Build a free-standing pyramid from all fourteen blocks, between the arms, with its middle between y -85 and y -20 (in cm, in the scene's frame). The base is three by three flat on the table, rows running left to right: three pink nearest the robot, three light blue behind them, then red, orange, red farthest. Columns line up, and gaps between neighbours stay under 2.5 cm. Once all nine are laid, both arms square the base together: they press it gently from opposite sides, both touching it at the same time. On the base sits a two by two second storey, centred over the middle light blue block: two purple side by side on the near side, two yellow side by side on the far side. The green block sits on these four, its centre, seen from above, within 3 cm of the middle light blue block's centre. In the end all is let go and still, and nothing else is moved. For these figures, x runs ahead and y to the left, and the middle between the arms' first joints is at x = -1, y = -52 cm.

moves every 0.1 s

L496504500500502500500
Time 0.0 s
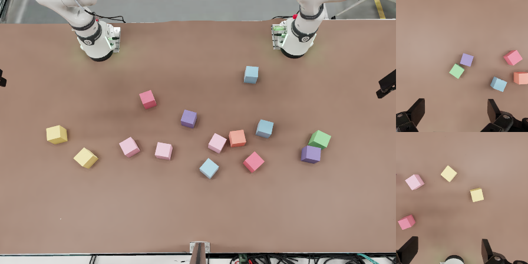C570 R352644338501600508400500504086e363596448 L629646322500600495400500494086e629597443

L492508501500504500500
L479517501500510500500
L468525502500516500500
L454537503500523500500
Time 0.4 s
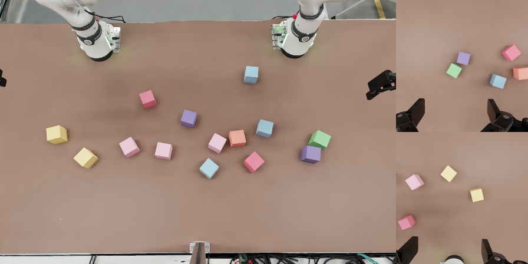C570 R352644338501600508400500504086e363596448 L623651322500600496400500504086e628597443

L445545505500527500500
L441553506499530500500
L440558507499530500500
L440564508499531500500
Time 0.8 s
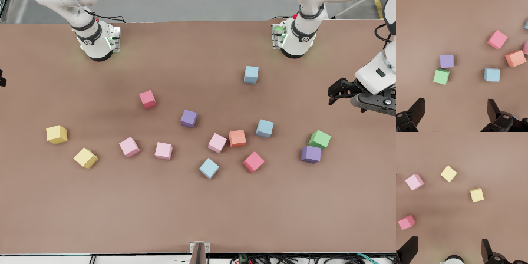C570 R352644338501600508400500504086e363596448 L605668323500600497406501533086e625597443

L441568508500531500500
L441572507500531501500
L442575505500531501500
L442576504500531500500
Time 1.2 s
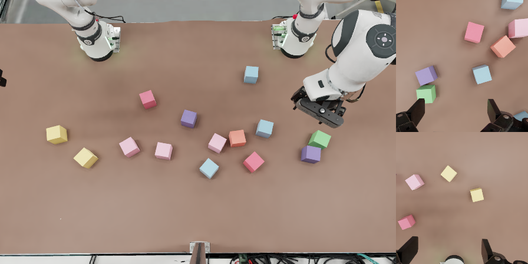C570 R352644338501600508400500504086e363596448 L586690326499600498421501561086e622598439

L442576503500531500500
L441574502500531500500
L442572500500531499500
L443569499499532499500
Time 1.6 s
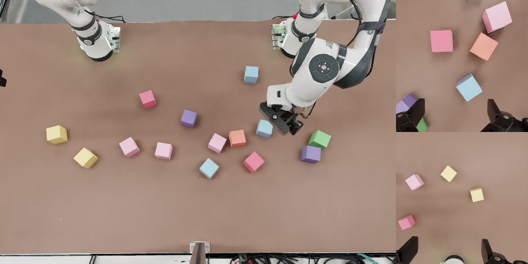C570 R352644338501600508400500504086e363596448 L567713329498600500443499582086e618602429

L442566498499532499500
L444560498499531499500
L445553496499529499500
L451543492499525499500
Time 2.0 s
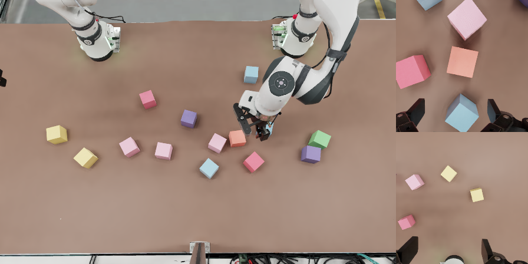C570 R352644338501600508400500504086e363596448 L551733332500600501471499596086e612609418

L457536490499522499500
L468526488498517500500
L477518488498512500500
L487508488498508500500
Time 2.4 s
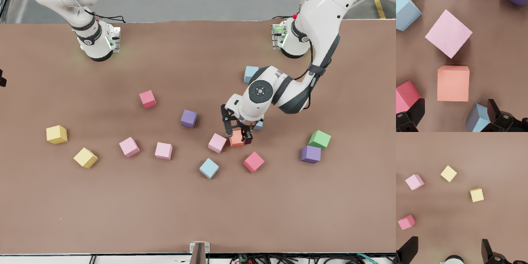C570 R352644338501600508400500504086e363596448 L542742332500600501486499599086e607615411

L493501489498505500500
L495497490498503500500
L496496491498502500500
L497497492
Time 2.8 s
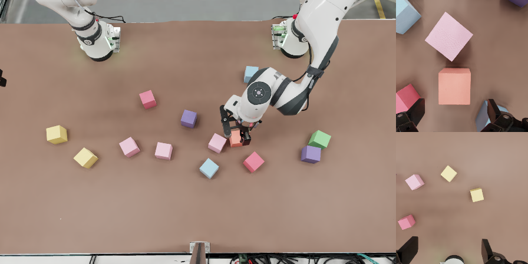C570 R352644338501600508400500504086e363596448 L541742331500600501487499599086e607615410

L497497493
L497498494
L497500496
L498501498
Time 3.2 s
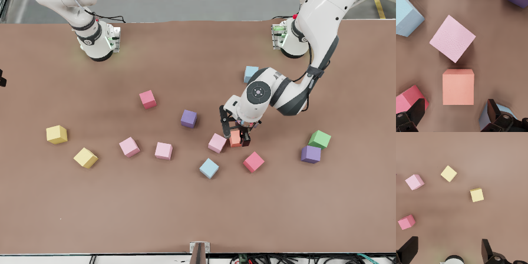C570 R352644338501600508400500504086e363596448 L540741330500600500489500599086e606616410

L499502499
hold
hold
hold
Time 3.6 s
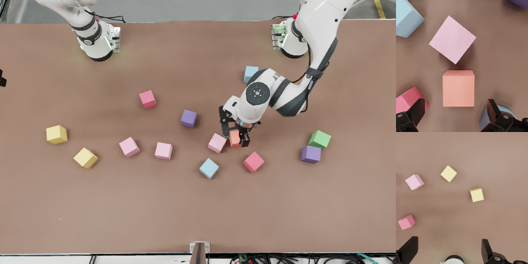C570 R352644338501600508400500504086e363596448 L540742330500600500489500599086e606616409

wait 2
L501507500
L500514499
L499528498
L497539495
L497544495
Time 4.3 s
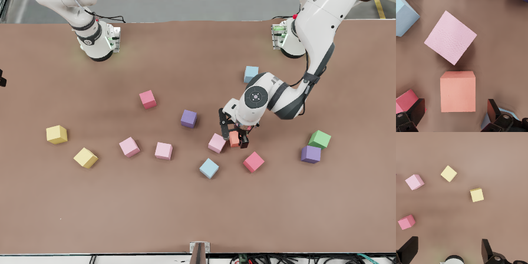C570 R352644338501600508400500504086e363596448 L540749330501600500490500600086e605619407

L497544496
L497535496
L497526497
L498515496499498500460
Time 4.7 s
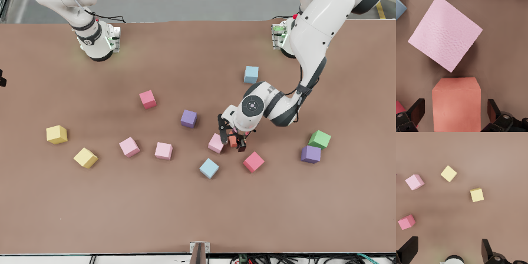C570 R352644338501600508400500504086e363596448 L540760329500600501491499600085e603625402

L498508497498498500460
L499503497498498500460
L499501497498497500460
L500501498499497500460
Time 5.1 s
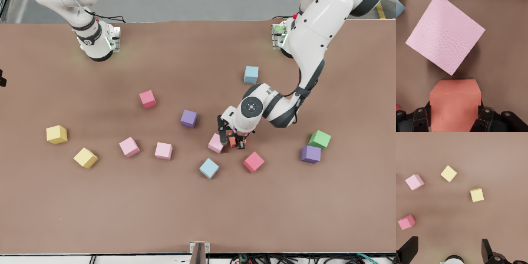C570 R352644338501600508400500504086e363596448 L540762329500600501491499600054e603626401

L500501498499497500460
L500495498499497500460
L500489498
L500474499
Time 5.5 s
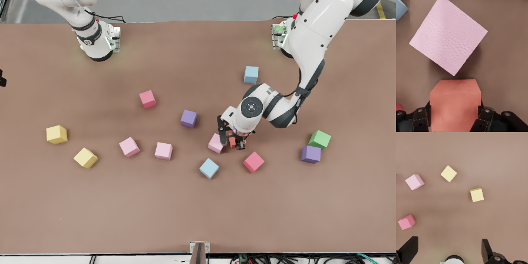C570 R352644338501600508400500504086e363596448 L539761328500600500491500600054e603625402

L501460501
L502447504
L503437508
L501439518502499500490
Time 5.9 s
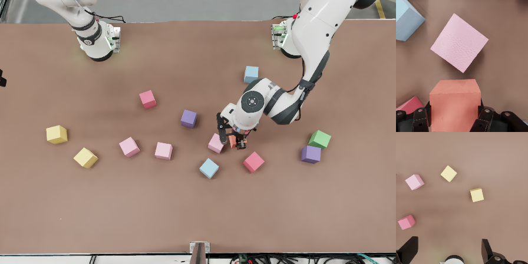C570 R352644338501600508400500504086e363596448 L538749326501600497491503600054e604621405

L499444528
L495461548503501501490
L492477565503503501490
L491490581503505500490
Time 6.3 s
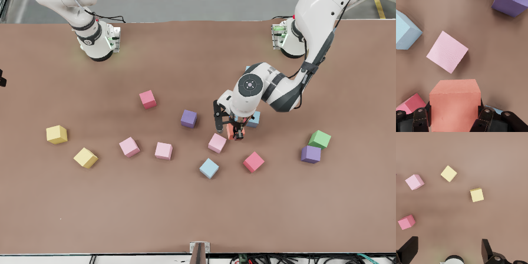C570 R352644338501600508400500504086e363596448 L534738334501600497495503600054e605614412

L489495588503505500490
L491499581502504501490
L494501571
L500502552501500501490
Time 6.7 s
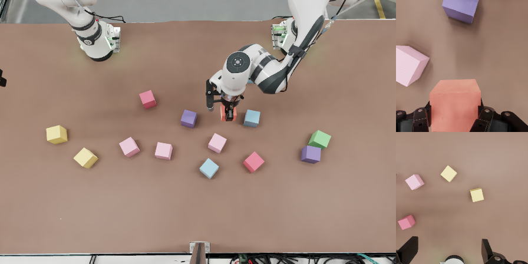C570 R352644338501600508400500504086e363596448 L528739355501600499502501600054e605609420

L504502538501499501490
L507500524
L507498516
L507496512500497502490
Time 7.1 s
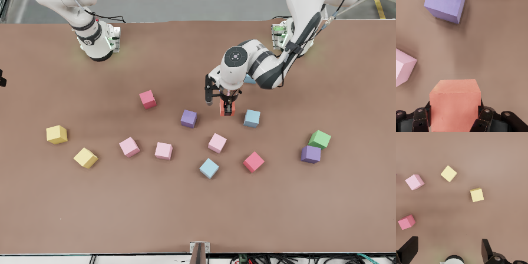C570 R352644338501600508400500504086e363596448 L528741360502600499503501600054e605608422

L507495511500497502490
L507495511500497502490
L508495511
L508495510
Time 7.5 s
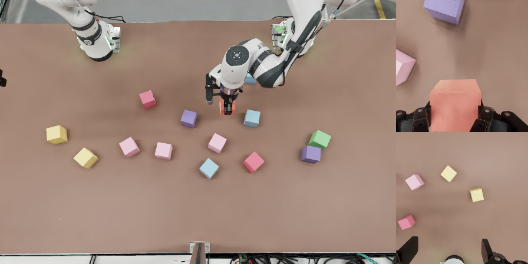C570 R352644338501600508400500504086e363596448 L528740362500600499502501600054e605607423

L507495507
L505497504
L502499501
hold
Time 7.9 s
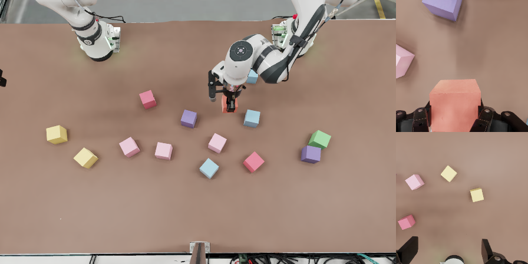C570 R352644338501600508400500504086e363596448 L530739363500600499500501600054e606605426

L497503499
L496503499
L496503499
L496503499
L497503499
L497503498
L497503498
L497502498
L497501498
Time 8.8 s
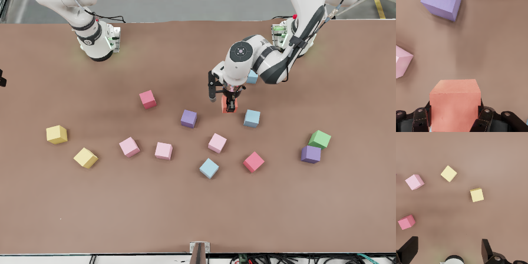C570 R352644338501600508400500504086e363596448 L530739363500600499500501600054e606606426

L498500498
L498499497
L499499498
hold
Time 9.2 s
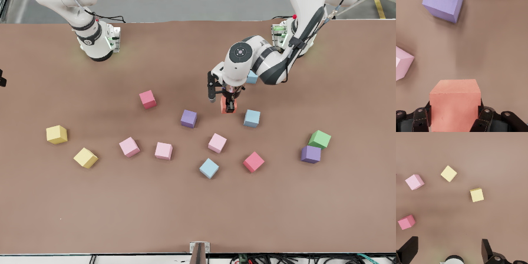C570 R352644338501600508400500504086e363596448 L529739363499600499500501600054e606606425

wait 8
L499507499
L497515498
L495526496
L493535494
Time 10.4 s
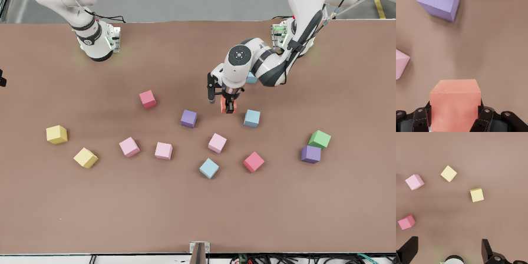C570 R352644338501600508400500504086e363596448 L529743364500600501501499600054e605608423

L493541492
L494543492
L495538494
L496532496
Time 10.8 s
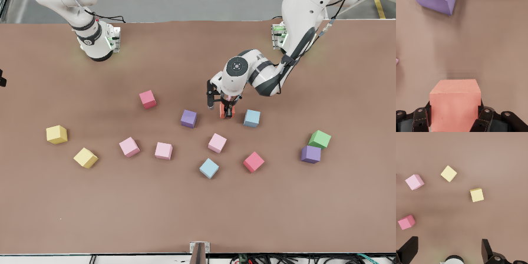C570 R352644338501600508400500504086e363596448 L529755363500600502502498600054e602613416

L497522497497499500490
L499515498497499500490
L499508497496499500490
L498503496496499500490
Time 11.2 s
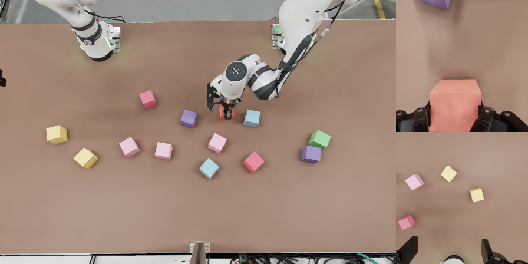C570 R352644338501600508400500504086e363596448 L529760364500600503502497600054e601615413

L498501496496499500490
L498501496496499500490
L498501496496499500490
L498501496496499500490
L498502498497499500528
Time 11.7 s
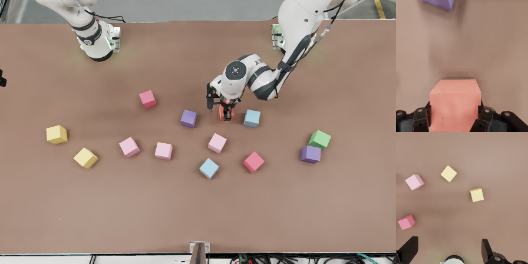C570 R352644338501600508400500504086e363596448 L529760363500600501501499600054e600615413

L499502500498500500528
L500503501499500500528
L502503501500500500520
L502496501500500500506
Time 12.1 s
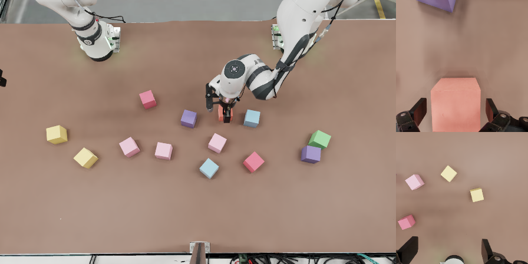C570 R352644338501600508400500504086e363596448 L528760362500600499501501600082e600616414

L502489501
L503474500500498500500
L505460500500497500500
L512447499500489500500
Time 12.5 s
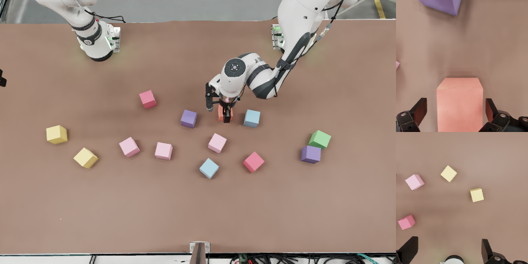C570 R352644338501600508400500504086e363596448 L528756361499600498499502600081e601614415

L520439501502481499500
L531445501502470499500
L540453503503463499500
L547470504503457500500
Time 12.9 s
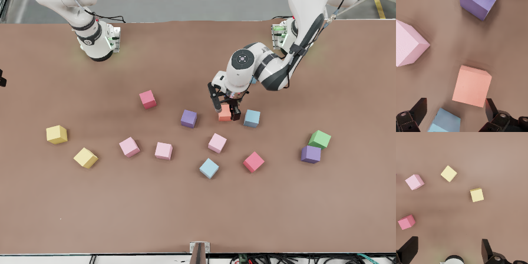C570 R352644338501600508400500504086e363596448 L533742357500600497470503595081e605607423

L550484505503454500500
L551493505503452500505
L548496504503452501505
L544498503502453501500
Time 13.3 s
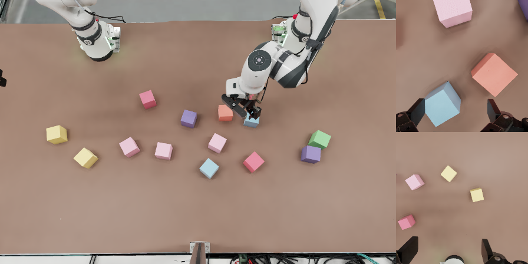C570 R352644338501600508400500504086e363596448 L547741355503600498429503570086e609604427

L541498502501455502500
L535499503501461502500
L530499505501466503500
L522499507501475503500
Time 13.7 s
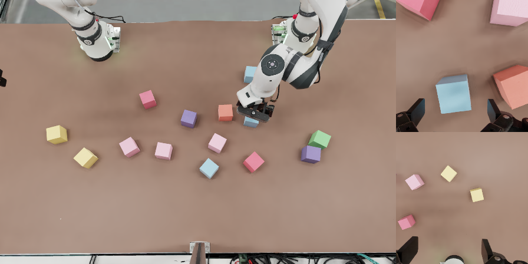C570 R352644338501600508400500504086e363596448 L556742353503600498408504540086e611603428

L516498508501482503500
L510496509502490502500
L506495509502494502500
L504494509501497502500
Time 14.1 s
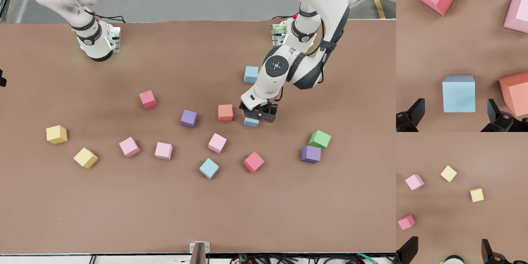C570 R352644338501600508400500504086e363596448 L559743352503600499404503527086e612603428

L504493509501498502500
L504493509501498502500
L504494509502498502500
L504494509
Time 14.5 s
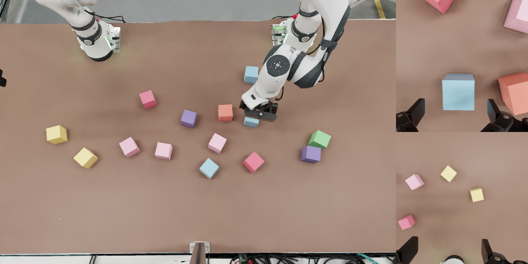C570 R352644338501600508400500504086e363596448 L559743353502600499403502525086e612603429

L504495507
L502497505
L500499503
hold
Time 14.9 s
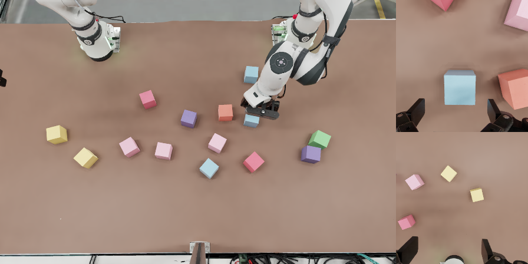C570 R352644338501600508400500504086e363596448 L560741355501600500403501525086e613602431

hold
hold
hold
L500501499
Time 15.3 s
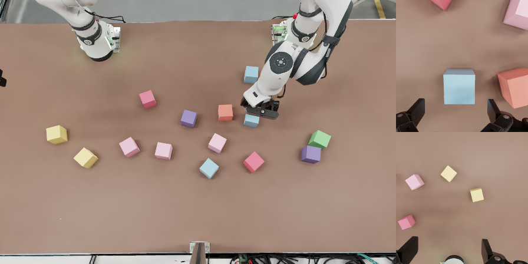C570 R352644338501600508400500504086e363596448 L560741355501600500403501526086e613602431

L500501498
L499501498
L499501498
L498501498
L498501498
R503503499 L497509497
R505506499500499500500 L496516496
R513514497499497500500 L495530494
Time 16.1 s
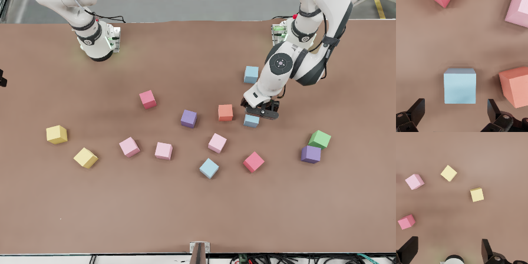C570 R352644338501600509400500504086e363596448 L560743356501600501403501526086e613602429

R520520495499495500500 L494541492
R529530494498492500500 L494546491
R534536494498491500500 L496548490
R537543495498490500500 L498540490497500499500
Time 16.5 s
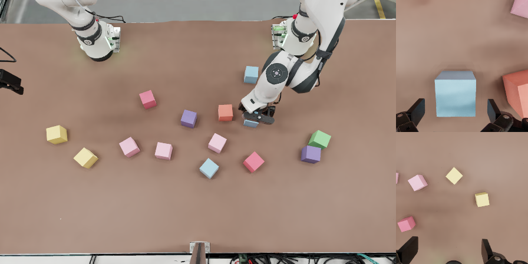C570 R360653335500600508400500497086e365596447 L559754356500600503403499526086e610606422

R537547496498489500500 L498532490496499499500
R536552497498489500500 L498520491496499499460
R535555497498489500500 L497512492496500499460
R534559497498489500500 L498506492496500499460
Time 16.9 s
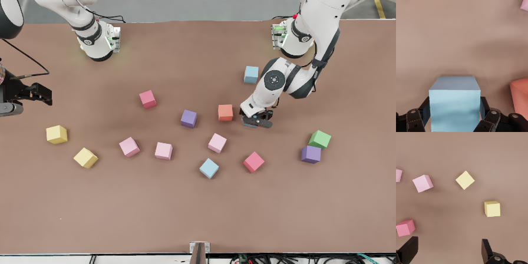C570 R372669333499600506401500488086e366596447 L559761355500600504403499525060e608610417

R534562496498489500500 L498504493496500499460
R534565495498489500500 L499504493496500499460
R535567493498489500500 L499505494496500499460
R535568493498489500500 L499498494496500499460
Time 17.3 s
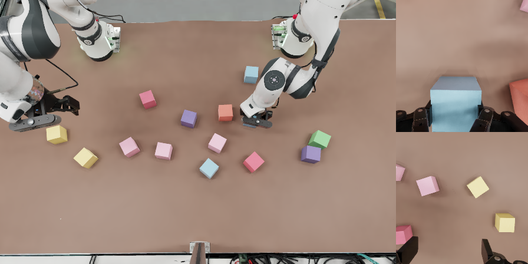C570 R383689331499600505402500478086e368597444 L559761355500600503403499525054e608610417

R535568492498489500500 L499492494496500499490
R534566491498488500500 L497477496496500499490
R534565491498488500500 L495463499496499498490
R533563490498488500500 L486449511497497498490
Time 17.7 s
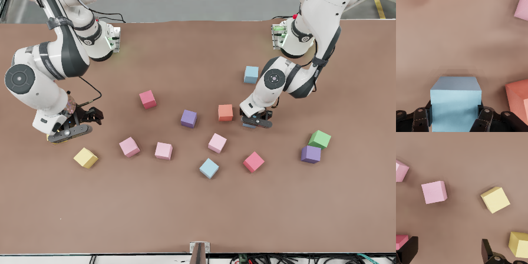C570 R394710329501600503405502468086e371600436 L558757354500600502403499525054e609608420

R533561490498488501500 L478439522497494498490
R533557489498488501500 L464439538497490499490
R534554489498488501500 L454444551498488499490
R533548488498489501500 L450462559498486499490
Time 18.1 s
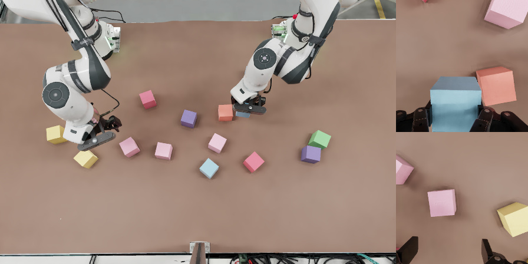C570 R403726327501600502409502460086e374604428 L548742360500600501402500519054e610603430

R532543488498489501500 L451478561498486499490
R528535487498490500500 L461495552499487499490
R524529486498491500500 L469506543499488499490
R517521487498493501500 L482510528499491499490
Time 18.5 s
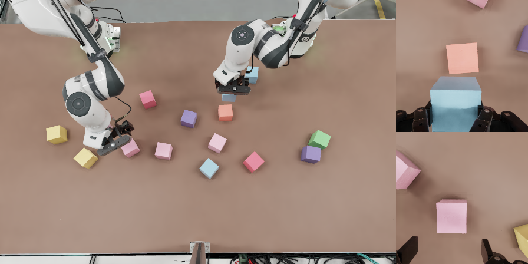C570 R413739326501600501413502451086e377609420 L531736379501600501400500506054e608601437

R511514489498495501500 L489511518499493499490
R507507491498496501500 L496510508498495499490
R504502492498497501500 L499508502498497500490
R502499493498497501500 L500506499497498500490
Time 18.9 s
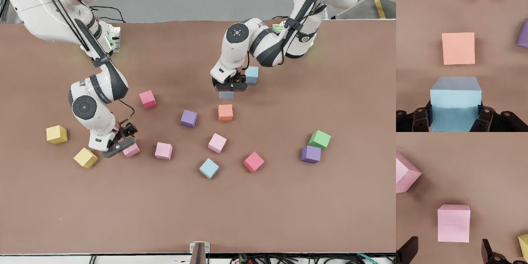C570 R415742324501600501414502450086e378611417 L529738383501600502400501502054e606601437

R501498494 L500505498497498500490
R501499494 L500504498497498500490
R501499495 L500504498497499500490
R502500496 L500504498497499500490
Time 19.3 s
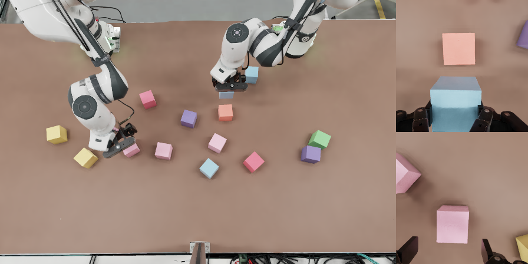C570 R415742324501600500414500449086e378611417 L529738383501600502400501501054e606601437

R502500497 L501504499
R501501498 L501502499
L501501499
L501500498
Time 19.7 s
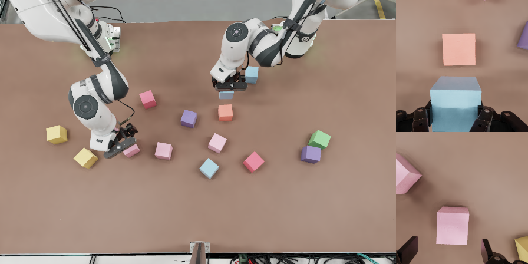C570 R415742323500600499415500448086e378611417 L529739383501600500400501501054e606601437

hold
hold
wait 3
R500507500 L499507500
R501514500500501500500 L497515499
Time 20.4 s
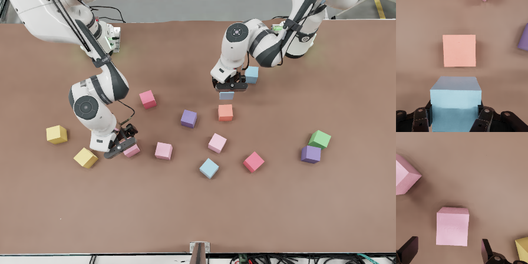C570 R416742323501600499415500448086e379612416 L529740382501600499400501501054e606602436

R502528498 L496527499
R503539497 L496536499
R502543498 L497541498
R501543498 L497542496
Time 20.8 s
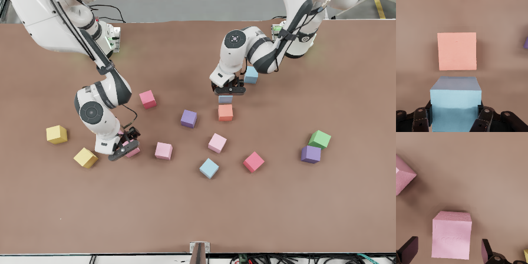C570 R416752323501600499415501447086e379616412 L529749382501600499400501501054e602605431

R500535497 L498537494
R500526497500503501500 L498531492
R500515497500503501460 L498521492
R499507497500503501460 L498514492
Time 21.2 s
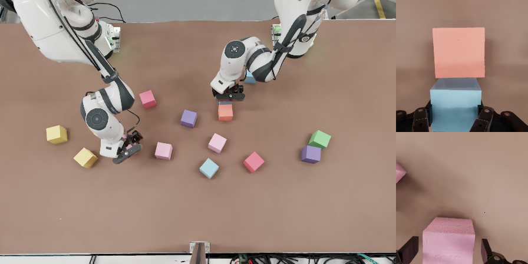C570 R416761323502600500415502447077e380621407 L530759381501600500400501501054e598609425

R499502498499503501460 L497507493
R499501499499503501460 L496503494
R498501500499503501460 L495500495
R498501500499503501460 L495500495
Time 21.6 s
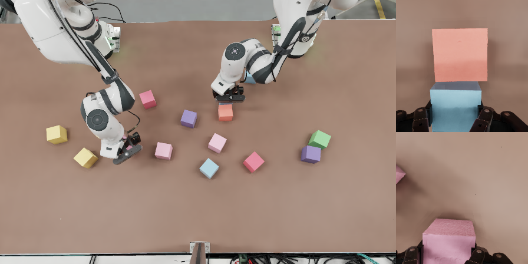C570 R417762322502600500415502447054e381621407 L530760381501600500400501501054e598610424

R498495500499503501460 L495500495
R498488500500503501490 L496500495
R500474503500503501490 L496501496500500500528
R503459506500503501490 L498502498500500500528
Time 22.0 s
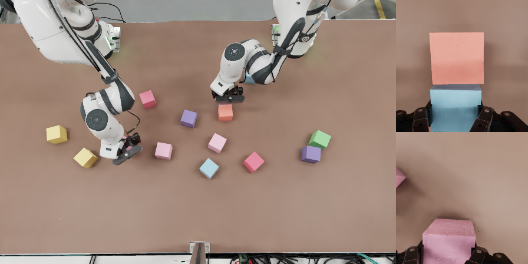C570 R417760321502600499415501447054e381620408 L529760380501600499400501501057e597610424

R515445518501505502490 L499503499501500500528
R528435529501507501490 L500503500501500500520
R547434545501510501490 L501495500500500500507
R560438558501512500490 L501487501
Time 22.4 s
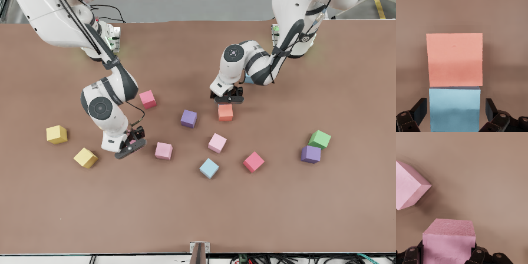C570 R427744324501600498413500451054e382614415 L529761379501600500400501501081e597610423

R568453568502513500490 L502472501
R570466572502514500490 L503458501
R570481571502514500490 L508444495501503499500
R568491569502515500490 L513435488501506499500
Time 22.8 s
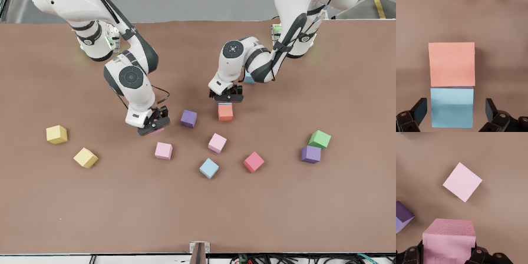C570 R452734342501600497408500461054e388609425 L527753377501600498400501502081e600608426

R567497566503515500490 L521437470502512500500
R566498563502514501490 L528444456502517500500
R567498560502514501490 L534462440503522500500
R569498557502514501490 L535477430504525500500
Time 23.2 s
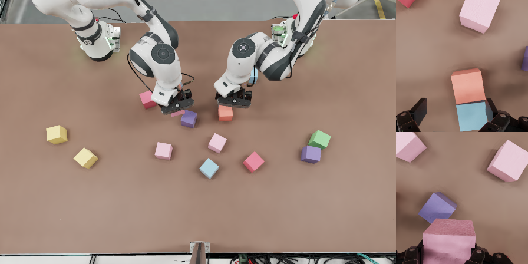C570 R475733362502600498404501473054e395609430 L535737360502600496402503520081e606604429

R572501554501514502490 L534490425504527500500
R573505552501514502490 L530499421505528501500
R575509551501514502490 L527505420505529501500
R576512551501514502490 L525508418505530501500
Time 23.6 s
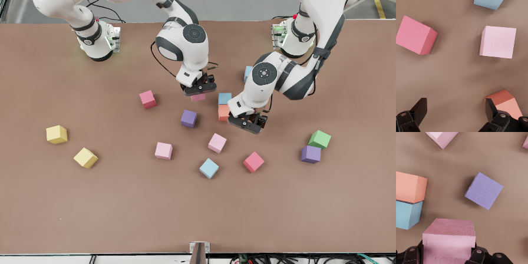C570 R496733377502600498401502483054e403612431 L545735338502600496410504543081e608608421

R574513548501513502490 L523511419505529501500
R572513546501513502490 L522513420504529500500
R562512538501511502490 L518515430503525500500
R553511530501510502490 L514516440503522500500
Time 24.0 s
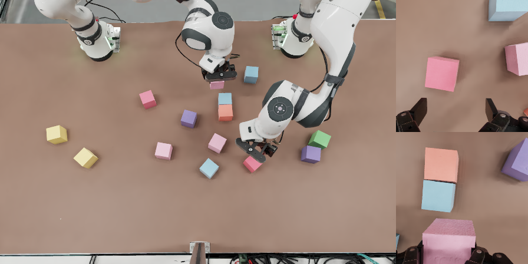C570 R520737394502600499400502495054e416622432 L555739311502600498427503568081e609619405

R537509518500508502490 L508513458503516501500
R525506510500507502490 L504508471502512501500
R512503502500505502490 L501502485502508501500
R504500499500504502490 L499496494502505501500
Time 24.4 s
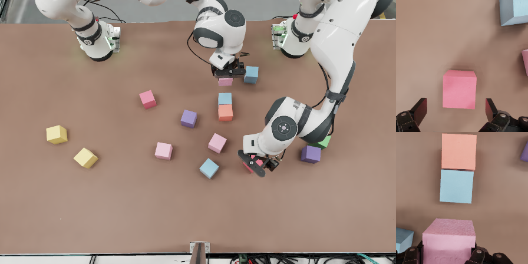C570 R529740399502600500400502499054e422628433 L557744302501600498433503575081e609627398

R500498498499503502490 L499493500502504501500
R498497499499503502490 L499492502502503501500
R498497500499503502490 L499492503502503501500
R498497501499502502490 L500493503502503501500
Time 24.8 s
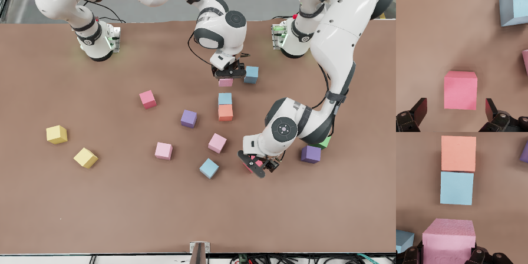C570 R529740398501600500400501501054e422628432 L556744301501600498434502576081e609628397

R498497501 L499493503502503501500
R499498501 L500495502
L500497502
L500498502
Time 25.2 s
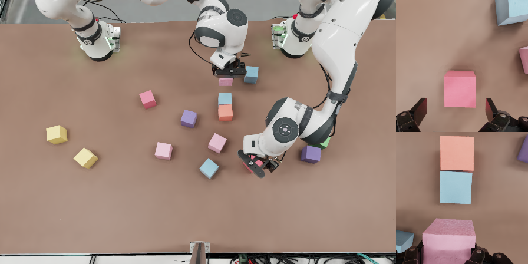C570 R529739398500600499400500501054e423628433 L556742301501600499436501577081e610628397

L500499502
L499500502
L499500502
L499500502
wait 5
R501508498 L500507501
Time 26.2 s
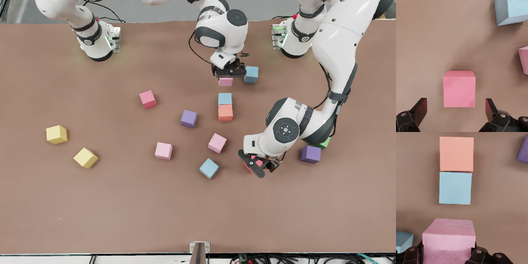C570 R528739398500600499400500502054e423629433 L556742301501600500436501577081e610628397

R503517495 L500515500
R504529494 L499528498
R507539493 L498541495
R509544493 L498547493
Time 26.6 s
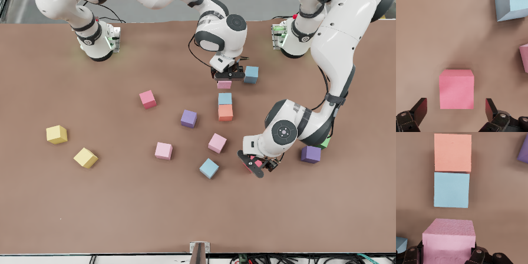C570 R527745397498600499400498502054e424631432 L556748303501600502436499577081e610630396

R510546492 L497549491
R509540492 L497542490
R508534491 L497533489497500499500
R506525492 L497522488496500499460
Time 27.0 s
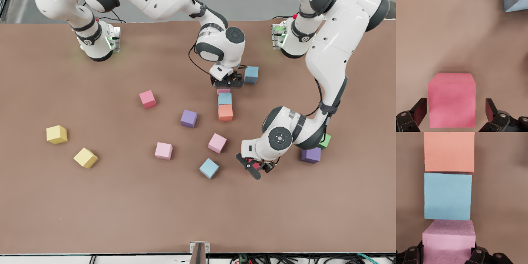C570 R527756396498600499400498502054e427637430 L556759304500600503436497577081e609634393

R505519493 L498514486496500499460
R505512495 L498509486496500499460
R506507496 L498507486496500499460
R506505497 L498507487496500499460
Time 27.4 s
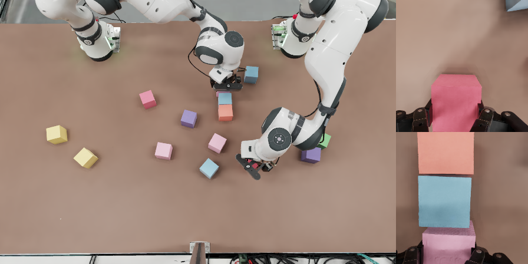C570 R527759394498600499400498502054e428638429 L556760304500600503436497577054e609635392

R506505497 L498508487496500499460
R506505497 L498502487496500499460
R506505497 L498495487496500499490
R505506498500499498522 L498480490497501499490
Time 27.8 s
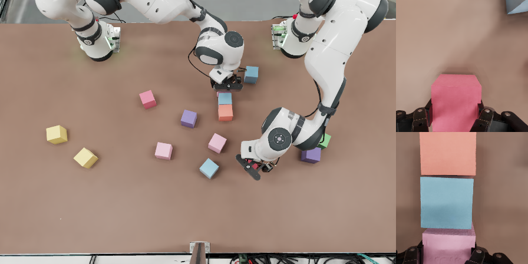C570 R528760394499600499400499502054e428639429 L556760302499600502436498577054e609635392

R504506499500499499522 L498467494497501498490
R502505499501499499522 L498453506498504498490
R501503500501499500515 L499442519499507498490
R501494500 L498441536500512498490
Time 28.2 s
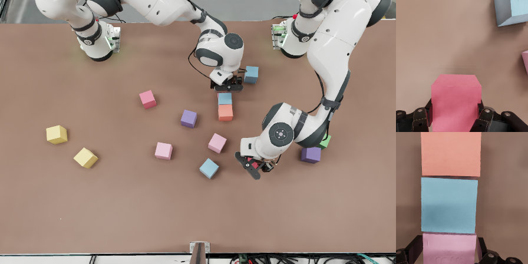C570 R529761394500600499400500501076e428640429 L553748302499600499439500579054e609630396

R500486500 L500445551500515498490
R499471500 L501460562501517498490
R497459502 L503474567501518499490
R485446503 L504487568501519499490
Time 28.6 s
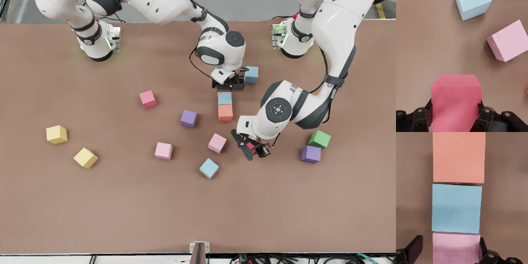C570 R530756392501600498400501501076e427638429 L551736316501600500453501588054e611618406

R474438504502498501500 L503495566500519500490
R452440504502496501500 L501499564500519501490
R430446504503494502500 L500500563499518501490
R408462504504493502500 L500500562499518501490
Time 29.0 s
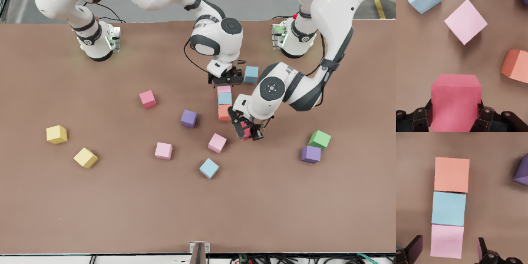C570 R522740388501600495400501496076e420626431 L549736333501600501472499596054e612611414

R394474505505492502500 L500501561499518501490
R388486507504491500510 L501502558498518501490
R386492508504491500510 L502504555498517501490
R387495509503491500509 L503505548498515501490
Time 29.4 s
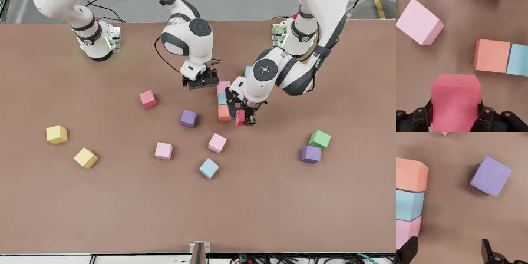C570 R494737385499600497401499485086e404611434 L547738349501600501490499599054e613606422

R389495510503491500500 L504505541498513501490
R392496509502492499500 L504504529498509501490
R393498508502492499500 L505502521498506501490
R397502507502492498500 L505499512498503501490
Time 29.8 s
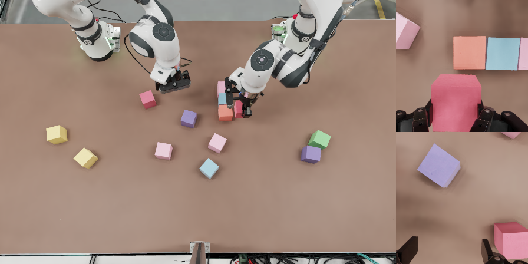C570 R465738383499600498403499474086e390602441 L547740358501600501499499600054e613604426

R400505506501492498500 L504497507
R413507506501494498500 L504496504
R426508507501496499500 L503496503
R446506509501498499500 L503496503
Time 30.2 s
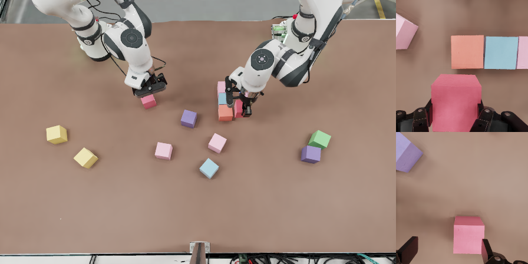C570 R441741381499600499406499466086e381598447 L547740358501600501500499600054e613604426

R462504510501499499500 L503496503
R477501510 L503496504
R486498510 L503497503
R490497510 L502498502
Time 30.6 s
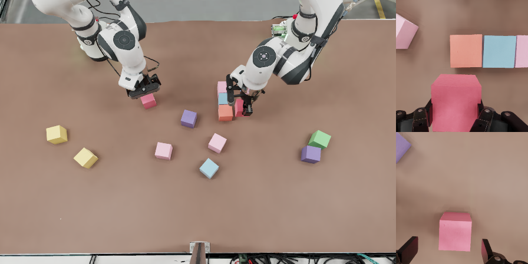C570 R436743382499600499407498464086e380597448 L547739359500600499500501600054e613603428

R491496509
R491496509
R491496509 L499501499
R491496508 L499502499
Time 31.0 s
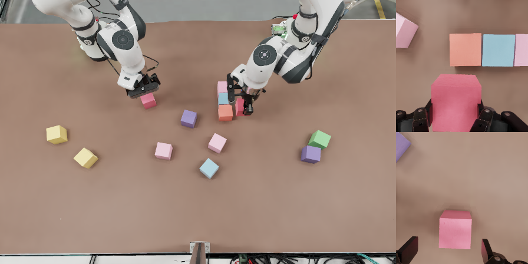C570 R435742383499600500406499465086e379597449 L548739359500600499500501600054e614602429

R493496506 L499502499
R496497504 L498502499
R499499502 L498502499
L498502499
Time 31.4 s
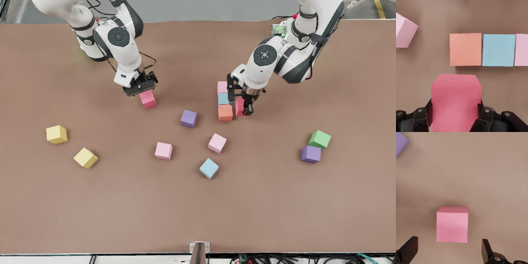C570 R433741384500600499406500465086e377596451 L548739359500600499500501600054e614602429

R502502499 L498502499
R502502499 L498502499
R502502499 L498502499
R502502499 L498502499
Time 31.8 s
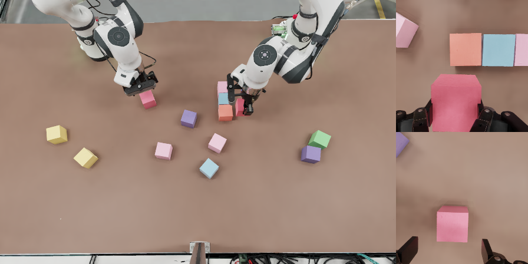C570 R433741384500600499406500465086e377596452 L548739359500600499500501600054e614602429

R502502499 L498502499
R502502498 L498501499
R502502498
R502502498
R502502498
R502502498 L499499499
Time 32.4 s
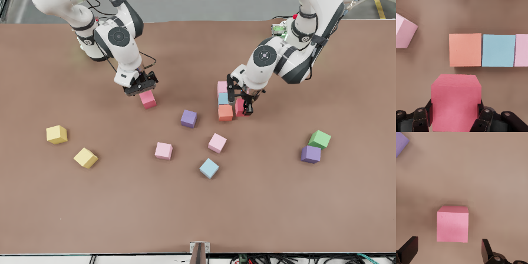C570 R433741384500600499406500465086e377596451 L548740359500600499500501600054e613602429

R502502498
R501501499
hold
hold
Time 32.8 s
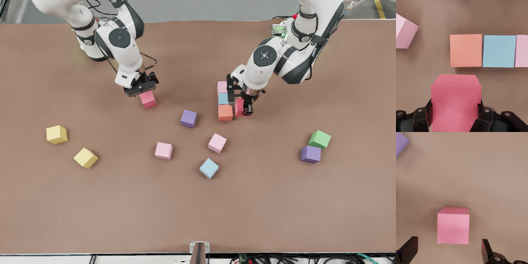C570 R434742384500600500406500465086e378597450 L547739359500600499500501600054e613603428

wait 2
R501507500 L501505499
R502514499 L501510498
R503528498 L501522496
R503540497 L501532494
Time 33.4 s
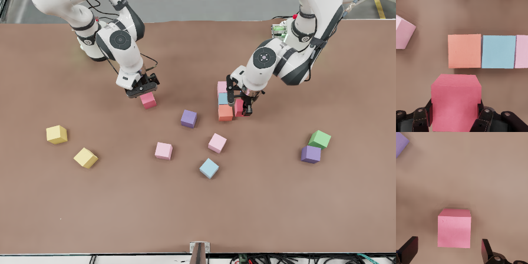C570 R435745384501600500406501465086e380598447 L547742360499600500500500600054e613604426

R502545497 L500539494
R500546497 L498542497
R500538496 L495538502
R499529496 L493532505
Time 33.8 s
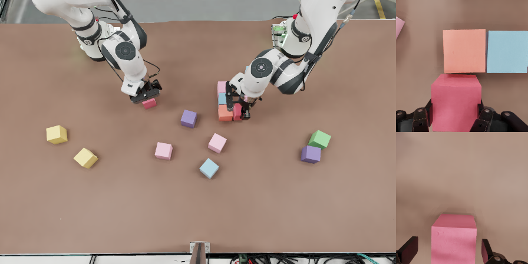C570 R436758384502600501406502465086e385602437 L547754360499600502501498600054e611608419

R499518495498501501460 L494523506
R498510496498501501460 L496515506
R498504497498501501460 L499507502497500498490
R497501498498500502460 L502503499497500498490
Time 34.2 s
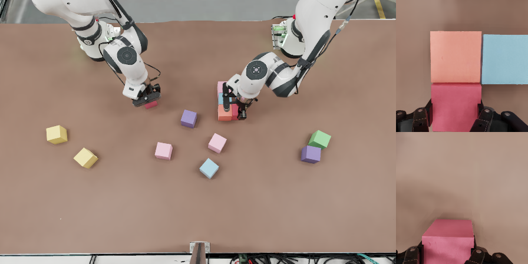C570 R436762383502600501406502465054e387604433 L545759363499600502501498600054e609611415

R497500498498500502460 L503500497497499499490
R497501499498500502460 L503500497497499499490
R497494499498501502460 L503500497497499499490
R497488499 L503501497497499499490
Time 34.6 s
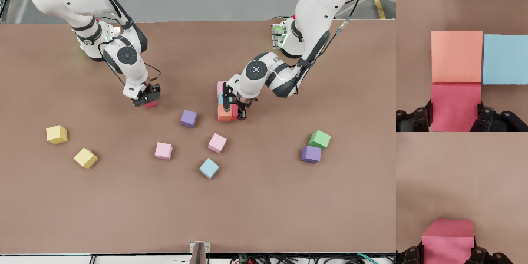C570 R436762383502600501406502465054e387604434 L545759362499600501501499600054e609611415

R499473498499499501490 L503501498498500499528
R501458499 L502502500498500499528
R509443498499494502490 L502502501499500499528
R518433498499489501490 L501502502500500500520
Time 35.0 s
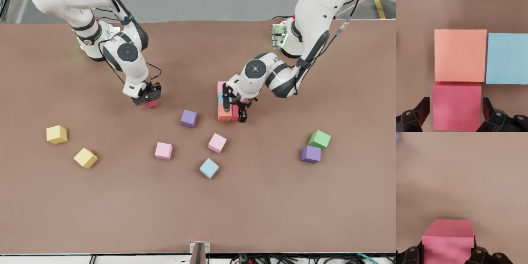C570 R438753381501600500407501463054e385602438 L545759362500600500500500600078e609611415

R532432495499483501490 L501495502500500500506
R542437494500478500490 L502489502
R550453492501475500490 L502474504500498500500
R555468491502474500490 L503460506500496499500
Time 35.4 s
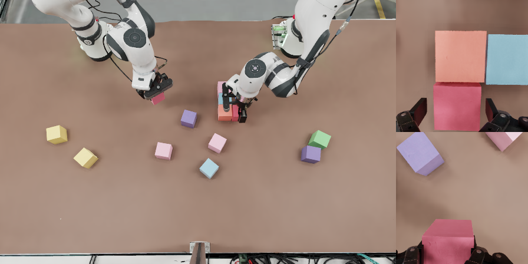C570 R450735377501600497418500443054e383599444 L545758361499600499500501600081e609610417

R558484490502473501490 L508447517501488498500
R561496488502472501490 L515439528501480496500
R563504486502472502490 L523444545502469493500
R563507483501471503490 L530452559503460491500
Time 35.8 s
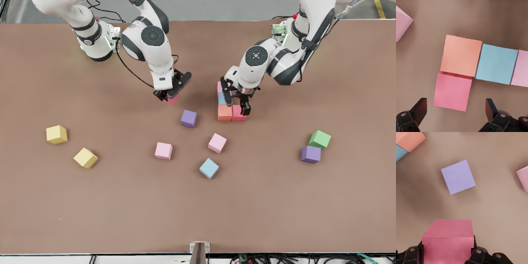C570 R468731373503600499436501423054e388603439 L545744366503600500478500598081e611603428

R562507481501471503490 L534467568504454491500
R563506480501471503490 L534480572505451491500
R563507480500471503490 L534489573506449492505
R563509480500471502490 L534494573507448492505
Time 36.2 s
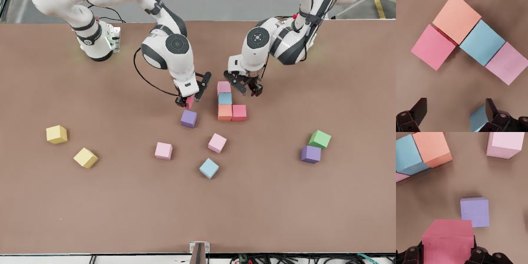C570 R486733368503600500461501408054e397611428 L553739385509599508433500574083e614598443

R562511481499472502490 L532498569508450493500
R560513482499472502490 L530499566508452494500
R552513484499476503490 L526501557507459496500
R545512486499480503490 L523502550506465497500
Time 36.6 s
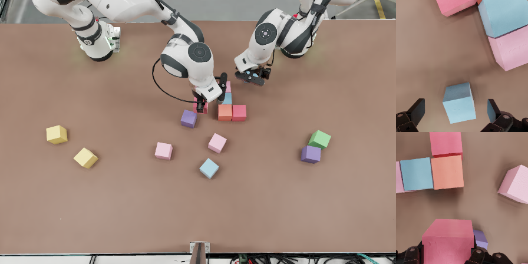C570 R502737363503600501486501401054e406622420 L560741402508598520406501535086e616596453

R533509490499485502490 L519502538504474498500
R524505492499489502490 L514501529503481499500
R514501496499493502490 L509498519501489500500
R507497498499495503490 L505496513500494501500
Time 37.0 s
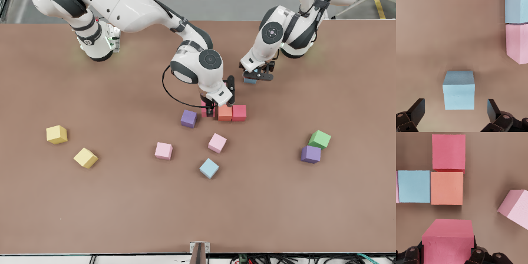C570 R509740360503600502496502400054e411629417 L564742409506597524402502518086e617596457

R504495500499496503490 L502495509500497501500
R502495502498497503490 L501495508
R502495502498497502490 L501496508
R502496503498498502490 L501496508
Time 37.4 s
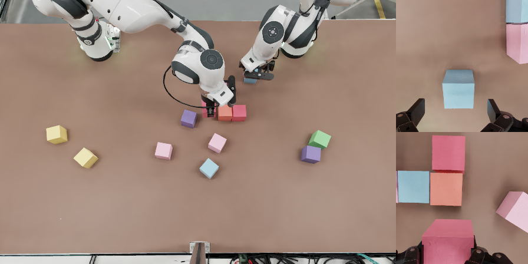C570 R509740360503600501497501400054e411630417 L563742410506597525401502516086e617595458

R501497503 L502496507
R501497502 L503496505
L503497503
L502498501
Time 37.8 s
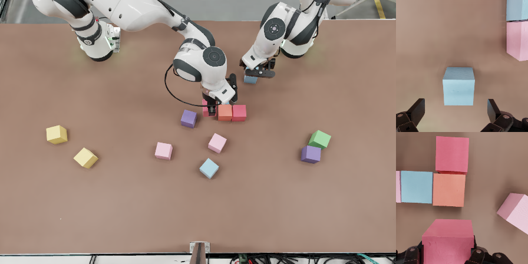C570 R510739360501600500499500400054e412630417 L564741411505597523401501515086e618595461

hold
hold
hold
hold
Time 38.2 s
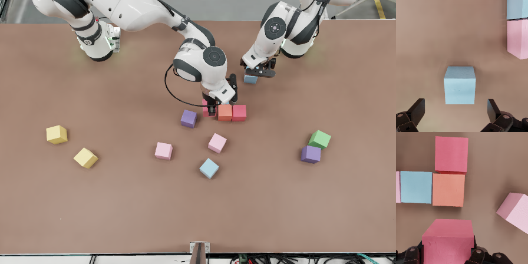C570 R510739360501600500498500400054e412630417 L565741411505597524401501516086e618595462

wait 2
L498501499
R501508499 L498501499
R504515498 L498501499
R506527497 L498501499
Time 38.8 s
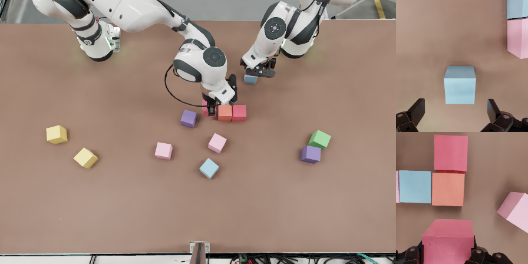C570 R509741360500600500498500400054e412631417 L565741411505597524401501516086e618595462

R509536496 L498501499
R512541497 L498501499
R514542498 L498501499
R514537502 L499501499
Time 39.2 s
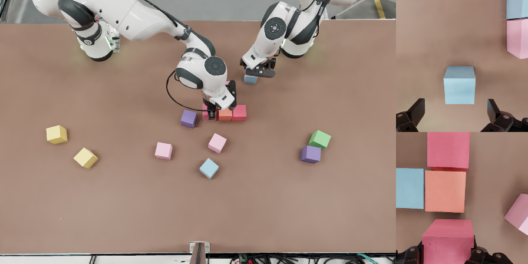C570 R510752361500600502498502400054e415636414 L564741411505597524401501516086e618595462

R514531504
R512522505 L499509500
R509516505 L498516502
R507509502 L497529503
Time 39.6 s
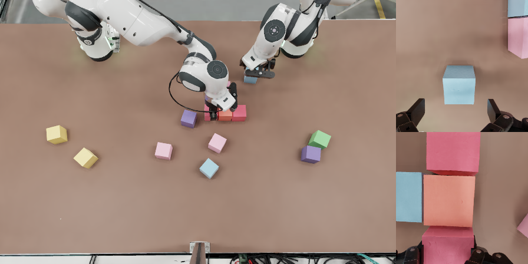C570 R512759363500600502498502400054e417640414 L564743412505597526401501515086e617596458

R505505499 L495540503
R504503497 L497545506
R504502497 L501547508
R503502498 L504540508
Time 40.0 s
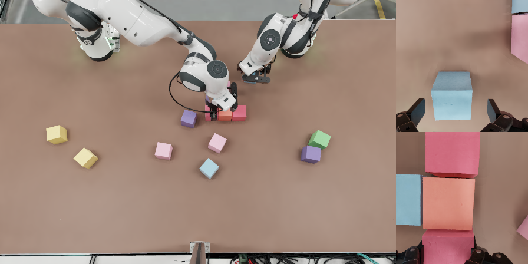C570 R513759363501600501498501400054e418640414 L562754413503596527401499515086e613597446

R502503500 L505532507497500498500
R501503501500500500523 L505521504496500498460
R501502500500500500523 L505512501496501499460
R500502500500500500523 L505506499495501499460
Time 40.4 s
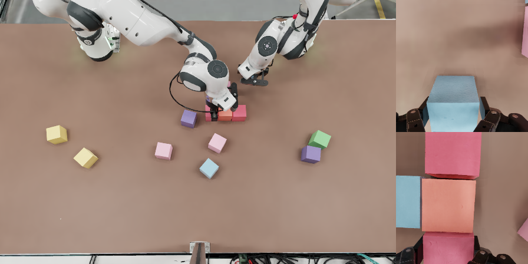C570 R513760363501600500498500400067e418641414 L562761415503596529401499514060e611600438

R500501499500500500515 L505503498495501499460
R500494499 L505503498495501499460
R500488500 L505503499495501499460
R500473500 L505496499495501499460
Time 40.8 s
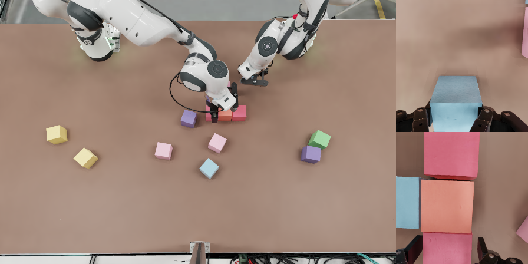C570 R514759362502600499498500400076e418640415 L562761415503596529401499514054e611600438

R499460501 L505490499495501498490
R495447494501503499500 L505475497495501498490
R491440489502505497500 L504460495495501498490
R485443473503511492500 L501445487495500499490
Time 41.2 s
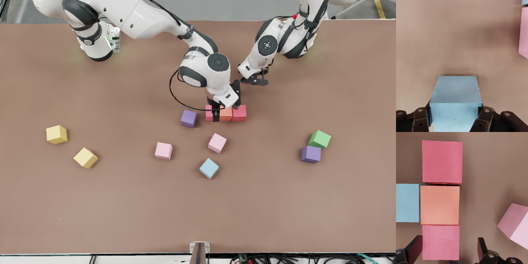C570 R515747357504600496495496400076e416636415 L562757415504595530401500514054e612599442

R480451460504516487500 L499436478494499499490
R475469445503522483500 L496439467494497499490
R473484436501525480500 L493445459494496499490
R473495432499527478510 L491462453496494499490
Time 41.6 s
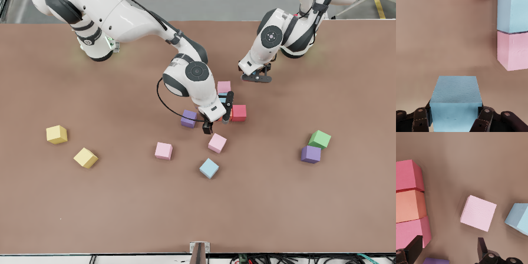C570 R509737337520598491473496404077e408632412 L558740405502596527401499512054e616596453

R474499432498527478510 L489477450497493498490
R476502434496527479509 L490492449498493497490
R480505436495526481500 L487502451499494497490
R485510446496522483500 L487510458500495497490
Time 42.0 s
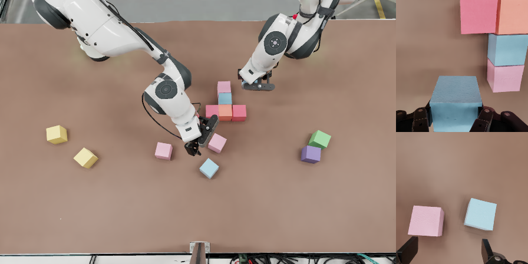C570 R501737314535590475448497415086e402633407 L555735391500597525400498505054e616597447

R489514454496519486500 L487514464500495497490
R493513468498514489500 L490513474500497497490
R496510476499510492500 L492510481499498497490
R500504486500506495500 L495505488498499497490
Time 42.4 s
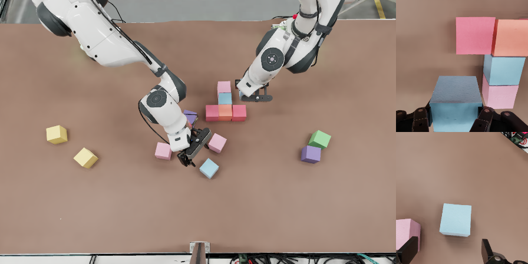C570 R498742304539586466437498423086e402638403 L552739383499596528400498501054e614600436

R502499492501504496500 L498501493497499497490
R502496496501503497500 L500498496496500497490
R502496498501502498500 L501497497496500497490
R501497498 L502497497496500497490
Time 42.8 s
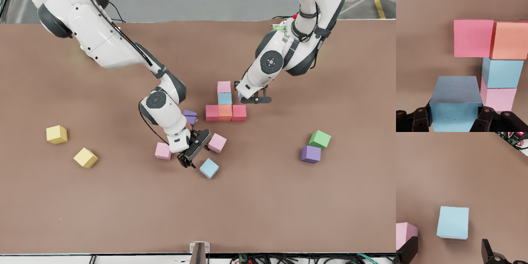C570 R498742303540585465436499424086e403639403 L551740383498596528400498500054e614600434

R501498499 L502497497496500497490
R500499499 L501497498496500497490
L499497499497501498490
L499497501
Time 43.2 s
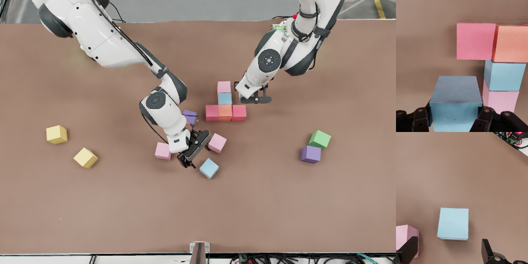C570 R499741302540585465434501425086e403639403 L552739382501597526400501501054e614600434

L499498501
hold
hold
hold
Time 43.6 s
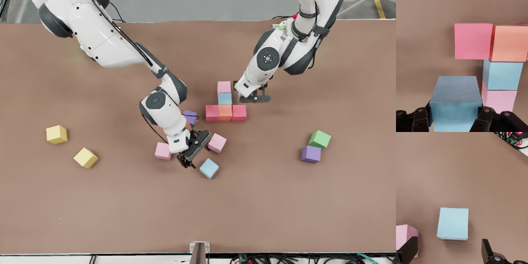C570 R498741302540585466434501424086e403639403 L551739382501597525400501501053e614600435

L502501501
L502501501
L502501502
L501509499
L500516497
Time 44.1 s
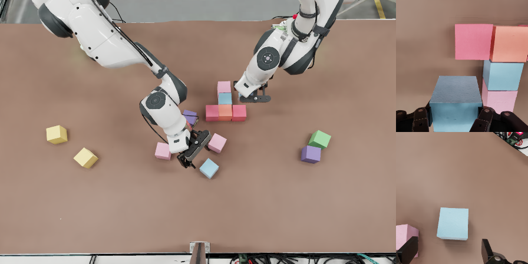C570 R498741302540585466435500424086e403639403 L551739382501597524400501501053e614600434

L499527496
L496537495
R504507497 L493544494
R507515495500501500500 L491548494503499501490
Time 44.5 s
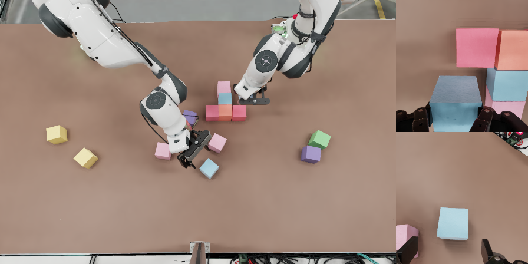C570 R499742302540585466435500424086e403640403 L552746380502598522400502502053e613602430

R514529489 L489545494503499501490
R521541484501502500500 L488540492503499501490
R524546481 L488530492503499501490
R525547479 L488523491503499501490
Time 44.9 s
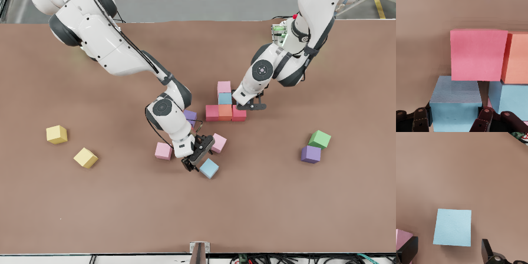C570 R503751300540585466435500424086e407649401 L551756380502597523400501501053e611606422

R521538480 L490516492
R517530481 L492511492
R512518485499502499460 L493509493
R508510488499502499460 L493508494
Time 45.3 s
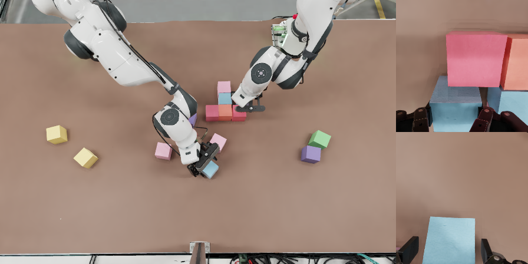C570 R507761296540585466434501425076e411661399 L550758380501597523400501501053e610608420

R505504491500501499460 L494508495
R502502494500501500460 L494509495
R501502496501501500460 L494509496502500500514
R500503497501501500460 L496508497502500500514
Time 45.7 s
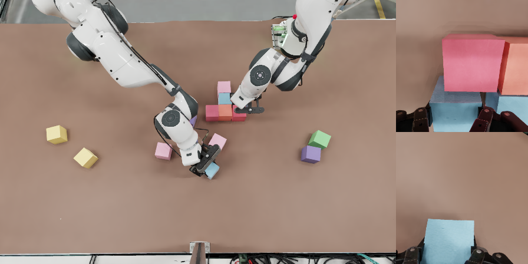C570 R508761295540585465434500425054e411664399 L549759379501597524400501501056e609609418

R500497497501501500460 L497506499501500500514
R500490498 L499503500501500500508
R500475498 L501493501
R500463500 L502484501
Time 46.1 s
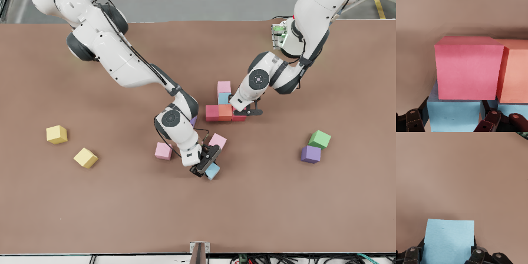C570 R508758294541584464434500425054e411662399 L548761378500597525400500500067e609610416

R498450512501504500490 L503469499
R497441524502507500490 L505455499499502499500
R493442550503513501490 L508439493498505499500
R487446570503518502490 L512427487496508500500
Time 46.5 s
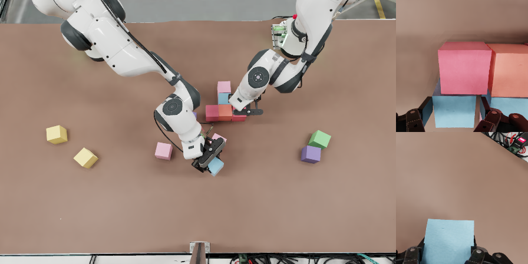C570 R512742298540583462429501429054e412651405 L548753374502597524400502503067e610608419

R482458591502523503490 L517424477495512501500
R476470604502527502490 L522425469494515502500
R472483611501529502490 L524437464493518502500
R470493612501530501490 L525448461493519502500
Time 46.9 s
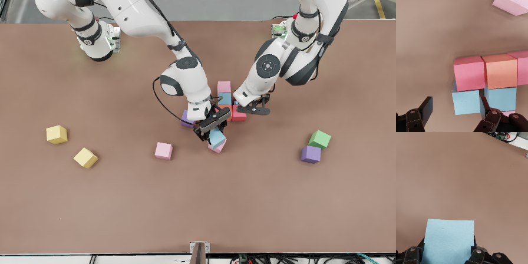C570 R513733326527585454414501450054e420630427 L551734362503599515401501517067e613602428

R470500609501530501490 L525467459493520502518
R471503606501530500490 L526481458493521502518
R471509599501529501490 L524492459493521502517
R472511592500528501490 L521500458493520503500
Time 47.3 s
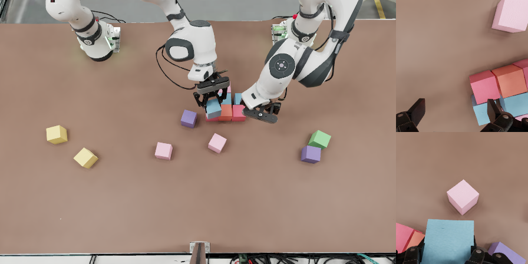C570 R512734359513585449403501477054e424621453 L558727348504600506407501535085e616602429

R474514576500524501490 L516505463494518503500
R475515561499520501490 L512508467495516503500
R477512538499515501490 L508508476497512503500
R478509521499511501490 L504505483498509502500
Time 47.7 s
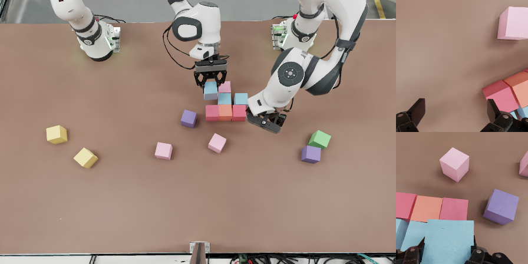C570 R510738381503586449400501496054e424619466 L562730338502600501412501547085e617604425

R480505505498507501490 L502501490498506502500
R482503497498505501490 L501498495498505501500
R484501494498503501490 L501496498499504501500
R485501495498502501490 L502495499499503501500
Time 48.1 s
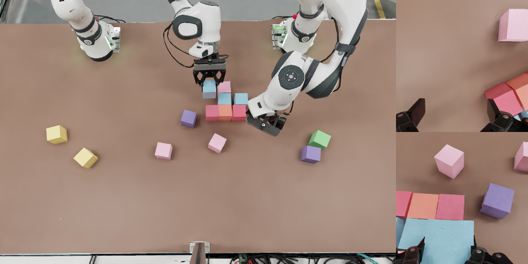C570 R509739382502586449400502500054e424619468 L562731337501600501413501550085e617605423

R486502496 L502495500
R486502497 L502496500
R488501498 L502496501
R492500500 L502496502
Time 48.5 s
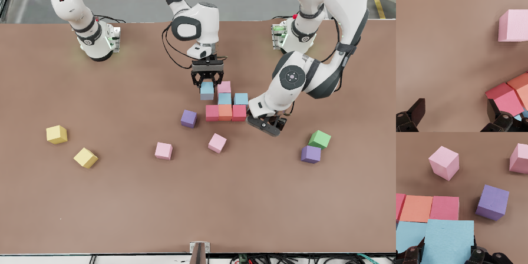C570 R506740381499585447400500501054e423619467 L562731336501600500414501551085e617604423

R496498501 L501496503
R499497502 L500496503
R500497502 L500497504
R501498501 L500497504
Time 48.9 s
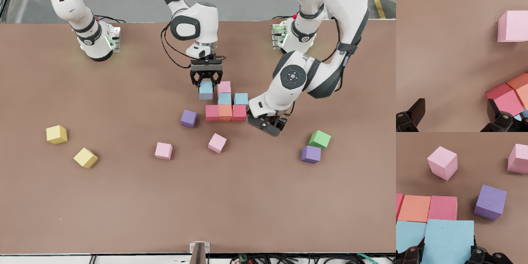C570 R505739381500585447400500501054e423618467 L562731336500600499414501552085e617604423

L501499504
L502500504
L502501504
L501501504
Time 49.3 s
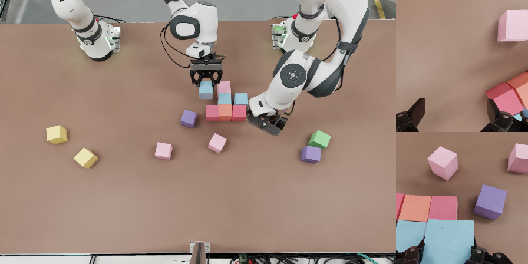C570 R505739381500585447400501501054e422618467 L562730336501600499414501552085e617604424

L500500503
hold
hold
hold
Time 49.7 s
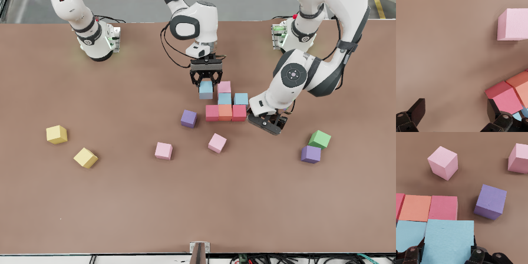C570 R505739381500585447400501501054e423618467 L562730337500600500414501551085e617604424

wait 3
R502509498
R503516496
R505528495
R506538495
R507543494
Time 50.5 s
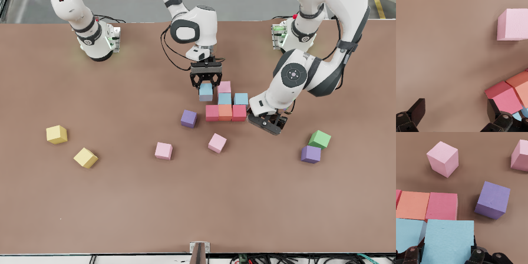C570 R505745381500585447400500500054e425621467 L562730337500600500414500551085e617604424

R509544493
R512539491
R514534490
R513527491
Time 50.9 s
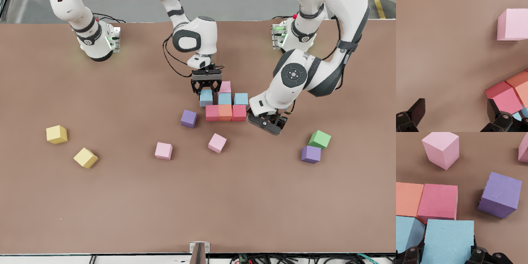C570 R506755379500584446400499499054e431628466 L562730337500600500414500551085e617604424

R512521493501503499490
R510514496502503499490
R508509498502503498490
R507507500502503498490
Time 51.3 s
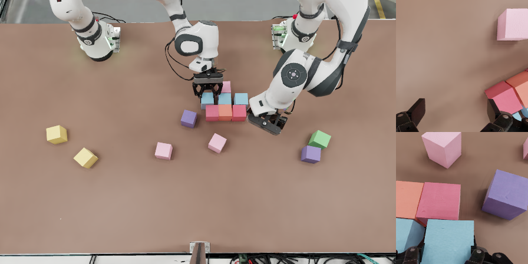C570 R507758377500584446400499499054e433631465 L562730337500600500414500551085e617604424

R506506500502503499490
R505506500502502499490
R505506500502502499490
R504506500502502499514
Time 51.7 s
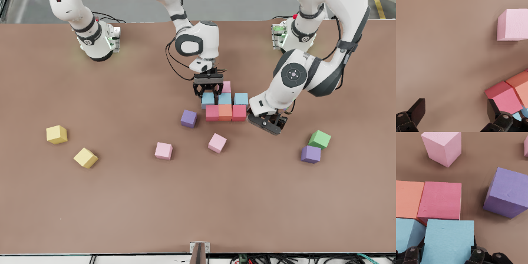C570 R508759378500585447400501501054e433631465 L562730337500600500414500551085e617604424

R503505499501501500513
R501504499500500501513
R500502499500499501507
R499494500
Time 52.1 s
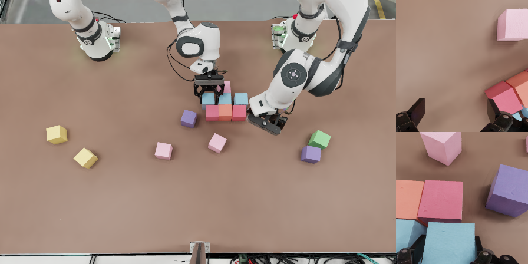C570 R509760377500585447400501502067e434633465 L562730337500600500414500551085e617604424

R499487501
R498471501 L496497498
R496458501 L492494497
R488444495503501501500 L481490494
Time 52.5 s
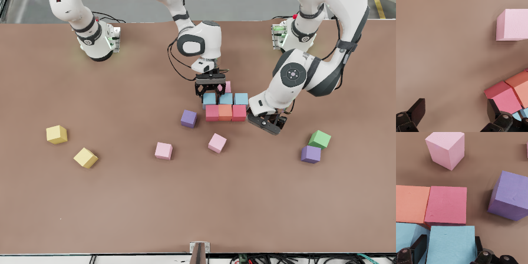C570 R510756376500584447400501501067e433631464 L561730337500600499415500552085e617604424

R481436490504501501500 L472487490
R466439477509502501500 L460489487
R452447466513503501500 L451494485
R438465454517504500500 L446500482503498498500
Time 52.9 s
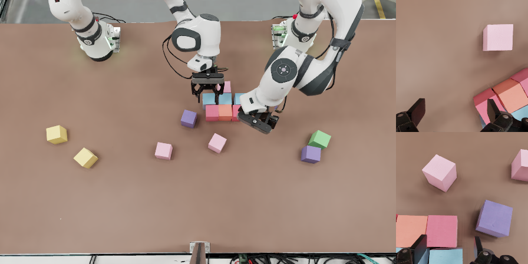C570 R504739366498588452400501505067e425622458 L550725336498600498415500553085e614605423

R432479447519505500500 L444505478503498498500
R431490445520505499520 L446510475502498497500
R433495446520505499520 L447513472501498497500
R438498447520505498519 L450523473501498496500
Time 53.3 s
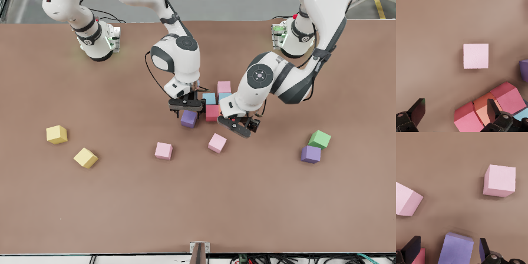C570 R482737346497595470401500512084e416617442 L533726333497600499415498553085e608612415

R442498446519504498505 L453531473501498496500
R448501447518504497500 L460539474501498496500
R452506446517504498500 L467544475500498496500
R461512453515503498500 L479539478500498496500
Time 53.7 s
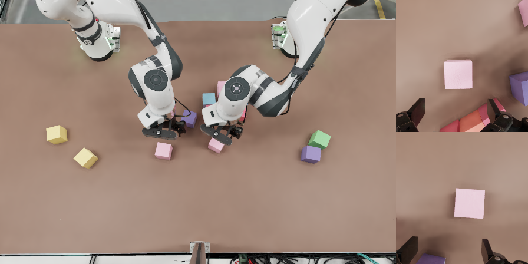C570 R463737328499599489402501518086e409619428 L520735330497600501415497553085e601621406

R470517458513502499500 L487532480499497496500
R483517471509501500500 L494519482499497496500
R492515481506501500500 L499509484498497496500
R501509492503500500500 L502503486498498496500
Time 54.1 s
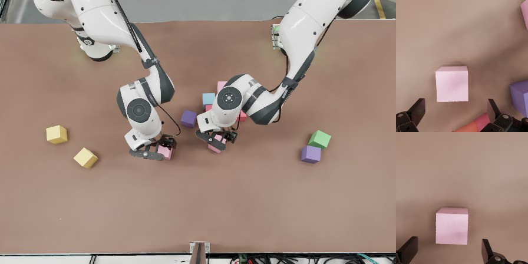C570 R454742318500600498402501521086e408625418 L516741328497600502415497553085e598627403

R505502500 L504502488498498496500
R505498504 L505502489498498496500
R503495505 L506503490498498496500
R501495504 L504504492499498496500
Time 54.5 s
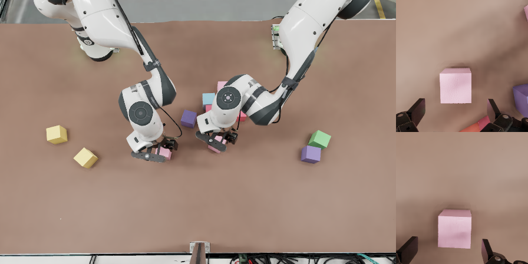C570 R456743317501600498402501521086e409627417 L517741326499600500415499552085e597627402

R499495504 L502504495
R499496504 L500503497
R499497503 L499502498
R499497503
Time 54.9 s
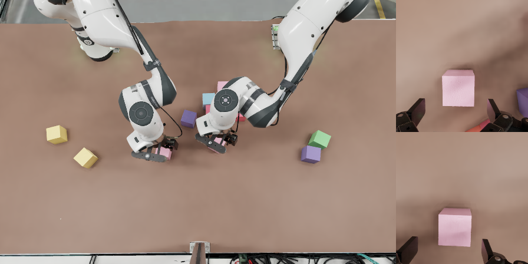C570 R456743318500600499402501520086e408627417 L517742325501600500414501551085e597629401

R499497502
R499497502 L501498501
R499498502 L501498501
R499499502 L501499502
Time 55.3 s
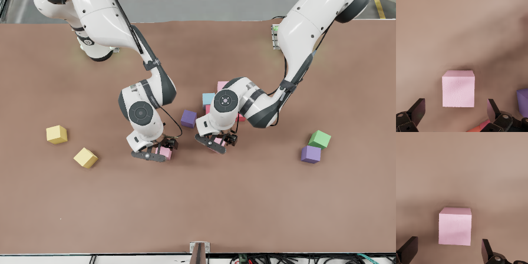C570 R456742318501600499402501520086e408627417 L517742325501600500414501551085e596629401

R499500502 L501499502
R498501502 L501499502
R498501502 L501499501
R498501502 L501499501
L501499501
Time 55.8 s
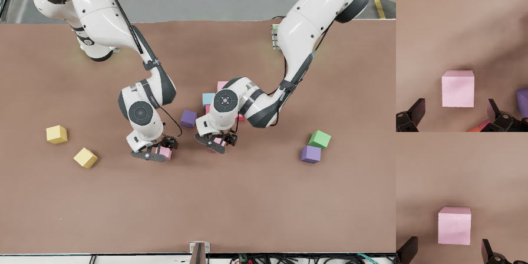C570 R455742318500600499402501520086e408627417 L517742325501600500414501551085e596629401

L501499501
L501499501
L501499501
L501499501
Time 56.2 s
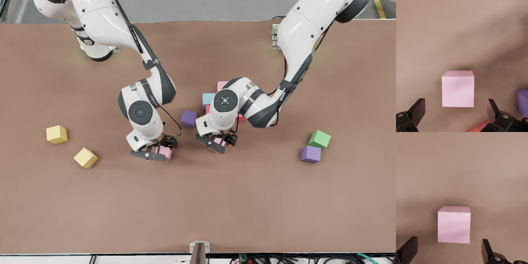C570 R455742319500600500402501520086e408626417 L517742325501600500414501551085e596629401

R500500498 L501499501
R500500498 L501499501
R500500498 L501506500
R500500498 L500514500
L499528498
L496541497
L494548496
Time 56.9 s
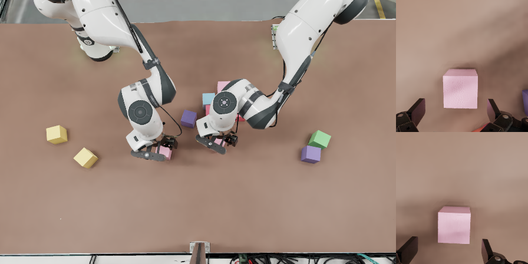C570 R455742318501600499402501520086e408626417 L518747325503600500414503551085e595631400

L492550495
L491543494499500503500
L491534493499500503500
L491523493499500503460
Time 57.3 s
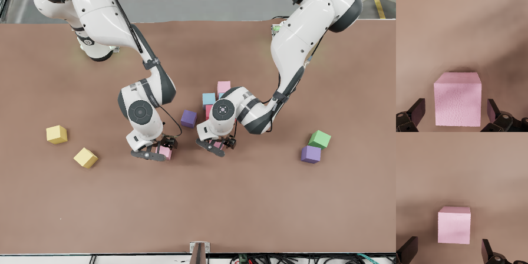C570 R455742318501600499402501520086e408626417 L519758326503600501414502552084e594636398

L491515492499500503460
L491510491498500503460
L491508491498500503460
L491509491498500503460
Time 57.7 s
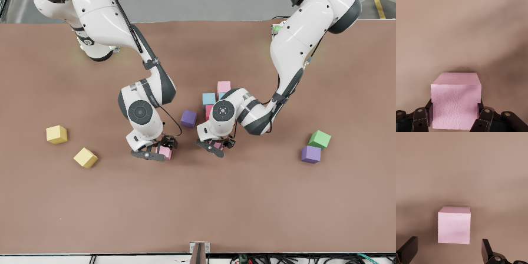C570 R455742318501600499402501520086e408626417 L518760326503600501414502552054e594637397

L491509492498500502460
L492503492499500502460
L492496492
L494482496499499503490
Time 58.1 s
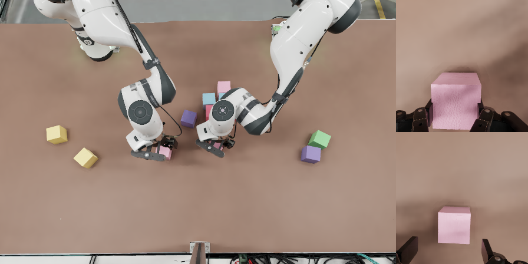C570 R455742318501600499402501520086e408626417 L518759325503600500415502552054e594636398

L496468500499498502490
L504454518500495502490
L513443536501492502490
L526442564502488502490
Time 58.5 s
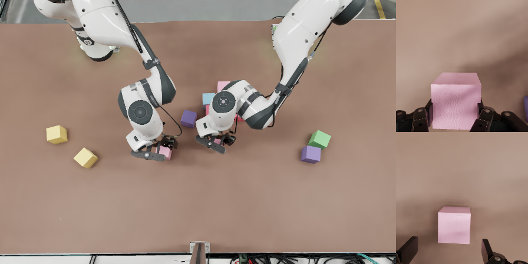C570 R455742318501600499402501520086e408626417 L518747327502600498412503548054e596628403

L539445585502484502490
L550458600502482501490
L555471606501481502490
L556486607500480502490
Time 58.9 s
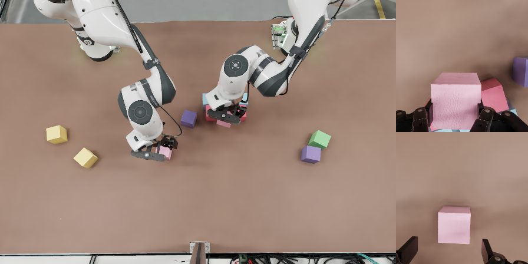C570 R455742318501600499402501520086e408626417 L529734352503600500405503532054e605609421

L556496605499479503490
L553504599499480503490
L550508593498480503490
L542511577498483502490
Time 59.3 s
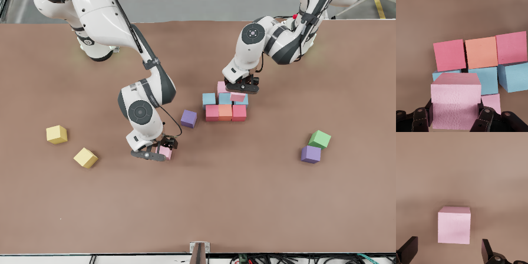C570 R455742318501600499402501520086e408626417 L544735382503600502401503513054e613598443

L535512564497485502490
L523510545497489503490
L514508530497492504490
L506504515498495504490
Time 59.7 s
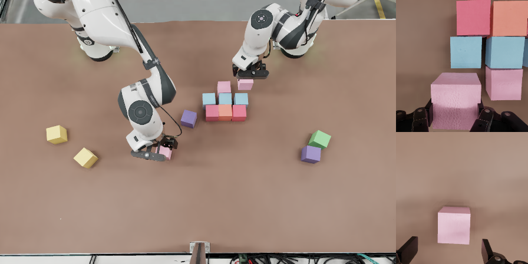C570 R455742318500600499402501520086e408626417 L553739396504600501400504503054e617596455

L500501506498497503490
L496499502499498503490
L494498500499498504490
L494498500499498504490
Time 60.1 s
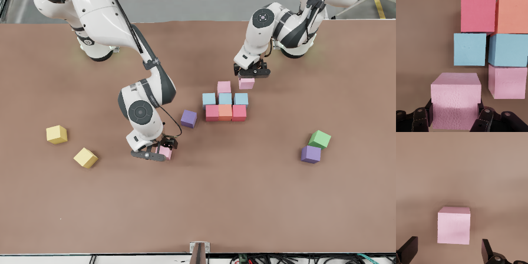C570 R455742318500600499402501520086e408626417 L553739397504600501400504501054e617596457

L494498500499499504490
L496499501
L499499501
hold
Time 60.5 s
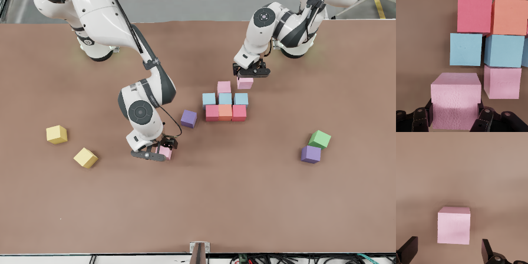C570 R455742318500600499402501520086e408626417 L552739397501600501400501500054e617596457

hold
hold
hold
hold
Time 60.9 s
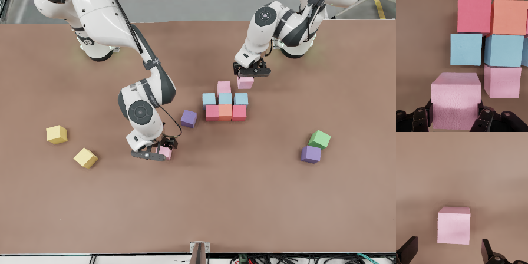C570 R455742318500600499402501520086e408626417 L552739397500600500400500501054e618595458

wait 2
R501508499 L498507501
R502515498 L497513502
R503529496 L496525502
R504539495 L495535502
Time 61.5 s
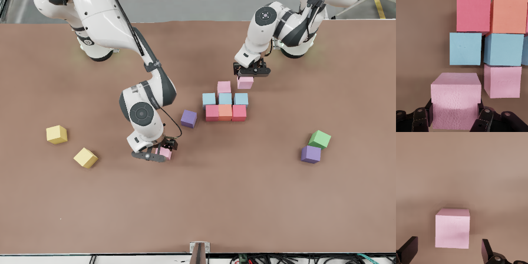C570 R455746318499600498402500520086e409628416 L552740398500600499400500502054e617596457

R505543496 L494544499
R507543497 L492548497
R507535498 L489546495503498499490
R507526498502501497500 L487542494503498499490
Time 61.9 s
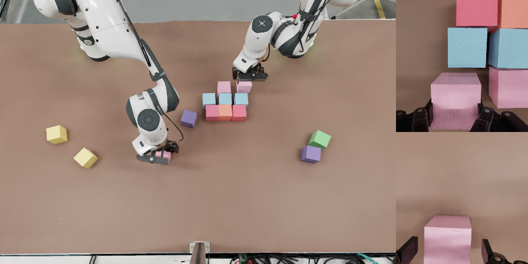C570 R454759318497600497402497519086e412634414 L552751398501600498400501502054e613597446

R507515498502501496460 L487533492503499500490
R507508498502502496460 L487526491
R508503498502502496460 L489518492
R507502499502502495460 L491513494
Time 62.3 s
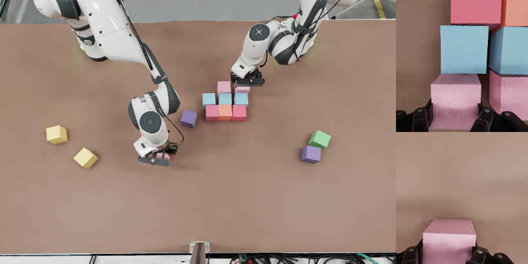C570 R454761317496600497402497518056e413636413 L551757397500600500400500501054e610600438

R507502500503502496460 L492509495
R507503500503502496460 L492508496
R507496500503502496460 L493508496
R506490501503502496490 L493508496
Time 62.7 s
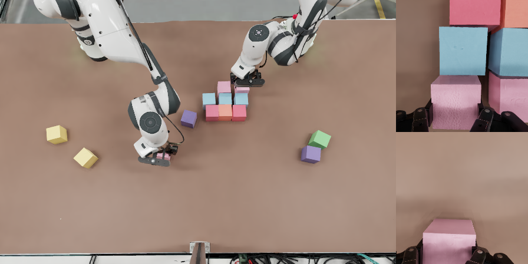C570 R455761316497600497402497519056e413636412 L551757396500600500400500501054e610600437

R506475504503502496490 L493509497501499499514
R507462508503501497490 L494509498501499499514
R511447519503501497490 L496507500501500499514
R515437530503500497490 L498504501500500500508
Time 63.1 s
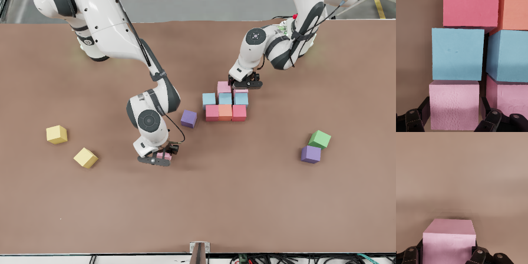C570 R458753316499600497402500518056e412633414 L549759396501600501400501500068e608602433

R521435546503499498490 L500495501
R523439560502499500490 L501486500
R524454570502498501490 L502473500499502500500
R523468574502498502490 L504462500499503500500
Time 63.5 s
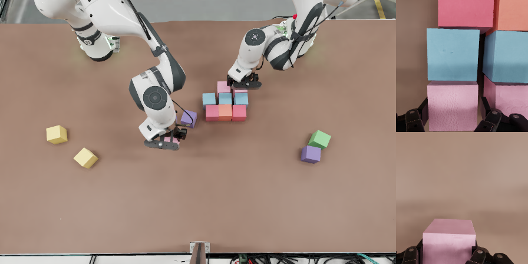C570 R469736328501600498401502515056e410623423 L547758396500600501400500500068e608602434

R522482574502498502490 L511456499497512499500
R520492572502498502490 L518454497494519498500
R521496569501498501490 L525463496491529499500
R522497566500498501490 L531475497490536500500
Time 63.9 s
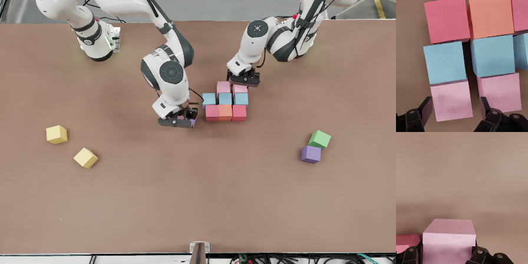C570 R479734348500600500401500512056e410617432 L547749393498600497402499522068e612598442

R523496565500497500490 L536486499490542501500
R523495565 L537492497489545503500
R524496565500497500490 L537494496489546505484
R523497564 L535493496490546507484
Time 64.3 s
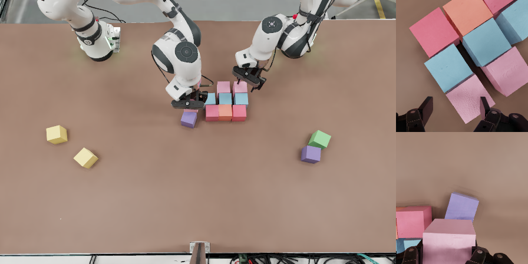C570 R489735366500600500400500507056e411615438 L554748390491599491422498563059e614597447

R524500564499497500490 L533492497490548508485
R524502563 L530491497490551509500
R523504560499497500490 L529492497491553511500
R521505558 L530493497491556512500
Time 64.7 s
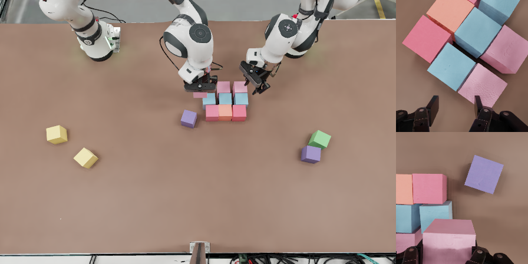C570 R500737384500600500400500503056e413614443 L559748387482598491448498585052e616597448

R517505548499498500490 L529494498492555513500e520497506
R513505540 L527495499493554514500e520497504
R508505528 L520494502495547513500e519497504
R504504518499500500490 L512493504497540513500e518497504
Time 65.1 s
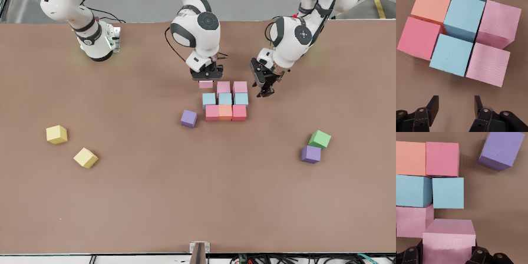C570 R506739396501600500400501501056e415614446 L567750385476597495479500598052e617597447

R500503509 L503491504498530512500
R497502504 L497489505499519510500
R496501502 L493489506499509508500
R496501502 L491489508500504506500
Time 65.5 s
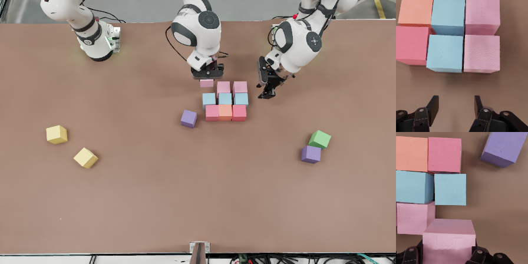C570 R506739398501600500400501501056e415614447 L569750383470595499499501600052e618597446

R496501502 L491490510500502506500
R496501502 L492490509501502505500
R497501503 L493490508501501505500
R497499503 L495490507500501505500
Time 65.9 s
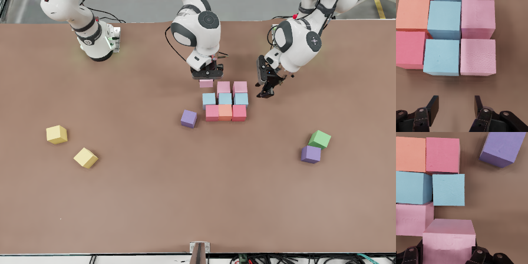C570 R506740398500600499400500501056e415614447 L567749385468595500500500600052e619596446

R498498502 L497492505500500504500
R498497501 L500495504
R499496501 L503499505
R498496501 L504501504
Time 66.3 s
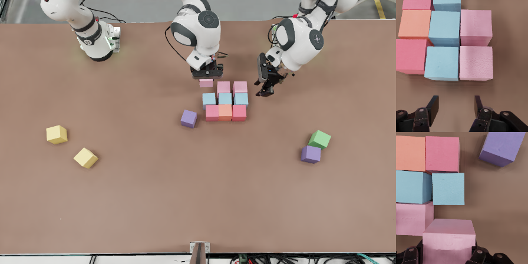C570 R506740398500600499400500501056e415614447 L566747385465594500500500600052e621596448

R498497501 L504502503
R498498501 L503502501
hold
hold
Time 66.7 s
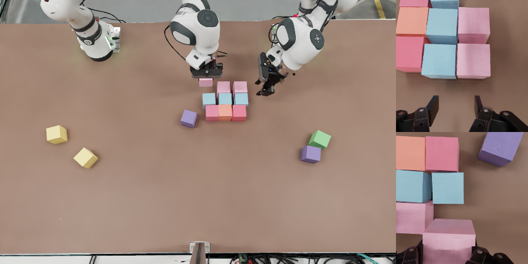C570 R505739398501600499400501501056e414613447 L567747386465594500500500600052e621596448

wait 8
R502508497
R503515495
R504527494
R506538493
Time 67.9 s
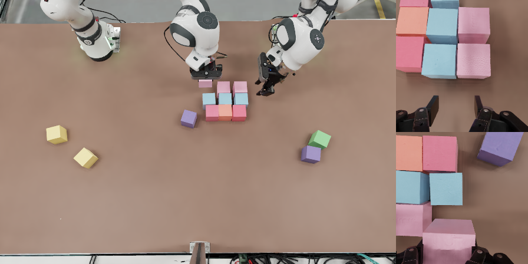C570 R505742398500600499400500502056e415614446 L567747386465594500500500600052e621596448

R508544492
R510546492
R512541491
R515535490
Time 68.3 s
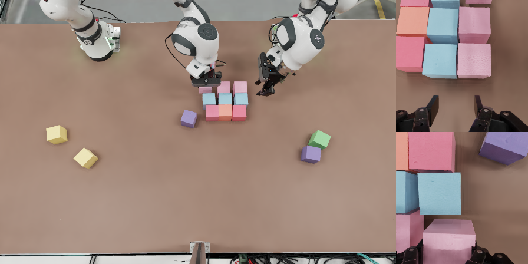C570 R505754396499600499400499502056e420619444 L567747386465594500500500600052e621596448

R514526491
R513520492
R511513494
R510508496
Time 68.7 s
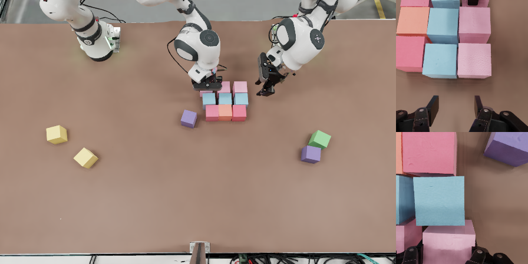C570 R506759395499600498400499502055e423623442 L567747386465594500500500600052e621596448

R509505497
R509505498
R507505498
R505506499
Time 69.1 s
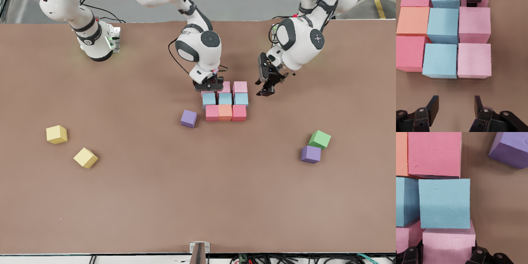C570 R508759394500600498400500501055e424624442 L567747386465594500500500600052e621596448

R503505500501500500514
R502503500501500500513
R501501501500500500513
R500500501500500500507
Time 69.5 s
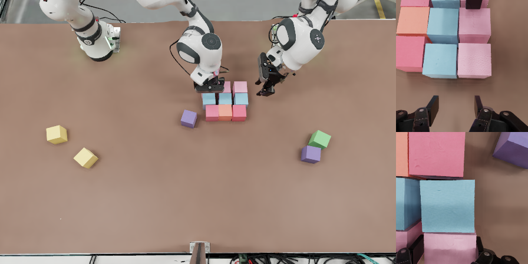C570 R509761394500600499400500501069e425626442 L567747386465594500500500600052e621596448

R499493501
R498486501
R497474501500498500500
R495463501500497501500
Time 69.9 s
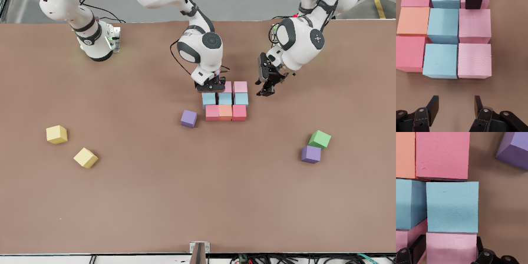C570 R510759393501600499400501500068e424625442 L567747386465594500500500600052e621596448

R489457501498489501500
R484455499496483501500
R476465497493472501500
R468478495490463501500
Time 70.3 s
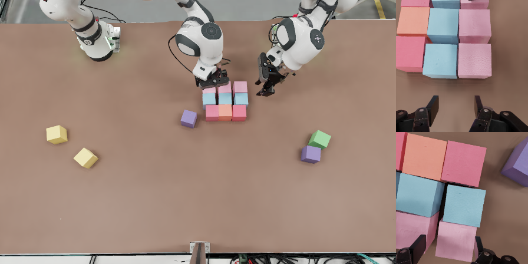C570 R510748392504600496402503481068e420620443 L567747386465594500500500600052e621596448

R464488495489457499500
R464494496489454497500
R464496498489453496485
R464494499490452495485
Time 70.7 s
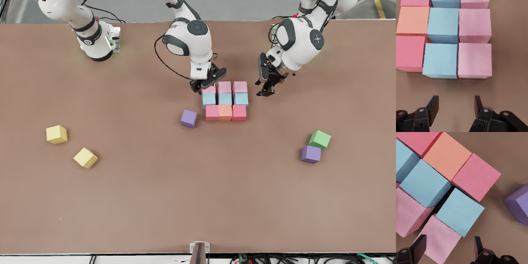C570 R504748389512599489421503438060e414615442 L567748386465594500500500600052e621596448

R465493500491452493485
R465492500492452492500
R466492501493453492500
R467494502494456492500
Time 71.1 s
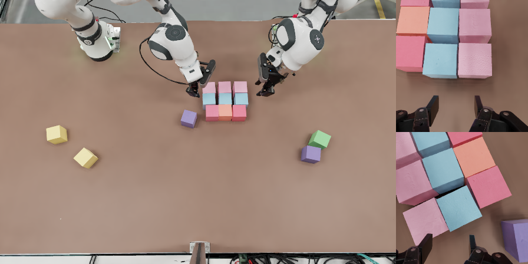C570 R498748386526596491461502408053e405611436 L567748386465594500500500600052e621596448

R472495504496462493500
R476496505497468494500
R481497507498477495500
R486497508499484497500
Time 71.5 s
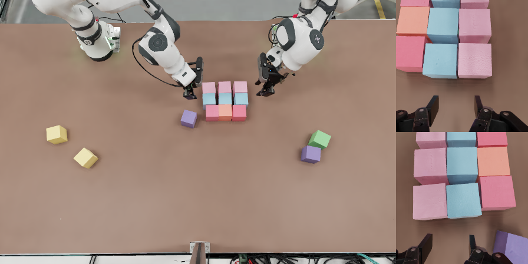C570 R493747384534594499492501400053e397610429 L567748386465594500500500600052e621596448

R490499510499490498500
R493500511499495500500
R495501512
R495502511
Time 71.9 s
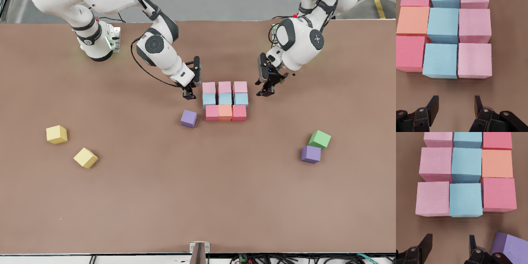C570 R492747385535594500497501400053e395610428 L567748386465594500500500600052e621596448

R495502510
R495501508
R496500505
R497498503
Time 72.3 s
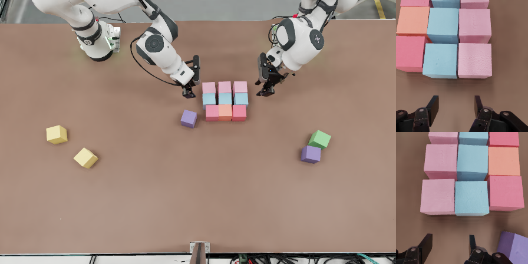C570 R491748387535594501498501400053e395610428 L567748386465594500500500600052e621596448

R498496501
R498496499
R498496499
R498498499
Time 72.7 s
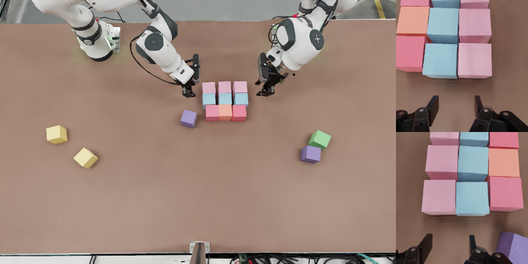C570 R491747387535594500499500400053e395609429 L567748386465594500500500600052e621596448

R498500499
R498501500
R499502499
hold
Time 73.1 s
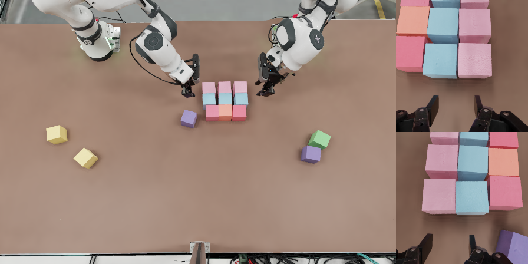C570 R490747387535594500499500400053e395609429 L567748386465594500500500600052e621596448

hold
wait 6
R502506499 L499505499
R503512498 L499511498
R504523497 L497523496
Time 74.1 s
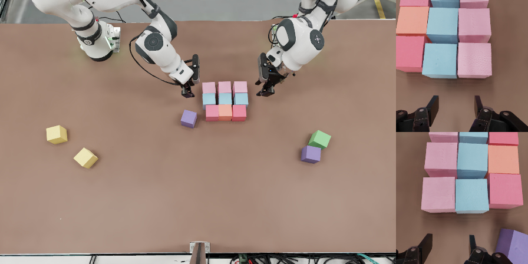C570 R490748387534594500498500400053e395610429 L567748386465594500500500600052e620596447

R507533496 L495533493
R513540496 L492540493
R518543496 L489544493
R523539497 L486540494500500497500
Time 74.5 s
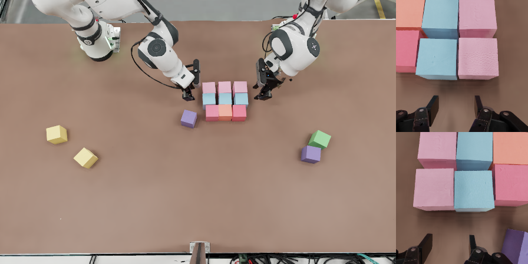C570 R490757387533594500498501400053e400614425 L565757385463593500501500600052e611599440

R525533497 L484534495500500497500
R525523496 L483523496
R523515496 L484515497
R521509496 L484507498
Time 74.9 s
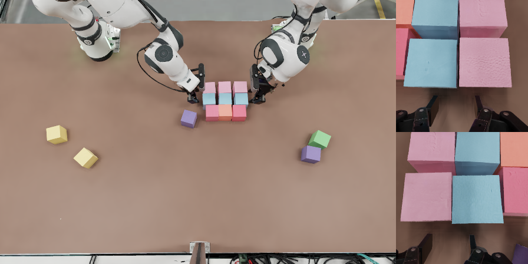C570 R496763387533594501498501400053e405619422 L561764385465594502502499600052e603604434

R520506497 L485503499
R518506497 L486502500
R517506498 L487502500
R515507498 L488502501499497499500
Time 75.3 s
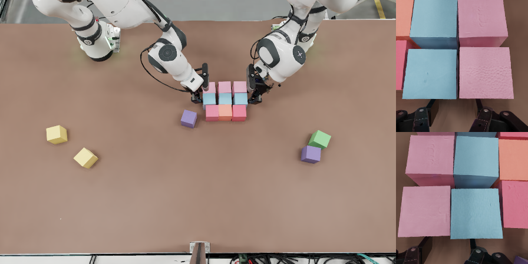C570 R500762387534594500498500400053e407620423 L557764384465594501503500600052e601604433

R514508498 L488503501499497499500
R513508498 L488503501499497499500
R512508499 L489504501500497499500
R511509499 L491504501500497498500
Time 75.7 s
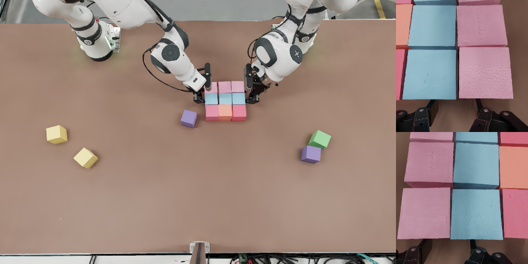C570 R503762387534594500498500400053e408621423 L554764385464593501503500600052e600605433

R509509500 L493504502500497498500
R507509499 L495504502500497498500
R505508499 L496504502500497499500
R504508498 L497503501500497499500
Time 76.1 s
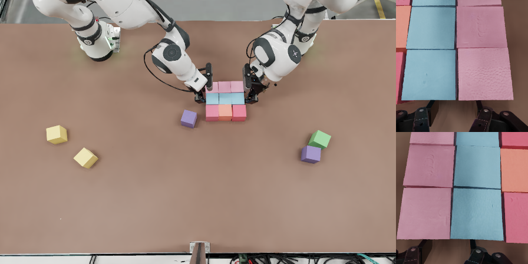C570 R504763387534594500498500400053e409622423 L553764385465594501503500600052e599605433

R504507498 L498503501500497499500
R504507498 L497503500500497499500
R504507499 L497503500500497499500
R503505499 L498503500
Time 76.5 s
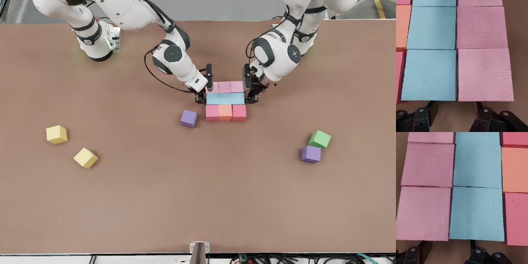C570 R504764387534594500498500400053e410623422 L553764385465594501501500600052e599605433

R503503499 L498502500
hold
hold
R501498500
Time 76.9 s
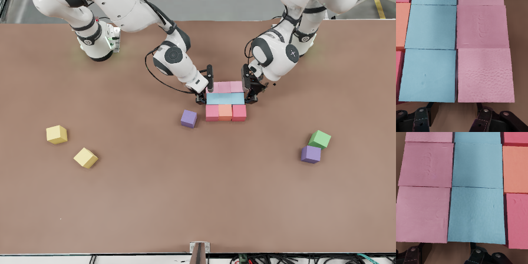C570 R505765387534594500498501400053e410624422 L553765385466594500500500600052e598605433

R500498500
R500498500
R500498500
R500498500
R500498500
R500498500
R500498500
R496498500 L503500501
R493498501 L506500501
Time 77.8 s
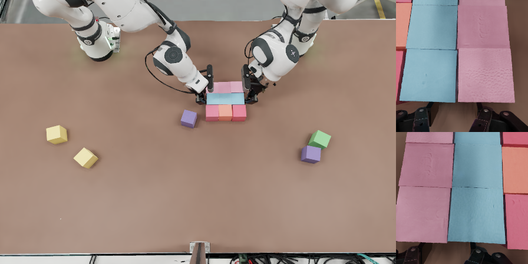C570 R505765386535594500498500400053e410624422 L553765385466594500500500600052e598605433

R486499501 L513500501
R479499502 L518499502
R473499503 L524500503
R468498504 L529500506
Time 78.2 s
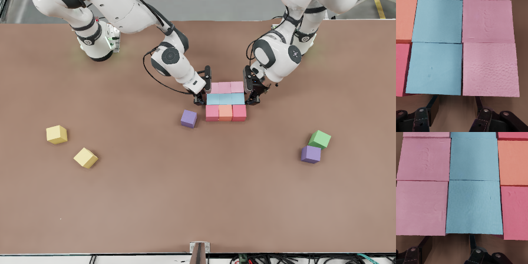C570 R502766386536593499496501400053e409624421 L556765383466594499498501600052e598605433

R468496504 L530498508
R469495505500497501500 L528496508
R472492505500497501500 L524492508
R475490506500497501500 L520488509
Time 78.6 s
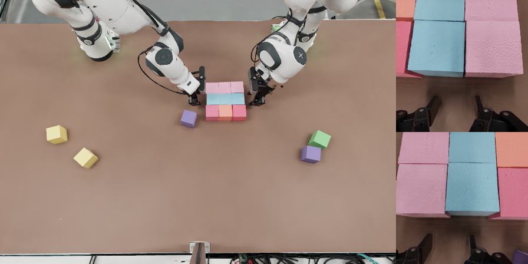C570 R497765385536593500496501400053e405622419 L562767383467594499498500600052e600605432

R480484506500497501500 L516480509500503502500
R484480506499497501500 L512474510500503502500
R483468505499497502500 L509461510500503502500
R480458504500497503500 L506450510500503501500
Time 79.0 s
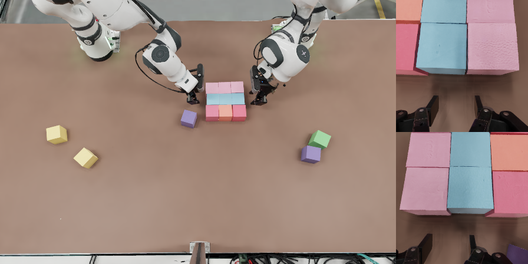C570 R496760385537593499497500400053e401618421 L562762382467595499499500600052e604603435

R463448500500496504500 L498440508500503500500
R447442496500496505500 L491434507500504500500
R422443489500496507500 L479436504500505499500
R404448485500495508500 L472441501500506497500
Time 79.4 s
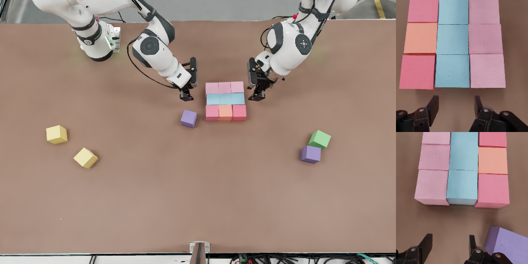C570 R486743381536593500499500400053e390608428 L555745380469595500502500600052e615597444

R392462484500495509500 L467457496500507495500
R388475484500495509500 L462471490500507494500
R389488486500495509534 L459486485500507493534
R393495487500495508534 L457497481500507492534
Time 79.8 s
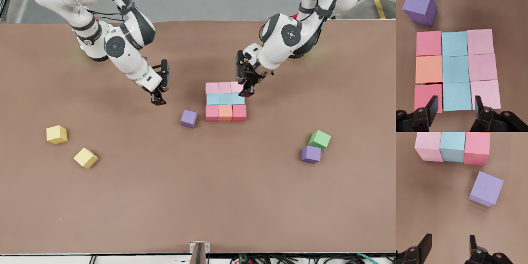C570 R454736372528596501504500400061e379599442 L542734378472596501507501600060e617597447

R397498487500495507532 L456505478499507491532
R399498486501495506519 L454510476499507490518
R401497485501495505506 L452510476499507490505
R403496484501495505500 L451509476500508490500
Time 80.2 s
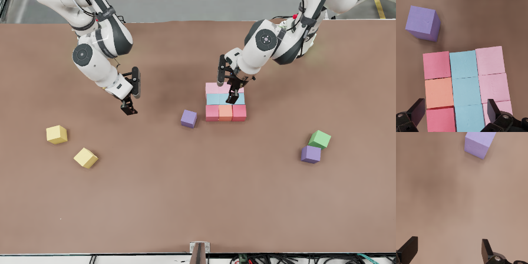C570 R424736365520598501508499400086e375597448 L528734373479598502513501599085e607600440

R404496484501494505500 L450508476499508491500
R403497484501494506500 L450507475499508491500
R403499484501494506500 L451508474498507491500
R404500484501494506500 L451510474498507491500
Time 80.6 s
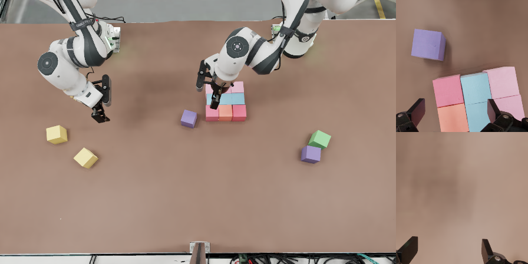C570 R394736357514599500511499401086e371596448 L512735368485599503520500598085e595607434

R406502483501493505500 L451512473498507491500
R408504481501493505500 L452514472498507490500e460538470
R410508479502493504500 L454515472497506490500e462541471
R410512476502493504500 L454514471497506491500
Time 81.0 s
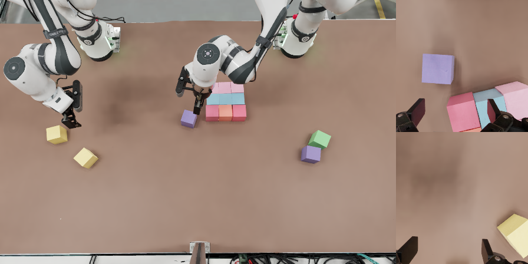C570 R364736351506600499516498401086e365597445 L496738363493600502526500596085e584616428

R414515476503493503500 L461513473498505493500
R417517475503494502500 L468512474498504493500
R429516478502494502500 L478509478498503494500
R440515481502495501500 L486506482497502495500
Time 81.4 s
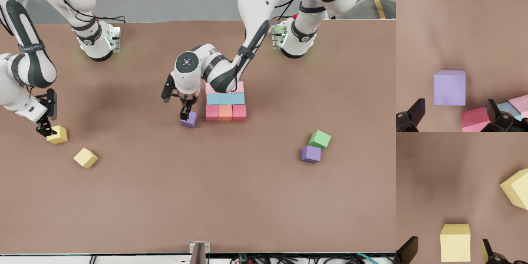C570 R338739344501600499519499402086e358599437 L486742359497600502530499595085e576626423

R459513486502495501500 L494503486497502496500
R473510490502496500500 L500500489498501497500
R487507495502496500500 L504498490498501497500
R495504498502496499500 L506497491498501497500
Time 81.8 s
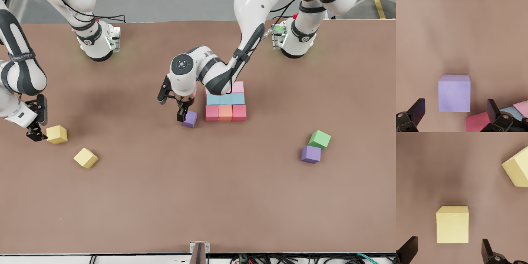C570 R329741341500600499521499402086e354602432 L483743358497600501531500595085e574629422

R499502501502497499500 L507497491498501497500
R499502503502497499500 L507498492498501497500
R499502503502497499500 L505498493
R499502504502497499500 L503499495
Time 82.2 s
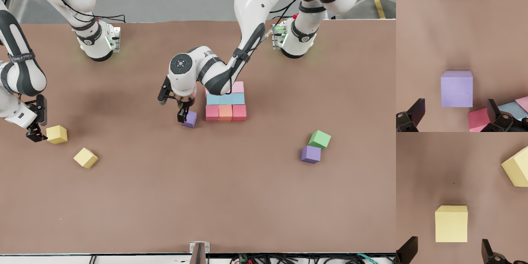C570 R329741340500600499522499402086e353602432 L485742356500600499532501595085e574629422

R499502504 L501500497
R499502503
hold
hold
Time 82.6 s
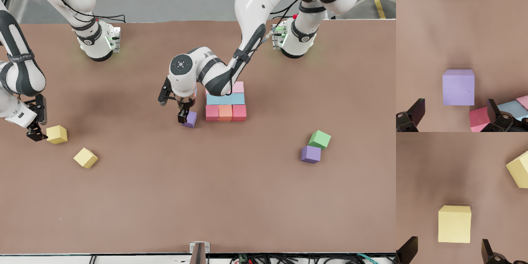C570 R328741341500600501524501403086e353602432 L485742356500600500532500595085e574629421

hold
R502500499
R502500499
R502500499
R502500500
R502500500
R502500500
R502500500
R502500500 L500507500
R502500500 L499515499
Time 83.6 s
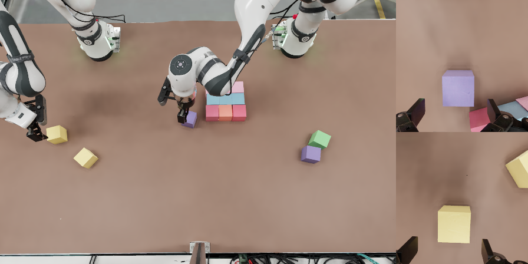C570 R328742341501600501524501403086e353602432 L485743356500600500532500595085e574630421

L498528498
L495539496
L494543495
L493544494
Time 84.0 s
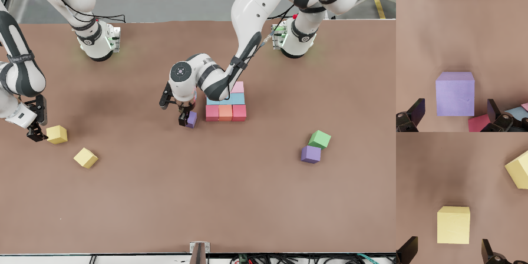C570 R329742341501600501524500403086e353602432 L485753356502600501532499595085e572634419

L494536495
L494527495
L494516495499499502460
L495508495499499502460
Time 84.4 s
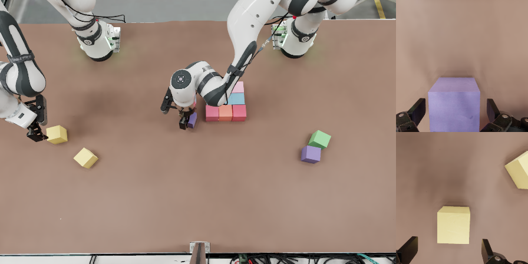C570 R329742341501600501524500403086e353602432 L485762356502600501531499595075e569639418

L495503495499500502460
L495501496498500502460
L496502497499500502460
L497503498499500502460
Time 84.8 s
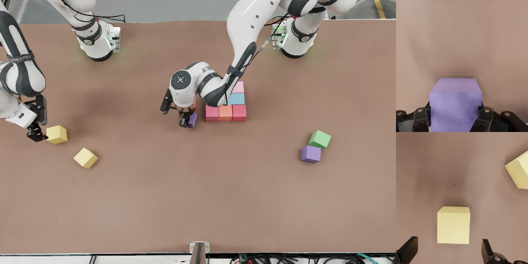C570 R329742341501600501524500403086e353602432 L485762356502600501531499595054e569639417

L497497498499500502460
L497490498
L497475498
L498461499
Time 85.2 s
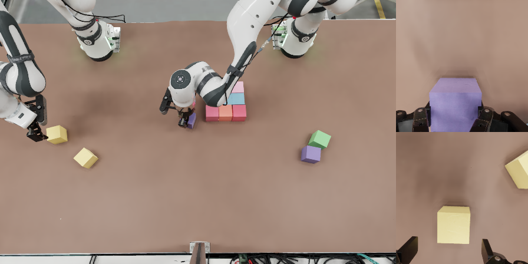C570 R329742341501600501524500403086e353602432 L483760355500600500531500595054e570638418

L507446507499498501490
L517436515500497500490
L535433531501493499490
L551436545501491499490
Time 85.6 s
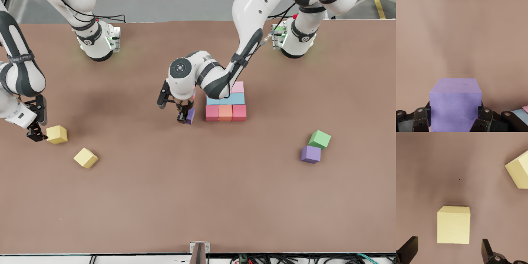C570 R329742341501600501524500403086e353602432 L484744355499600499527502596054e574629421

L568447560501488498490
L580458570501486498490
L584475572500485499490
L583489571500485500490
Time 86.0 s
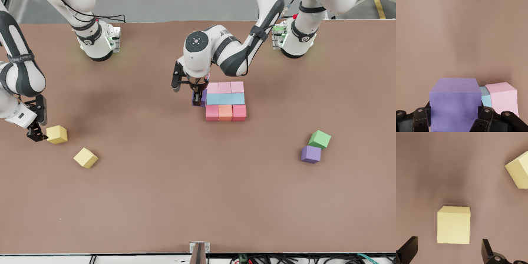C570 R329742341501600501524501403086e353602432 L501732371501600500513500599054e587612432

L574501562499487501490
L565508553499489501490
L549509539499492502490
L537508528499494502490
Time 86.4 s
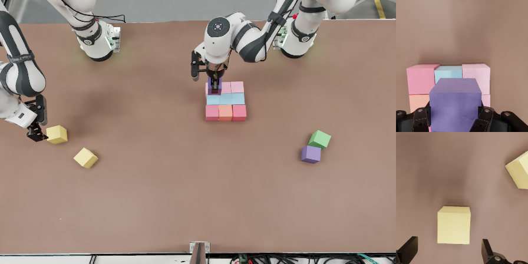C570 R329742341501600501524501403086e353602432 L516734384502600500503500600054e598603440

L524503518499497502490
L516500511
L511497508
L509496507
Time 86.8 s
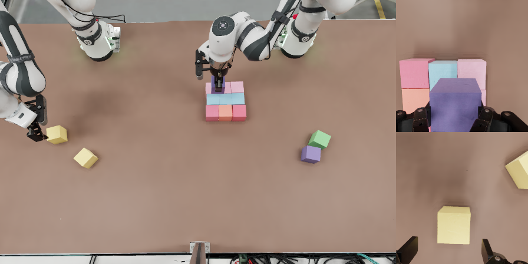C570 R329742341501600501524501403086e353602432 L519735386501600500501500600054e600602441

L509496507
L509496507
L509497507
L508498506
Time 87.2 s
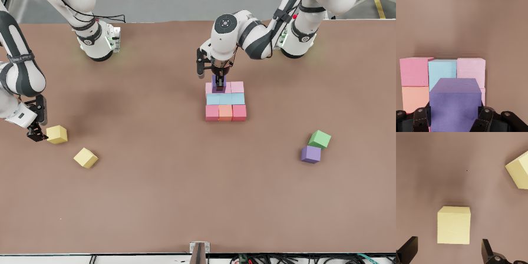C570 R329742341501600501524501403086e353602432 L521735387500600499501501600054e602601442

L505499504
L502500502
hold
L497502499
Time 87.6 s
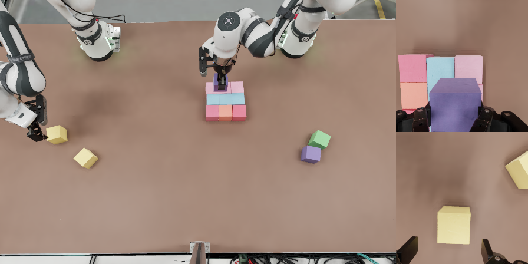C570 R329742341501600501524501403086e353602432 L522734388500600499501501600054e603601443

L497502499
L497502499
L497502499
L497502499
L497502499
L497502499
L497502499
R500507499 L495507498
R500514498 L494512497
R499528496 L493518496
R499541494 L492522496
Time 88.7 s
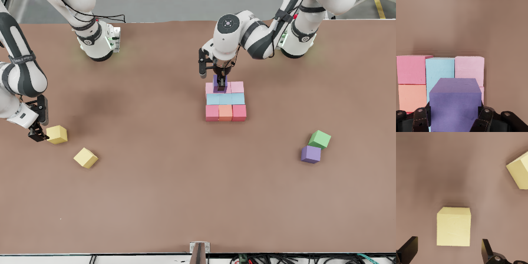C570 R329744341501600500524500403086e353603430 L522737387500600499500501600054e601601442

R498547494 L494523497
R498549494 L496523499
R497542494 L499518501
R496533493 L500514502
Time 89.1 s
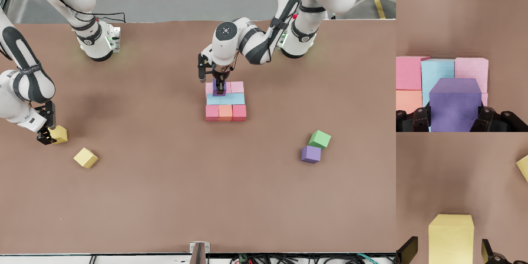C570 R330757342503600500523500403086e349607423 L521744387500600499500501600054e597604440

R496522492500499502460 L500507502
R495514492500499502460 L500503502
R495508492500499502460 L500500502
R496506493501500502460 L500500502
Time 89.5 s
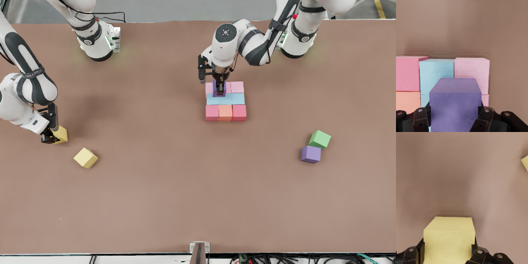C570 R330760341503600500523499403056e348609420 L521745387500600499500501600054e596604439

R496506493501499502460 L500500502
R496506494501499502460 L500500502
R496500494501499502460 L500500502
R496495494
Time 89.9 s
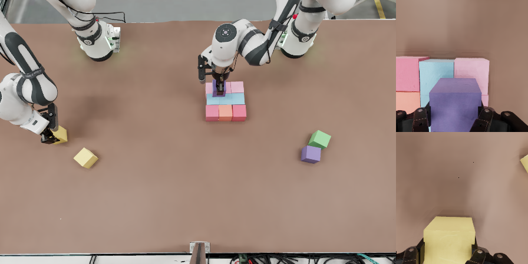C570 R329760341503600500523499403056e348609421 L521745387500600499500501600054e596604439

R499480495 L500501502500501500528
R503466497 L501501501500501500528
R519449501501500502490 L501502500500500500528
R535436505501501502490 L502502500500500500520
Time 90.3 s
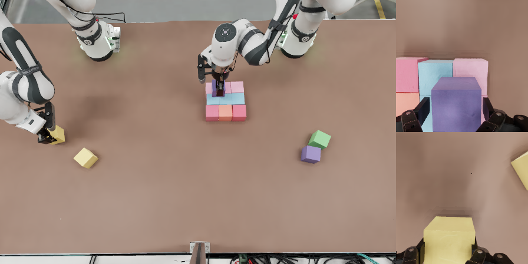C570 R331752339502600499524499403056e351606425 L521745388500600499500501600078e596604439

R560430511501503501490 L502496500500500500506
R579430518501504501490 L502489500
R591437523501505501490 L502477500
R594444526501505501490 L502464500
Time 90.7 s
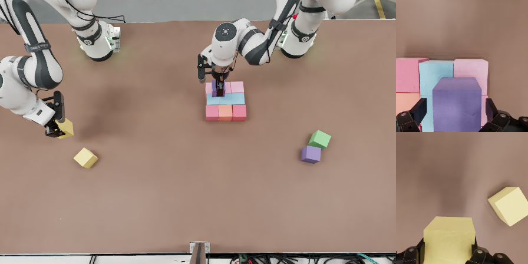C570 R354733341502600500522499403056e361599439 L520744387499600499500501600081e597604440

R593460526501506501490 L510456495500497499500
R590473524501506502490 L518452491501495499500
R588487522501506502490 L534462479501489498500
R588496519501506501490 L548473468501484498500
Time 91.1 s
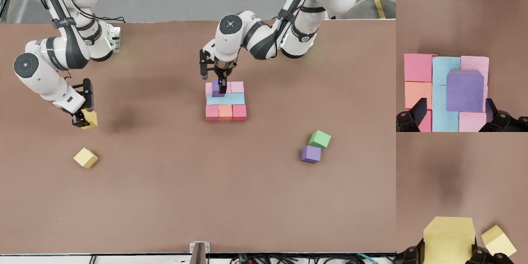C570 R384724346501600499519499402056e370596449 L524733384499600499496501600081e604601442

R588500518502506501490 L563485459501478498500
R588500516502506500490 L573493455501475498500
R589499513501506500490 L577495455501473498504
R591499510502506500490 L577495456501472499500
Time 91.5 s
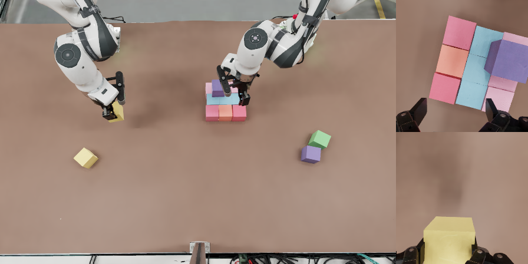C570 R412723353502600499515498401056e374596450 L543732367500600499473501596083e609599440

R593501507502506501490 L574493457500472499500
R594503505502505501490 L572493457500472500500
R594504503502505502490 L571493457500472500500
R594505502502505502490 L570493456500472500500
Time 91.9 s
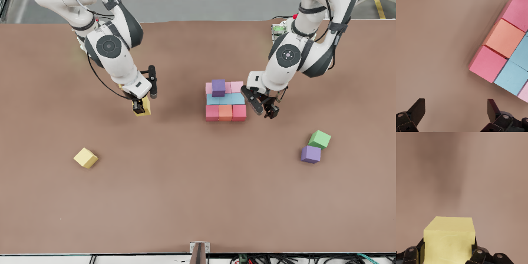C570 R441723358502600499511499401056e378598444 L565732352500600499448501585085e614599438

R594505501502505502490 L569494454500472500500
R595505501502505502490 L567494451500472500500
R596504500501506501490 L566499448501472499500
R597504500501506501490 L566505446501472499500
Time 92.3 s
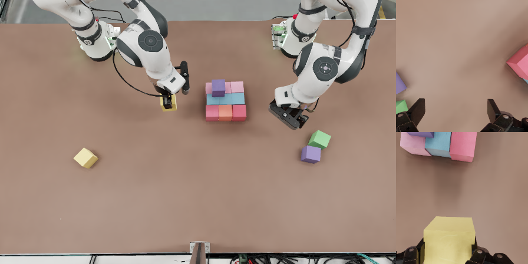C570 R469723363502600500507500400056e385604432 L586731338498600498427500568085e617600434

R598504499501506501490 L566513444502472498500
R598504498500506502490 L566519443503472497500
R595505496500506502490 L564522444503472497500
R591505494500506502490 L562523445503473497500e494528448
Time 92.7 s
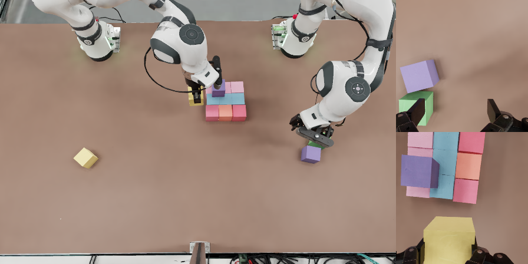C570 R498722368503600501505501400056e398615423 L606735323499600497411500546085e615604424

R578506491499506502490 L553522452503477498500e497528453
R567506488499506502490 L545519459503480498500
R548505485498506502490 L530514470503486499500
R533504483498506502490 L519510479503489499500
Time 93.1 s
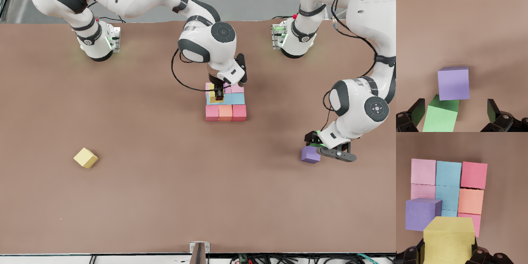C570 R518724371502600503503502400056e410626419 L620741312501600497404502529085e615610414

R517502481498506502490 L507505487503493500500
R507501480498505502490 L502501493503495500500
R501500481497505502490 L501499496503497500500
R499500482497504502490 L501498498503497500500
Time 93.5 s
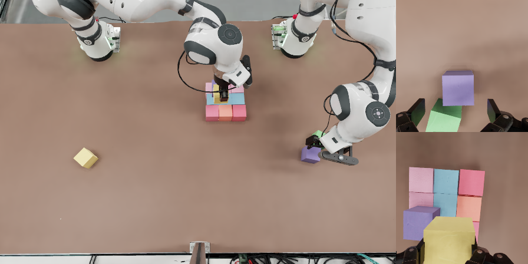C570 R521724369502600503502503400056e414631418 L621742310501600498404502527085e614612411

R498501484497504502490 L501498498503497500500
R498501485497504502490 L502498498503497500500
R500502488498503501490 L502499497
R501502493 L502500498
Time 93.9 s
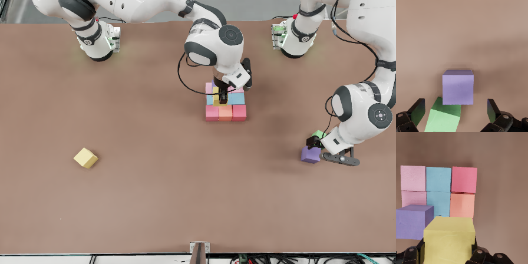C570 R520724366501600500499500400056e414632417 L621742310500600500403500525085e615613411

R501501497 L502501499
R501500501
R501499502
R500498502
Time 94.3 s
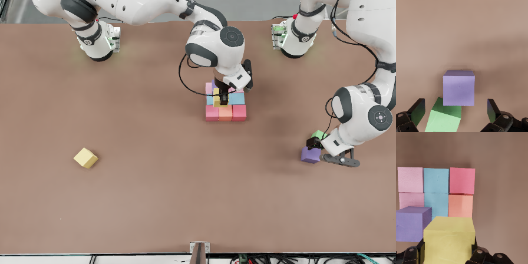C570 R521724365501600500498500400056e415633417 L621742309501600500403500524085e614613410

R498498501
R498499500
R497500499
R497500500
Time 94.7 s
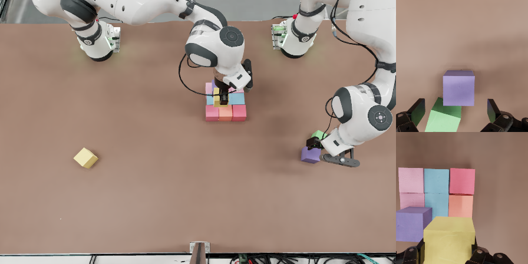C570 R521724365501600501498501400056e414633417 L621742309501600500403500524085e614613410

R498500501
R499500502
R499500502
R498501501
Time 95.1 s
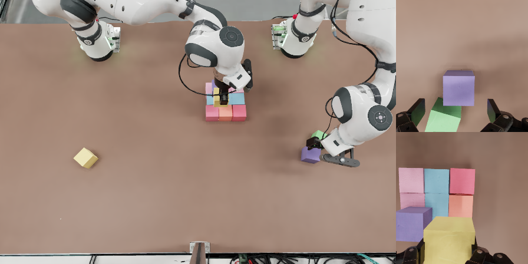C570 R521724366501600501498501400056e414633417 L621742309501600500403501524085e614613410

R498501501
hold
hold
hold
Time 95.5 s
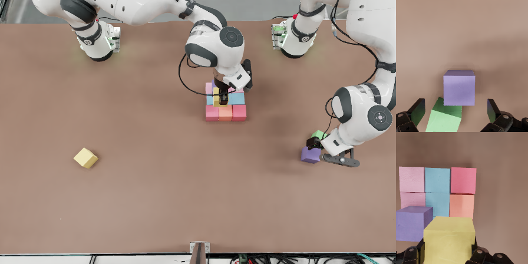C570 R521725366501600501498501400056e414633417 L622742309501600500403501524085e614613410

R499498499
R499498499
R502504499 L500507500
R504511499 L500515499
R506523498 L499529497
R508534497 L499542495
R509541498 L499550494
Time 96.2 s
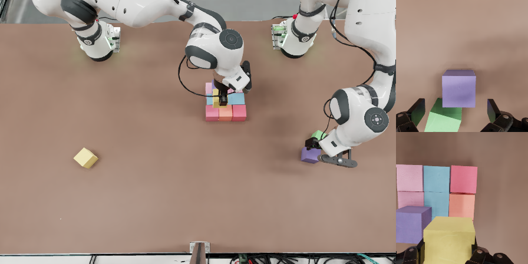C570 R520729366500600501499501400056e415634416 L622747310502600501403501525085e614615408

R509545500 L499553493
R507541504 L498546492
R506536507 L498537491
R504526508 L498525490498501502460
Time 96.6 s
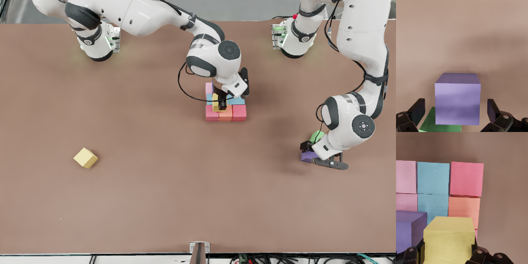C570 R521740368501600502500502400056e416638414 L622758311503600502403503524085e613620403

R502519508 L498517490497501503460
R502512504 L498512490497501503460
R503508501 L498510491497501503460
R503504499 L497510492498500502460
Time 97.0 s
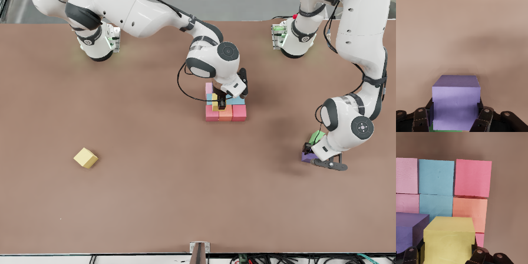C570 R520743370501600502500502400056e416638414 L622760310503600502403502524053e613621402

R503503498 L497511493498500502460
R503503498 L497505493498500502460
R503503498 L497499493498500502490
R503503499 L498484493
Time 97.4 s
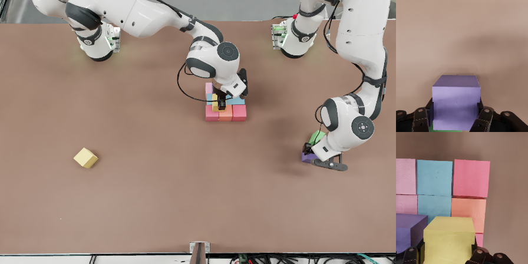C570 R521744369501600501499501400056e416638414 L622759309502600501403502524053e613621402

R502502500 L498470494
R502502500499500500514 L498453497
R501502499500500500513 L498439502
R501502499500500500513 L494432510501503501490
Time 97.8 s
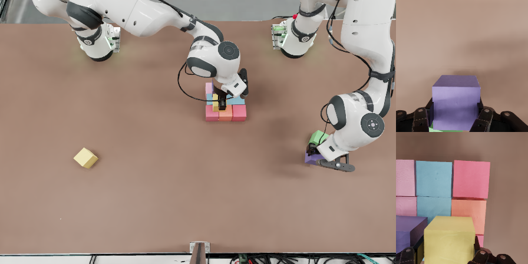C570 R521744369501600500499500400065e417638415 L622748306501600499403501524053e614617406

R500502499500500500507 L490431517501505500490
R501495499 L480438528501509500490
R501489500 L472447538501512500490
R497476498 L463464549501516500490
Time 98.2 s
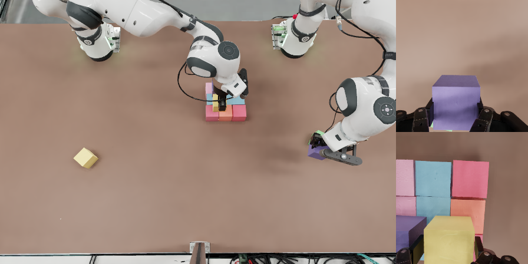C570 R521744369501600500499500400069e416637415 L616729309501600499406501534053e616608417

R493465497501501500500 L458477557501519500490
R474460492501504499500 L455489561501521500490
R454460487502506499500 L454496562501522500490
R424471481504509498500 L455499560500523500490
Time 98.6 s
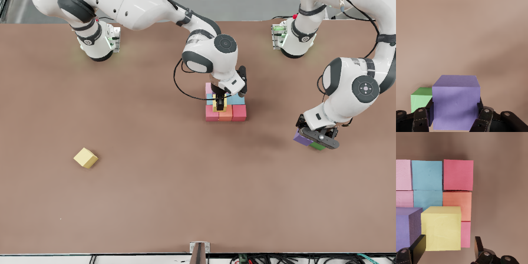C570 R516734364502600496495496400069e411631416 L602724324501600501414501551053e618602428

R403482477504511497500 L456500558499523500490
R387492475504513496500 L456500556499523501490
R380497476504513495500 L457500555498524501490
R379498478503512495518 L457499554498524501490
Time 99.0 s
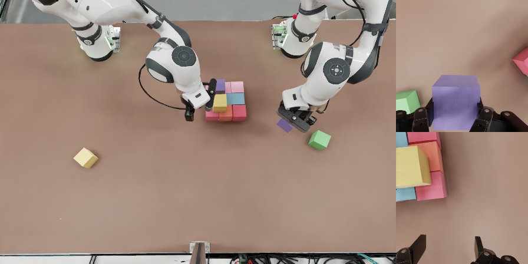C570 R485731351505600497480498402069e394616418 L587725339502600501428500569053e619599436

R382497479503512495518 L458499553498524501490
R386495480502512495517 L458499553498523501490
R389494478501513494500 L458499553498523501490
R391495475500513494500 L458499552498524501490
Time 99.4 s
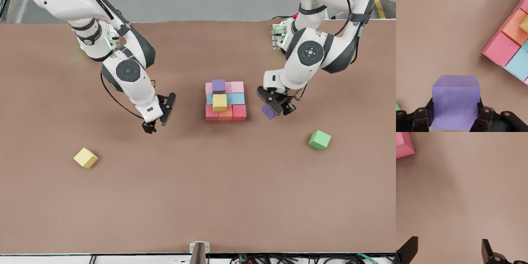C570 R449731341508600496466499406086e380607424 L573725354502600501445500583053e621597443

R391495473500513494500 L458499552498524501490
R392499471499513495500 L459499551498524501490
R395502470499513494500 L459499550498523502490
R397508469499512494500 L459499550498523502490
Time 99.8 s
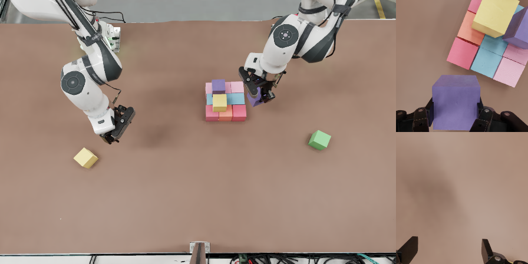C570 R413732330511599493452499412086e371603428 L559725368502600501465500594053e621596447

R398512468499512494500 L460499550498523502490
R403516467499512494500 L461499548499523501490
R408519466498512494500 L462499546499522501490
R426521468498510494500 L468499540499519502490
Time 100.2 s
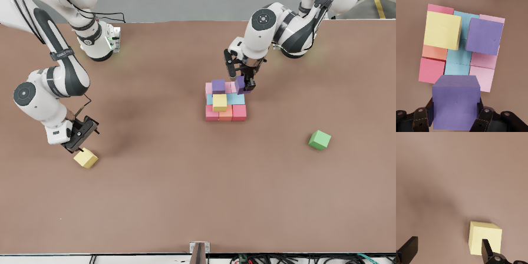C570 R379735322511599489440498420086e363604426 L546724382502600500487500599053e620596450

R440523470499508494500 L474500534499516502490
R463519474500505494500 L483500525500512502490
R479515477500503494500 L489500518500509502490
R494509483499500494500 L495500511500505502490
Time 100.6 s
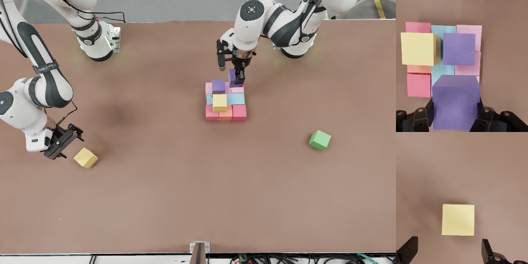C570 R364740317512599488434498425086e358607422 L540724388502600499497501600053e619596451

R502505487499499495500 L499500507500503502490
R505502491499499496500 L500500505
R506501492500499496500 L500500505
R506501493500499496500 L500500505
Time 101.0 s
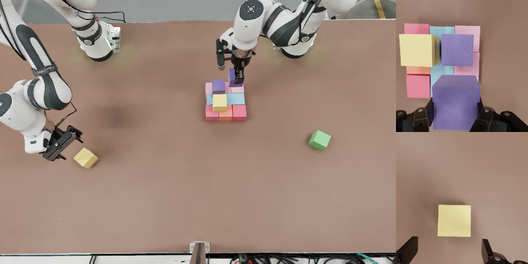C570 R363741316513598487434498425086e357608420 L539724389502600499499501600053e619596451

R506501493500499496500 L500500505
R506502494500499497500 L500500505
R504502496 L501500505
R503502498 L501500505
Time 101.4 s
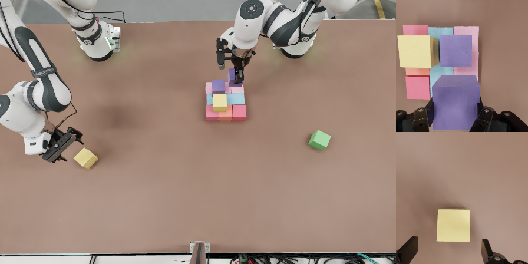C570 R365741314515598486434499425086e357608420 L539725389501600499500501600053e619596452

L501499503
hold
R499499502
R499498502
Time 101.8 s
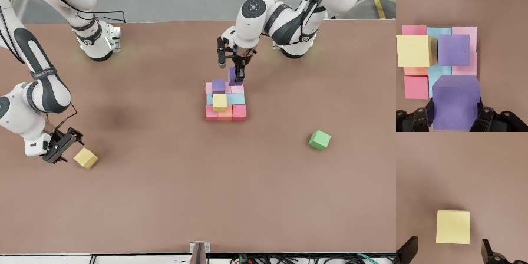C570 R365742314516598487434500425086e356609419 L540724390500600499500501600053e620595452

R500499502
R500499502
R500499502
R500499502
R500499502
R500499502
R501506500 L499505499
R502514498 L499509498
R504528494 L498521497
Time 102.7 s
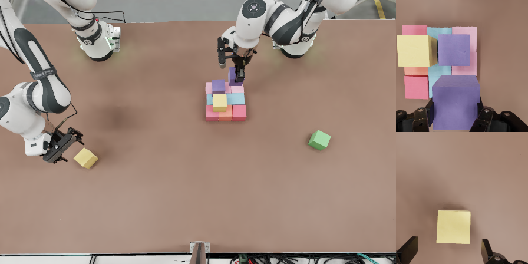C570 R365743314516598487434501424086e356610418 L540724390500600499500501600053e620596452

R506540490 L497533496
R507547487 L496541495
R507549485 L495545494
R504542486 L493542492
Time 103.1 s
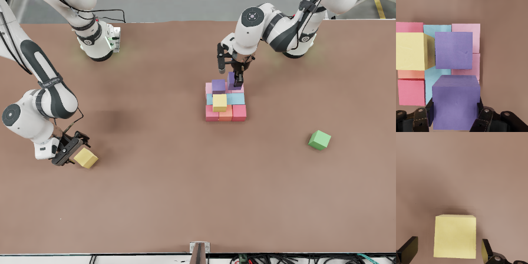C570 R368754314518598488434503425086e354614412 L539734389499600499500501600053e615597449

R501534487 L492537491
R499523488499499503460 L492528492
R497514489498499503460 L492521492
R496509491498499504460 L492512492
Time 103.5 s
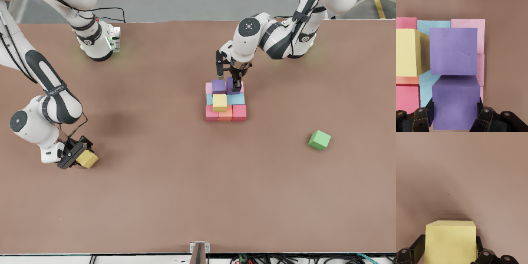C570 R369760312519597488434504425062e354619408 L539742389500600499500501600053e609598444

R496507492498499504460 L493507493
R496507494498499504460 L493505493
R496507494498499504460 L494504494
R496501494498499504460 L494505494
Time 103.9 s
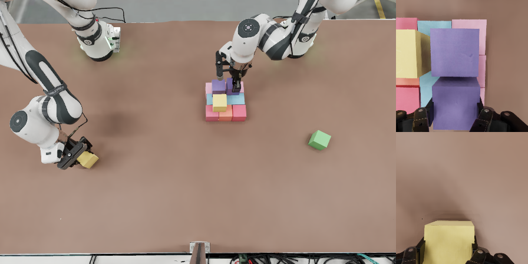C570 R369760312519597488434504425057e354619408 L539742388500600499500501600053e608599444

R496495494498499504490 L494505495
R499481495499498504490 L495505495
R503467497499498504490 L496505496
R518450505499496504490 L498504498500500499528
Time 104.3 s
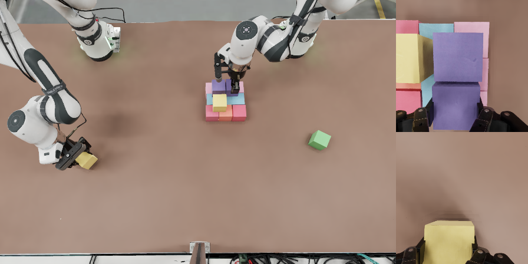C570 R369756310519597487435503424057e355617410 L537743387500600499500501600053e607600443

R532438513499495503490 L499502499500500500528
R555433523500493503490 L500501500500500500528
R570433533500492503490 L501500501500500500520
R582440540500492503490 L501493501500500500507
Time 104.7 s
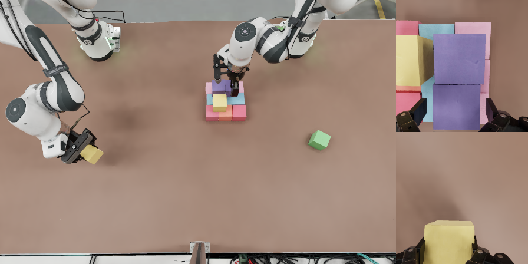C570 R386736313520597489442502418057e361609419 L537744387500600499500501600081e606600442

R586448542500492503490 L501487501
R586464542500492503490 L504475500
R584477540499492502490 L508464499500499500500
R582490537499492502490 L523458493500495500500
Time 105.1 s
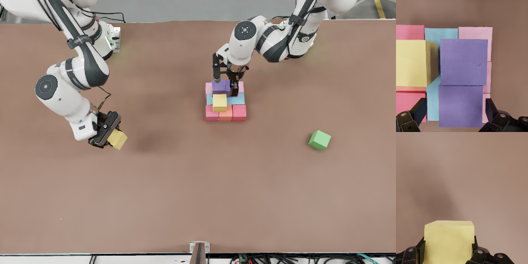C570 R416724324520598491452502412057e370603429 L536740385500600499499501600081e608599443

R581498534500492502490 L537457487500491499500
R580502532499492502490 L558466476500485499500
R581503529499492503490 L573478469500481499500
R583503525498491503490 L585488466500478499500
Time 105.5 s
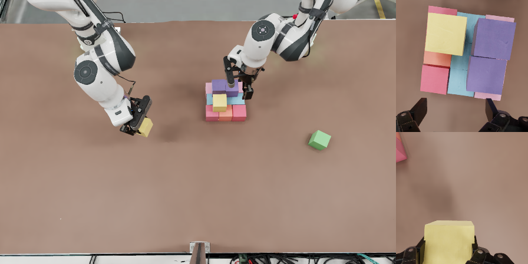C570 R442723336521598494461502408057e376603431 L549732374499600499485501599081e616597445

R587503522498491502490 L590494466501476498500
R590505520499491501490 L589496467501476498500
R591506519499491501490 L587495467500477498500
R591507518499491501490 L585495467500477498500
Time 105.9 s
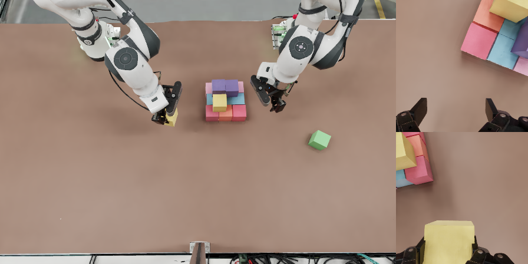C570 R469722346521598495472501404057e383606428 L574732359499600500460500592081e621597444

R592508518499491502490 L583494467500477498500
R593508518499491502490 L582495466500477498500
R595507518499491501490 L580497462500477498500
R596508517499492501490 L579503459500477498500
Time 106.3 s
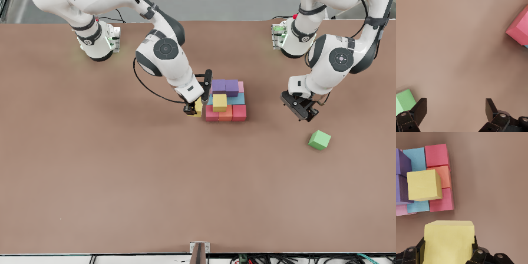C570 R497722356522598498484502401057e393613422 L599731347498600498439500579081e625597441

R595508517499492501490 L577511457501477498500
R593509515498492501490 L573520457502477498500
R590510513498493501490 L569525456502478498500
R578511508497494502490 L558527460502481498500
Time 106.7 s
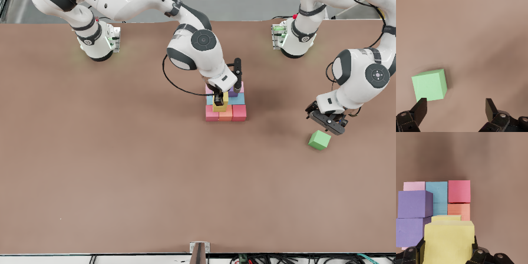C570 R523721365522597502495504400057e406624418 L623735334499600499422500563081e624600432

R568511504497496502490 L549527464501484498500
R550511498496498502490 L533522473501489498500
R537510494496499501490 L522517481501492499500
R522509491496501501490 L511509489501496500500e502507486
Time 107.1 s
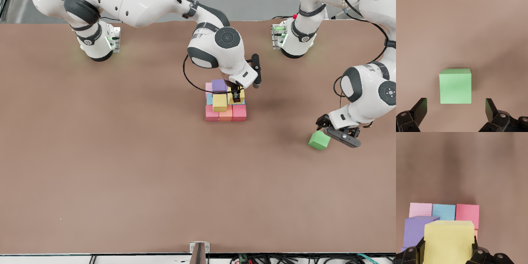C570 R538722368522597504500504400057e416635417 L634742326501600500415501553081e621605422

R512507489496501502490 L504503495e504503494
R506506489495502502490 L501499498
R504506491495501502490 L500497501
R504506493495501502490 L499497502
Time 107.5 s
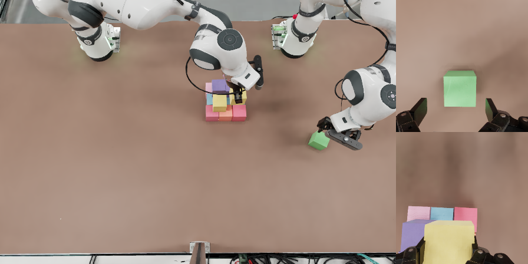C570 R539722367522597504500504400057e418638416 L635742325500600500415500552081e622606420

R504507494495501502490 L499498502
R504507496496501502490 L499498502
R504505498 L500497502
R502503498 L500497502
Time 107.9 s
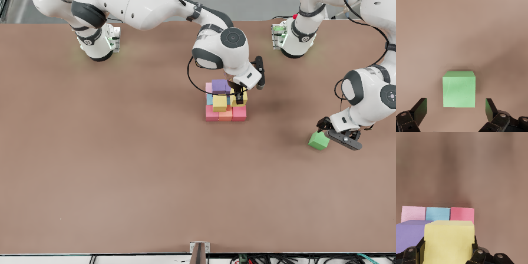C570 R540724366520598500499501400057e419639417 L634742325500600500415500552081e622606420

L500497502
R499499498 L500497503
R498498499 L500497503
R499499500 L500498503
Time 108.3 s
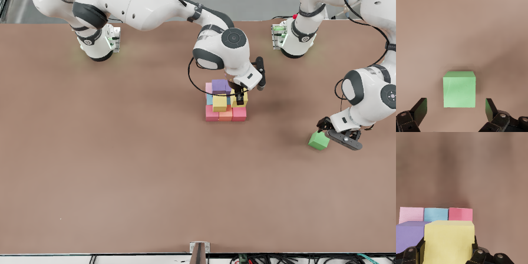C570 R540724365520598500499500400057e420640417 L634742325500600500415500552081e622606420

R499499501 L500498503
R499500501 L500499503
R499500501 L501500503
L501500502
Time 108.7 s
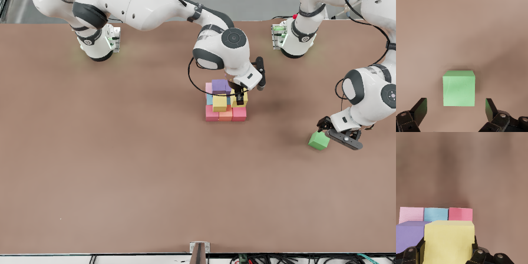C570 R540724365520598500499500400057e420640417 L634742325500600500414500552081e622605420

L500501502
hold
hold
hold
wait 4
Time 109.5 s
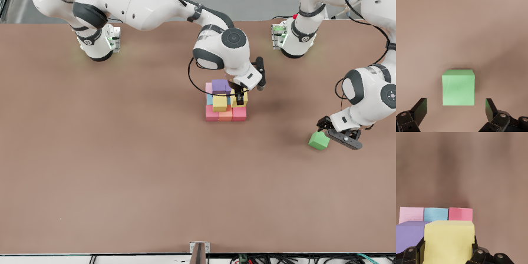C570 R540724365520598500499500400057e420640417 L634742326500600501414500552081e622605420

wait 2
R501505500 L500507498
R502510500 L500515497
R504522499 L501529495
R506532497 L502541492
R506539498 L502549490
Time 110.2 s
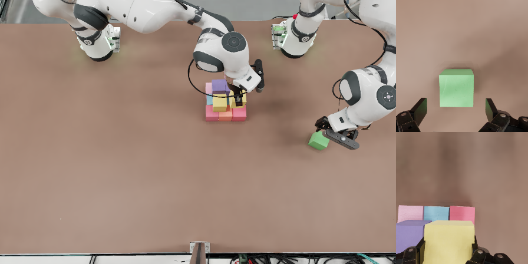C570 R539729366519598501499502400057e420641416 L634746327501600501414500552081e622607418

R505542498 L502553490
R501538501 L501547490
R497532503 L501539489
R493522505 L501527488498500501460
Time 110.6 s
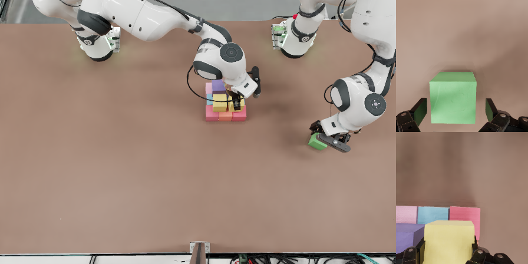C570 R539741367520598502499502400057e421645415 L634758328501600502414500551081e620611412

R491515505 L501518486498500501460
R492507502 L502513486498500501460
R493501499 L501510486498500501460
R494497498 L501511487498500501460
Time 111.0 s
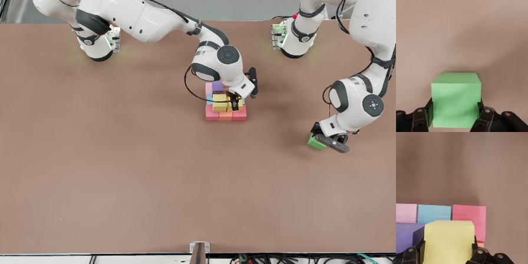C570 R538745369520598502499502400057e420644415 L634759327502600501414501551055e620612410

R495497497 L501511487498500501460
R496498497 L501505487498500501460
R497498497 L501500487
R498499498 L499485488
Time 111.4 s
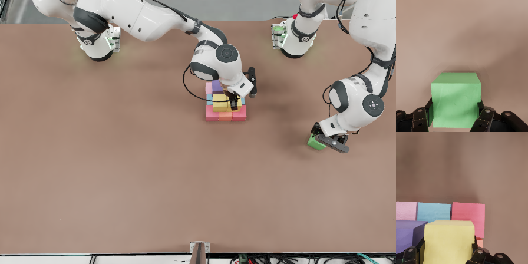C570 R537744369520598501499501400057e420643415 L634759327502600501414501551055e620612411

L496471490
R500501499500501500514 L484454499499498501490
R501502499500501500513 L472441508500496501490
R502502500500500500513 L453433521500493500490
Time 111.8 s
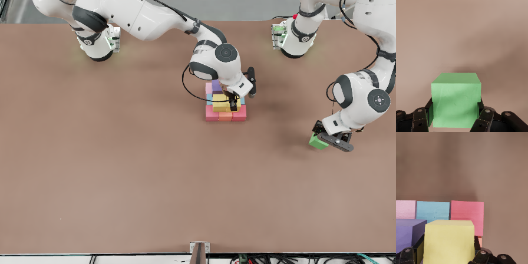C570 R537744368520598500498501400066e419642415 L630747326502600500413502549055e620607418

R502503500500500499507 L439431532500492501490
R502497501 L429435541500491501490
R502491501 L426440544500490501490
R498476501 L427452544500489501490
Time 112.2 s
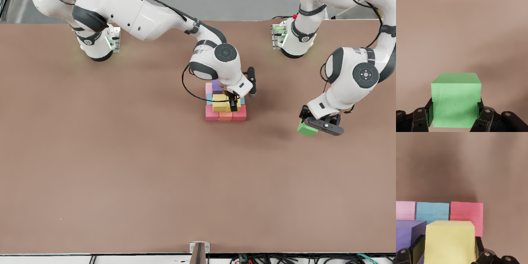C570 R537743368521598500498500400069e419641415 L608727336502600499408502540055e623599436

R494463501 L427462542500489501490
R477449505501500503500 L427479541500489501490
R461440509502500504500 L428491539501490501490
R437434515503500506500 L428499538501490500490
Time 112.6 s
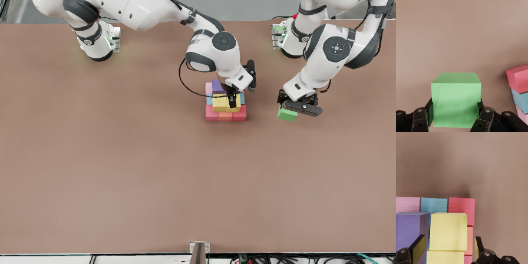C570 R532729366520598497498497400069e414632418 L585719349501600499404501529055e626596447

R418432519504500507500 L428502537501489500490
R403437523504500508500 L427502536501489500490
R395441525504499508500 L426501535501489500490
R393453526504498508517 L426501534501489500490
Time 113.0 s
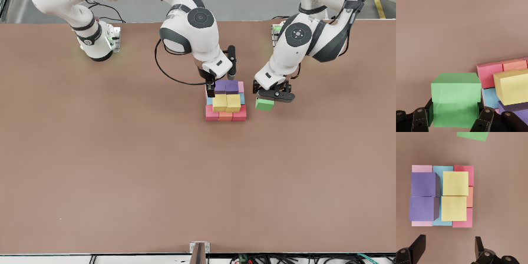C570 R507710369512599497496498400070e398612427 L563719362502600499402502518055e623596449

R395463527503498508517 L425502533501489501490
R401478526503497507516 L425502530501489501490
R408488525503497506500 L425503527502490501490
R424494523503497504500 L432504520502491501490
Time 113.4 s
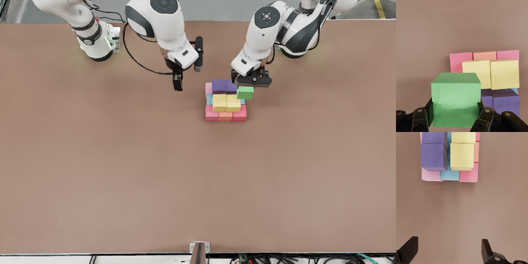C570 R476703374503600498496498400086e384599445 L544718374501600497400501507055e620596450

R438496520503498503500 L439506515503492500490
R459495516503498501500 L453508508504494500490
R476494513503497499500 L464508504504495500490
R492493510503497498500 L475507499504497500490
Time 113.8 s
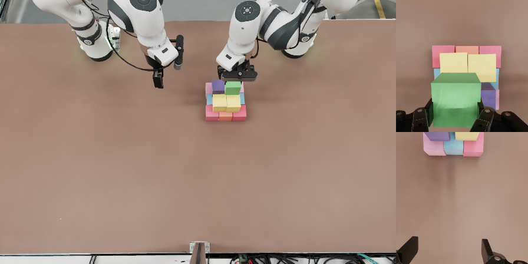C570 R460704377498600497496497400086e379596456 L533718379501600497400501502055e615597448

R503493507503497497500 L482506498504498500490
R509493505504497496500 L486505498504498500490
R511493504504497496500 L487504498504499500490
R512492504504497496500 L487504498503499501490
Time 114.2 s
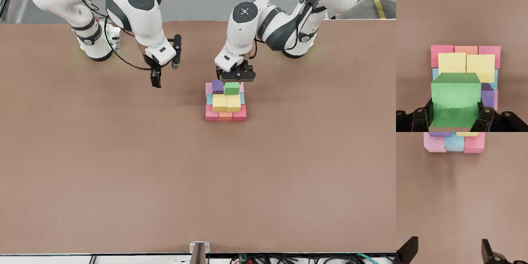C570 R458704378498600497496497400086e378596458 L532719379502600497400502501055e614597447

R512492504504497496500 L487504498503499501490
R511492503503497497500 L489504499
R508493501502498498500 L494503499
R505495500 L498501499
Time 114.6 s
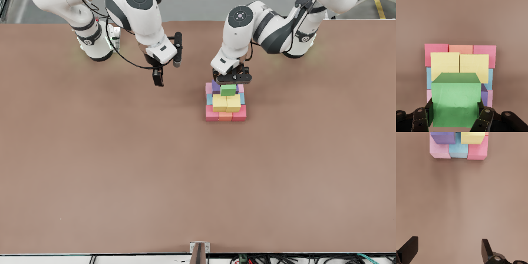C570 R461703379501600499498499400086e378596458 L528720378501600500400501500055e611598445

R502498501
L503497501
R500502500 L503497501
R500502500 L502497502
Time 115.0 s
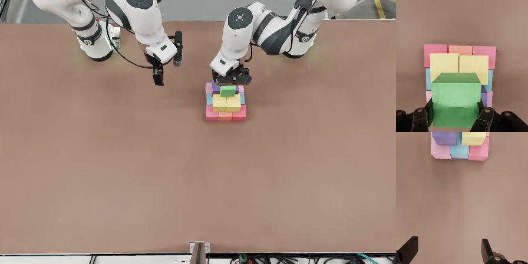C570 R461702379501600500498500400086e378596458 L528720378501600500400501500055e610598444

R501502500 L502497502
R501502500 L502497502
R501502500 L502497502
R501502500 L502498502
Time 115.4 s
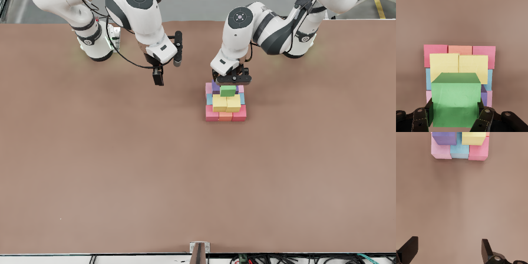C570 R461702379501600500498500400086e378596458 L528720378501600500400501500055e611598445

R501502500 L502498502
R501502500 L502500502
R501502500 L502501502
L502502502
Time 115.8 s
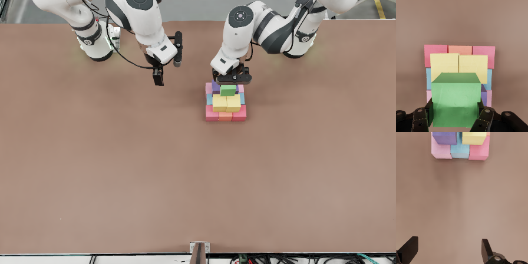C570 R461702379501600501498501400086e379596458 L528719378501600500400501500055e611598445

L502502502
L502501501
hold
hold
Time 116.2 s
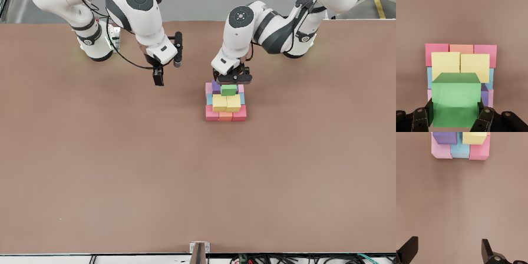C570 R461703379501600501498501400086e379596458 L529720379502600500400502500055e611598445

hold
hold
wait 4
L496510500
L494519500
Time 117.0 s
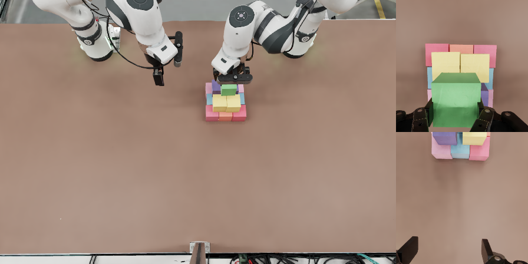C570 R461702379501600501498501400086e379596458 L529720379501600500400501500055e611598445

L495524502
L496528504
L497525504
L497522503
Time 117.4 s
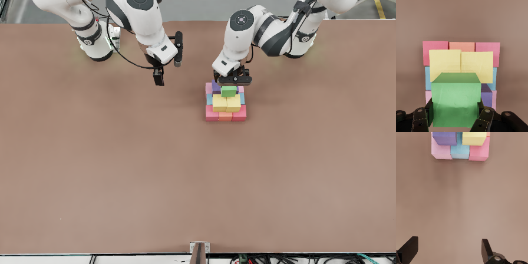C570 R461702379501600500498500400086e379596458 L530725380501600500400501501055e610598444

L496515501
L495510500
L494508499
L494507499
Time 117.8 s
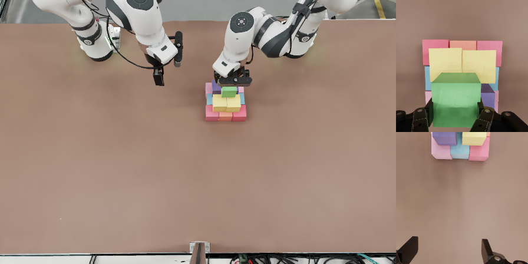C570 R461702379501600500498500400086e379596458 L530727380501600500400501501055e610598444

L494508499500500500527
L494508499500500500527
L494508499500499500527
L495507499500499500519
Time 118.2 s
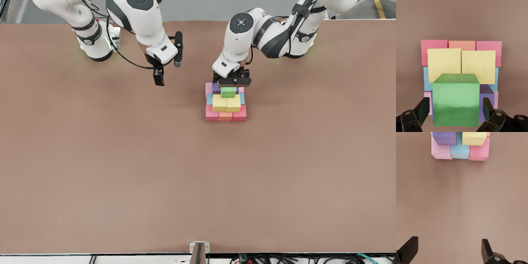C570 R461702379501600500498501400086e379596458 L530728380501600500400501501078e609599444

L495500499500499500506
L496493499
L496478499
L496463499
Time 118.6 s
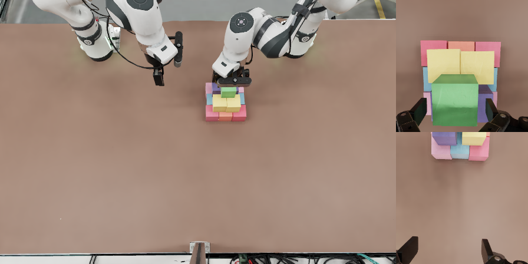C570 R461702379501600501498501400086e379596458 L530726380500600499400500501081e610598445

L506447500
L517436501
L539434501
L559435500
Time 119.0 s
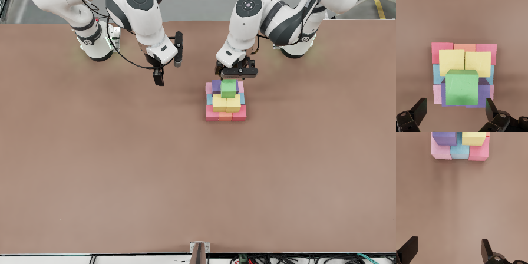C570 R461702379501600501498501400086e379596458 L534710380500600499400500500081e619596451

L580447499
L594459500
L602476503
L605488504
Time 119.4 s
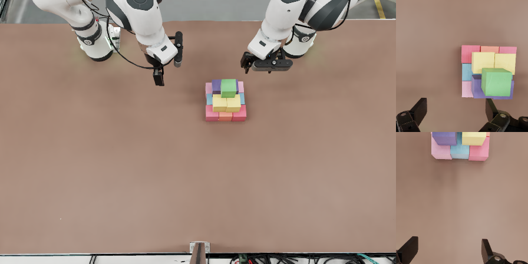C570 R461702379501600501498501400086e379596458 L558698378498600501400498500081e635595462

L603499504499501497500
L599505503498501496500
L585509503498501496500
L572511502498501496500
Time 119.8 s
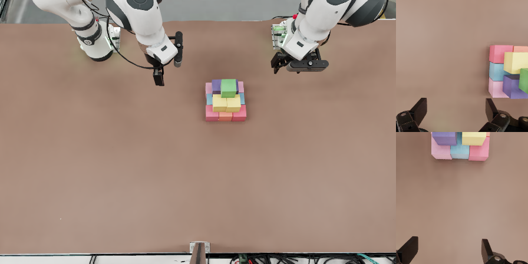C570 R461702379501600501498501400086e379596458 L585700378498600502400498500081e647598474

L553509501498501496500
L539507499497501496500
L525502497497501496500e500503513
L516499496497501496500
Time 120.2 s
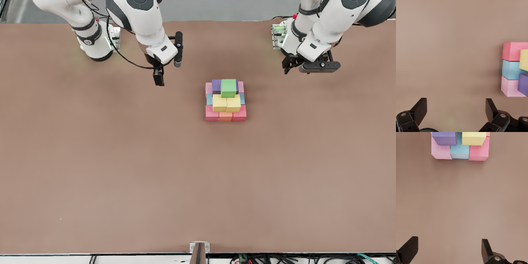C570 R461702379501600501498501400086e379596458 L594703379498600503400498500081e650600478

L512497494496500496500
L510496494496500496500
L509496495497500497500
L510497495497500497500
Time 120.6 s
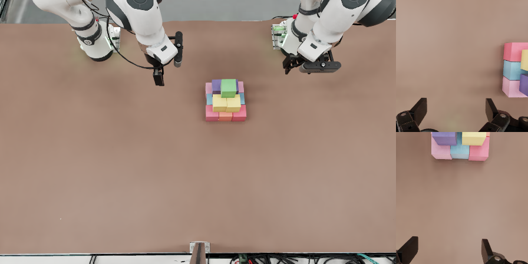C570 R461702379501600501498501400086e379596458 L595703379499600502400499500081e649600479

L509497495497500497500
L507497497498500498500
L503498499
hold
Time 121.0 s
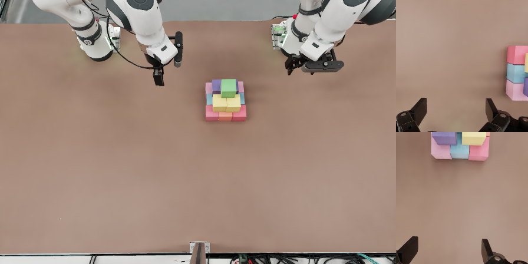C570 R461702379501600500498500400086e379596458 L597702377501600500400501501081e649600480

hold
hold
hold
hold
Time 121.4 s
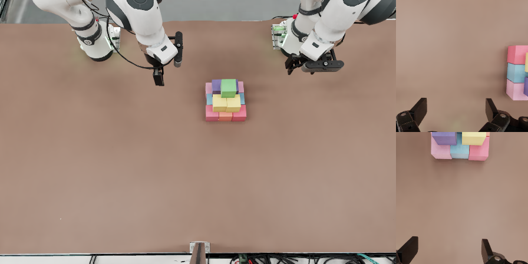C570 R461702379501600500498500400086e379596458 L597703378501600500400501501081e649600480

hold
hold
hold
hold
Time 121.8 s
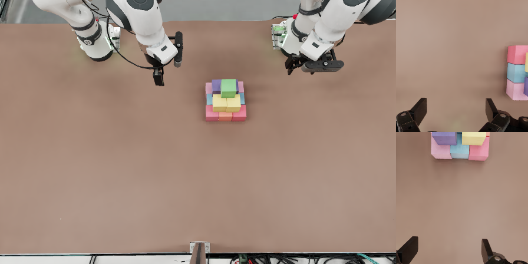C570 R461702379501600500498500400086e379596458 L597703378501600500400501501081e649600480

hold
hold
hold
hold
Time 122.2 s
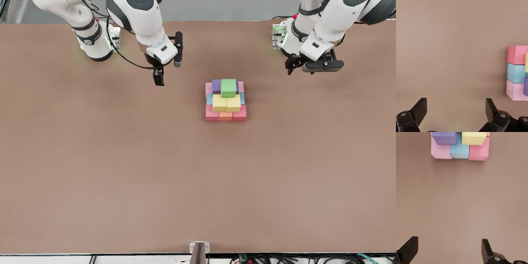C570 R461702379501600500498500400086e379596458 L597703378501600500400501500081e649600480

done
